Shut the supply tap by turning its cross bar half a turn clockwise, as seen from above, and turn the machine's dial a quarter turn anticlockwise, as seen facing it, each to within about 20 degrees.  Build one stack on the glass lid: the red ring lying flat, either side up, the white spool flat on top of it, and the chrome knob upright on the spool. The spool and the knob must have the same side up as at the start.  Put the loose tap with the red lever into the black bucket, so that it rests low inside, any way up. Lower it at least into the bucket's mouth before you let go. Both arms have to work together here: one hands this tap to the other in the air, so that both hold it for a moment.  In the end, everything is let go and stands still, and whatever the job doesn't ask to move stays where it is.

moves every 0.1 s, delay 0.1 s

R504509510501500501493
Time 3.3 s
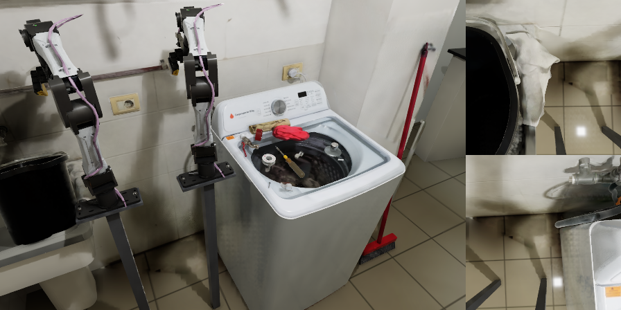C537 R458616538481588543592500540094 L357616493478588542591502542095

R509518519502500501493
R512527527503499501486
R512528532505498502490
R510527536507496503495
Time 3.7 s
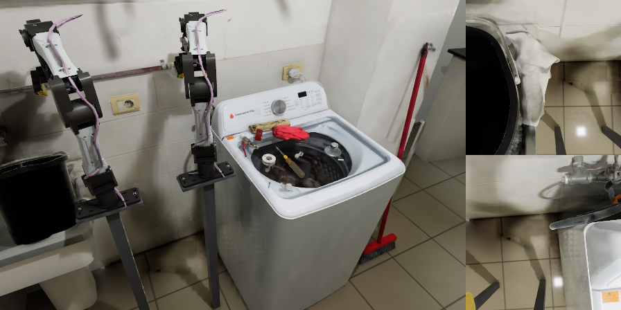C537 R462622543482588543593500537081 L357616493478588542591502542095

R505517528506496502500
R505517529506495502489
R506519531507495502489
R510527534506496503494
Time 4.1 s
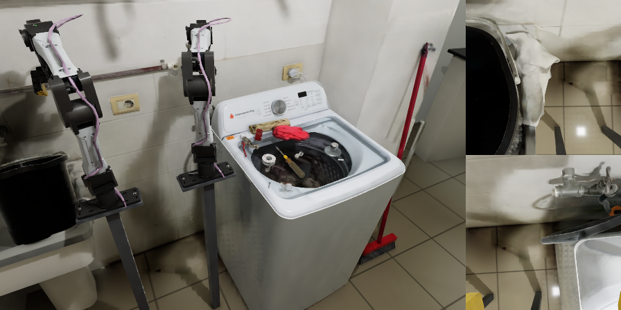C537 R465630552480586548592500538069 L357616493478588542591502542095

R507521526505497502500
R506519527506496502489
R507518529507496503489
R511525534506497503494
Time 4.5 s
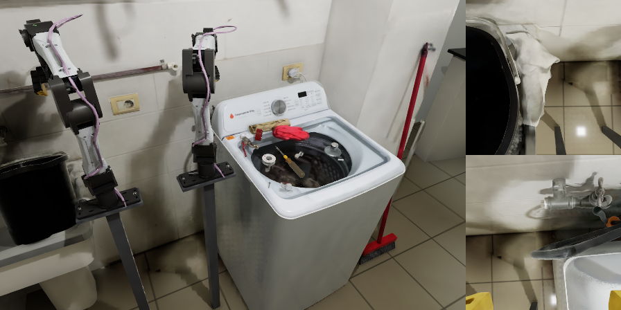C537 R469638560479583551592500539058 L357616493478588542591502542095

R507522526504497502500
R506521526505496502489
R507520528507496502489
R511525533507497503494
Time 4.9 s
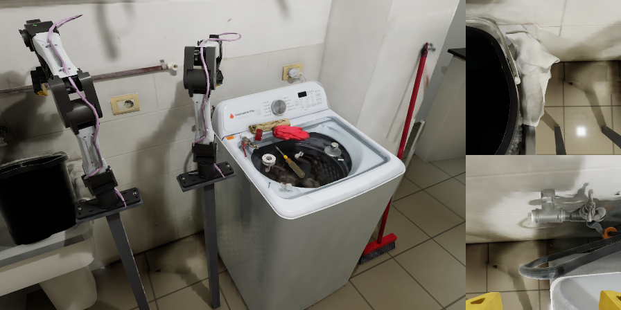C537 R472645568477581553592500539048 L357616493478588542591502542095

R508522525504497502500
R506522525504497502491
R506522527506496502491
R509528531506497503495
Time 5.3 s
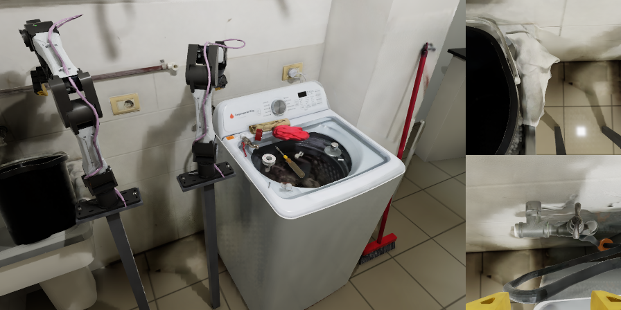C537 R475652575476580555592500539042 L357616493478588542591502542095

R508534529504497502495
R505531525504497502495
R502524521504497502500
R501519517504497502500
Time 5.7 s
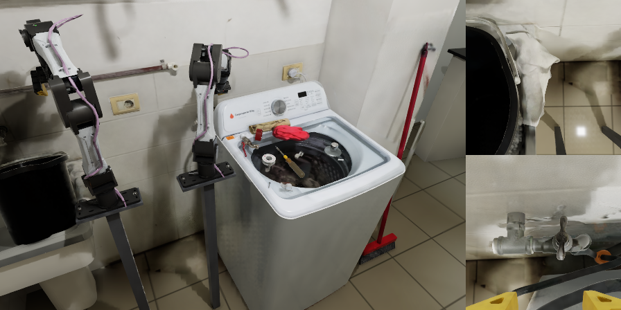C537 R478663584475578557592501540035 L357616493478588542591502542095

R501515513503497501500
R500514510502498501500
R500514508
R499514506
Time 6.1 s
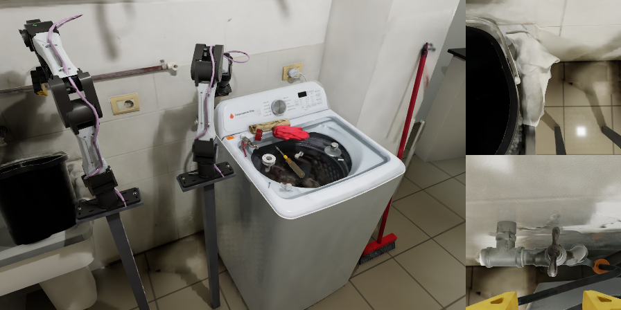C537 R479666588474577559591499540035 L357616493478588542591502542095

R499514505
R499514504
R499514504
R499514503
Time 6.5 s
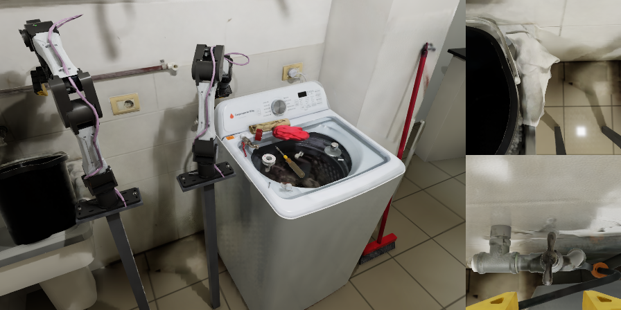C537 R479669589474576559591499540035 L357616493478588542591502542095

R498511502
R498508500
R498506499
R498506499
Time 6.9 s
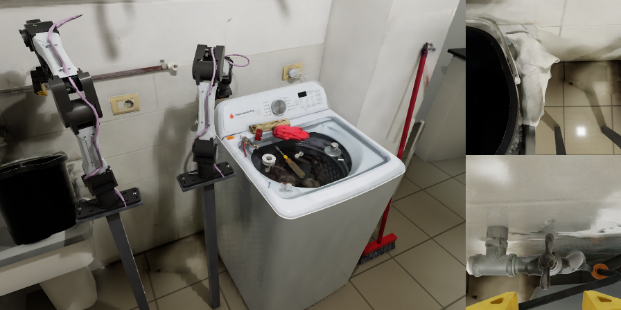C537 R480670590474576560591499540035 L357616493478588542591502542095

R498506498
R498506498
R498506498
R499506498
R500504499
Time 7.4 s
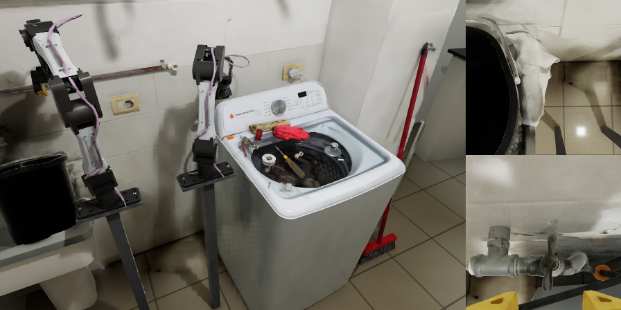C537 R479671590473576559591500541035 L357616493478588542591502542095

hold
hold
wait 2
R499507504500502502500
R498516507499505504500
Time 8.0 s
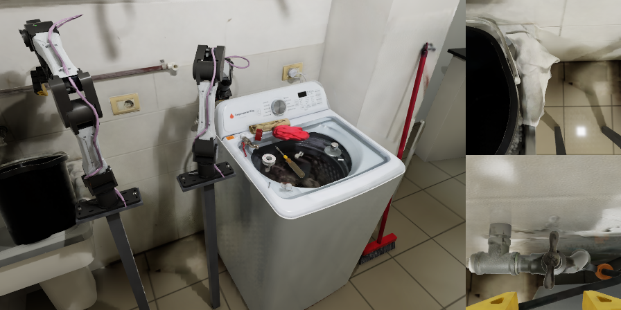C537 R479672590473576559591501542035 L357616493478588542591502542095

R497526510497508507500
R495532511496510508500
R495528512497510508500
R495522512498510507500
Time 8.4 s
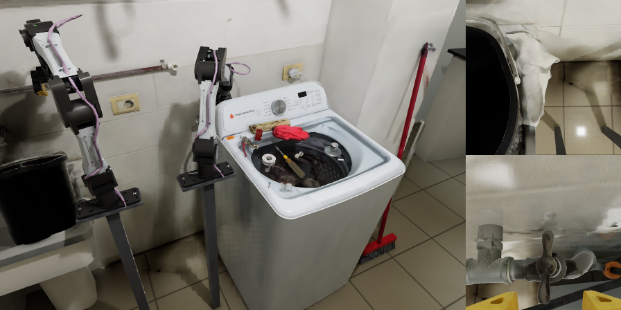C537 R479682592472577557593508535035 L357616493478588542591502542095

R494514513500507505500
R492510513501505503500
R492508512501503501500
R492507513
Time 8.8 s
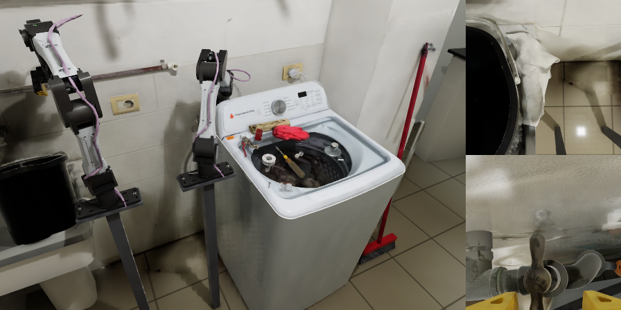C537 R478688595472577558594512530035 L357616493478588542591502542095

R495502511
R497497510
R499493510502502499500
R499492510502502499500
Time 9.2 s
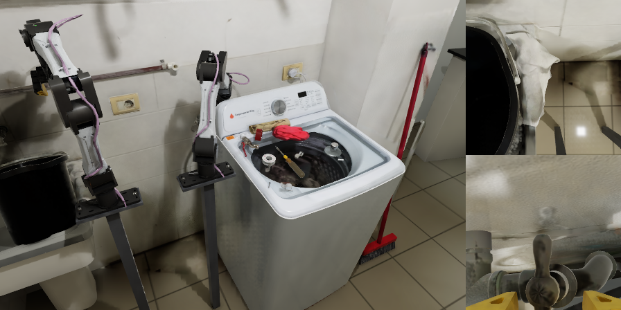C537 R477690595471577557594513530035 L357616493478588542591502542095

R498492510502502499465
R498493508502502499465
R498495507501502500482
R499495507502502500482
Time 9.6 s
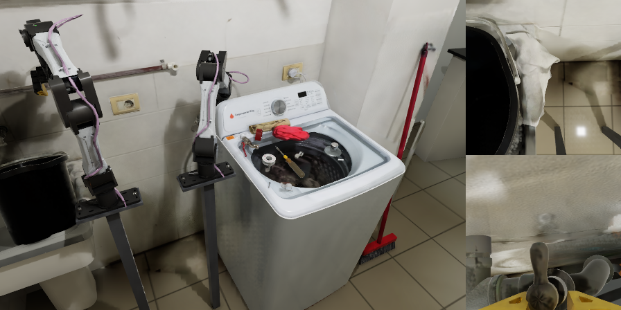C537 R477690596472577557595512530018 L357616493478588542591502542095

R499495507502502500482
R499495507498512508490
R499495507494522516490
R499495507490535526490
R499495507486546535490
R499496507484552541490
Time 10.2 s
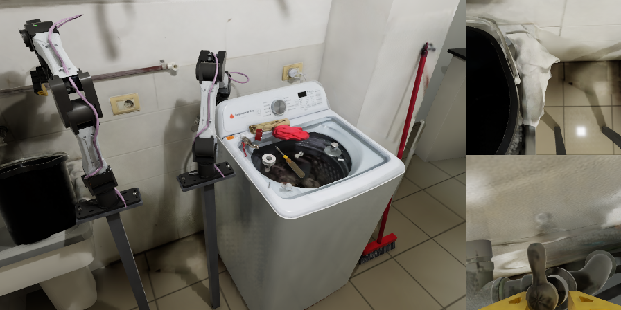C537 R477689596474578557597521515020 L357616493478588542591502542095

R500496507483556545480
R498496508482559548479
R498496508482561550477
R499496508482562551476
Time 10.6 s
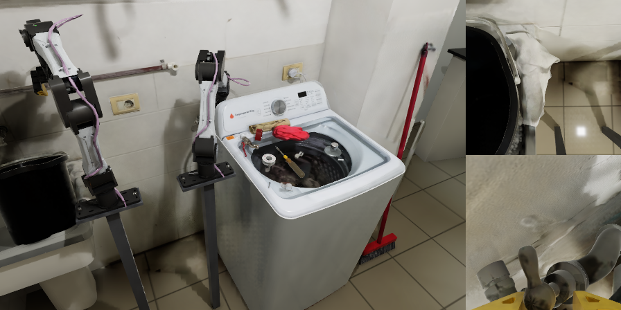C537 R476689596475579556588543479025 L357616493478588542591502542095

R500497508482563551475
R501498509483559548475
R502500508484556545490
R502501508488543535490
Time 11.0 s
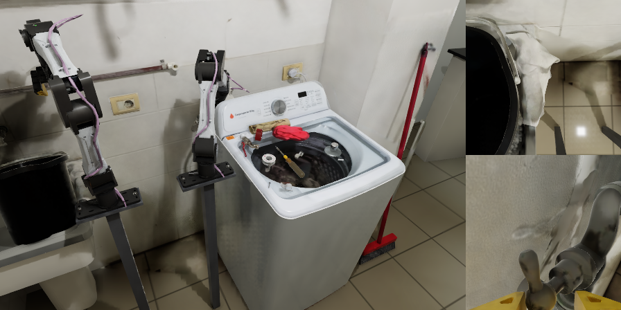C537 R476688596474579556548561437026 L357616493478588542591502542095

R501503508493529524490
R504506503495517513516
R504506503496512509516
R504506502497509506514
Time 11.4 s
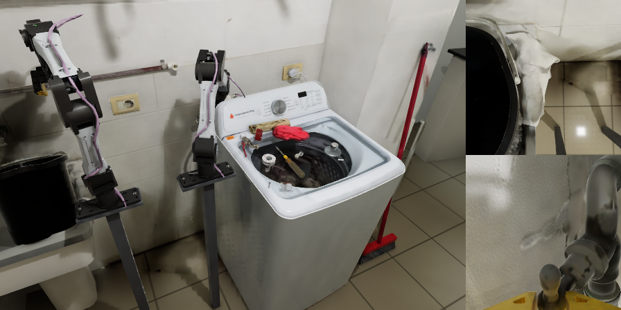C537 R476687598472576558516564424021 L357616493478588542591502542095

R504506499497505503500
R504507497497503501500
R504507496
R503498495
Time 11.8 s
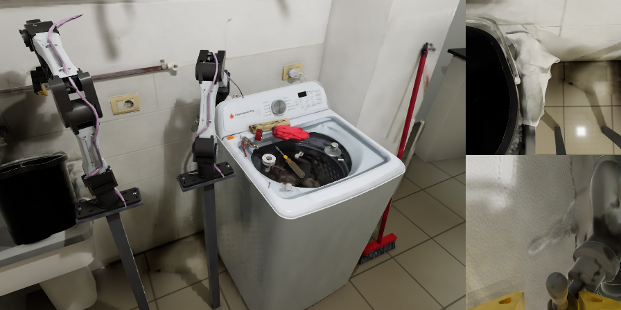C537 R476686599471575559508564423028 L357616493478588542591502542095

R504489493
R505475491498499498506
R505461490499499498506
R504455490500499498505
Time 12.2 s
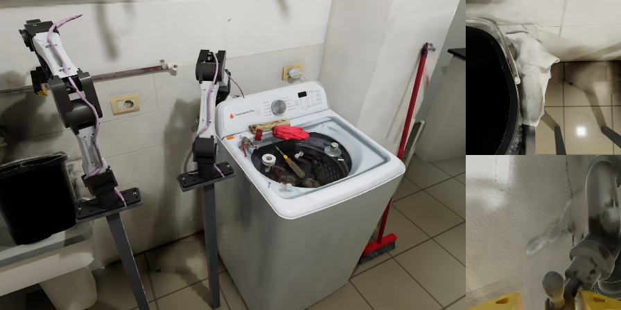C537 R477686597471578556506560420033 L357616493478588542591502542095

R503450495503498497500
R501455500511483486500
R500465501517468475500
R500473501522453464500
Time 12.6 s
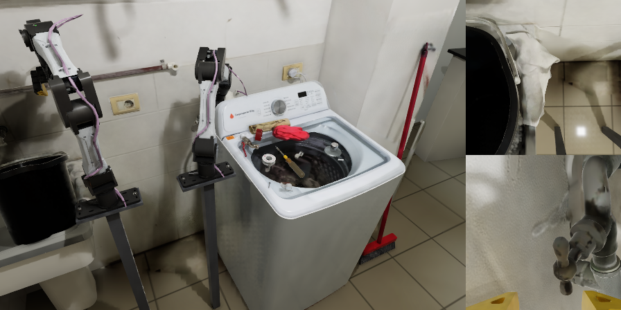C537 R477680595471579555518560422034 L357616493478588542591502542095

R500475502525443456500
R500474503528437452500
R500473504530434450500
R500472505531432449500
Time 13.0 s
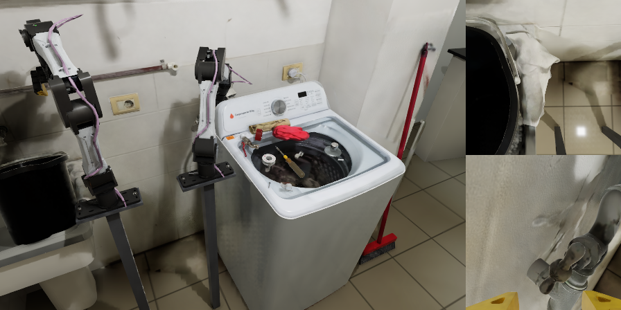C537 R477680594472580554568556452034 L357616493478588542591502542095

R500472506531431448500
R500472506532431448500
R499472506532430448500
R499471506532430448500
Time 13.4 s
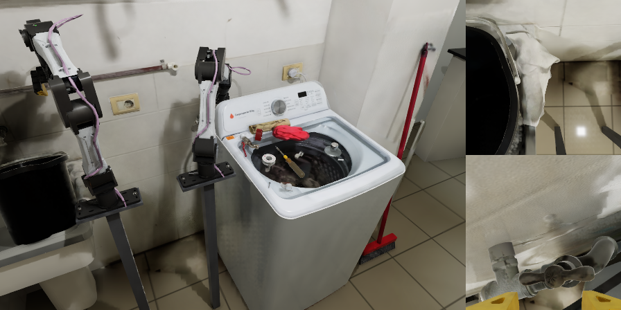C537 R477681594472580554595516526034 L357616493478588542591502542095

R499471506532430448500
R499471506532430448500
R498471506531430449500
R498471506530434452500
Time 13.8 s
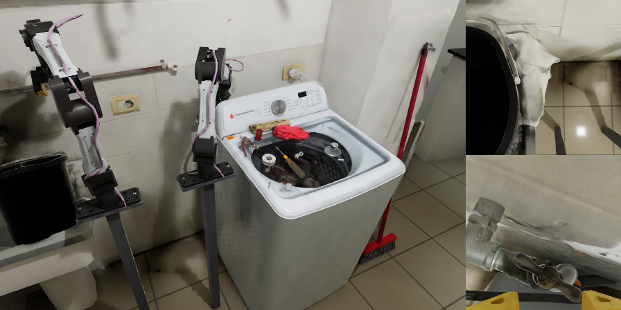C537 R478681594472579554563473573034 L357616493478588542591502542095

R498471506529438454500
R498478504523455467500
R499483502517471479500
R499488500512484489500
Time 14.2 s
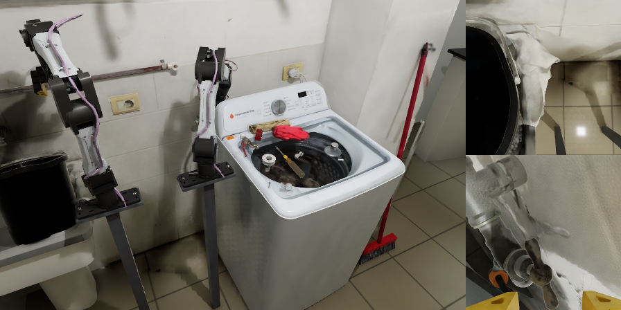C537 R478681594472579555504444583034 L357616493478588542591502542095

R499489498509491494500
R499489499507494497500
R499489500507496498500
R498490500506496498500
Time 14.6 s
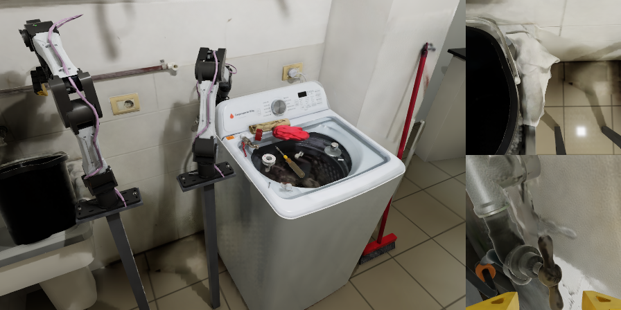C537 R479683594473578556494441580034 L357616493478588542591502542095

R498493498505496499500
R498494498505497499500
R498494498505497499500
R497492498504497500500
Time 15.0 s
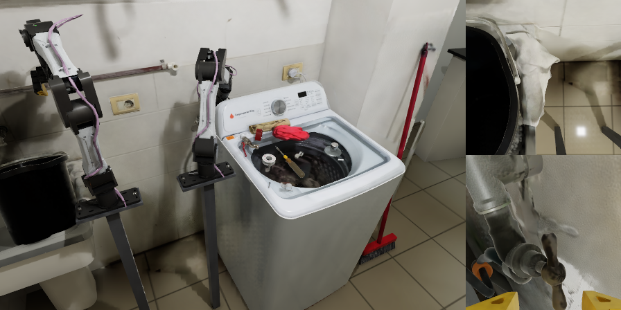C537 R479684593473578557494440580034 L357616493478588542591502542095

R497489500504497500500
R497489500504497500500
R497489500504497500500
R496489499504497500500
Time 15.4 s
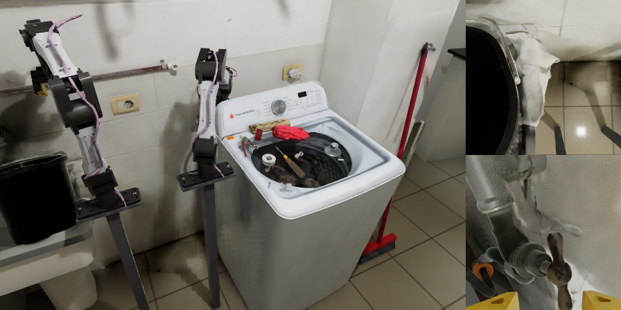C537 R480685593473578557493439579034 L357616493478588542591502542095

R496489499503497500500
R496488500503497500500
R497487502503498500500
R498490501
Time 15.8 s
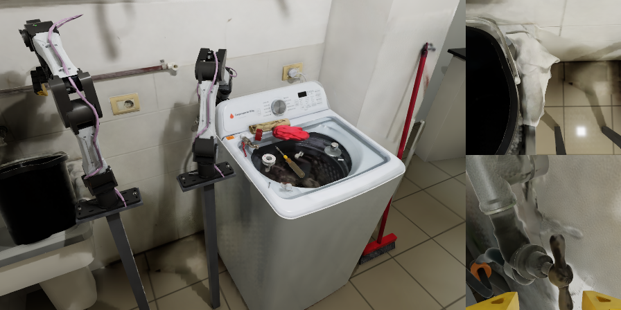C537 R479684592472577558492438578034 L357616493478588542591502542095

R499495500
hold
R499502499
R499502499
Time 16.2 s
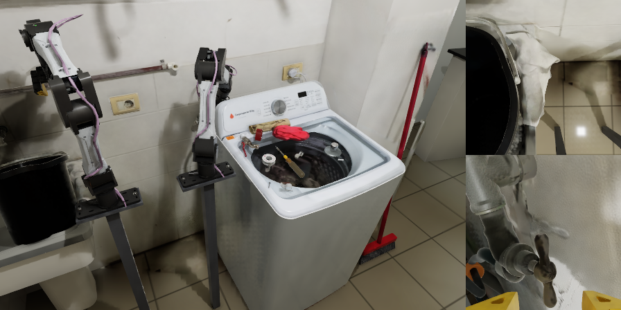C537 R479682593472576559491437577034 L357616493478588542591502542095

R500502499
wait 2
R498507504500498498500
R497511507501496497500
R498512508501496497500
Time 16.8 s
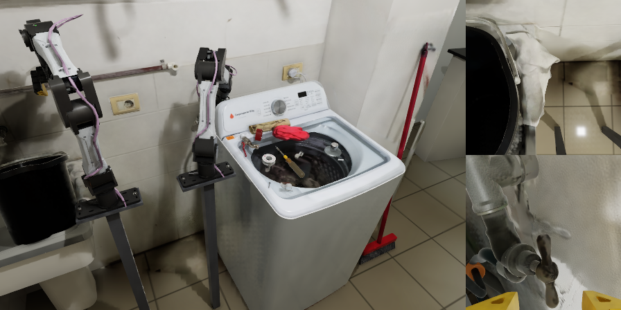C537 R479682593472576559490437577034 L357616493478588542591502542095

R498515510501497497500
R498516512501498498500
R497515513
R497512512
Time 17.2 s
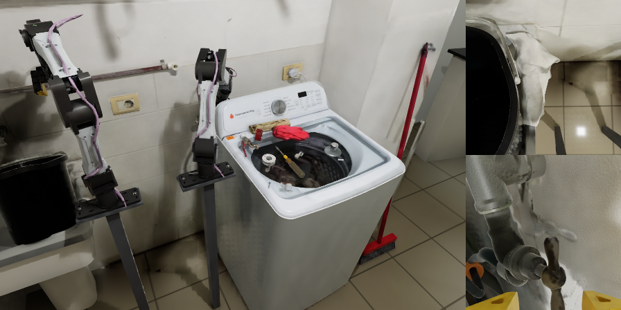C537 R479684593471576558488437577034 L357616493478588542591502542095

R496512512
R496512512
R496514513
R497513511
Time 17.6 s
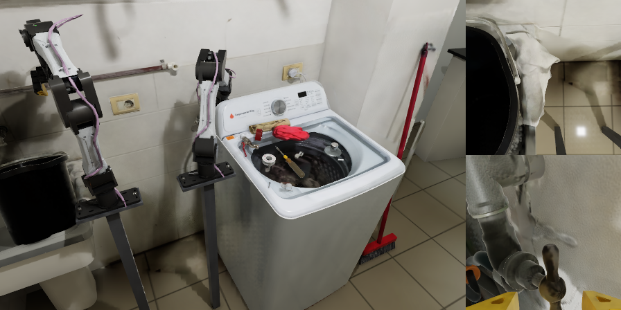C537 R478686595471576558487436576034 L357616493478588542591502542095

R498511509
R499508508
R499508507
R499508507
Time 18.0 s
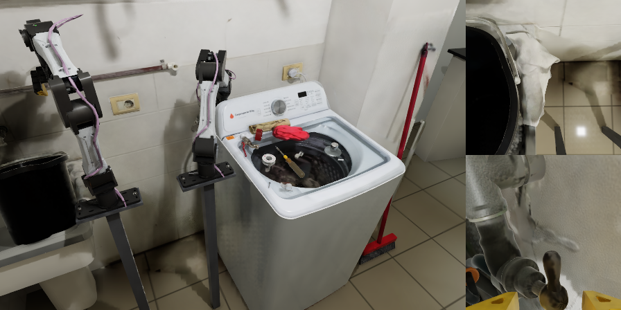C537 R478687596471576559487436576034 L357616493478588542591502542095

R499508507500500498465
R499507505500500498465
R499505505501500499482
R499507503501500499487
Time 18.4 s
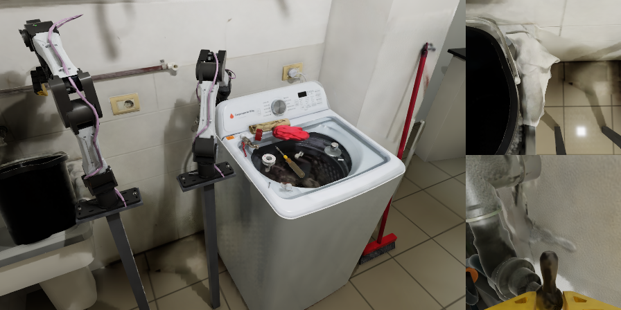C537 R478687597471576558487436576013 L357616493478588542591502542095

R499507503501500499487
R499507503500500499487
R499507503497510506490
R499507503493520514490
R499507503489532524490
R499507503485542533490
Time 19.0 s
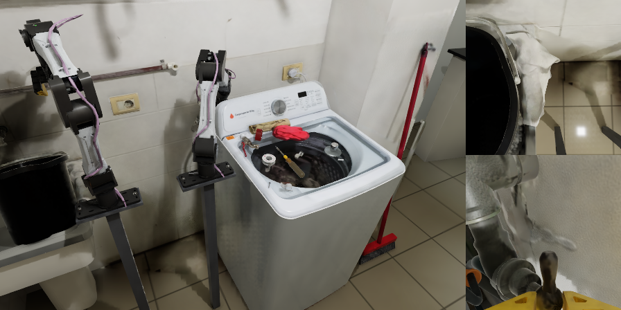C537 R478687597472576558494438578013 L357616493478588542591502542095

R499507503483548538490
R499507504483551541490
R499507504482552541490
R499507505483552541490
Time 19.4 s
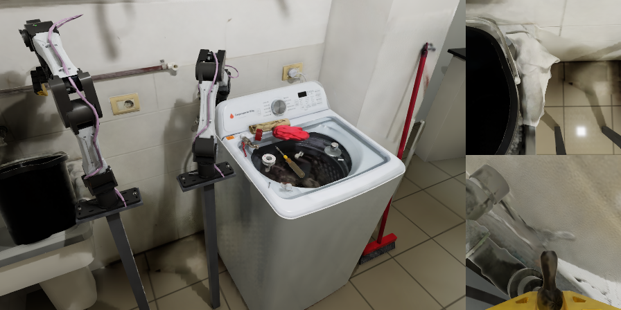C537 R477687596473577558548459577012 L357616493478588542591502542095

R500506505483552541490
R500506505484551540490
R500506505485547537490
R501506506486544534491
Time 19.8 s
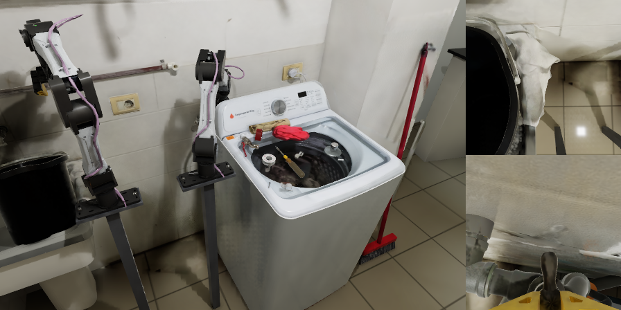C537 R477687596473577558584489554009 L357616493478588542591502542095

R501506506490533525492
R501506506493524518491
R502506506496516513490
R502506506498512509490
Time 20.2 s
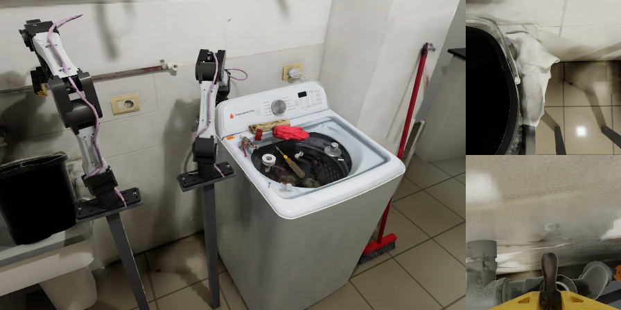C537 R476687596473577557594510532010 L357616493478588542591502542095

R502506506499510508490
R502506506499509507490
R502506506499508506490
R502506506499508506490
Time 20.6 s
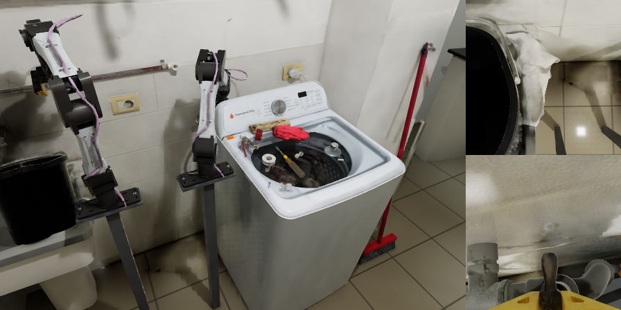C537 R476687596473577557595512529011 L357616493478588542591502542095

R502506506499508506490
R502506506499507506490
R502506506499507506490
R502506506500507506490
R502506506500507506490
R502506506499507506526
R502506506499507506526
R502505505500506505520
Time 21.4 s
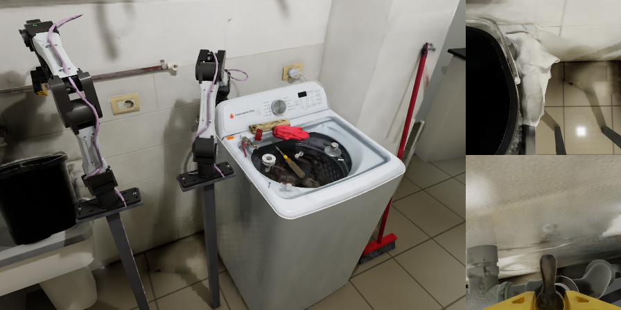C537 R476688597473577558596514526025 L357616493478588542591502542095

R502498501501503502500
R501493501
R501494499
R501482495
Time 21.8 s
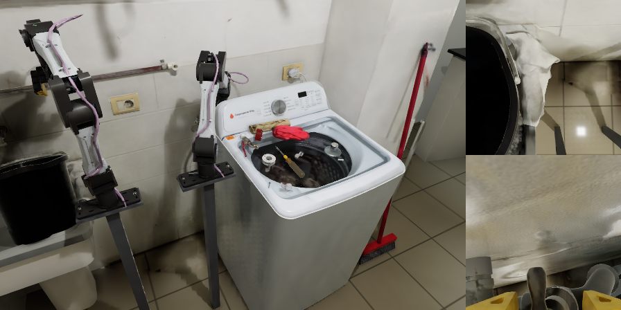C537 R477690599473576559596518521035 L357616493478588542591502542095

R501469493
R502447490
R504430490
R510422488502498497500
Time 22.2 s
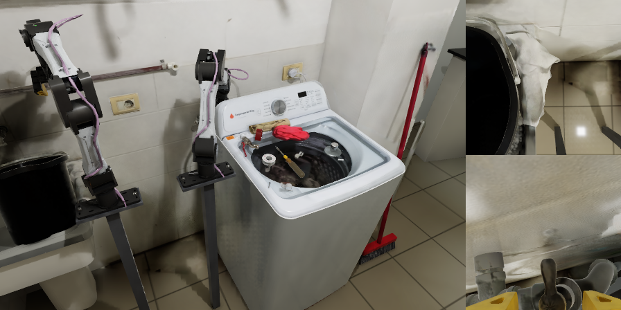C537 R476682597473576559596518521035 L357616493478588542591502542095

R516423483502497495500
R522432475501496492509
R525439469500495490509
R531446465500495491511
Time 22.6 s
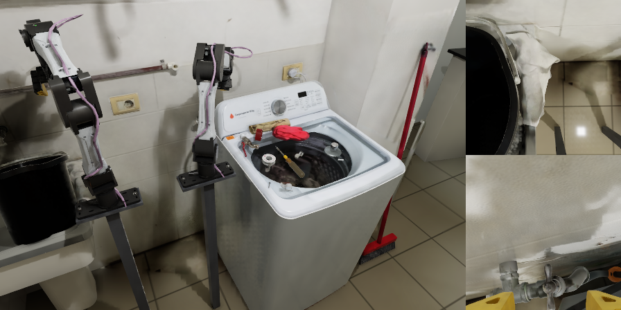C537 R482658595475573564597513522041 L357616493478588542591502542095

R535449463500495493506
R536461463500497497510
R534472464500498501507
R529480465500498504500
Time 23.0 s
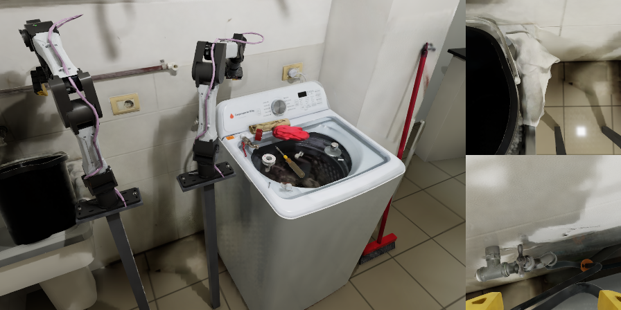C537 R497642585480572566597508521055 L357616493478588542591502542095

R515487475499497503500
R515489476500497505507
R519489475501498507507
R526488472502500510500
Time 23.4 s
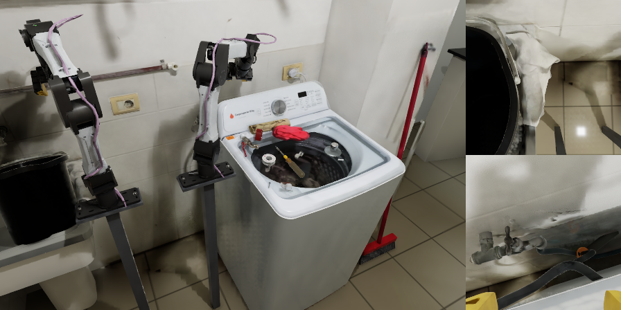C537 R504641578476572565597515519062 L357616493478588542591502542095

R521488477502500507500
R517488478503499508506
R516488478503498509506
R523489474503500511500
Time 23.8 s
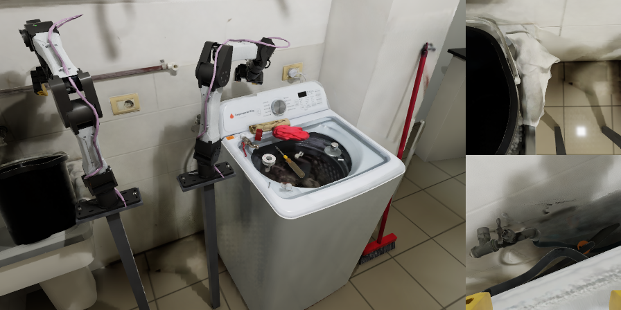C537 R514640572473569567596524515067 L357616493478588542591502542095

R519491479502500508500
R518498480501499509507
R518503481500499512507
R525505478500500514500
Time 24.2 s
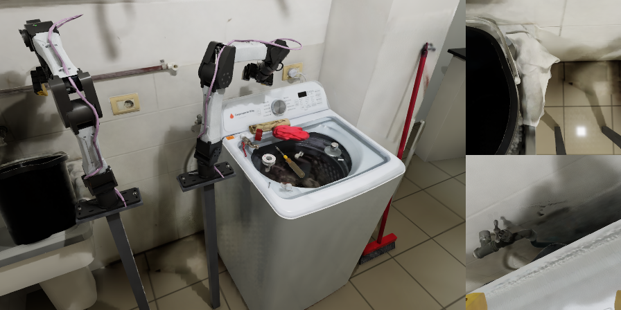C537 R524637566471564571594531511073 L357616493478588542591502542095

R519505481500500511500
R517507483500500512506
R518510485501500514506
R525512486501501516500
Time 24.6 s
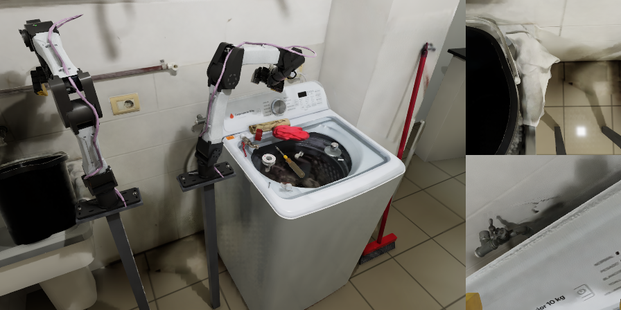C537 R534639560468561573591541506079 L357616493478588542591502542095

R519511487500501513500
R517514490500501513505
R516516493501501513505
R522521495502503515500
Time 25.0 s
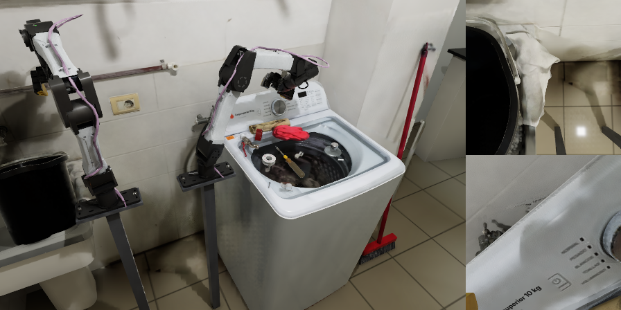C537 R544644558466557575586550502083 L357616493478588542591502542095

R516518494501502513500
R515519495501503513500
R512515499502502512500
R513516501502502512500
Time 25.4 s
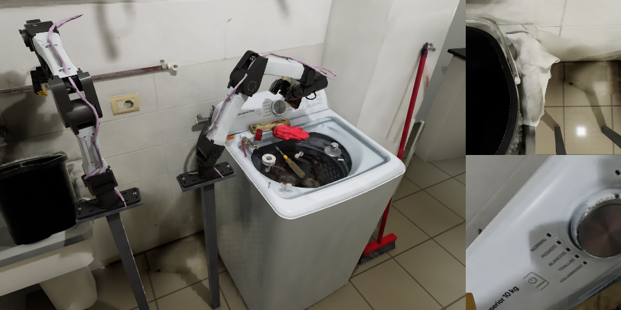C537 R552651556464554576581558497083 L357616493478588542591502542095

R511518501501502512500
R510516499500503511500
R507511499500502510505
R505507500500502509505
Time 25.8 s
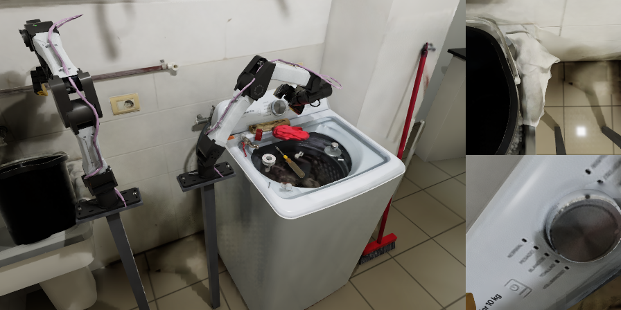C537 R556657557462550578577564496084 L357616493478588542591502542095

R504506500501501508500
R502508498500501509500
R502508498500501509500
R502509498500501509500
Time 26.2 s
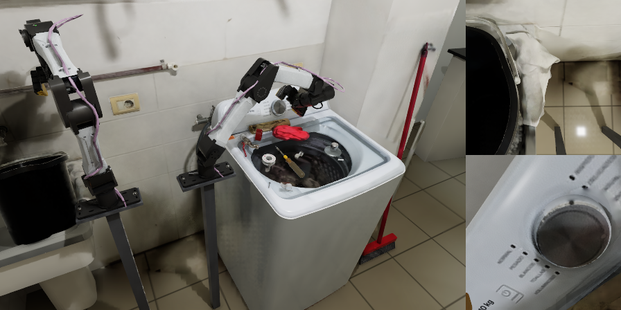C537 R559658558462549579575566495087 L357616493478588542591502542095

R500507498500501508500
R498505497499501507500
R497503497499500507500
R497502498500500506500
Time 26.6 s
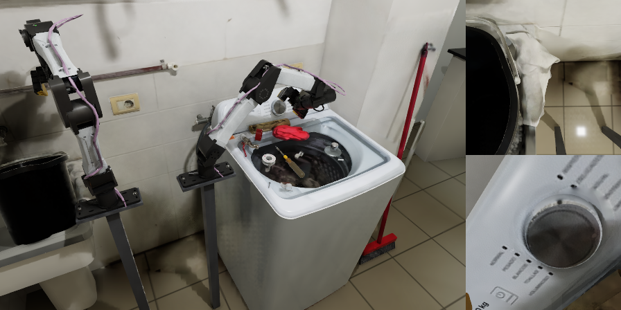C537 R560660558462548579573568494087 L357616493478588542591502542095

R497502498500500506500
R496503497500500506500
R496503497499500506500
R496503497499500505500
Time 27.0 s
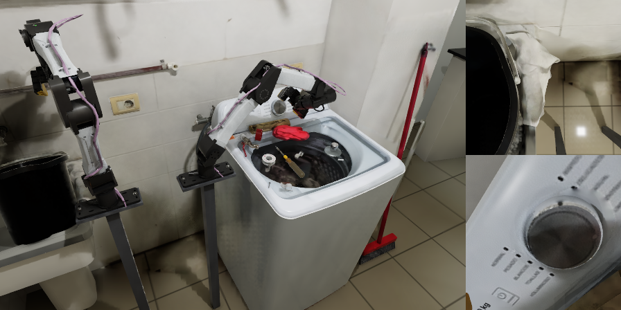C537 R560660558461547579572569494087 L357616493478588542591502542095

R497502498500500503500
R498500499
hold
hold
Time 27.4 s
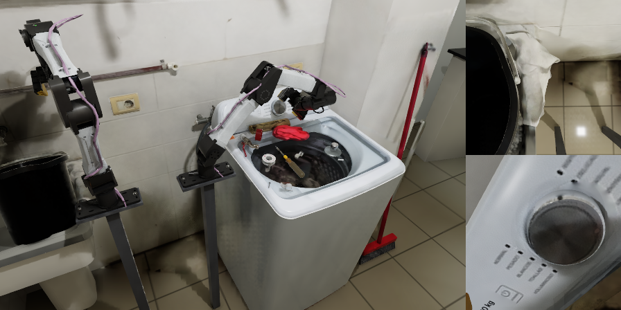C537 R560660557460546579570571494087 L357616493478588542591502542095

hold
hold
R498507508
R496512517500501500500
R495518525499503500500
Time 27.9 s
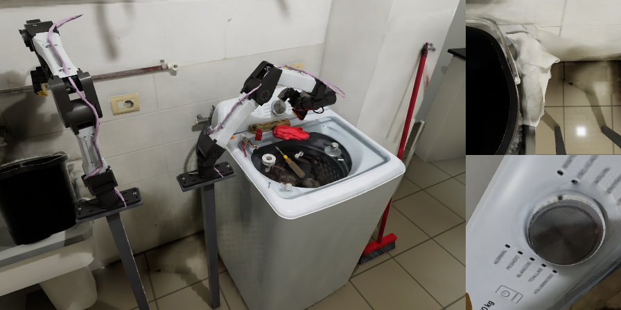C537 R560662558460545580570572494087 L357616493478588542591502542095

R495518530500503500500
R497510528500503498500
R501504525501503496500
R502504521501503496500
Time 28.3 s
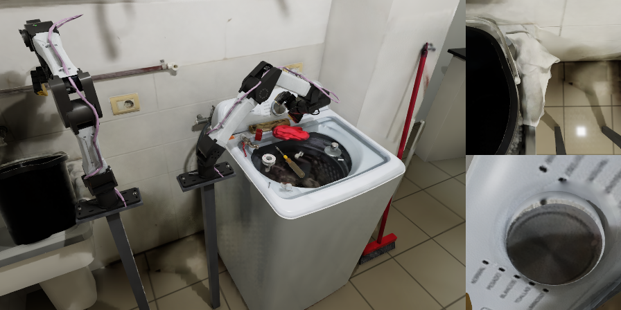C537 R557668564460545580567573492087 L357616493478588542591502542095

R501503518500503497500
R500502517500502497500
R499501515500501497500
R499502513499501497500
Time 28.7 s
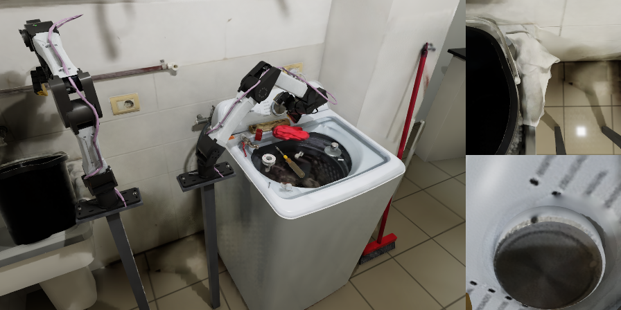C537 R557670568461544581567574492087 L357616493478588542591502542095

R498504512499501497500
R497506512499501497500
R497506511498501497500
R499503510498501497500
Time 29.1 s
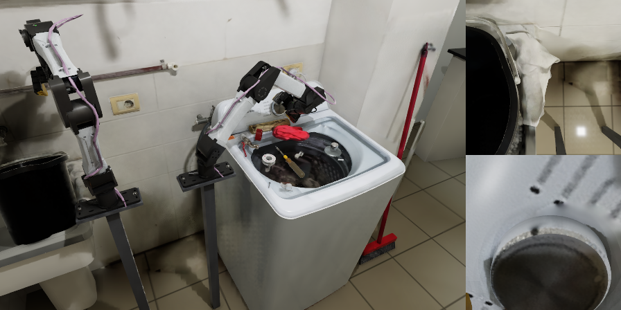C537 R556671570462544581567574492087 L357616493478588542591502542095

R501502508499501497500
R501502506499501497500
R501502505498501497500
R501502504498501497500
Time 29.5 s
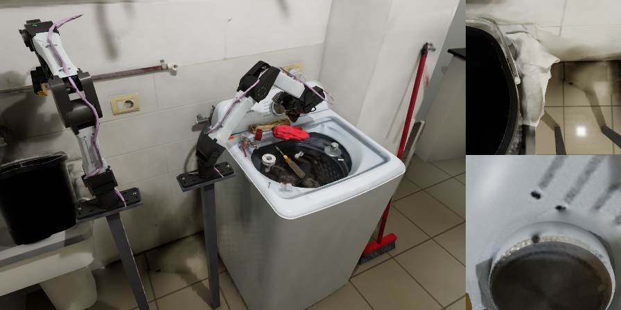C537 R556671571462544581568573492087 L357616493478588542591502542095

R500502504498501498500
R500501504498501498475
R500501503499500498475
R500499501500500498487
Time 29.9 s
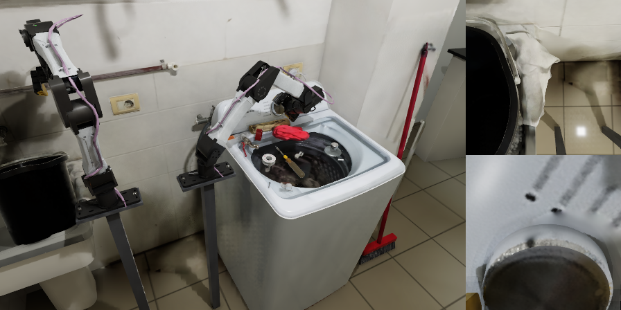C537 R556672572462545581568573491074 L357616493478588542591502542095

R502500501499501498491
R502500501499501498491
R502500501499500498491
R502500501505493485490
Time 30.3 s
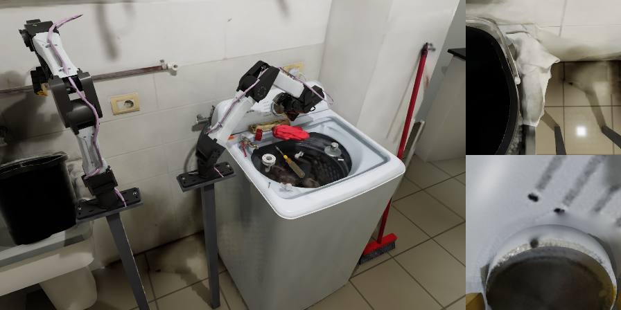C537 R556671572462545581567574491072 L357616493478588542591502542095

R502500501511486472490
R502500501518478458490
R501499501522473449490
R501499501524470443490
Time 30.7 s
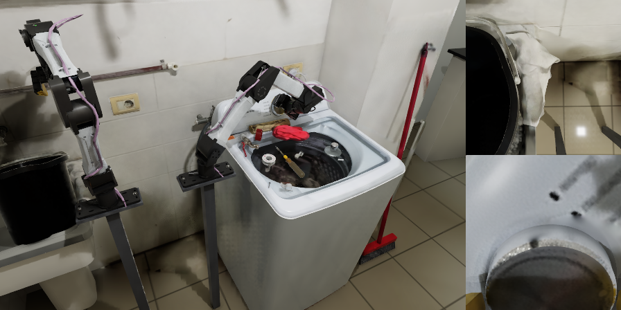C537 R556672572462544581582557507072 L357616493478588542591502542095

R501499501526468440490
R501499501526468439490
R501499501526467438490
R501499500525469441490
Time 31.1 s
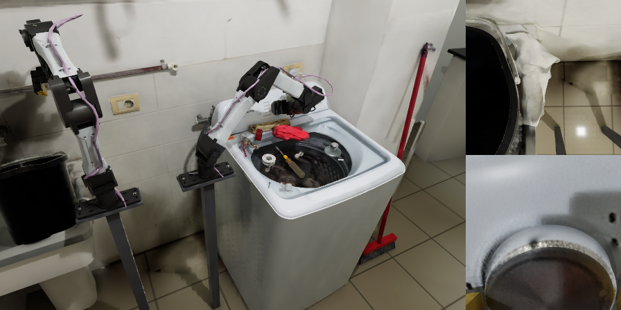C537 R556672572462543582591504540072 L357616493478588542591502542095

R501499500524471444490
R501499500516479460490
R500499500510487474490
R500499500505493485490
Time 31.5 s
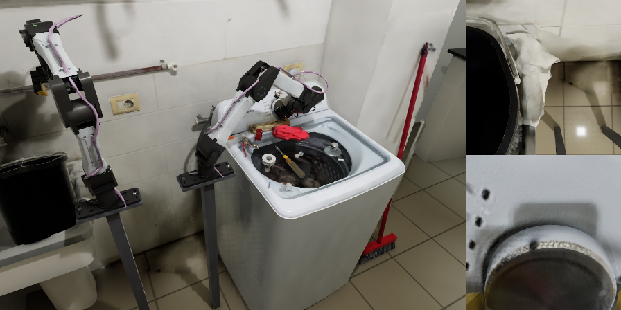C537 R556672572462543582568454557072 L357616493478588542591502542095

R500499500502496491490
R500499500501498494490
R500499500500499496490
R500499500499500498514
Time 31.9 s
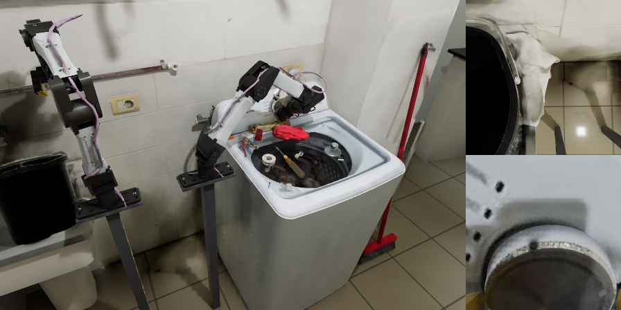C537 R556672572462544582564448557072 L357616493478588542591502542095

R500499500499500499514
R500499500499500500511
R499500497
R499500497500500503500
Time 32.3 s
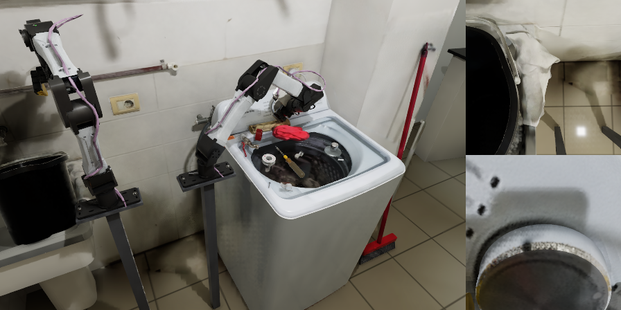C537 R556672573464546581561445558085 L357616493478588542591502542095

R499500497500500503500
R503490488499502507500
R507480480497504510500
R507467468494507513500
R509456457493511515500
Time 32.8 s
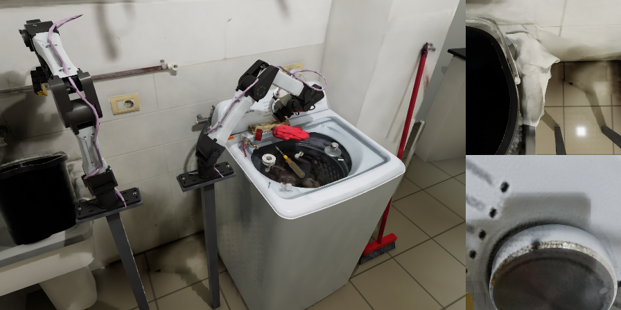C537 R557671569463548580566453559085 L357616493478588542591502542095

R495461455490513513491
R483467458488513511491
R479479470490510509494
R477489473489511510492
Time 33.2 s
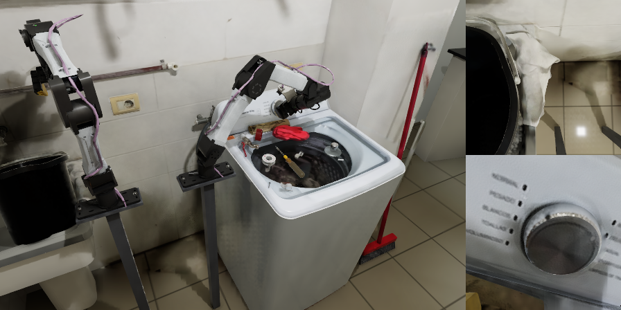C537 R555660554469554578576465555077 L357616493478588542591502542095

R477497470487513510492
R480498474488512509500
R483493473488513507492
R483492470488515506492
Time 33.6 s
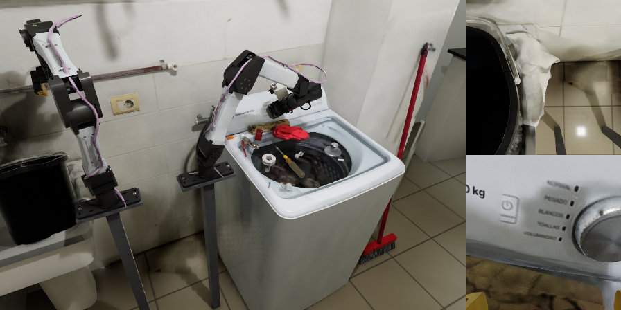C537 R547661548470561573582477552068 L357616493478588542591502542095

R483496472489513507500
R482497470489513506492
R481499469489513506492
R478502467488514506495
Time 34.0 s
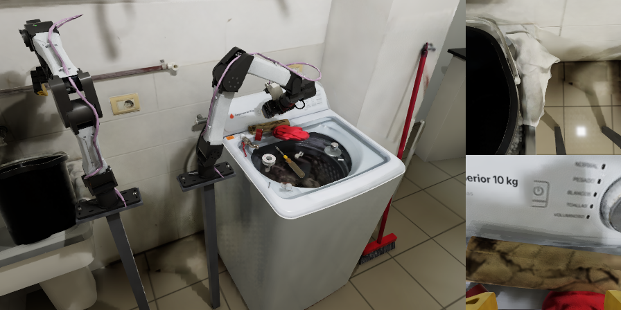C537 R540660537476570567589488544055 L357616493478588542591502542095

R477502466488514505492
R477503466489513504492
R476506464489513504495
R484504474492510503500
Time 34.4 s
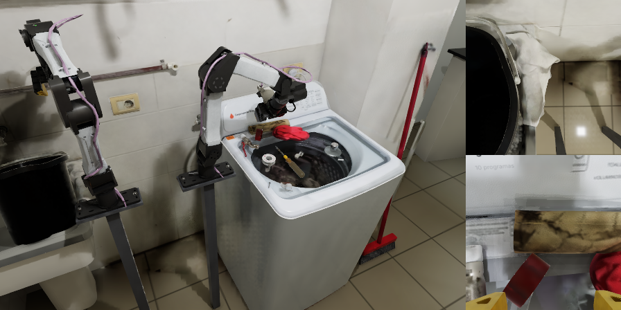C537 R533661528480577561593494537047 L357616493478588542591502542095

R484506475493509502493
R482508473493509502493
R476511466491510502500
R483506476494508501500
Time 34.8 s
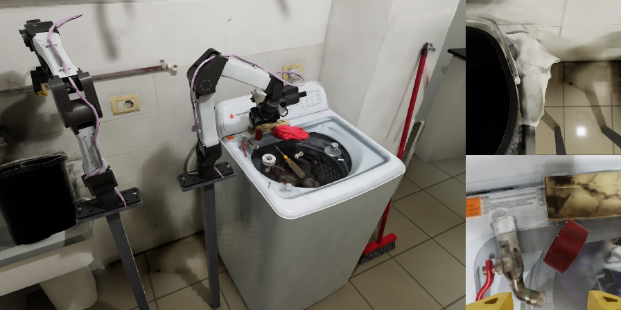C537 R525664517485583554596499529040 L357616493478588542591502542095

R484506478494507500494
R485509478495507500494
R483511476495507501500
R486508479496507500500
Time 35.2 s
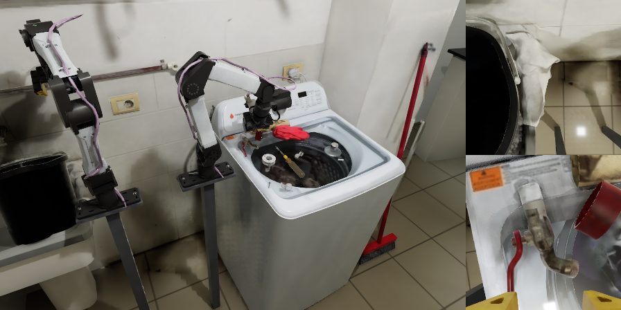C537 R519666509488587548597499525035 L357616493478588542591502542095

R489506484497505500500
R490505488498504500500
R492505490498504501500
R493504492499503501500
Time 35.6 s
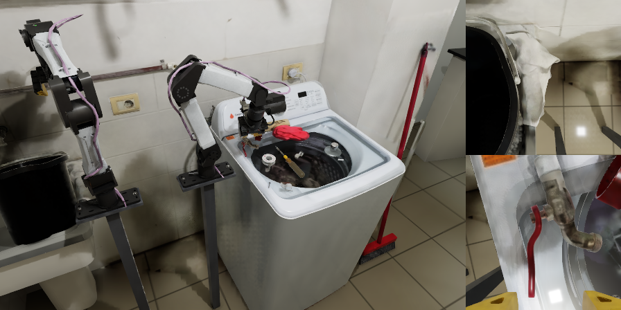C537 R516668505491589545598499522035 L357616493478588542591502542095

R494504493499503501500
R494503493
R493503493500503501500
R494503494
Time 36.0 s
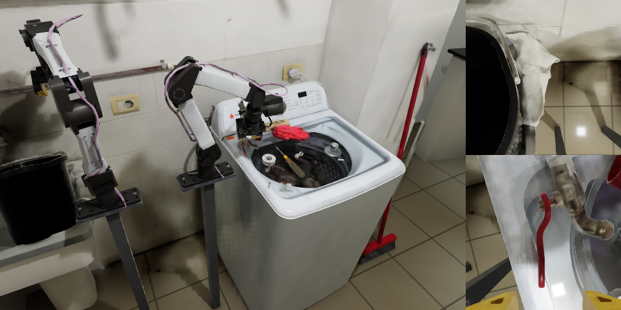C537 R515669502492590543598499520035 L357616493478588542591502542095

R495502497
R497501499
hold
hold
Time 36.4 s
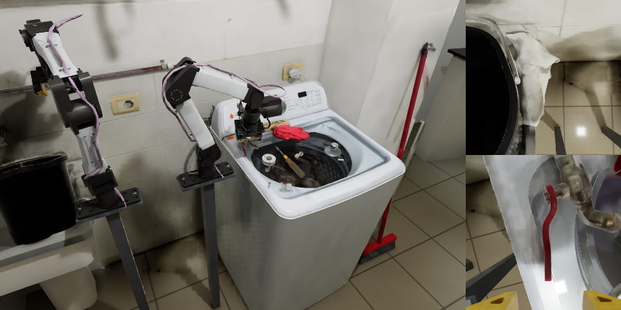C537 R514670501492590542598500519035 L357616493478588542591502542095

hold
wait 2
R500500502
R500499503
R500499503
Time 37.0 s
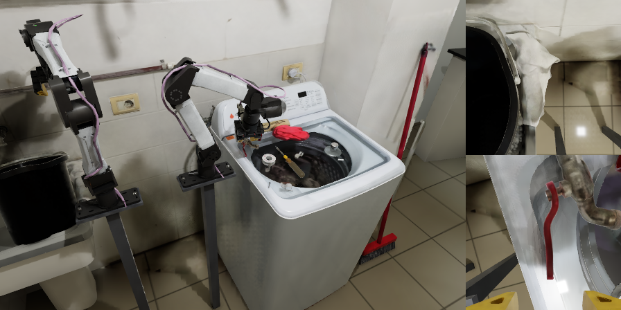C537 R513670501492590542598500518035 L357616493478588542591502542095

R500499503
R500500502
hold
hold
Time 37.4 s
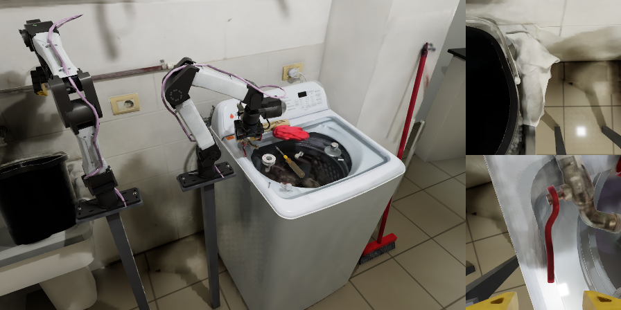C537 R513670501491590543598501518035 L357616493478588542591502542095

hold
hold
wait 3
R499512504499501499495
R498525507498501499495
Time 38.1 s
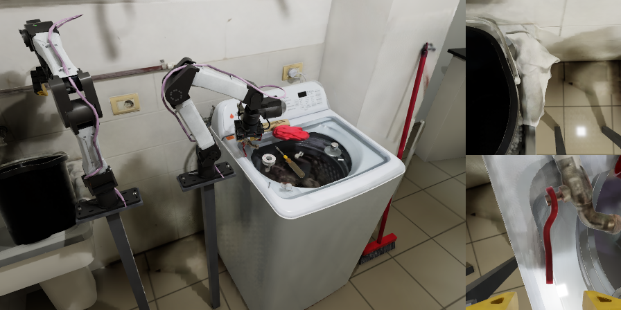C537 R513670501492590544598500518034 L357616493478588542591502542095

R498523506
R503522507
R507520508498502497500
R505523508498501498500
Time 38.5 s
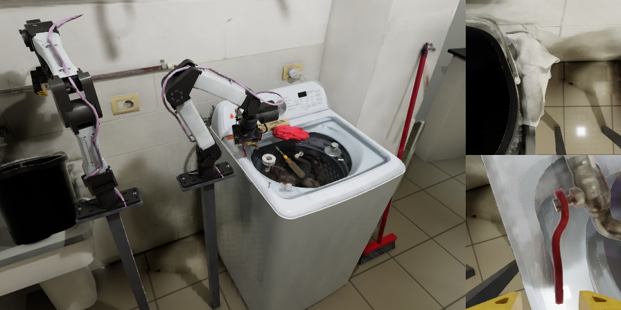C537 R511677504492589544598501518031 L357616493478588542591502542095

R504521506497502498500
R506515504497502498500
R506513504498501498500
R506512503498501498500
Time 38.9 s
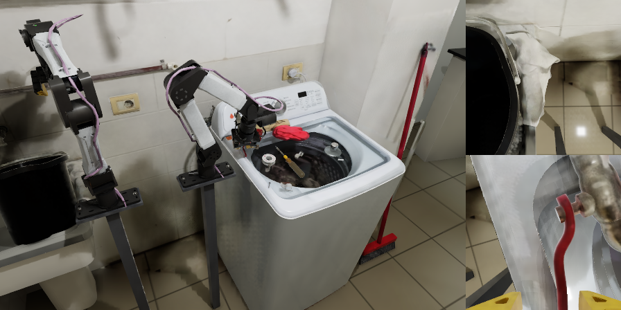C537 R511682506492590544599501517031 L357616493478588542591502542095

R504512503
R503512503
R503511503
R503512502497500499500
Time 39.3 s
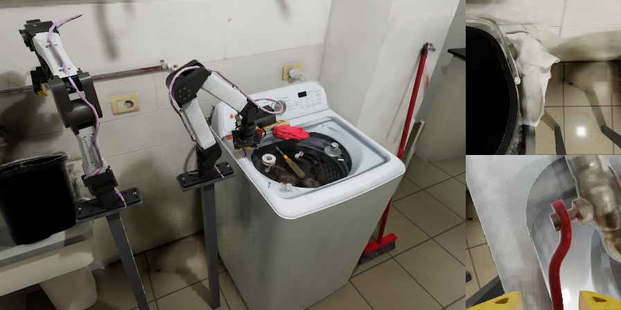C537 R511685507492589544599500517031 L357616493478588542591502542095

R503509501497500499500
R503507500
R503505499
R502504498
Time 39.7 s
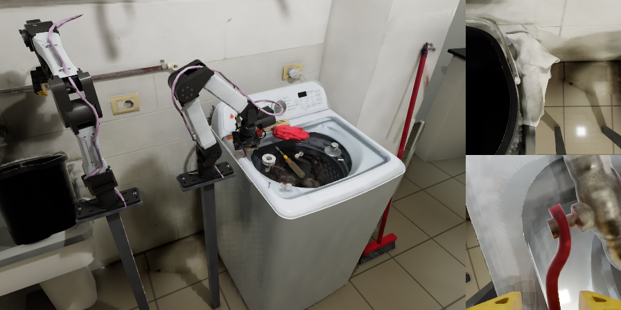C537 R511687508493589544599500517031 L357616493478588542591502542095

R501504497
R500504497
R500504498
R500503499
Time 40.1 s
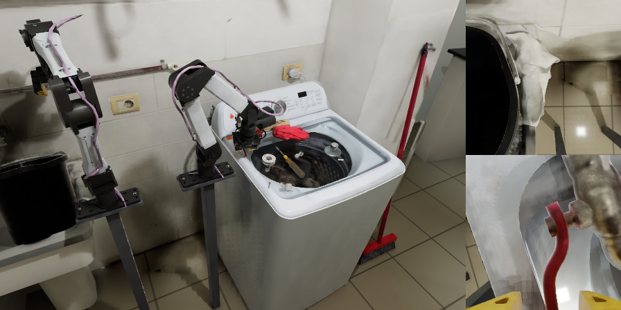C537 R512687508493590543599500517031 L357616493478588542591502542095

R500501499
hold
hold
hold
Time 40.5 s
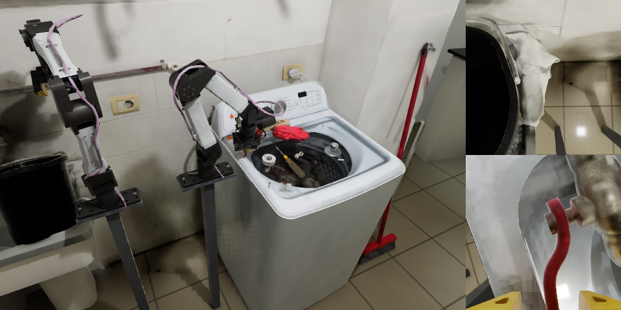C537 R512688508493591542599500517031 L357616493478588542591502542095

R500500500500500500469 L505501503501505500500
R500500500500500500469 L510502507502509499500
R495487499500500500489 L517504512504516498494
R490473498501500500494 L523505516507522498494
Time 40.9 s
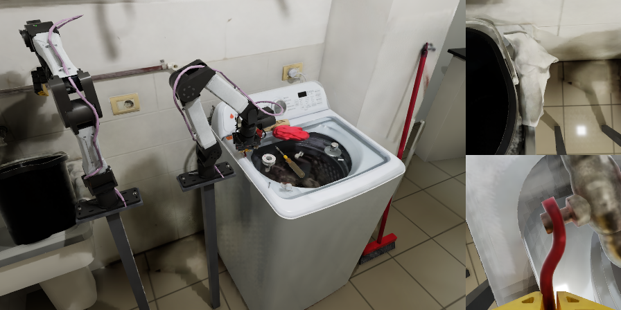C537 R512688508493591541599500516007 L358617493480588543592501539094

R486460498501499500494 L525503517508524498492
R486451501502499499494 L525500517509525499495
R487454503 L522498516509522500500
R478459503503493503494 L523499517509523499500
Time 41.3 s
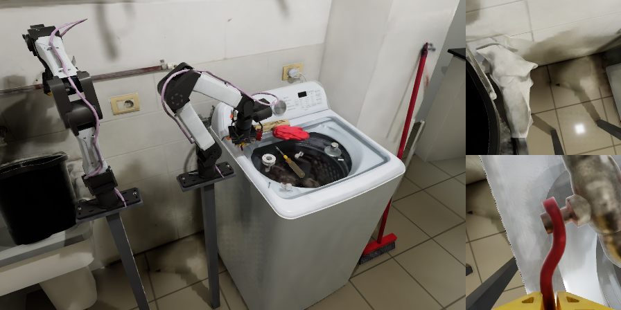C537 R508678507494591541598498517007 L364619497492586550598497521085

R470463502504488505494 L526500517509524499500
R474471503505488504494 L521499514508520499500
R472474507508483504494 L523500515508522498492
R469475510510479504494 L525500516508523498492
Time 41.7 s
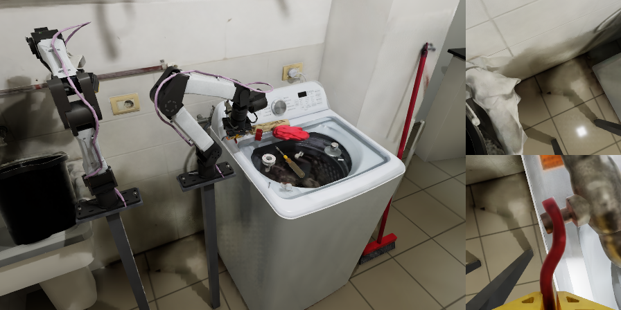C537 R500670506487591540596502527007 L369621502505583555600495499082

R466474512512474504494 L529502519509527498492
R464472513513473504494 L530504520509529497495
R463471513514473505494 L530506521509529496493
R462472513514473506494 L530505521509529496500
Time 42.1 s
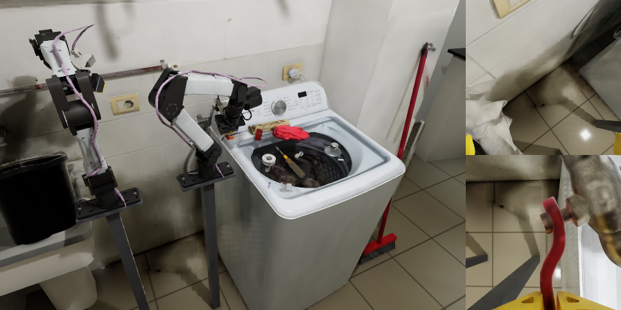C537 R490666507473588539587505550007 L377622507520579558597494475072

R460473514514473507494 L531505520509529496494
R458475514514473507494 L531504519509529496500
R456477515514474509494 L531504518509529496494
R455479515514476510494 L532503517510529496495
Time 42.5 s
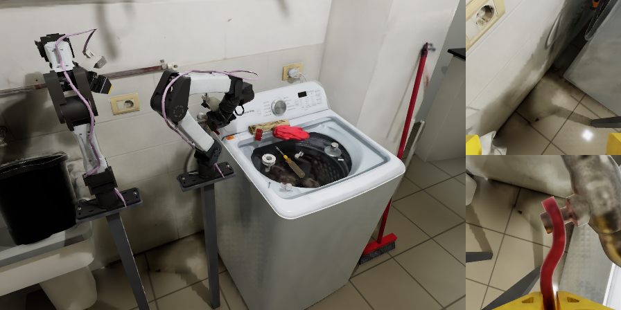C537 R478662509457584534568505573007 L385624512537575555586494450065

R453481517514477511494 L532503517510529495494
R452483518513478512494 L533503516510529495500
R466485516511486511494 L525499511509522496500
R466489517509488512494 L526500509508521495500
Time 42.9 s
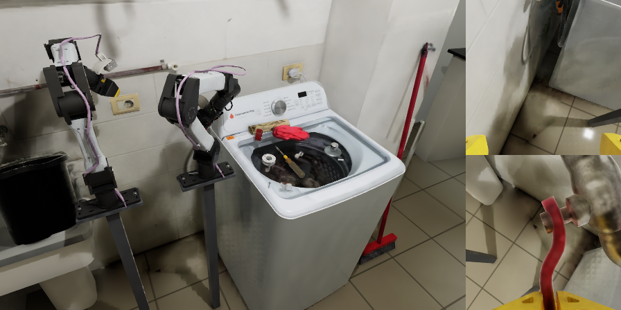C537 R464660512443578527546503589007 L392628517552571547571495429060

R462492517508487514494 L527501509508521495500
R464493515507487513494 L525501508506519494500
R462493516507487514494 L528507508505520494500
R462492518508488514494 L528508506504520494500
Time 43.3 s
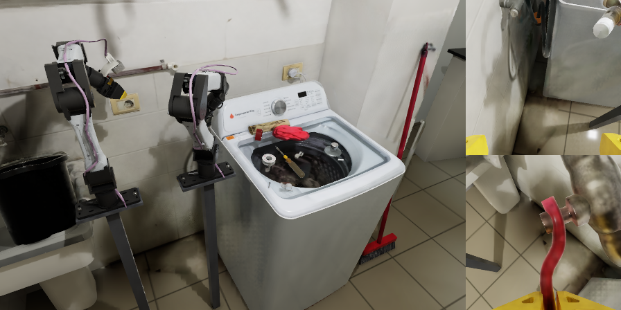C537 R456661514436574520534504594007 L397631520560568541559497419060

R463491516508488513494 L527506505504519494500
R470490515507491513494 L526506505504518493500
R478489514507494511494 L524505503503516493500
R481489512506495511494 L524505501502514493500
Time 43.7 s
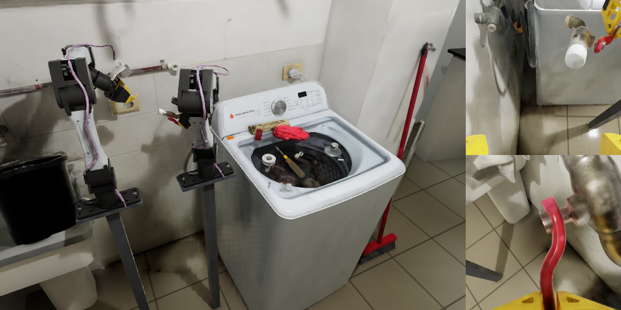C537 R448662517429569514522503597007 L404635523568566532544499410060

R483489509505495510494 L522503500502512493500
R485489507504496509494 L518501500501510494500
R488489506504497508494 L515500500500509494500
R490488505504498508494 L514501500500508494500
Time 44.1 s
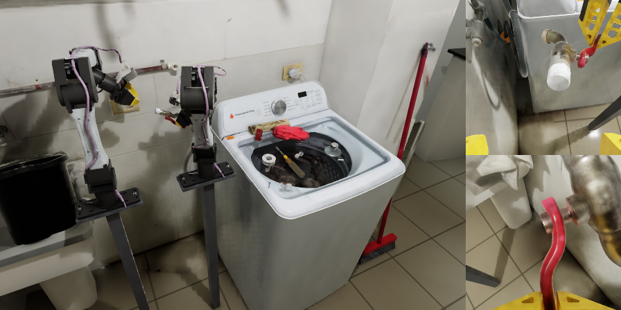C537 R445662518427567512518502598007 L408638524572565526533501406060

R492488504504498508494 L514501498499507494500
R492488503503498508494 L514500497499507494500
R492489503503498507494 L514501497498507494500
R493489503503499507494 L512499498498505494500
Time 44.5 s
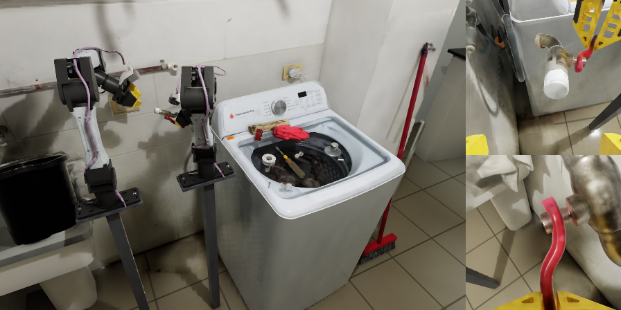C537 R444662519426566512518502598007 L411640525574564522527502404060

R494490503503499506494 L510497497498503494500
R495492502502499505494 L508495496498502494500
R497494502502499503494 L508494496498502494500
R498496501 L507495496498502494500
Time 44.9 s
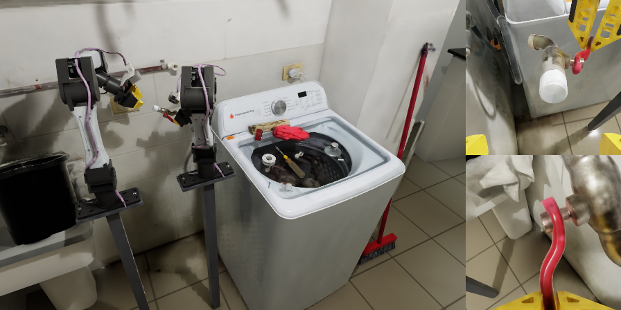C537 R443660519423562512517501599007 L412641525574564521526502403060

R500498501 L507495496498502494500
R500498501 L506496497498501495500
L504497498498501497500
L503498499
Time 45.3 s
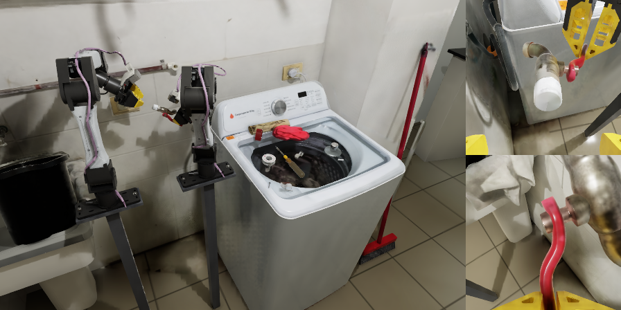C537 R442660519422561512517501599007 L413640524577560519524499403060

hold
hold
hold
hold
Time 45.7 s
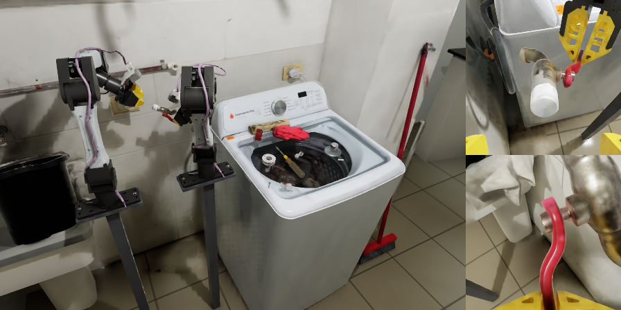C537 R442660519422561512516501599007 L414639524578560518524498403060

hold
hold
hold
hold
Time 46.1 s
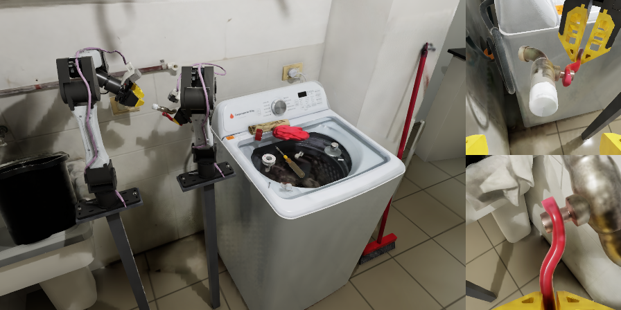C537 R442659519422561513516500599007 L414639524578560518524498403060

hold
L508508502
L517515504
L523520505
L522519506
L516512508503496501500
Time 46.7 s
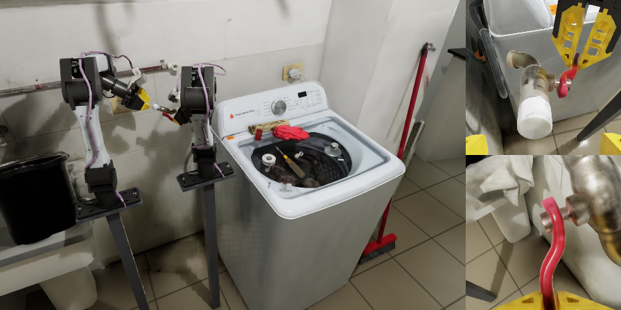C537 R442659519422561513516500599007 L420645524579560514521496402060

L511507509504496501500
L507503507504496502500
L505499506505497502500
L505500504504497502500
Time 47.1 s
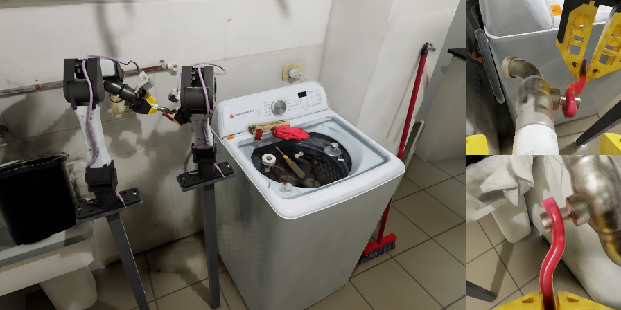C537 R442659519422561513516500599007 L425649526579559515522495403060

L505500503504497502500
L505500503503498502500
L504500503504498502500
L503500503504498503500
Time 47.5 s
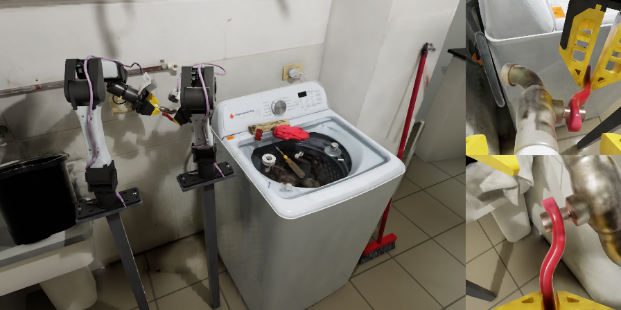C537 R442659520422561513516500599007 L427650527579559515523495403060

L501500501503498503500
L499498501503498503500
L497497500503498502500
L497497500503498502500
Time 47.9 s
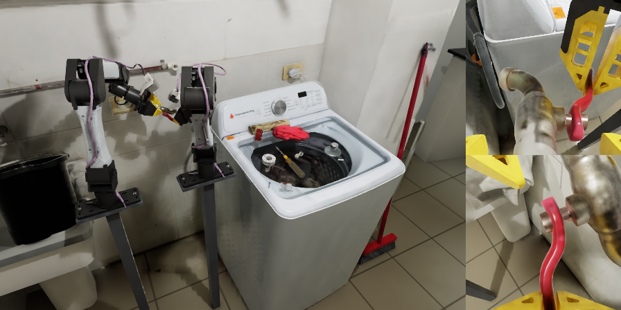C537 R442659520422562513516500599007 L428651527579559515522495403060

L497497500503498502460
L497497499503498502460
L497496500502498502460
L498496499500498501474
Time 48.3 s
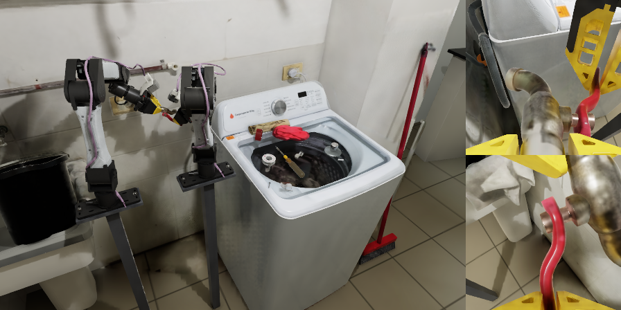C537 R442659519422561512517501599007 L428651528578560518523499403026

R501501502 L498497499499498500475
R502502501 L499498499499499500475
R502502501
R502502501
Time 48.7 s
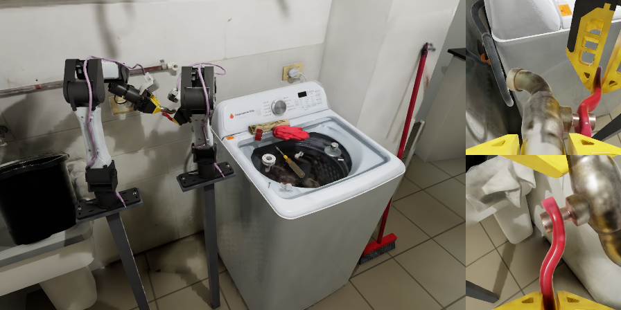C537 R442659519422561512516501599007 L428651528577561519524500403025

R501502501
R501502501
R501502501
R502502501
R501502501
R501502501
R501502501
R501502501
R501502501
R501502501
R501502501
R501502500500500499524
R501502500500500499524
R500502500499501500518 L501498499500501499479
R499500496495501501500 L501497503505502499479
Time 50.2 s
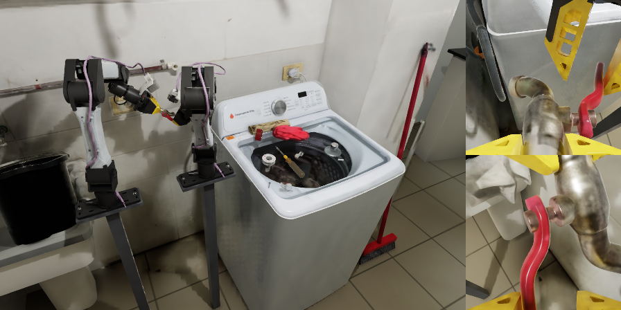C537 R443659520423562514515496599029 L427651526577562517526495404022

R499500496495502502500 L501497503505503499479
R499500496495502502500 L501497503505503499490
R510491495495502502500 L502497503505502499490
R521482493496502502500 L501497503504502499490
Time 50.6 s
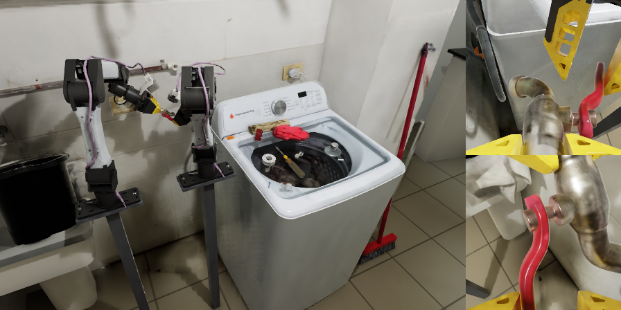C537 R443659520423562514515497599030 L428651526577561517526495403022

R530475494496507501500 L501498503504501499490
R530473494497511500500
R520481492496516500500
R511489491494519500500
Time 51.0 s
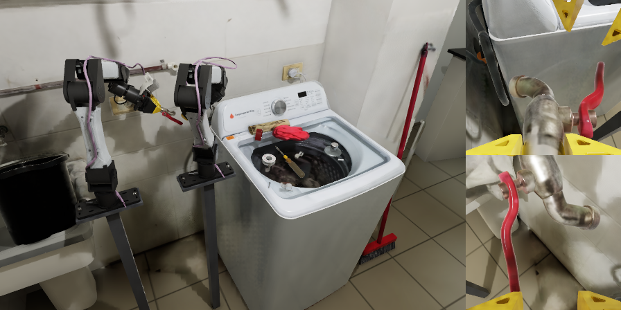C537 R453654522426563522527498596030 L428650527578560518524498403022

R507494494493522499505 L494493498
R508500497490526500505 L487486497
R509503501490528500505 L479480494499498501490
R511504504490529500500 L473475493499496502490
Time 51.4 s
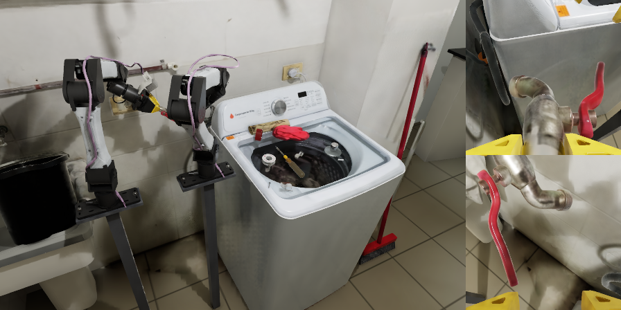C537 R457650521435566537550500587035 L425648527577560519525499403022

R511503505491530500500 L469475489498493503490
R511503506492530500500 L466477485496491503490
R511503506492530499500 L466486483494489505490
R513503507493531499500 L468494484493487506490
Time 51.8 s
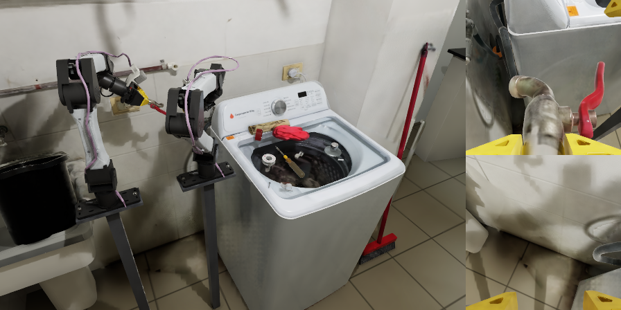C537 R459650522448570550571503570036 L415639524575561526534500406022

R514503508493531499506 L469501484492485508490
R516503508494532499506 L469505485491483508490
R516503509494532498505 L467509484489482508490
R517502509495533498500 L466511486489481508490
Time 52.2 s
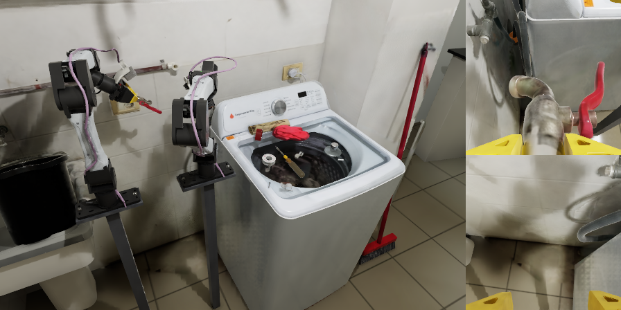C537 R462650523464574557587505549042 L406635520567565536546501411022

R519501509496533498500 L466512486489481508490
R521499509498534497500 L466512486489481508490
R522497510500534497505 L465511486489481507490
R523495510501533497505 L464511485488480507490
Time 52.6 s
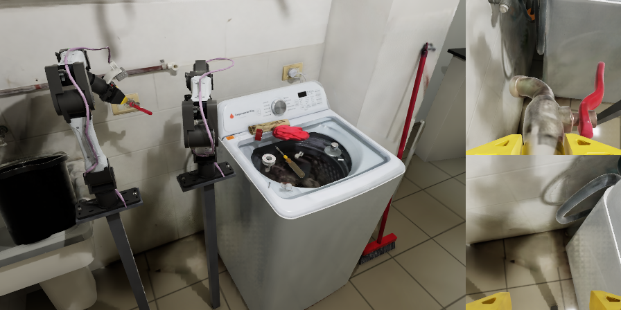C537 R464652524481579558596504526044 L398635516558570542559499419022

R526495510503534497505 L464512485488480507490
R527494510504533496500 L464512484488480507490
R528494509506533496500 L464512483487481507490
R529494508506533496500 L463512483487481507490
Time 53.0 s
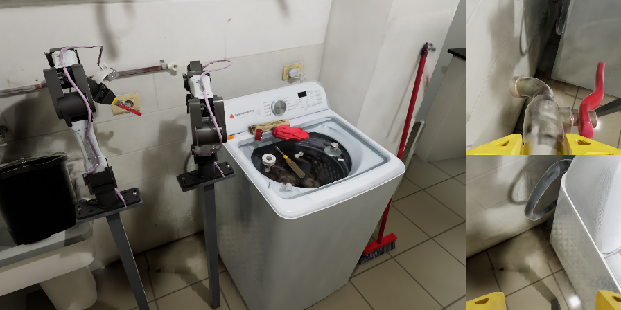C537 R471654526503581559600500494049 L387635512546575547573498432022

R532496506508532495500 L463511482487481507490
R533497505508532495500 L463509482487481507490
R535500504509531494506 L462507482488480508490
R537504502509531494506 L461505482488481508490
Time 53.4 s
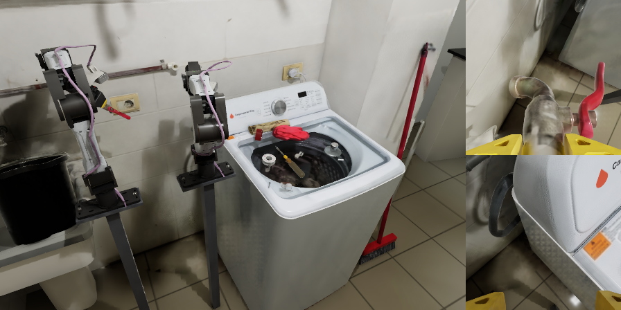C537 R479653527524577559594497466052 L378637507535581547584496445022

R539507500509530493506 L460503482488481508490
R541505500511530493500 L460502482488481508490
R542503501512530492500 L460504481487481507490
R541503501512530492500 L460507480486481507490
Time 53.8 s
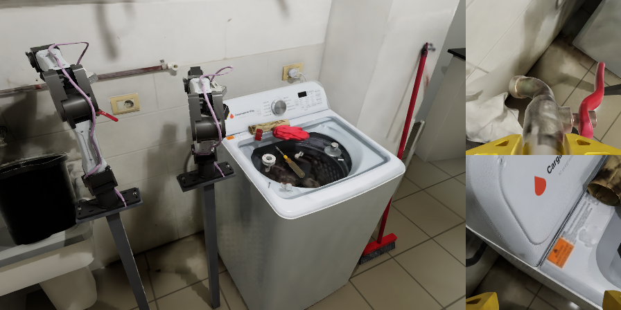C537 R489657526543573553581494442057 L368635502523586546591497460022

R541503501512529492505 L459508480485481506490
R541503500512529491505 L458509480484481506490
R540503499513529491505 L458510480484481505490
R538502500514529491500 L457511478484481505490
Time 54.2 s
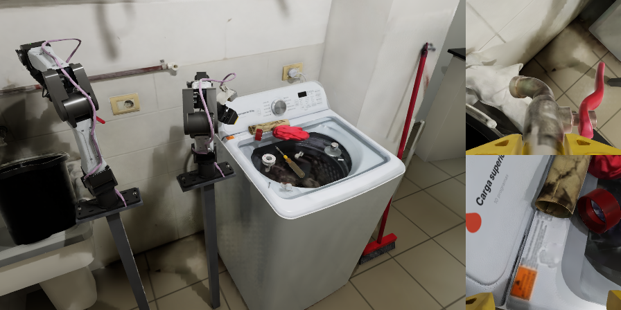C537 R499660526559568545565494424062 L360635498513590542596499473022

R534502500515528492500 L458511477484481505490
R532502501517528492500 L458510477484481505490
R528504501518528492500 L458510477484481505490
R525504501519528492500 L458509477484480505490
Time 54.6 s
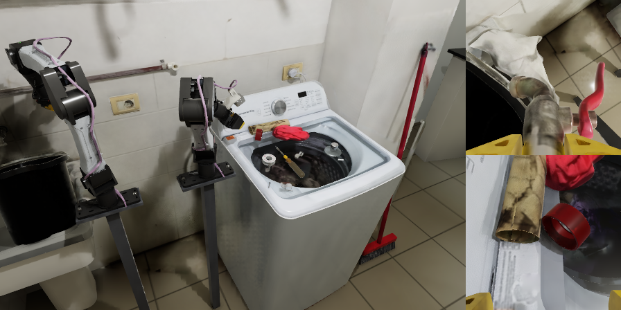C537 R508664526572561532543498410064 L350635493504594535599500488022

R521505502521527492500 L457510476483480505490
R519505501522527493500 L457509475483480505490
R514501499518520494500 L467509480486485504490
R513500499517519494500 L470509480486486504490
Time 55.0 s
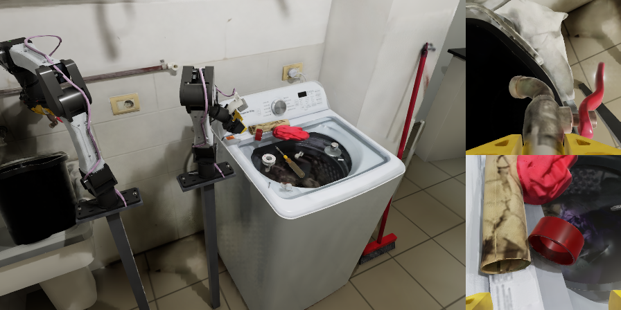C537 R513669528581554521519511402064 L338635487495597525600503506022

R512499499516518493500 L472509481487487504490
R512501499514518494500 L471508481487486504490
R510497499511514494500 L475509484489488503490
R509492501511511494500 L477509485489490503490
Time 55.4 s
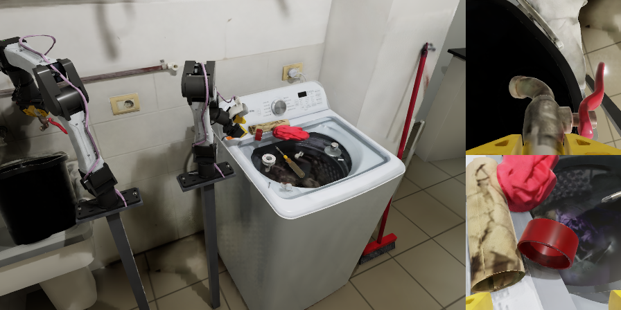C537 R515672528584552516507519402064 L334635485492598520599506513022

R508490501509508494500 L479508486489491503490
R507492500507507494500 L479508486490491503490
R507492500505507495500 L479508486490490503490
R507493500504506495500 L479508486490490502490
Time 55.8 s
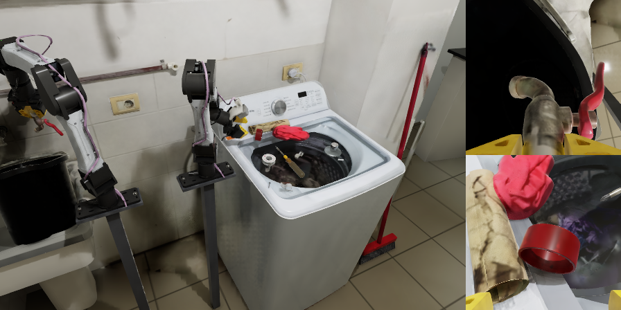C537 R516673528586550514501526403064 L331636483490598516598507518022

R507493500504506495500 L479508486490491503490
R507494498503506495500 L479508486490491503490
R506493498503505495500 L483508487490493502490
R505492498502504495500 L485507489491494502490
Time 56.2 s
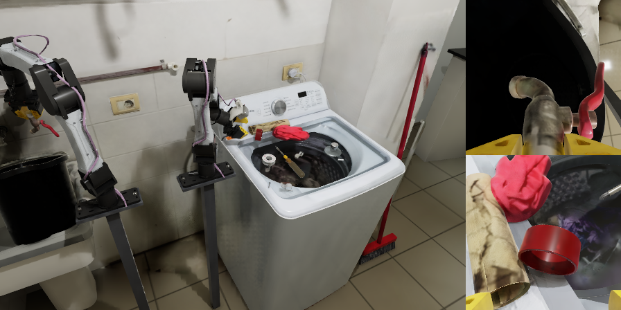C537 R516673529586549513498528404064 L329636482489598514597508521022

R505491498502503495500 L487508491492494502490
R505491498501503495500 L488508490492495502490
R504493499501503496500 L488508491492495502490
R503495499500502497500 L488508491492495502490
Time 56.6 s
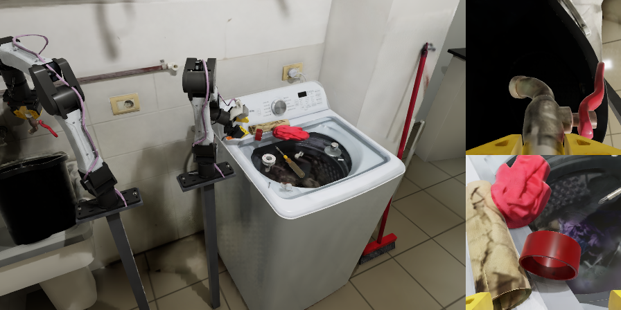C537 R517671529588547512496531405064 L328636481488599512597509523022

R502498499 L490507492493496501490
R501501498 L492504493495497501490
R500501498 L495501495497498502490
R499502499 L498499497
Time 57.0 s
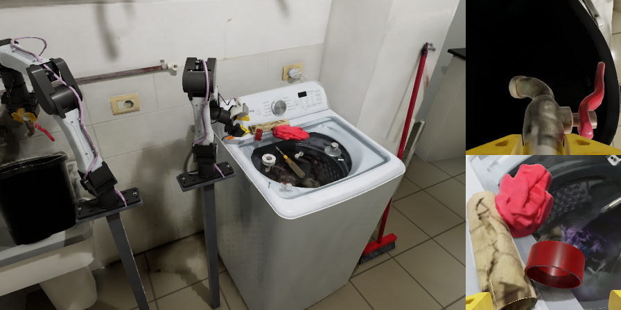C537 R518671529589545511496531405064 L325638479487599506596511525022

hold
hold
hold
L501499501
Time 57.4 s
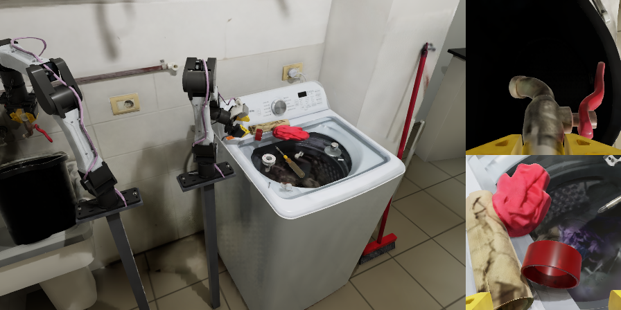C537 R518671528589545510496530405064 L325638479486599505596512526022

L501499501
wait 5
R505509502 L489505494497494501490
R511517504500501500500 L476510487494488502490
R510518504 L475511486493487502490
R513519502 L472523486492485501490
R515518503 L474533487492484500490
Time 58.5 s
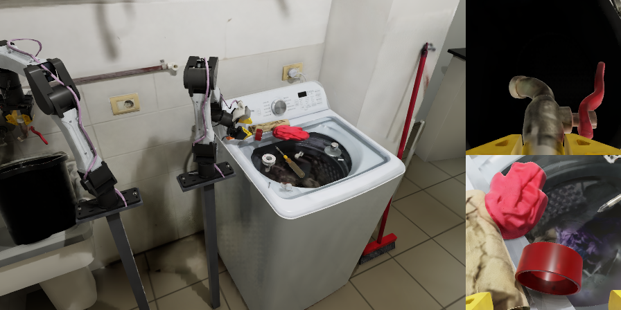C537 R521675529589544508494530405064 L320640476485599499593514535022

R518518504 L475537488492484500490
R512514505 L481532490493488499490
R507509507502497502500 L486531492494490499490
R505507506502497502500 L491528494495492499490
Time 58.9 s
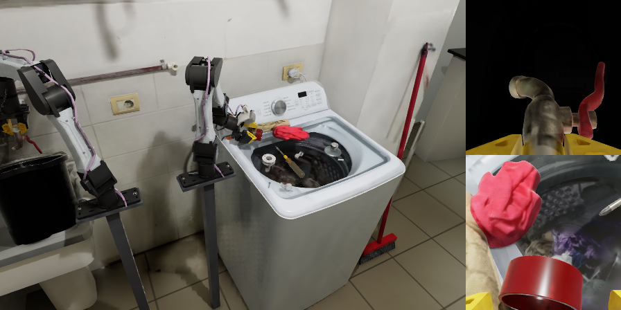C537 R526679529590544506492529405064 L315647474486599493588516544022

R505508503500497502500 L493529494496493498490
R505509501499497502500 L494528494496493498490
R503508500499497501500 L494526494496494498490
R502508500499497501500 L494523494496495498490
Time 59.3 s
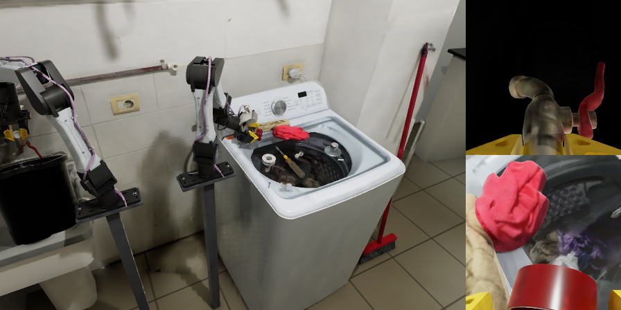C537 R528679531589544507493531405064 L314653474487599491586516548022

R501508500499498502500 L495521494496496498490
R502507499 L496520494496496498490
R502507499 L497521494496496498490
R502506500 L497521494496496498490
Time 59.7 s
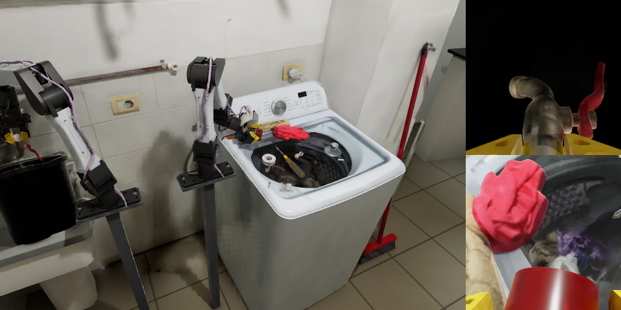C537 R529680530589544507492531405064 L313657474488599490585516551022

R501506500500497501500 L497518494496496498490
R500506500500497501500 L498515493496497498490
R499506499499497501500 L498513493496498498490
R499506499499498502500 L499512493496498497490
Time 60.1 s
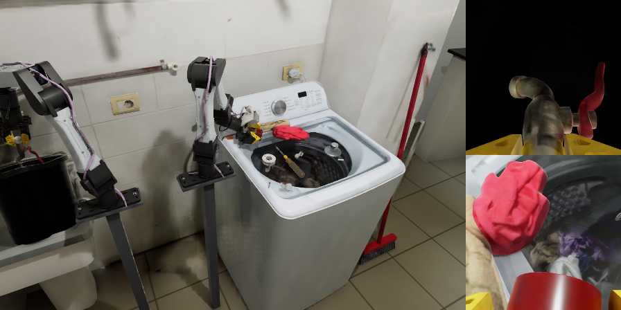C537 R529681531590544508493531405064 L313659474488599490584516552022

R499505499 L500512493496498497490
R499505499 L500511493496498497490
R499503499 L500509494497499498490
R499502499 L501505496
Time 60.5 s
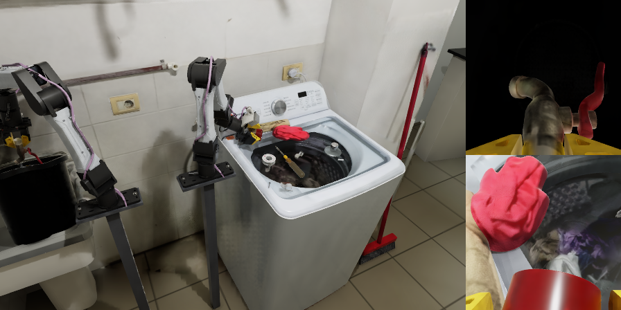C537 R529682531589545509494530405064 L312660473489599488583516553022

L501503498
hold
hold
hold
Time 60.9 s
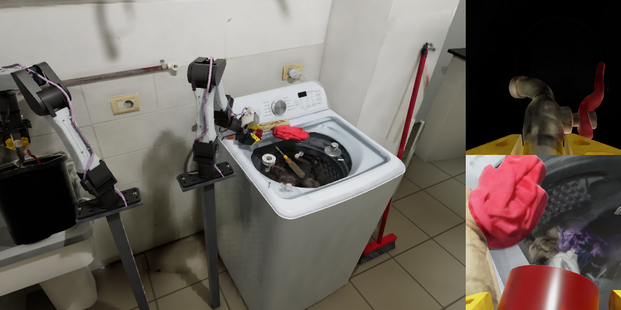C537 R529682531589546509494530405064 L312661472489599487583516553022

hold
R500499500500500500479
R500499500500500500479
R500500500500500500488
R500500500500500500490
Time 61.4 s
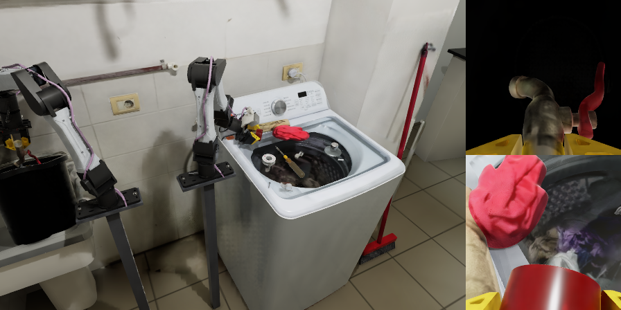C537 R529682531589546509494530405054 L312662472489599487583516553022

R500499500500500500490
R500499500500500500490
R501486498 L499508500499498499490
R501472497 L499517500499497499490
R504458496501501501490 L498523500499496498490
R506452496502501502490 L498525499499495498490
R506458495500501503490 L496519500499495499490
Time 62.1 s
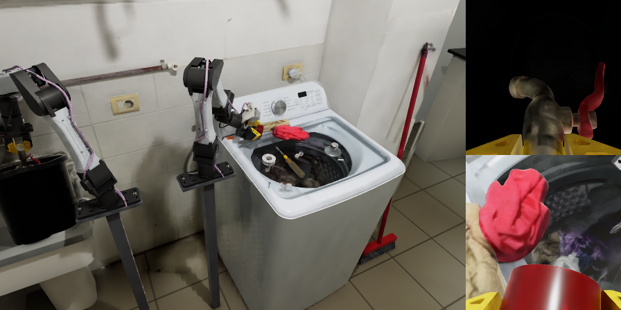C537 R530674529589545509493532406054 L312667472492599486583515554022

R511474489501503509490 L495519500500495500490
R516487485503505515490 L495522500499495500490
R521495484507507520490 L496526499499495499490
R521497487511507522490 L496528499499495499490
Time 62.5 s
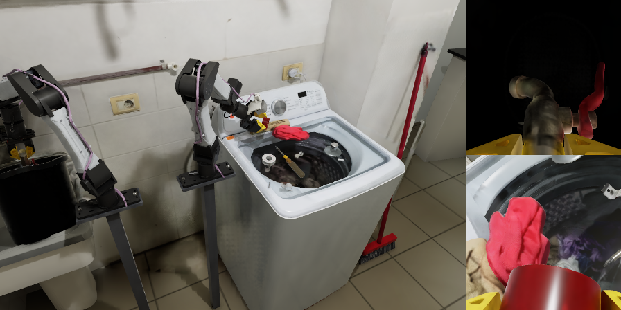C537 R537665524584554504482535408054 L312674472494599484580514558022

R519498490513507523490 L496528499499495500490
R518498492515507523490 L496527499500495500490
R518498493516507522490 L496526499500495500490
R518499494516507523490 L496527499500496500490
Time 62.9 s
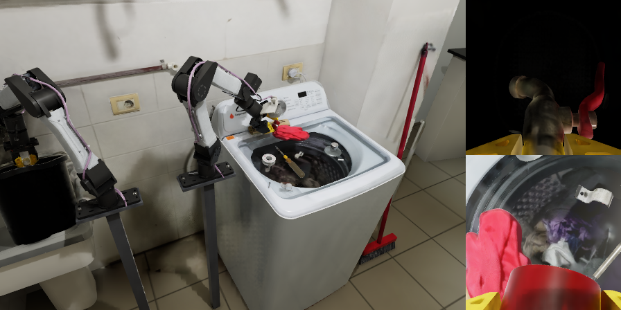C537 R545664518573568502465539415054 L312682472496598483579513560022

R518503494515507523490 L497527499500497501490
R518504495515507523490 L497527499
R517504494515507523490 L497527499
R517504494516507523490 L496527499
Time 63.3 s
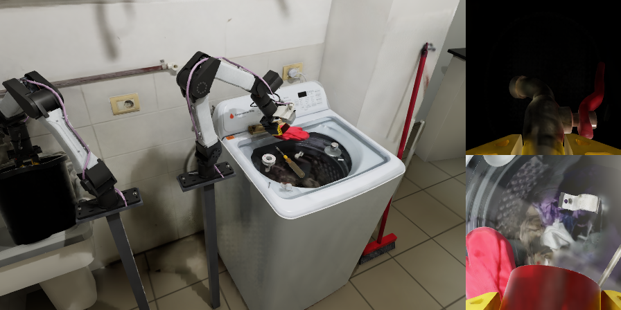C537 R553664512557582504447540425054 L312691471497598483577513562022

R518504494516507523490 L496528499
R518504495516507523490 L497528499
R518505495516508522490 L497528499
R518506494516508522490 L497527499
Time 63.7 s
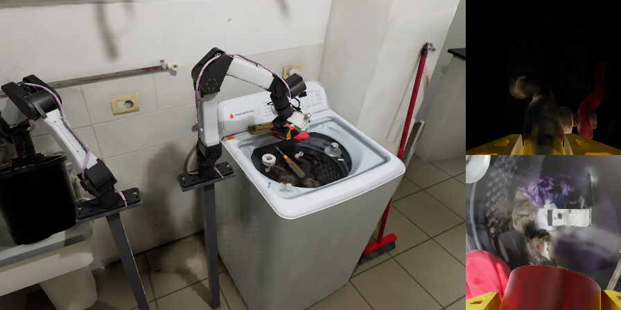C537 R562666507539592510431536438054 L312700471497598483577513562022

R517507493516508523490 L497527499
R517508493516509523490 L497527499
R517509493516509523490 L497528498
R515509493516509523490 L498528498
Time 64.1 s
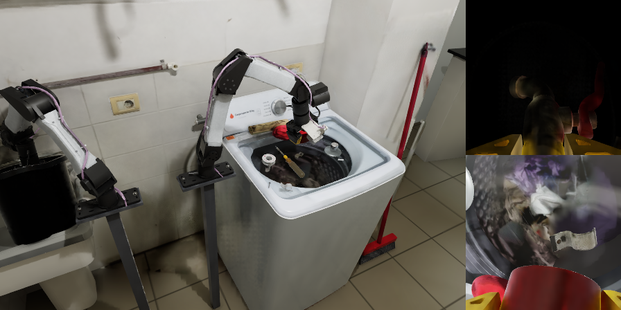C537 R572669501521596520418528451054 L312708471497598483577513562022

R516509492516509524490 L498528498
R515509491516510524490 L498527499
R514510491516510525490 L498525499
R511512492516510525490 L498522499
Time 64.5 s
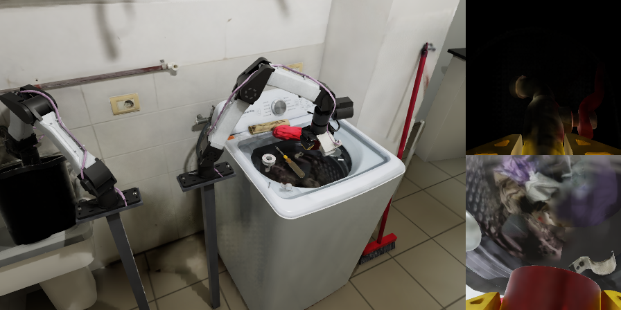C537 R582674496505595531409517463054 L312717470497598483577513563022

R504517497513507521490 L498517498
R496520501510505517490 L498512498
R490518505507503514490 L499509498
R494514506506502510490 L500508498
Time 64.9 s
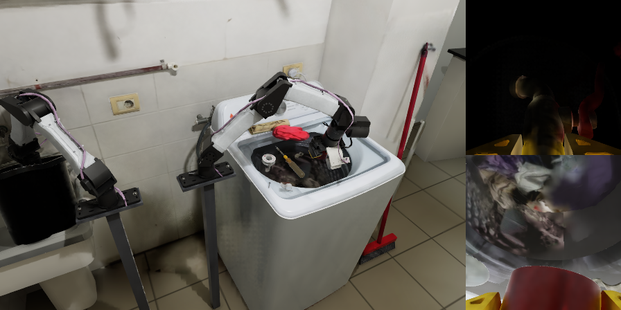C537 R587681491493591540404505472054 L312722470496599483577514563022

R497508506505502506490 L501507498
R497508506504501505490 L502507497
R497508506503501504490 L502507497
R497511506503501504490 L502507497
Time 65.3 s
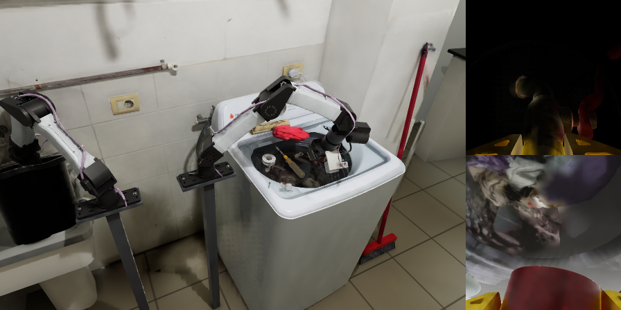C537 R586684492489590542404501473054 L311723471495599484576514563022

R497512505503501504490 L503507497
R496514505503501504490 L503507497
R495515505502501504490 L503507497
R494514505502501504490 L502506497
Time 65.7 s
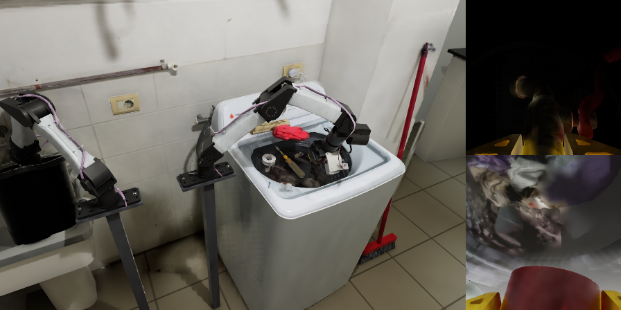C537 R587686492490590543404502473054 L311725471495599484576514563022

R495511505502501504490 L503505497
R495508505502501504490 L503505497
R495507505502501504490 L502504497
R495506505502501505490 L502504498
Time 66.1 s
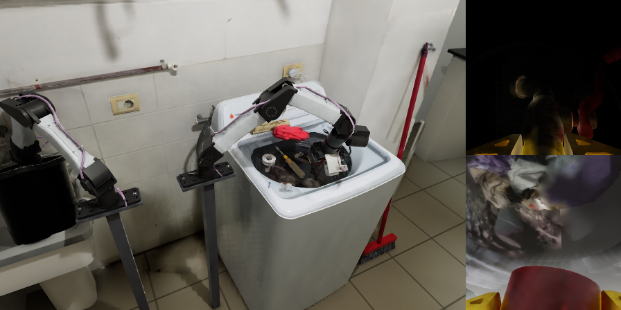C537 R587687492490590543404503473054 L311725470495598483576515563022

R494506505502501505490 L502503498
R494505504502501504490 L502502499
R496501503502501503490
R497499502
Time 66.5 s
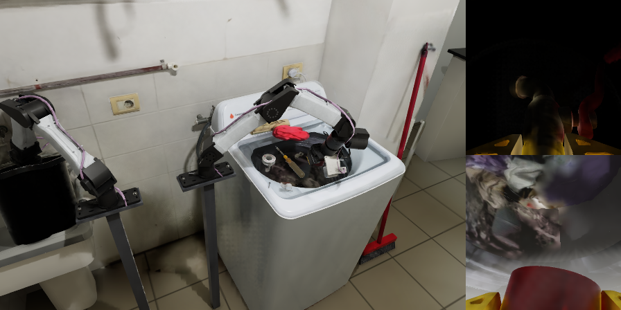C537 R586689492488589544404500474054 L312726470496598483576514563022

R497499501
hold
hold
hold
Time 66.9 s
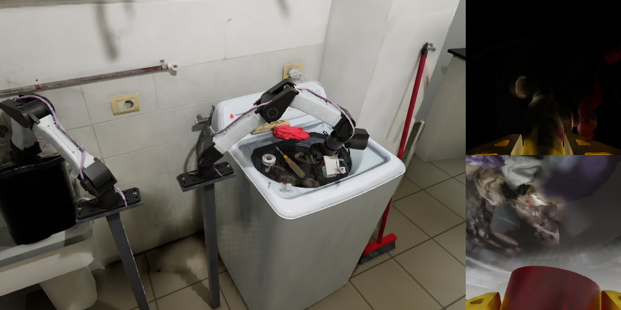C537 R586689493487588545403499474054 L312726470496598483576514563022

hold
R500500500499500500519 L501500500500499499514
R500500500499500500519 L501500500500499499513
R500500499500500500513 L501500500500500499512
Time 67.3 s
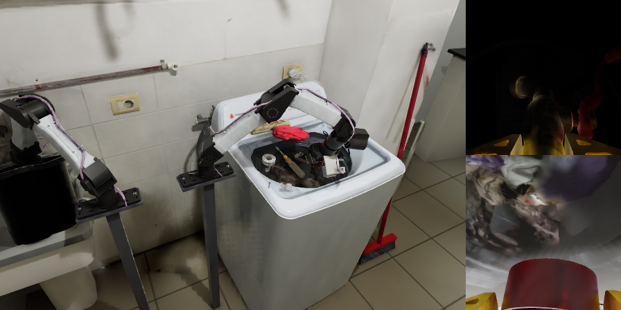C537 R586689493487588545403499474071 L312726470496598483576514563034

hold
hold
hold
R500486500 L501500501500500499516
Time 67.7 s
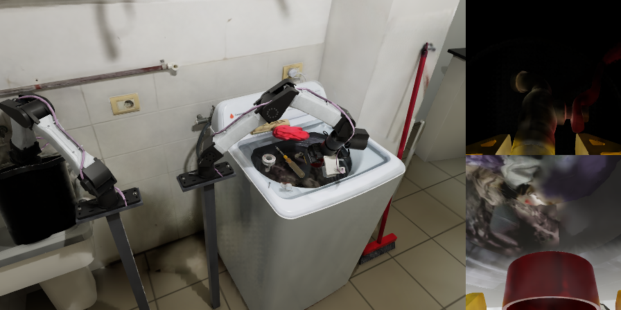C537 R586689493487588545403499474071 L312726469496598482576514563034

R500473500 L500500501500500499516
R500454500499497498500 L500485501501500499509
R501439500500495496500 L501470501503501499500
R496448499500491494500 L502457501504501499500
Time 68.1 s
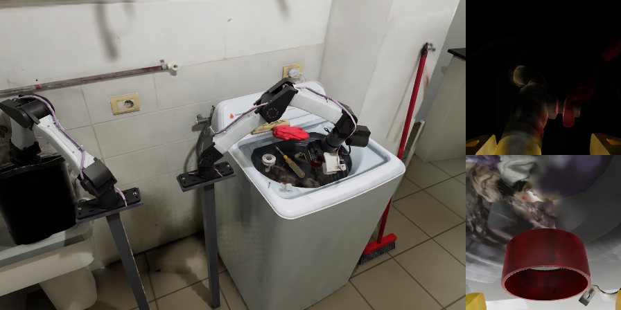C537 R585683493485588545403497474071 L313726469498598482576513563050

R489462498499487493500 L499444503506502500500
R485475498499484493500 L499439504507502501500
R489481498499487493500 L500454502506502501500
R491483498499486491500 L502457501505502500500
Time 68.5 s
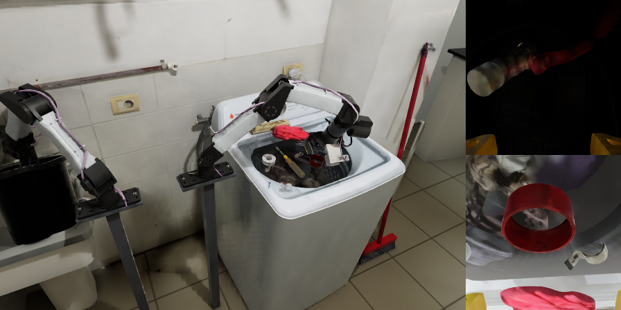C537 R583675492483588544407500464071 L313711470499599486577510563050

R490484499499485490500 L502455500505502499500
R490483499499482488500 L501447501506502500500
R495483500499485488500 L497452503506502502500
R497484501500484487500 L497451503506502502500
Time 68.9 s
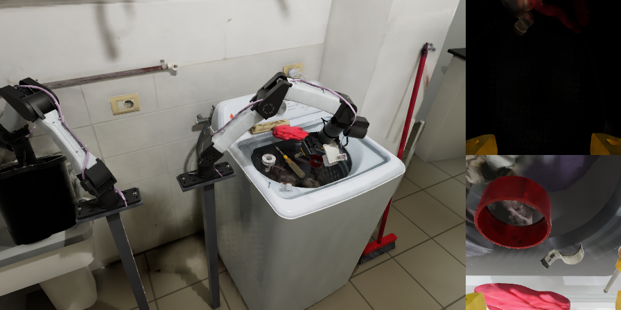C537 R579675492480588542411502455071 L314702469502599489578506563050

R497486501500484486500 L501451503506503501500
R495486500500482486500 L503447502506503500500
R499485501499485487500 L501454502506502501500
R500485501499484486500 L503452503507502503500
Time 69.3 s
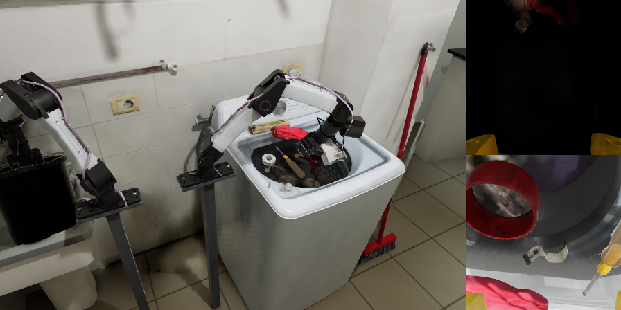C537 R576675492479589541418507444071 L314690470502600493579503561050

R498486501499484486500 L507452503507503503500
R495487500500482486500 L510446504508503503500
R499486500500485487500 L506453504507503504500
R500486500500484486500 L508453506508503505500
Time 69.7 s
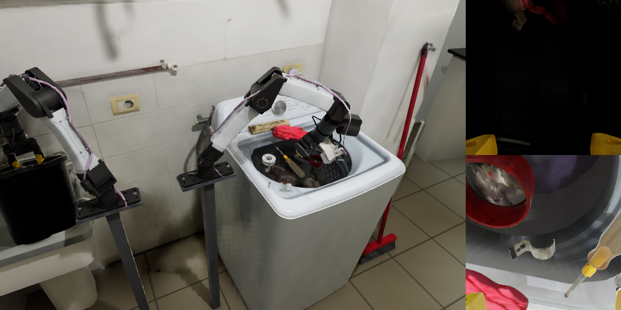C537 R572675492479590538427512433071 L316676471501600498580500560050

R499487501499483486500 L512454506509503506500
R495487501499482486500 L515449507510503506500
R499486501500485487500 L511456508509503507500
R499486501500485486500 L513456509509503507500
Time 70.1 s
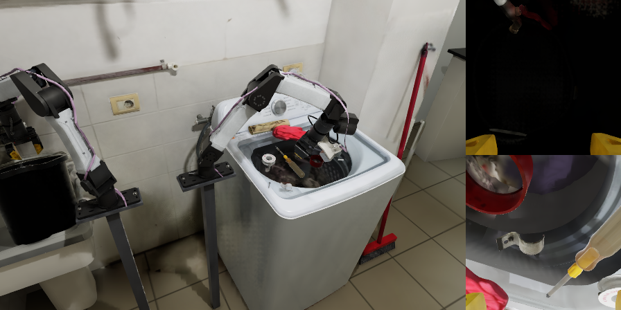C537 R569674492479591536437516424071 L320665471498600505581499559050

R499488500500484486500 L515456510509504507500
R496488500500482486500 L518451512510504508500
R500487501500485487500 L513457512510504508500
R498487501500482485500 L513459511510504508500
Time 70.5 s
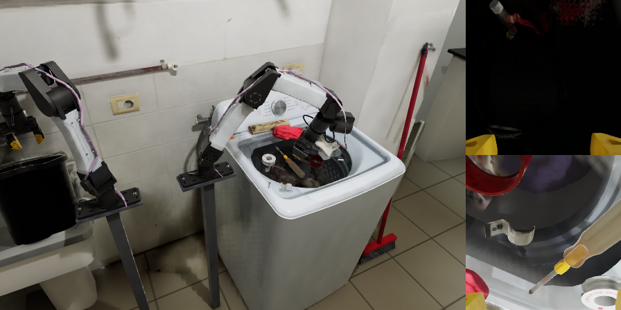C537 R567674492480592534447519418071 L324656472495599510582498558050

R495488501500478484500 L513462510509503507500
R491488500500474483500 L510471509507503506500
R492488500500472481500 L506477508506502506500
R493488500500471481500 L502484506505502505500
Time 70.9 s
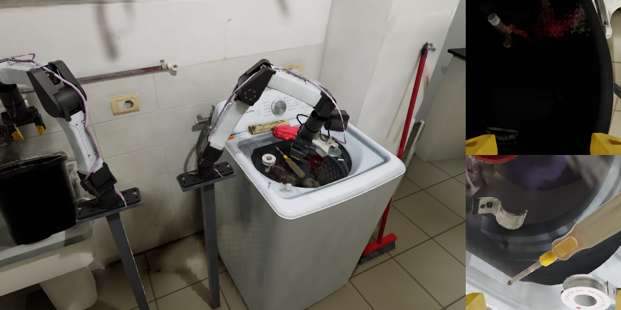C537 R562674492481593531467524409071 L327648474492599515583498556050

R493489500500471481500 L500487505504501505500
R494490500500471481500 L499487506504501505500
R493491500500471481500 L499487506504501505500
R493490500500471481500 L499488505504501505500
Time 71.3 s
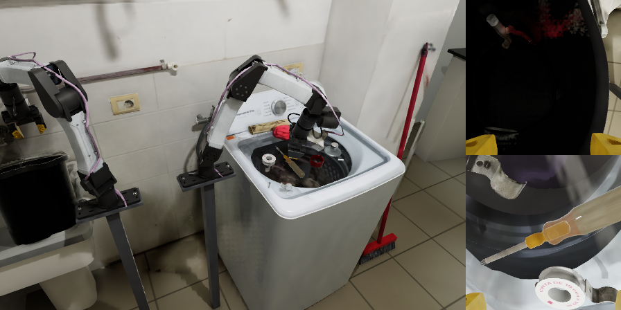C537 R557673491483595528490527404071 L328648474492598516583498555050

R493490500501470481500 L499491504503501504500
R494490500501470481500 L499495502
R494491501501470481500 L498499502
R494491501501470481500 L497501502
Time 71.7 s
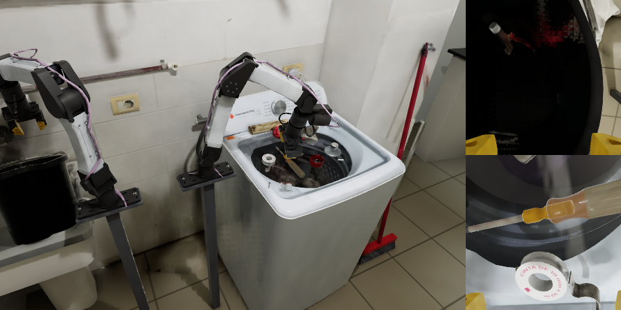C537 R551673491486596525518527405071 L329645475489598518584499555050

R494491501501471481500 L497501501
R494491501501471481500 L498501501
R494492501500471481500 L498502501
R494492502500470481500 L499502500
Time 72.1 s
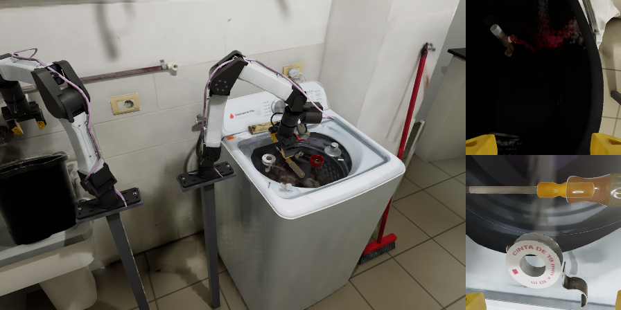C537 R545673491491597524544525414071 L328645475489598519584499555050

R494492502501470482500 L499502500
R495492501501471482500 L500502500
R494492501501471482500 L500502500
R495496502501471482500 L500502500
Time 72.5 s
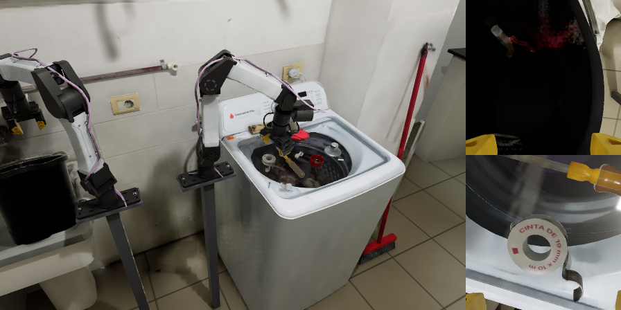C537 R539672490495597523567520429071 L328644475488598519584499555050

R496498503501470482500 L500502500
R501503504501473483500
R505504505500476484500
R508504506500480485500
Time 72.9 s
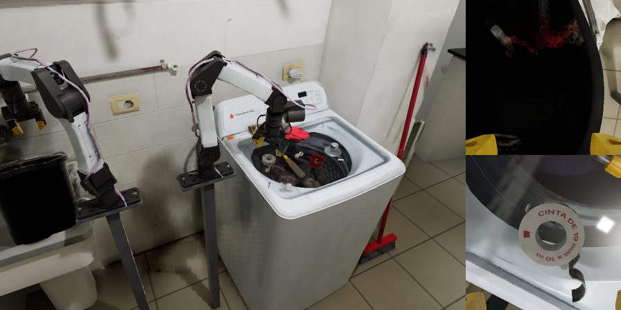C537 R534675490499597523586513450071 L328645475489598519584499555050

R510502506501484486500
R511501505501487488500
R512501505501488488500
R511501505501489489500
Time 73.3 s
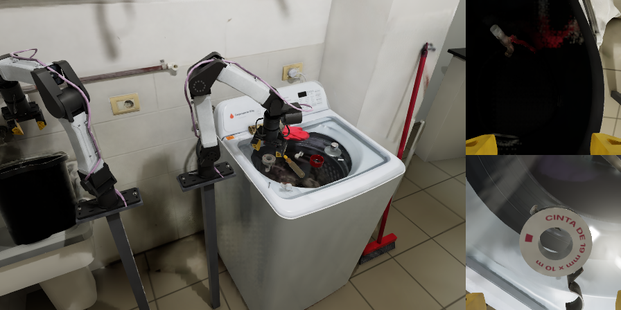C537 R534677491502597523591508460071 L328645475489598519584499554050

R509501505501490490500
R509498504501493491500
R509496504501495492500
R509495503501496493500
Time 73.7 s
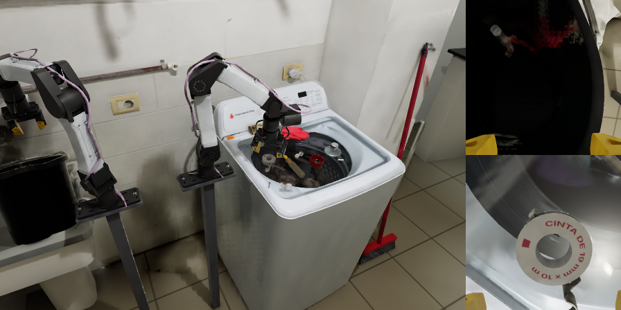C537 R535679491503597524594505465071 L328645475489598519584499554050

R508494503501497493500
R508494503501497494500
R507495503501497494500
R506495503501498495500
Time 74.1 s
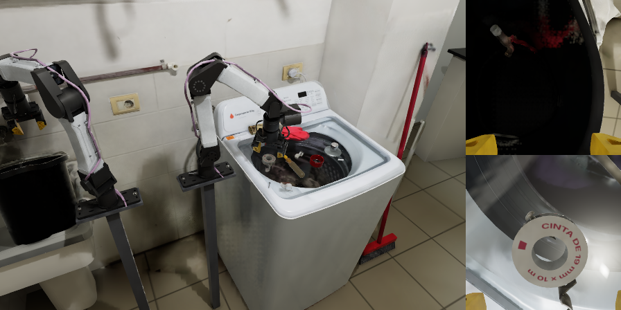C537 R536679492505597524594503467071 L328645475489598519584499554050

R504496502501498496500
R502498501
hold
hold
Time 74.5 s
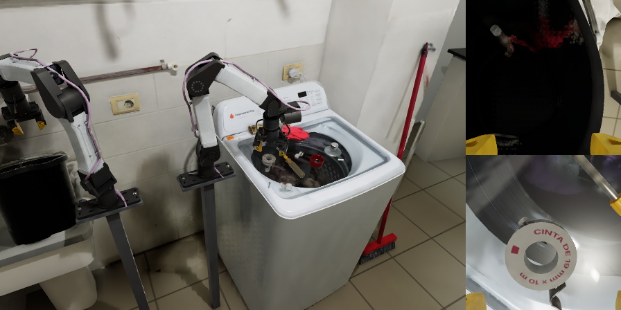C537 R537678492509597525595499469071 L328645475489598519584499554050

hold
R499507503500504501500
R498513505500506500500
R498519506500508501500
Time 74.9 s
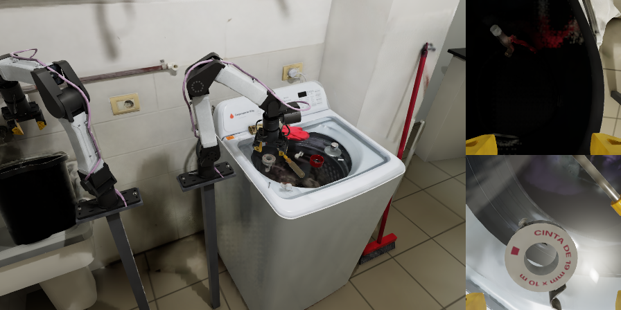C537 R536679493509597525595499469071 L328645475489598519584499554050

R501519505500508500500
R505517504500508499500
R505516503499507500500
R505513502499506500500
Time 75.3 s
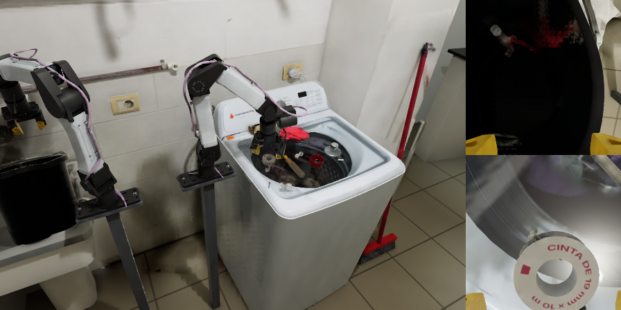C537 R535684495510596525594500465071 L328645475489598519584499554050

R505512501499505501500
R504512501499504501500
R503513501499503501500
R502514501499503501500
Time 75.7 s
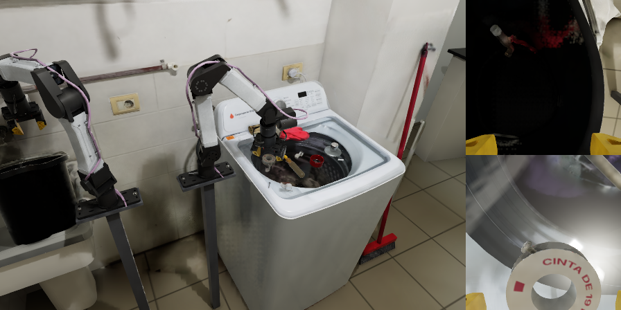C537 R536687495511596525593499463071 L328645475489598519584499554050

R501511500499503501500
R502508500499503501500
R502505499499503501500
R501505499499502502500
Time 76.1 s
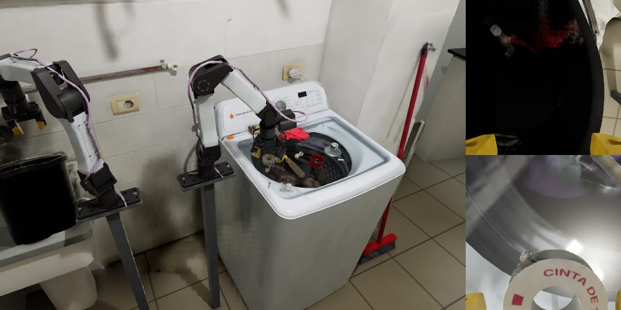C537 R536689496511596525593499462071 L328645475489598519584499554050

R500505498499502502500
R500505498499502502500
R501503499
R501502499
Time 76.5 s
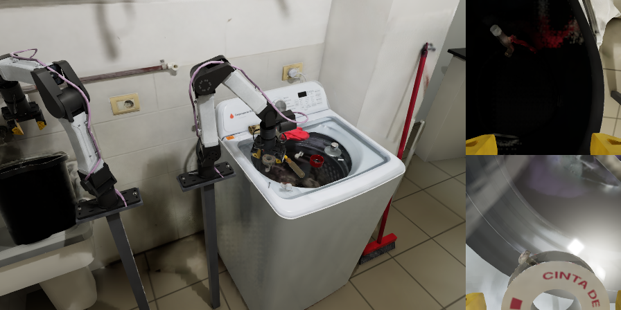C537 R536690496510596524592500462071 L328645475489598519584499554050

hold
hold
hold
R500499500500500500474
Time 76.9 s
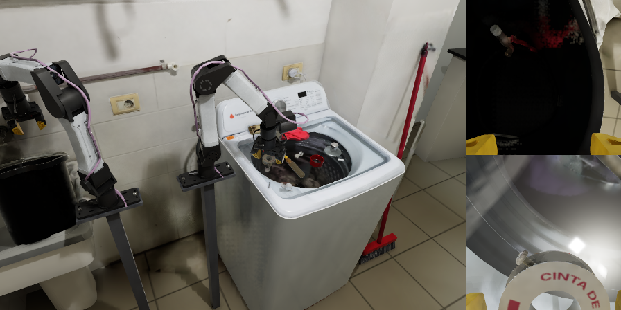C537 R536690496510597524592500461071 L328645475489598519584499554050

R500499500500500500474
R501499500500500500486
R501499500500500500493
R501499500500500500493
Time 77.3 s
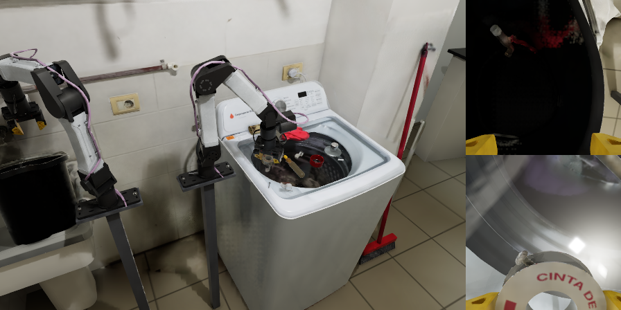C537 R536690496510597524592500461052 L328645475489598519584499554050

R501499500500500500493
R502485500
R502471500
R504454500500501499490
R504442499
R513451496501506500490
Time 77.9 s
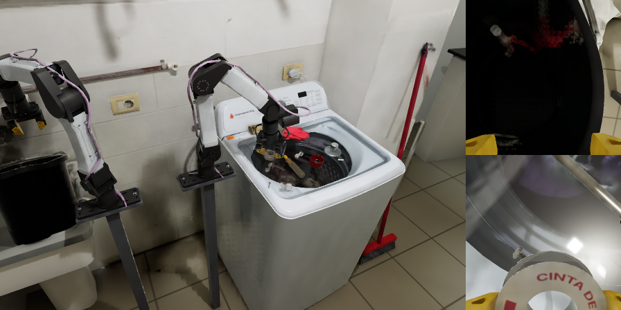C537 R540679496513596524592498461052 L328645475489598519584499554050

R521466492501511502504
R525481490501513504500
R530490490501515504490
R534492491501516503490
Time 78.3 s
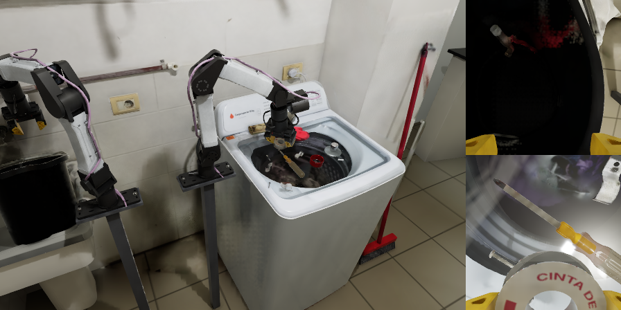C537 R548670495516596524588497453052 L328645475489598519584499554050

R539492492501517501490
R528493493501513500504
R528495493501512500500
R527496493501512500490
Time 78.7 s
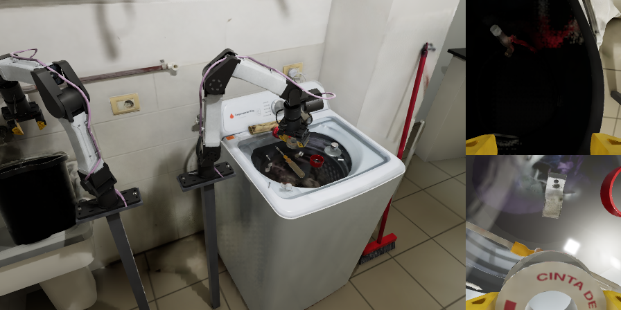C537 R559668494518596523580499441052 L328645475489598519584499554050

R531497493501512500490
R528497494501511499490
R522497495501510499504
R514497496501507499500
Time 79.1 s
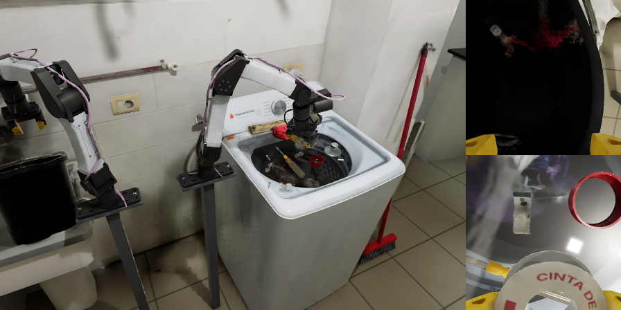C537 R567668492519596521574500433052 L328645475489598519584499554050

R511501497501506499490
R510504498500505499490
R511506499500504499490
R511507499500504498504
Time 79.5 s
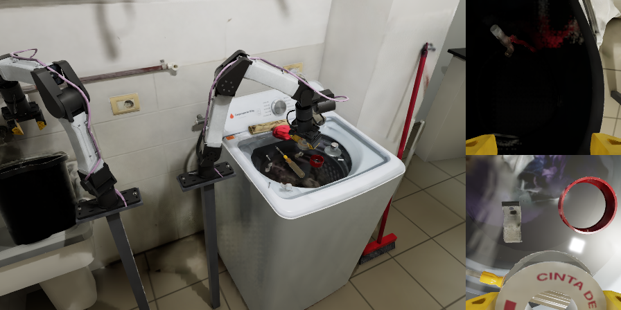C537 R569669492520596521570501429052 L328645475489598519584499554050

R511505500500503497500
R511505500501503497490
R509506500501503498490
R506506499
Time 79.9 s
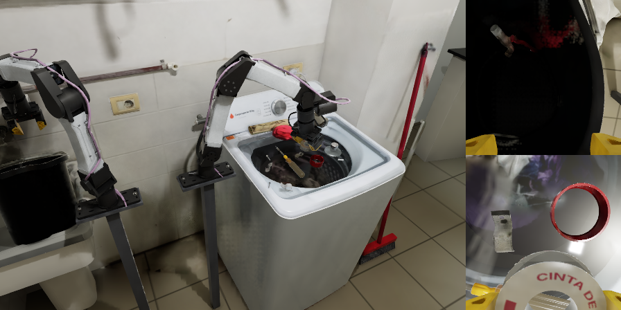C537 R572671492522595521568500427052 L328645475489598519584499554050

R504504500500501499504
R502502499
R502502499500501500490
R501503499
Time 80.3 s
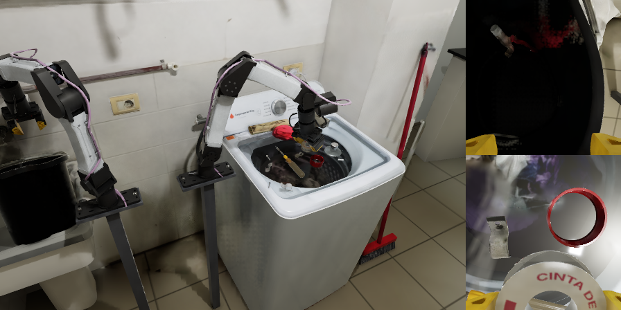C537 R573671492522595521568500426052 L328645475489598519584499554050

R501502499
R501502499500500500504
hold
R500502500500500500490
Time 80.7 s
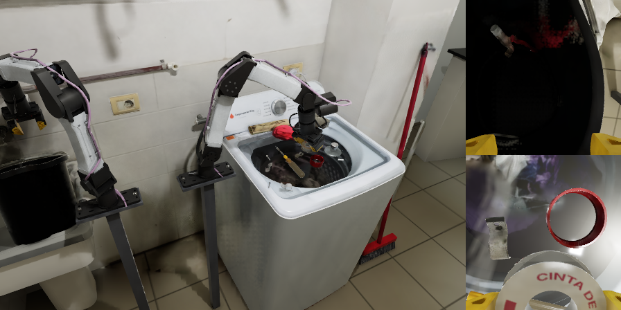C537 R573672492522595521567500426052 L328645475489598519584499554050

R500501500
hold
R499501499500500500504
hold
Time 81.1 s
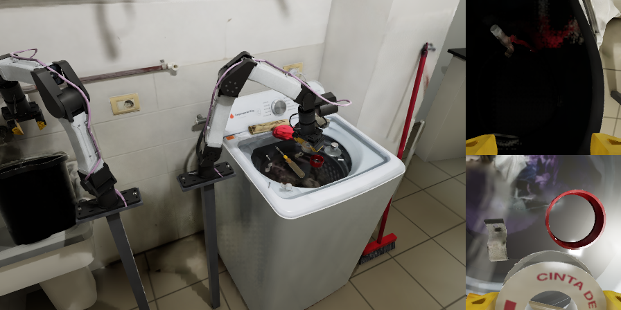C537 R573672492523595521567500426052 L328645475489598519584499554050

R509508501499500501490
R518514503498500502490
R526519504498500502490
R528515505498500501504
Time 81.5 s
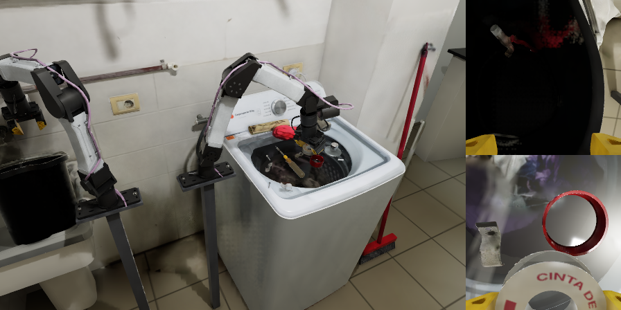C537 R575676492520596519567501426052 L328645475489598519584499554050

R525509504
R522505504499500498490
R517503504
R513503504499500499490
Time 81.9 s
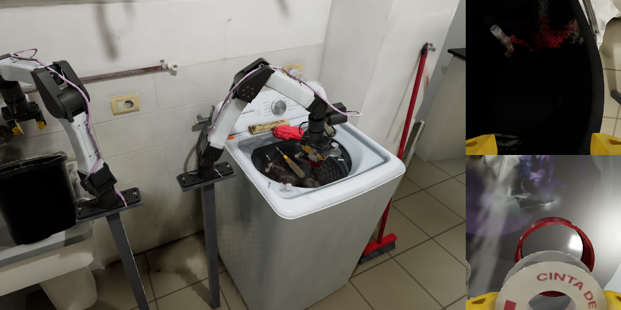C537 R582682493518597518567501426052 L328645475489598519584499554050

R509503504499500499504
R507503504
R506503504500500498490
R506504505
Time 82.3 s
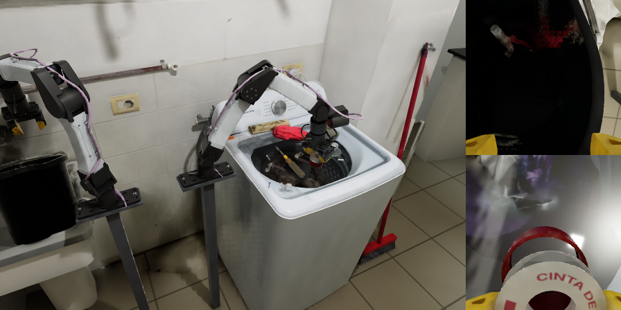C537 R583684492517597517566501425052 L328645475489598519584499554050

R505505505
R502505504500499500504
R500504504
R499502504500499500490
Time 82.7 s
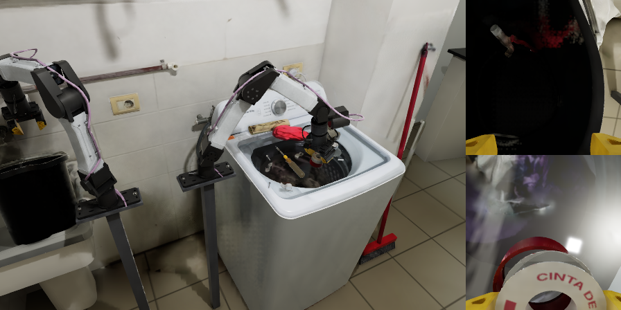C537 R585685493519597517566500425052 L328645475489598519584499554050

R499501504
R499501504
R499500504500499500504
R498500503
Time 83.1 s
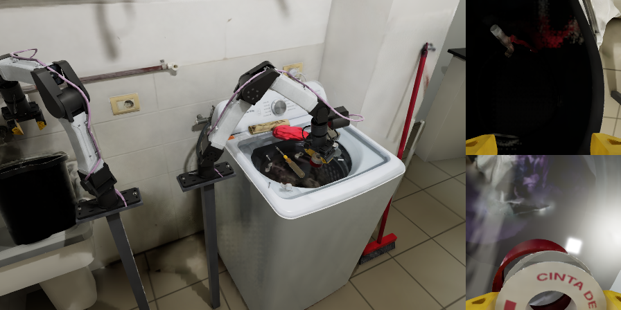C537 R585686493519597517566500425052 L328645475489598519584499554050

R498500502500500501490
R499500500
R499500500
R499500500500500501504
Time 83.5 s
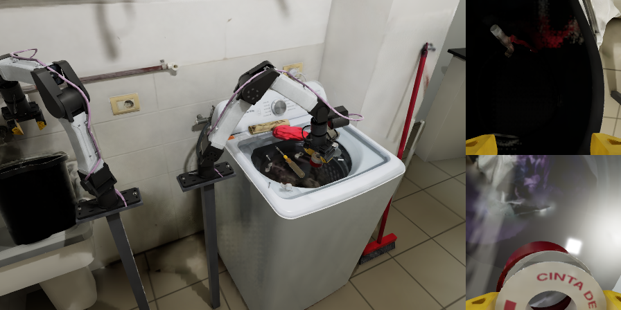C537 R585686494519597517567500425052 L328645475489598519584499554050

R499500500500500501518
R499500500500500500518
R500500500500500500512
hold
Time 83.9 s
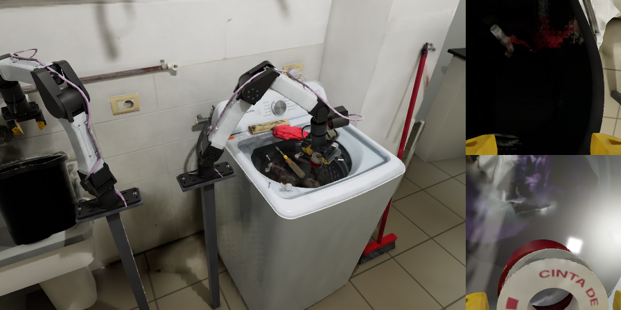C537 R585686494519597517567500425069 L328645475489598519584499554050

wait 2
R500488500
R500477500
R508462506501501499500
R518449512501502497500
R528454521502503495490
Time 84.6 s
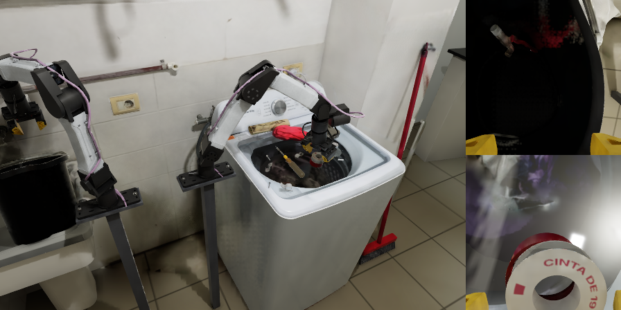C537 R585681494517597517566501425069 L328645475489598519584499554050

R529470525502503496490
R522490523502504500494
R519502520502504502493
R519501516502505501493
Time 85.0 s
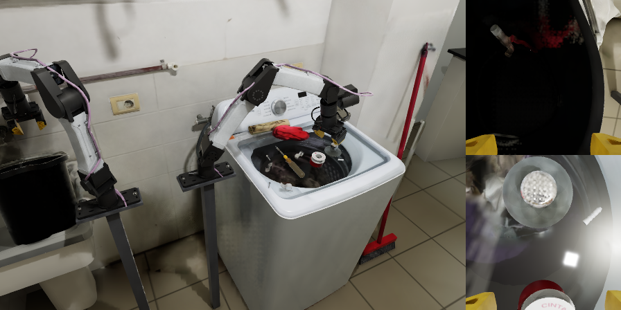C537 R596671504523595519565500424057 L328645475489598519584499554050

R520496514502504499500
R518495513501503498500
R515495511501503498500
R510497507
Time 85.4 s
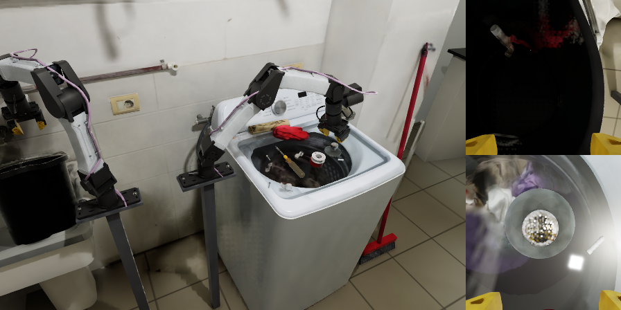C537 R601671508525595520563500422053 L328645475489598519584499554050

R507500503
R507503501
R508504502
R509504503
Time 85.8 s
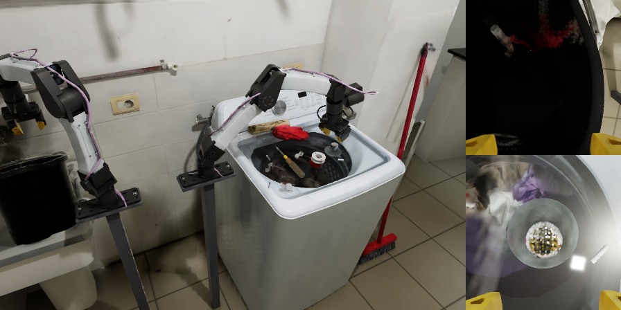C537 R602672509524595520562501421053 L328645475489598519584499554050

R510504504501501497500
R511502504501501496500
R511499503501501496500
R509499502501500496500
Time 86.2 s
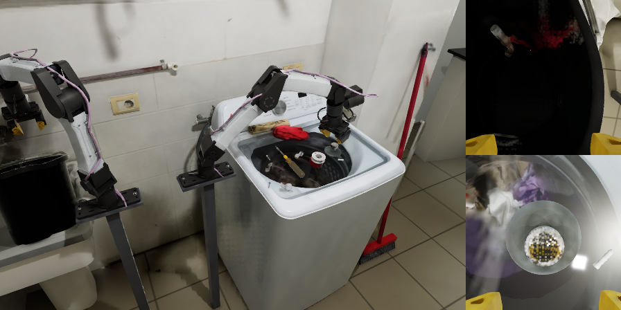C537 R603674510524595520561501421053 L328645475489598519584499554050

R508499502500500497500
R508498502500500497500
R507498501
R507497501500500497500
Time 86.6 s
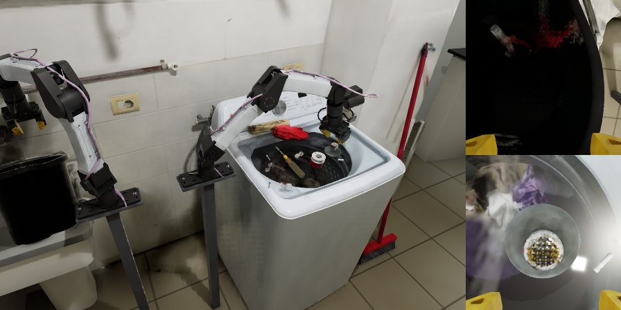C537 R603675510524595520561501421053 L328645475489598519584499554050

R506497501501500497500
R506496501
R504497500
R502498500
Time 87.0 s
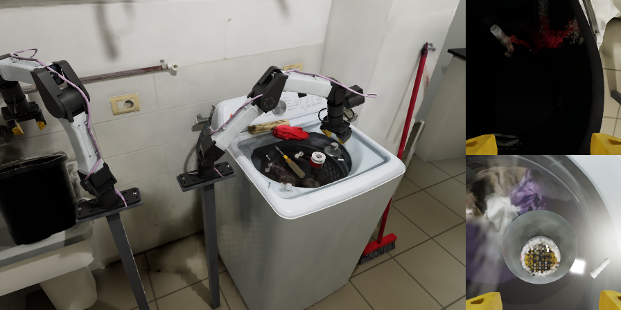C537 R604675510526594520561500421053 L328645475489598519584499554050

hold
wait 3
R500508503
R501516507
R502523509
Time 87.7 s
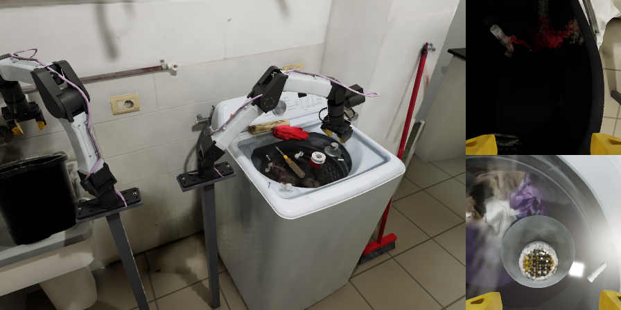C537 R605674511528594521561500421053 L328645475489598519584499554050

R501529509
R499529509
R499525507
R499518505
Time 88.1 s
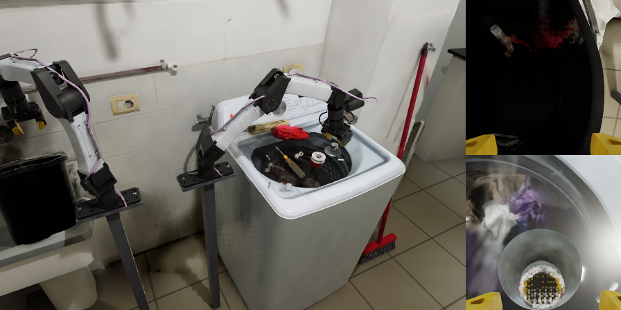C537 R607680513528594521561500421053 L328645475489598519584499554050

R499515504
R498515503
R498517503
R497519503499500503500
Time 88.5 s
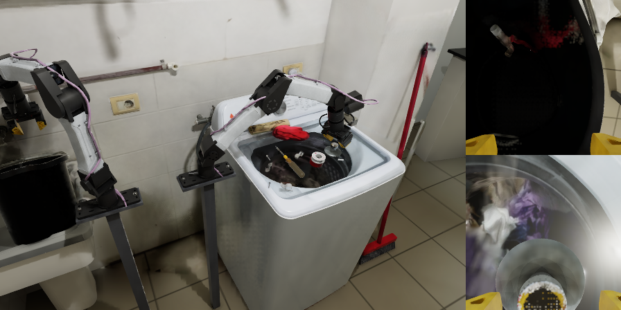C537 R608682514529593522561499421053 L328645475489598519584499554050

R497518503499501503500
R496514502
R497509502
R497506502
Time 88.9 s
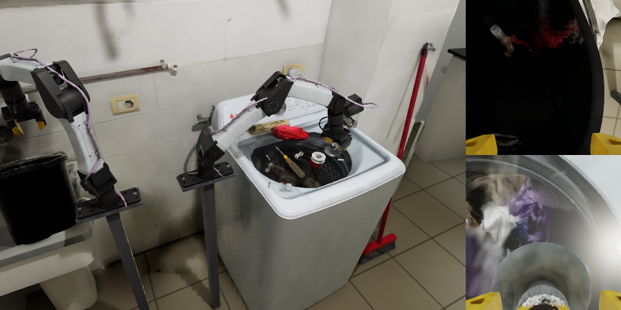C537 R608685514527594521561500421053 L328645475489598519584499554050

R497506501
R496507501
R496507501
R496507501
R496506500
R497505500
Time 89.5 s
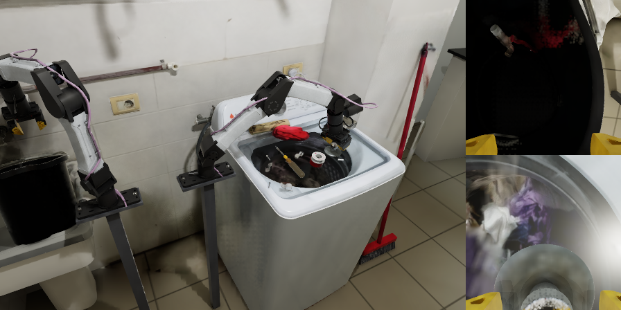C537 R608686515527594521561500421053 L328645475489598519584499554050

R499503499
hold
hold
hold
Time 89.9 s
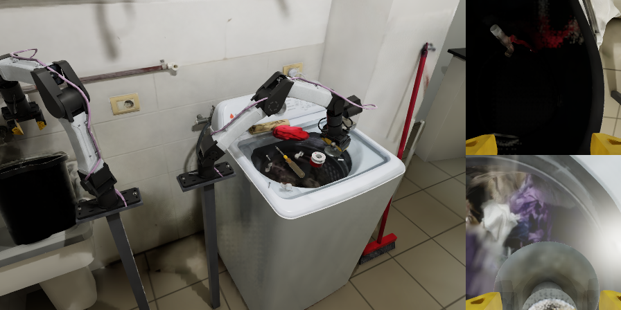C537 R607687515526594520561500420053 L328645475489598519584499554050

hold
R500499500500499500466
R500499500500499500466
R500499500500499500482
R500499500500500500492
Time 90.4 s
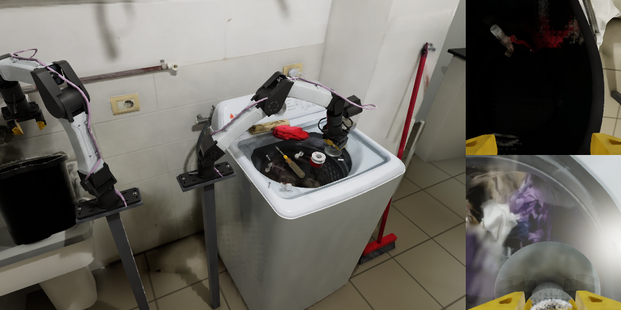C537 R607687515526594520561500420027 L328645475489598519584499554050

R500499500500500500492
R500499500500500500492
R500487500
R500474500
R501457500
R503443501
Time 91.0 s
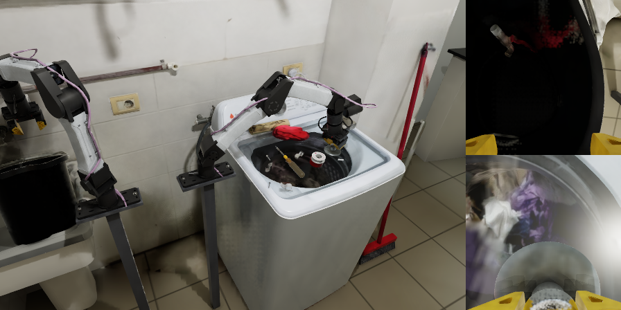C537 R607683515525595520561501420027 L328645475489598519584499554050

R496442496
R487449490
R473470479499500503490
R468473473
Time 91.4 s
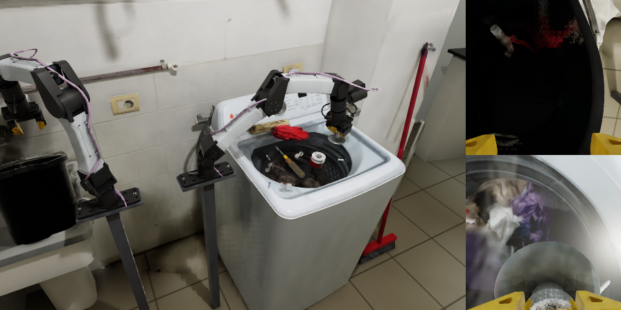C537 R607672515525595520561501421027 L328645475489598519584499554050

R468471469501499497490
R478466468502499492490
R484468470503499489490
R484474474503499490490
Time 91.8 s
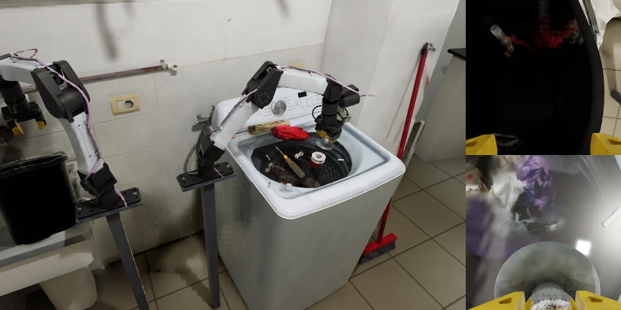C537 R593672503519597517560502420027 L328645475489598519584499554050

R490477484503498491490
R495481488504498491490
R497484490504498491490
R494487489503498492490
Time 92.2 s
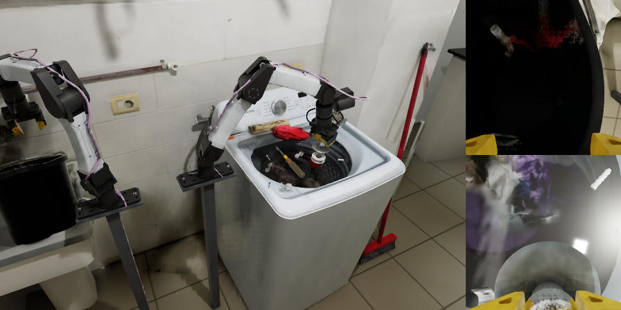C537 R588672499520596518560502420027 L328645475489598519584499554050

R496484490503498492490
R501484494503498492490
R503484497503499492490
R504486498503499492490
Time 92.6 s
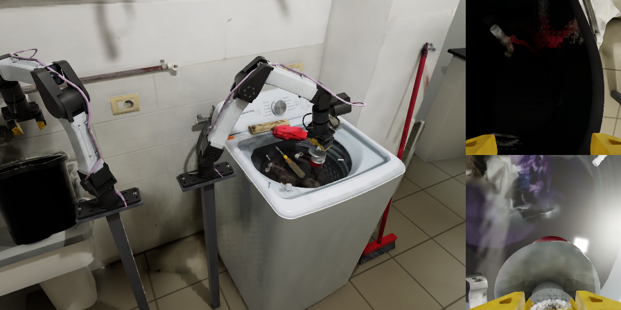C537 R585674496520596518561502420027 L328645475489598519584499554050

R503487498503499493490
R504487498503499493490
R504486498503499493490
R504484498502499493490
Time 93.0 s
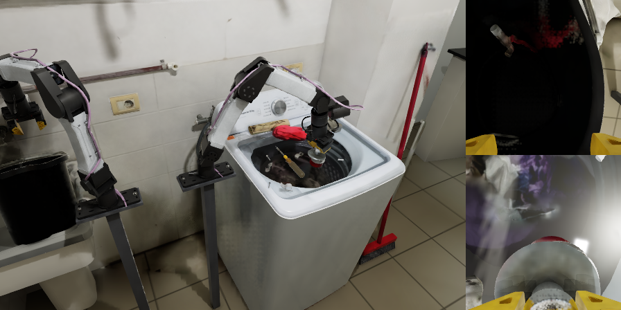C537 R585677495521596519561502421027 L328645475489598519584499554050

R504482499502499493490
R503482499502499494490
R503482498502500495490
R502482498502500495490
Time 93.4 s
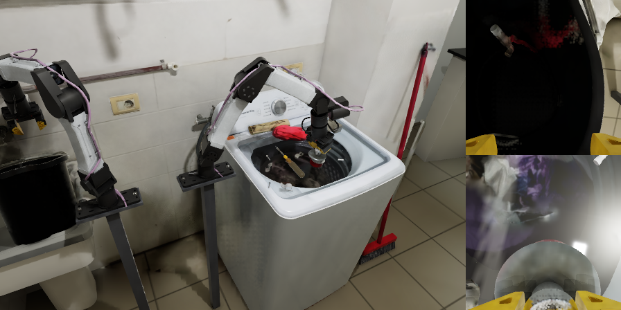C537 R585677495522596519561501421027 L328645475489598519584499554050

R502482498502500495490
R502483499502499495490
R503487500502499496490
R502494501
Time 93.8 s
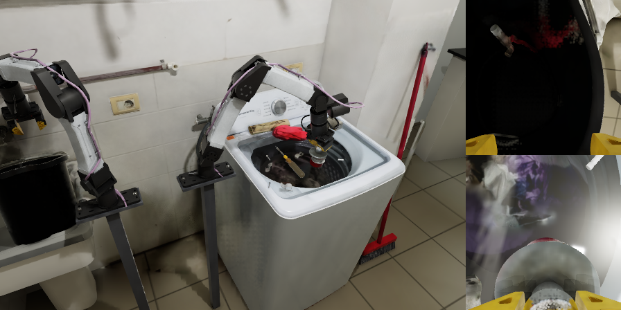C537 R585674495525595520561500421027 L328645475489598519584499554050

hold
R500502500
R500502500
R500502500
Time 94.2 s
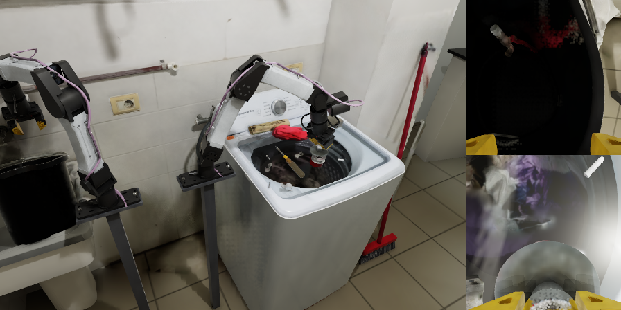C537 R586672495527594521562500421027 L328645475489598519584499554050

R500503500
R500503500
R500502499
R499502500
R499502500
R499502500
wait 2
R500505500
R500509500
R500508500
R501509500
R502509500
R501511500
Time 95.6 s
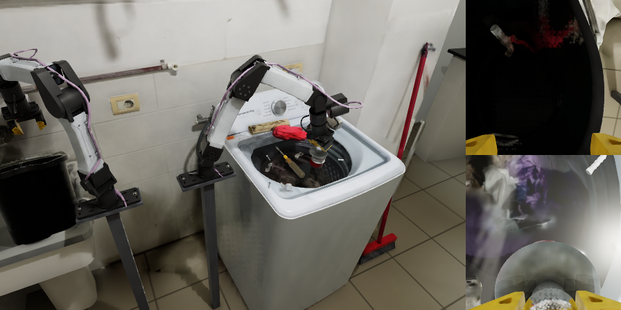C537 R585674495527594521562500421027 L328645475489598519584499554050

R501513500
R501514500
R501512500
R501511500
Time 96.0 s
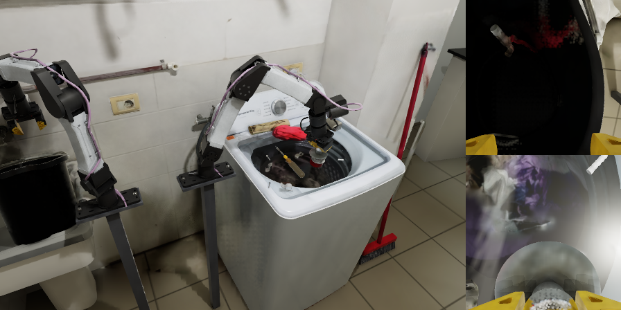C537 R586676495528594521562500421027 L328645475489598519584499554050

R500510500
R500509500
R500509500
R500508500
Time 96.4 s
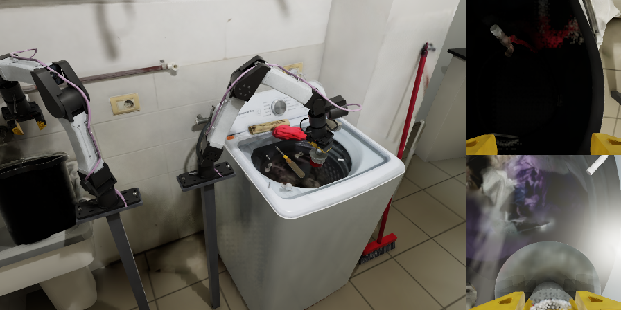C537 R586676495528594521562500421027 L328645475489598519584499554050

R500507500
R500504500
R500502500
R500502500
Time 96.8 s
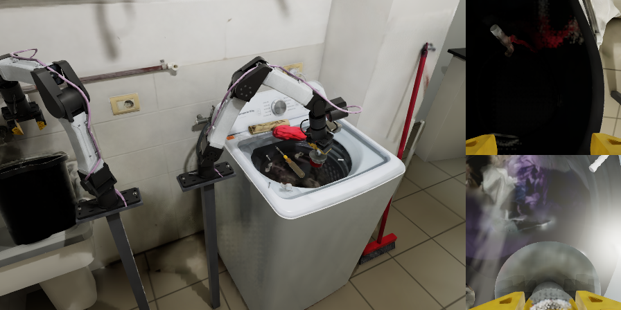C537 R586678495527594521562500421027 L328645475489598519584499554050

R500502500
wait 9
R499502500499500501528
R499502500499500501528
R499499500500500500519
R501491499
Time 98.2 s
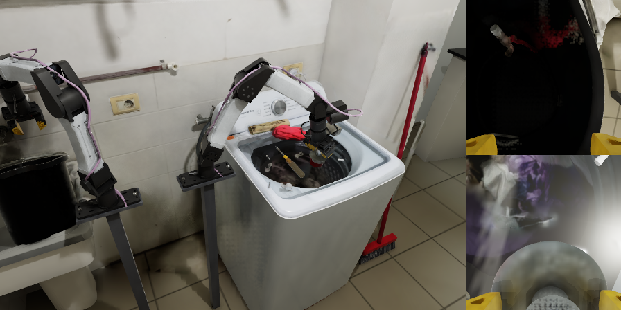C537 R585681495524595521562502421054 L328645475489598519584499554050

R501489499
R501489500
R497476497
R493462494
R485444491
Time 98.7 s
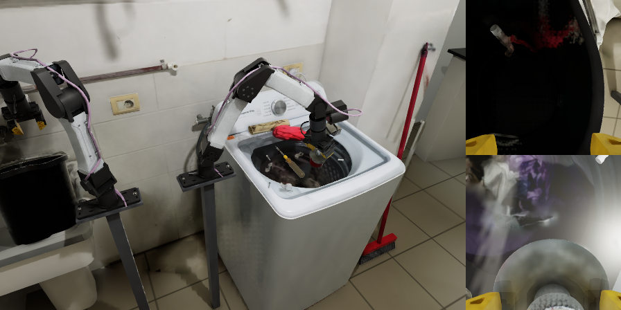C537 R585679495524595521562501421054 L328645475489598519584499554050

R481432490
R480438491
R480450493
R483475496499499503500
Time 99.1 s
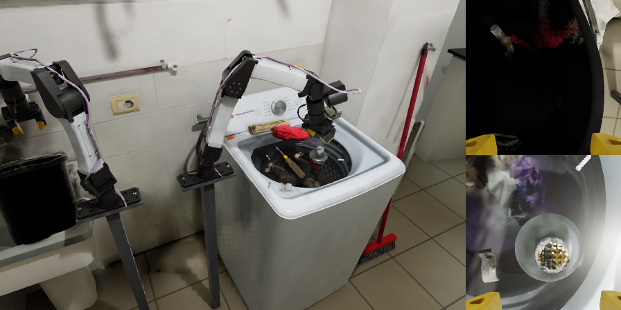C537 R581657492530593521561498421054 L328645475489598519584499554050

R488491497499499504500
R493499498500499503500
R497498499
R500497499
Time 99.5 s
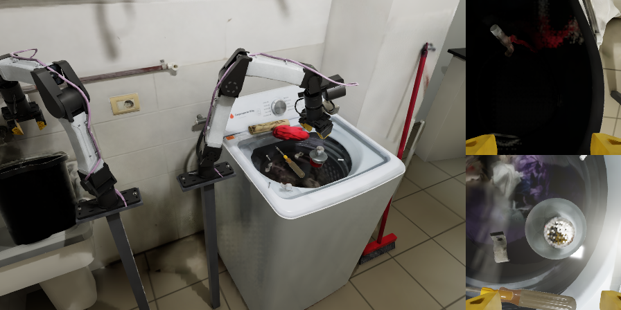C537 R578656491526594520561500421054 L328645475489598519584499554050

R501497500
R501497500
R501497500
R501497500
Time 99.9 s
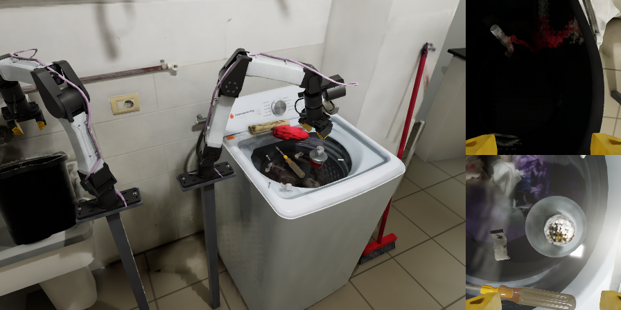C537 R577656491526594520561500421054 L328645475489598519584499554050

R501498501
R501498501
hold
hold
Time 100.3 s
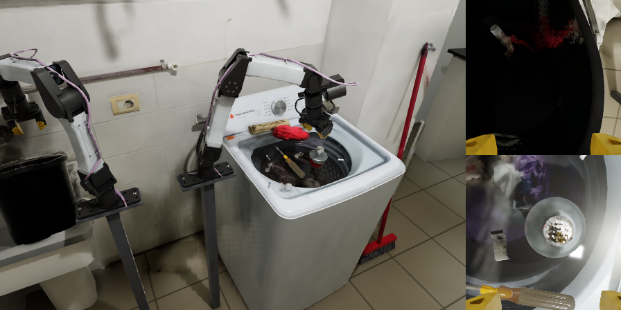C537 R578655491526594521561500421054 L328645475489598519584499554050

hold
hold
hold
hold
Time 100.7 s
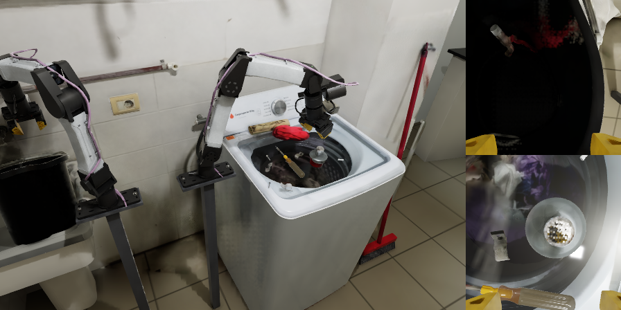C537 R578655491526594521562500421054 L328645475489598519584499554050

hold
hold
hold
hold
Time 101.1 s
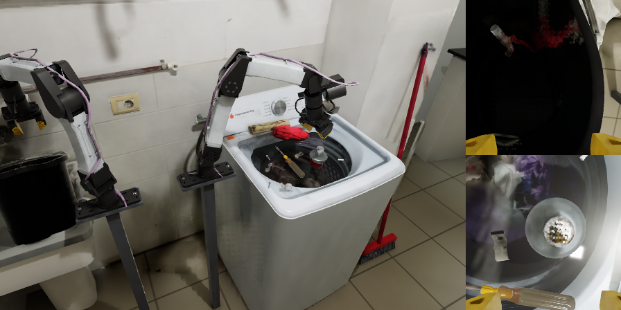C537 R578655491526594521562500421054 L328645475489598519584499554050

hold
hold
hold
hold
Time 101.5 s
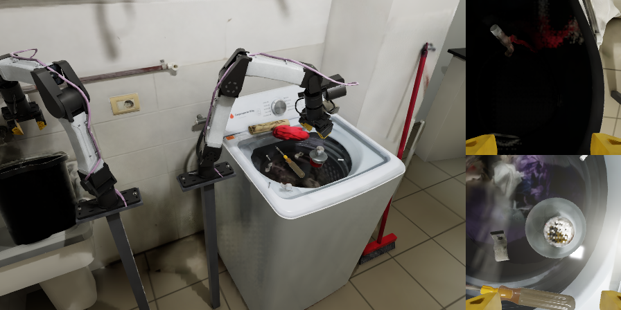C537 R578655491526594521562500421054 L328645475489598519584499554050

done
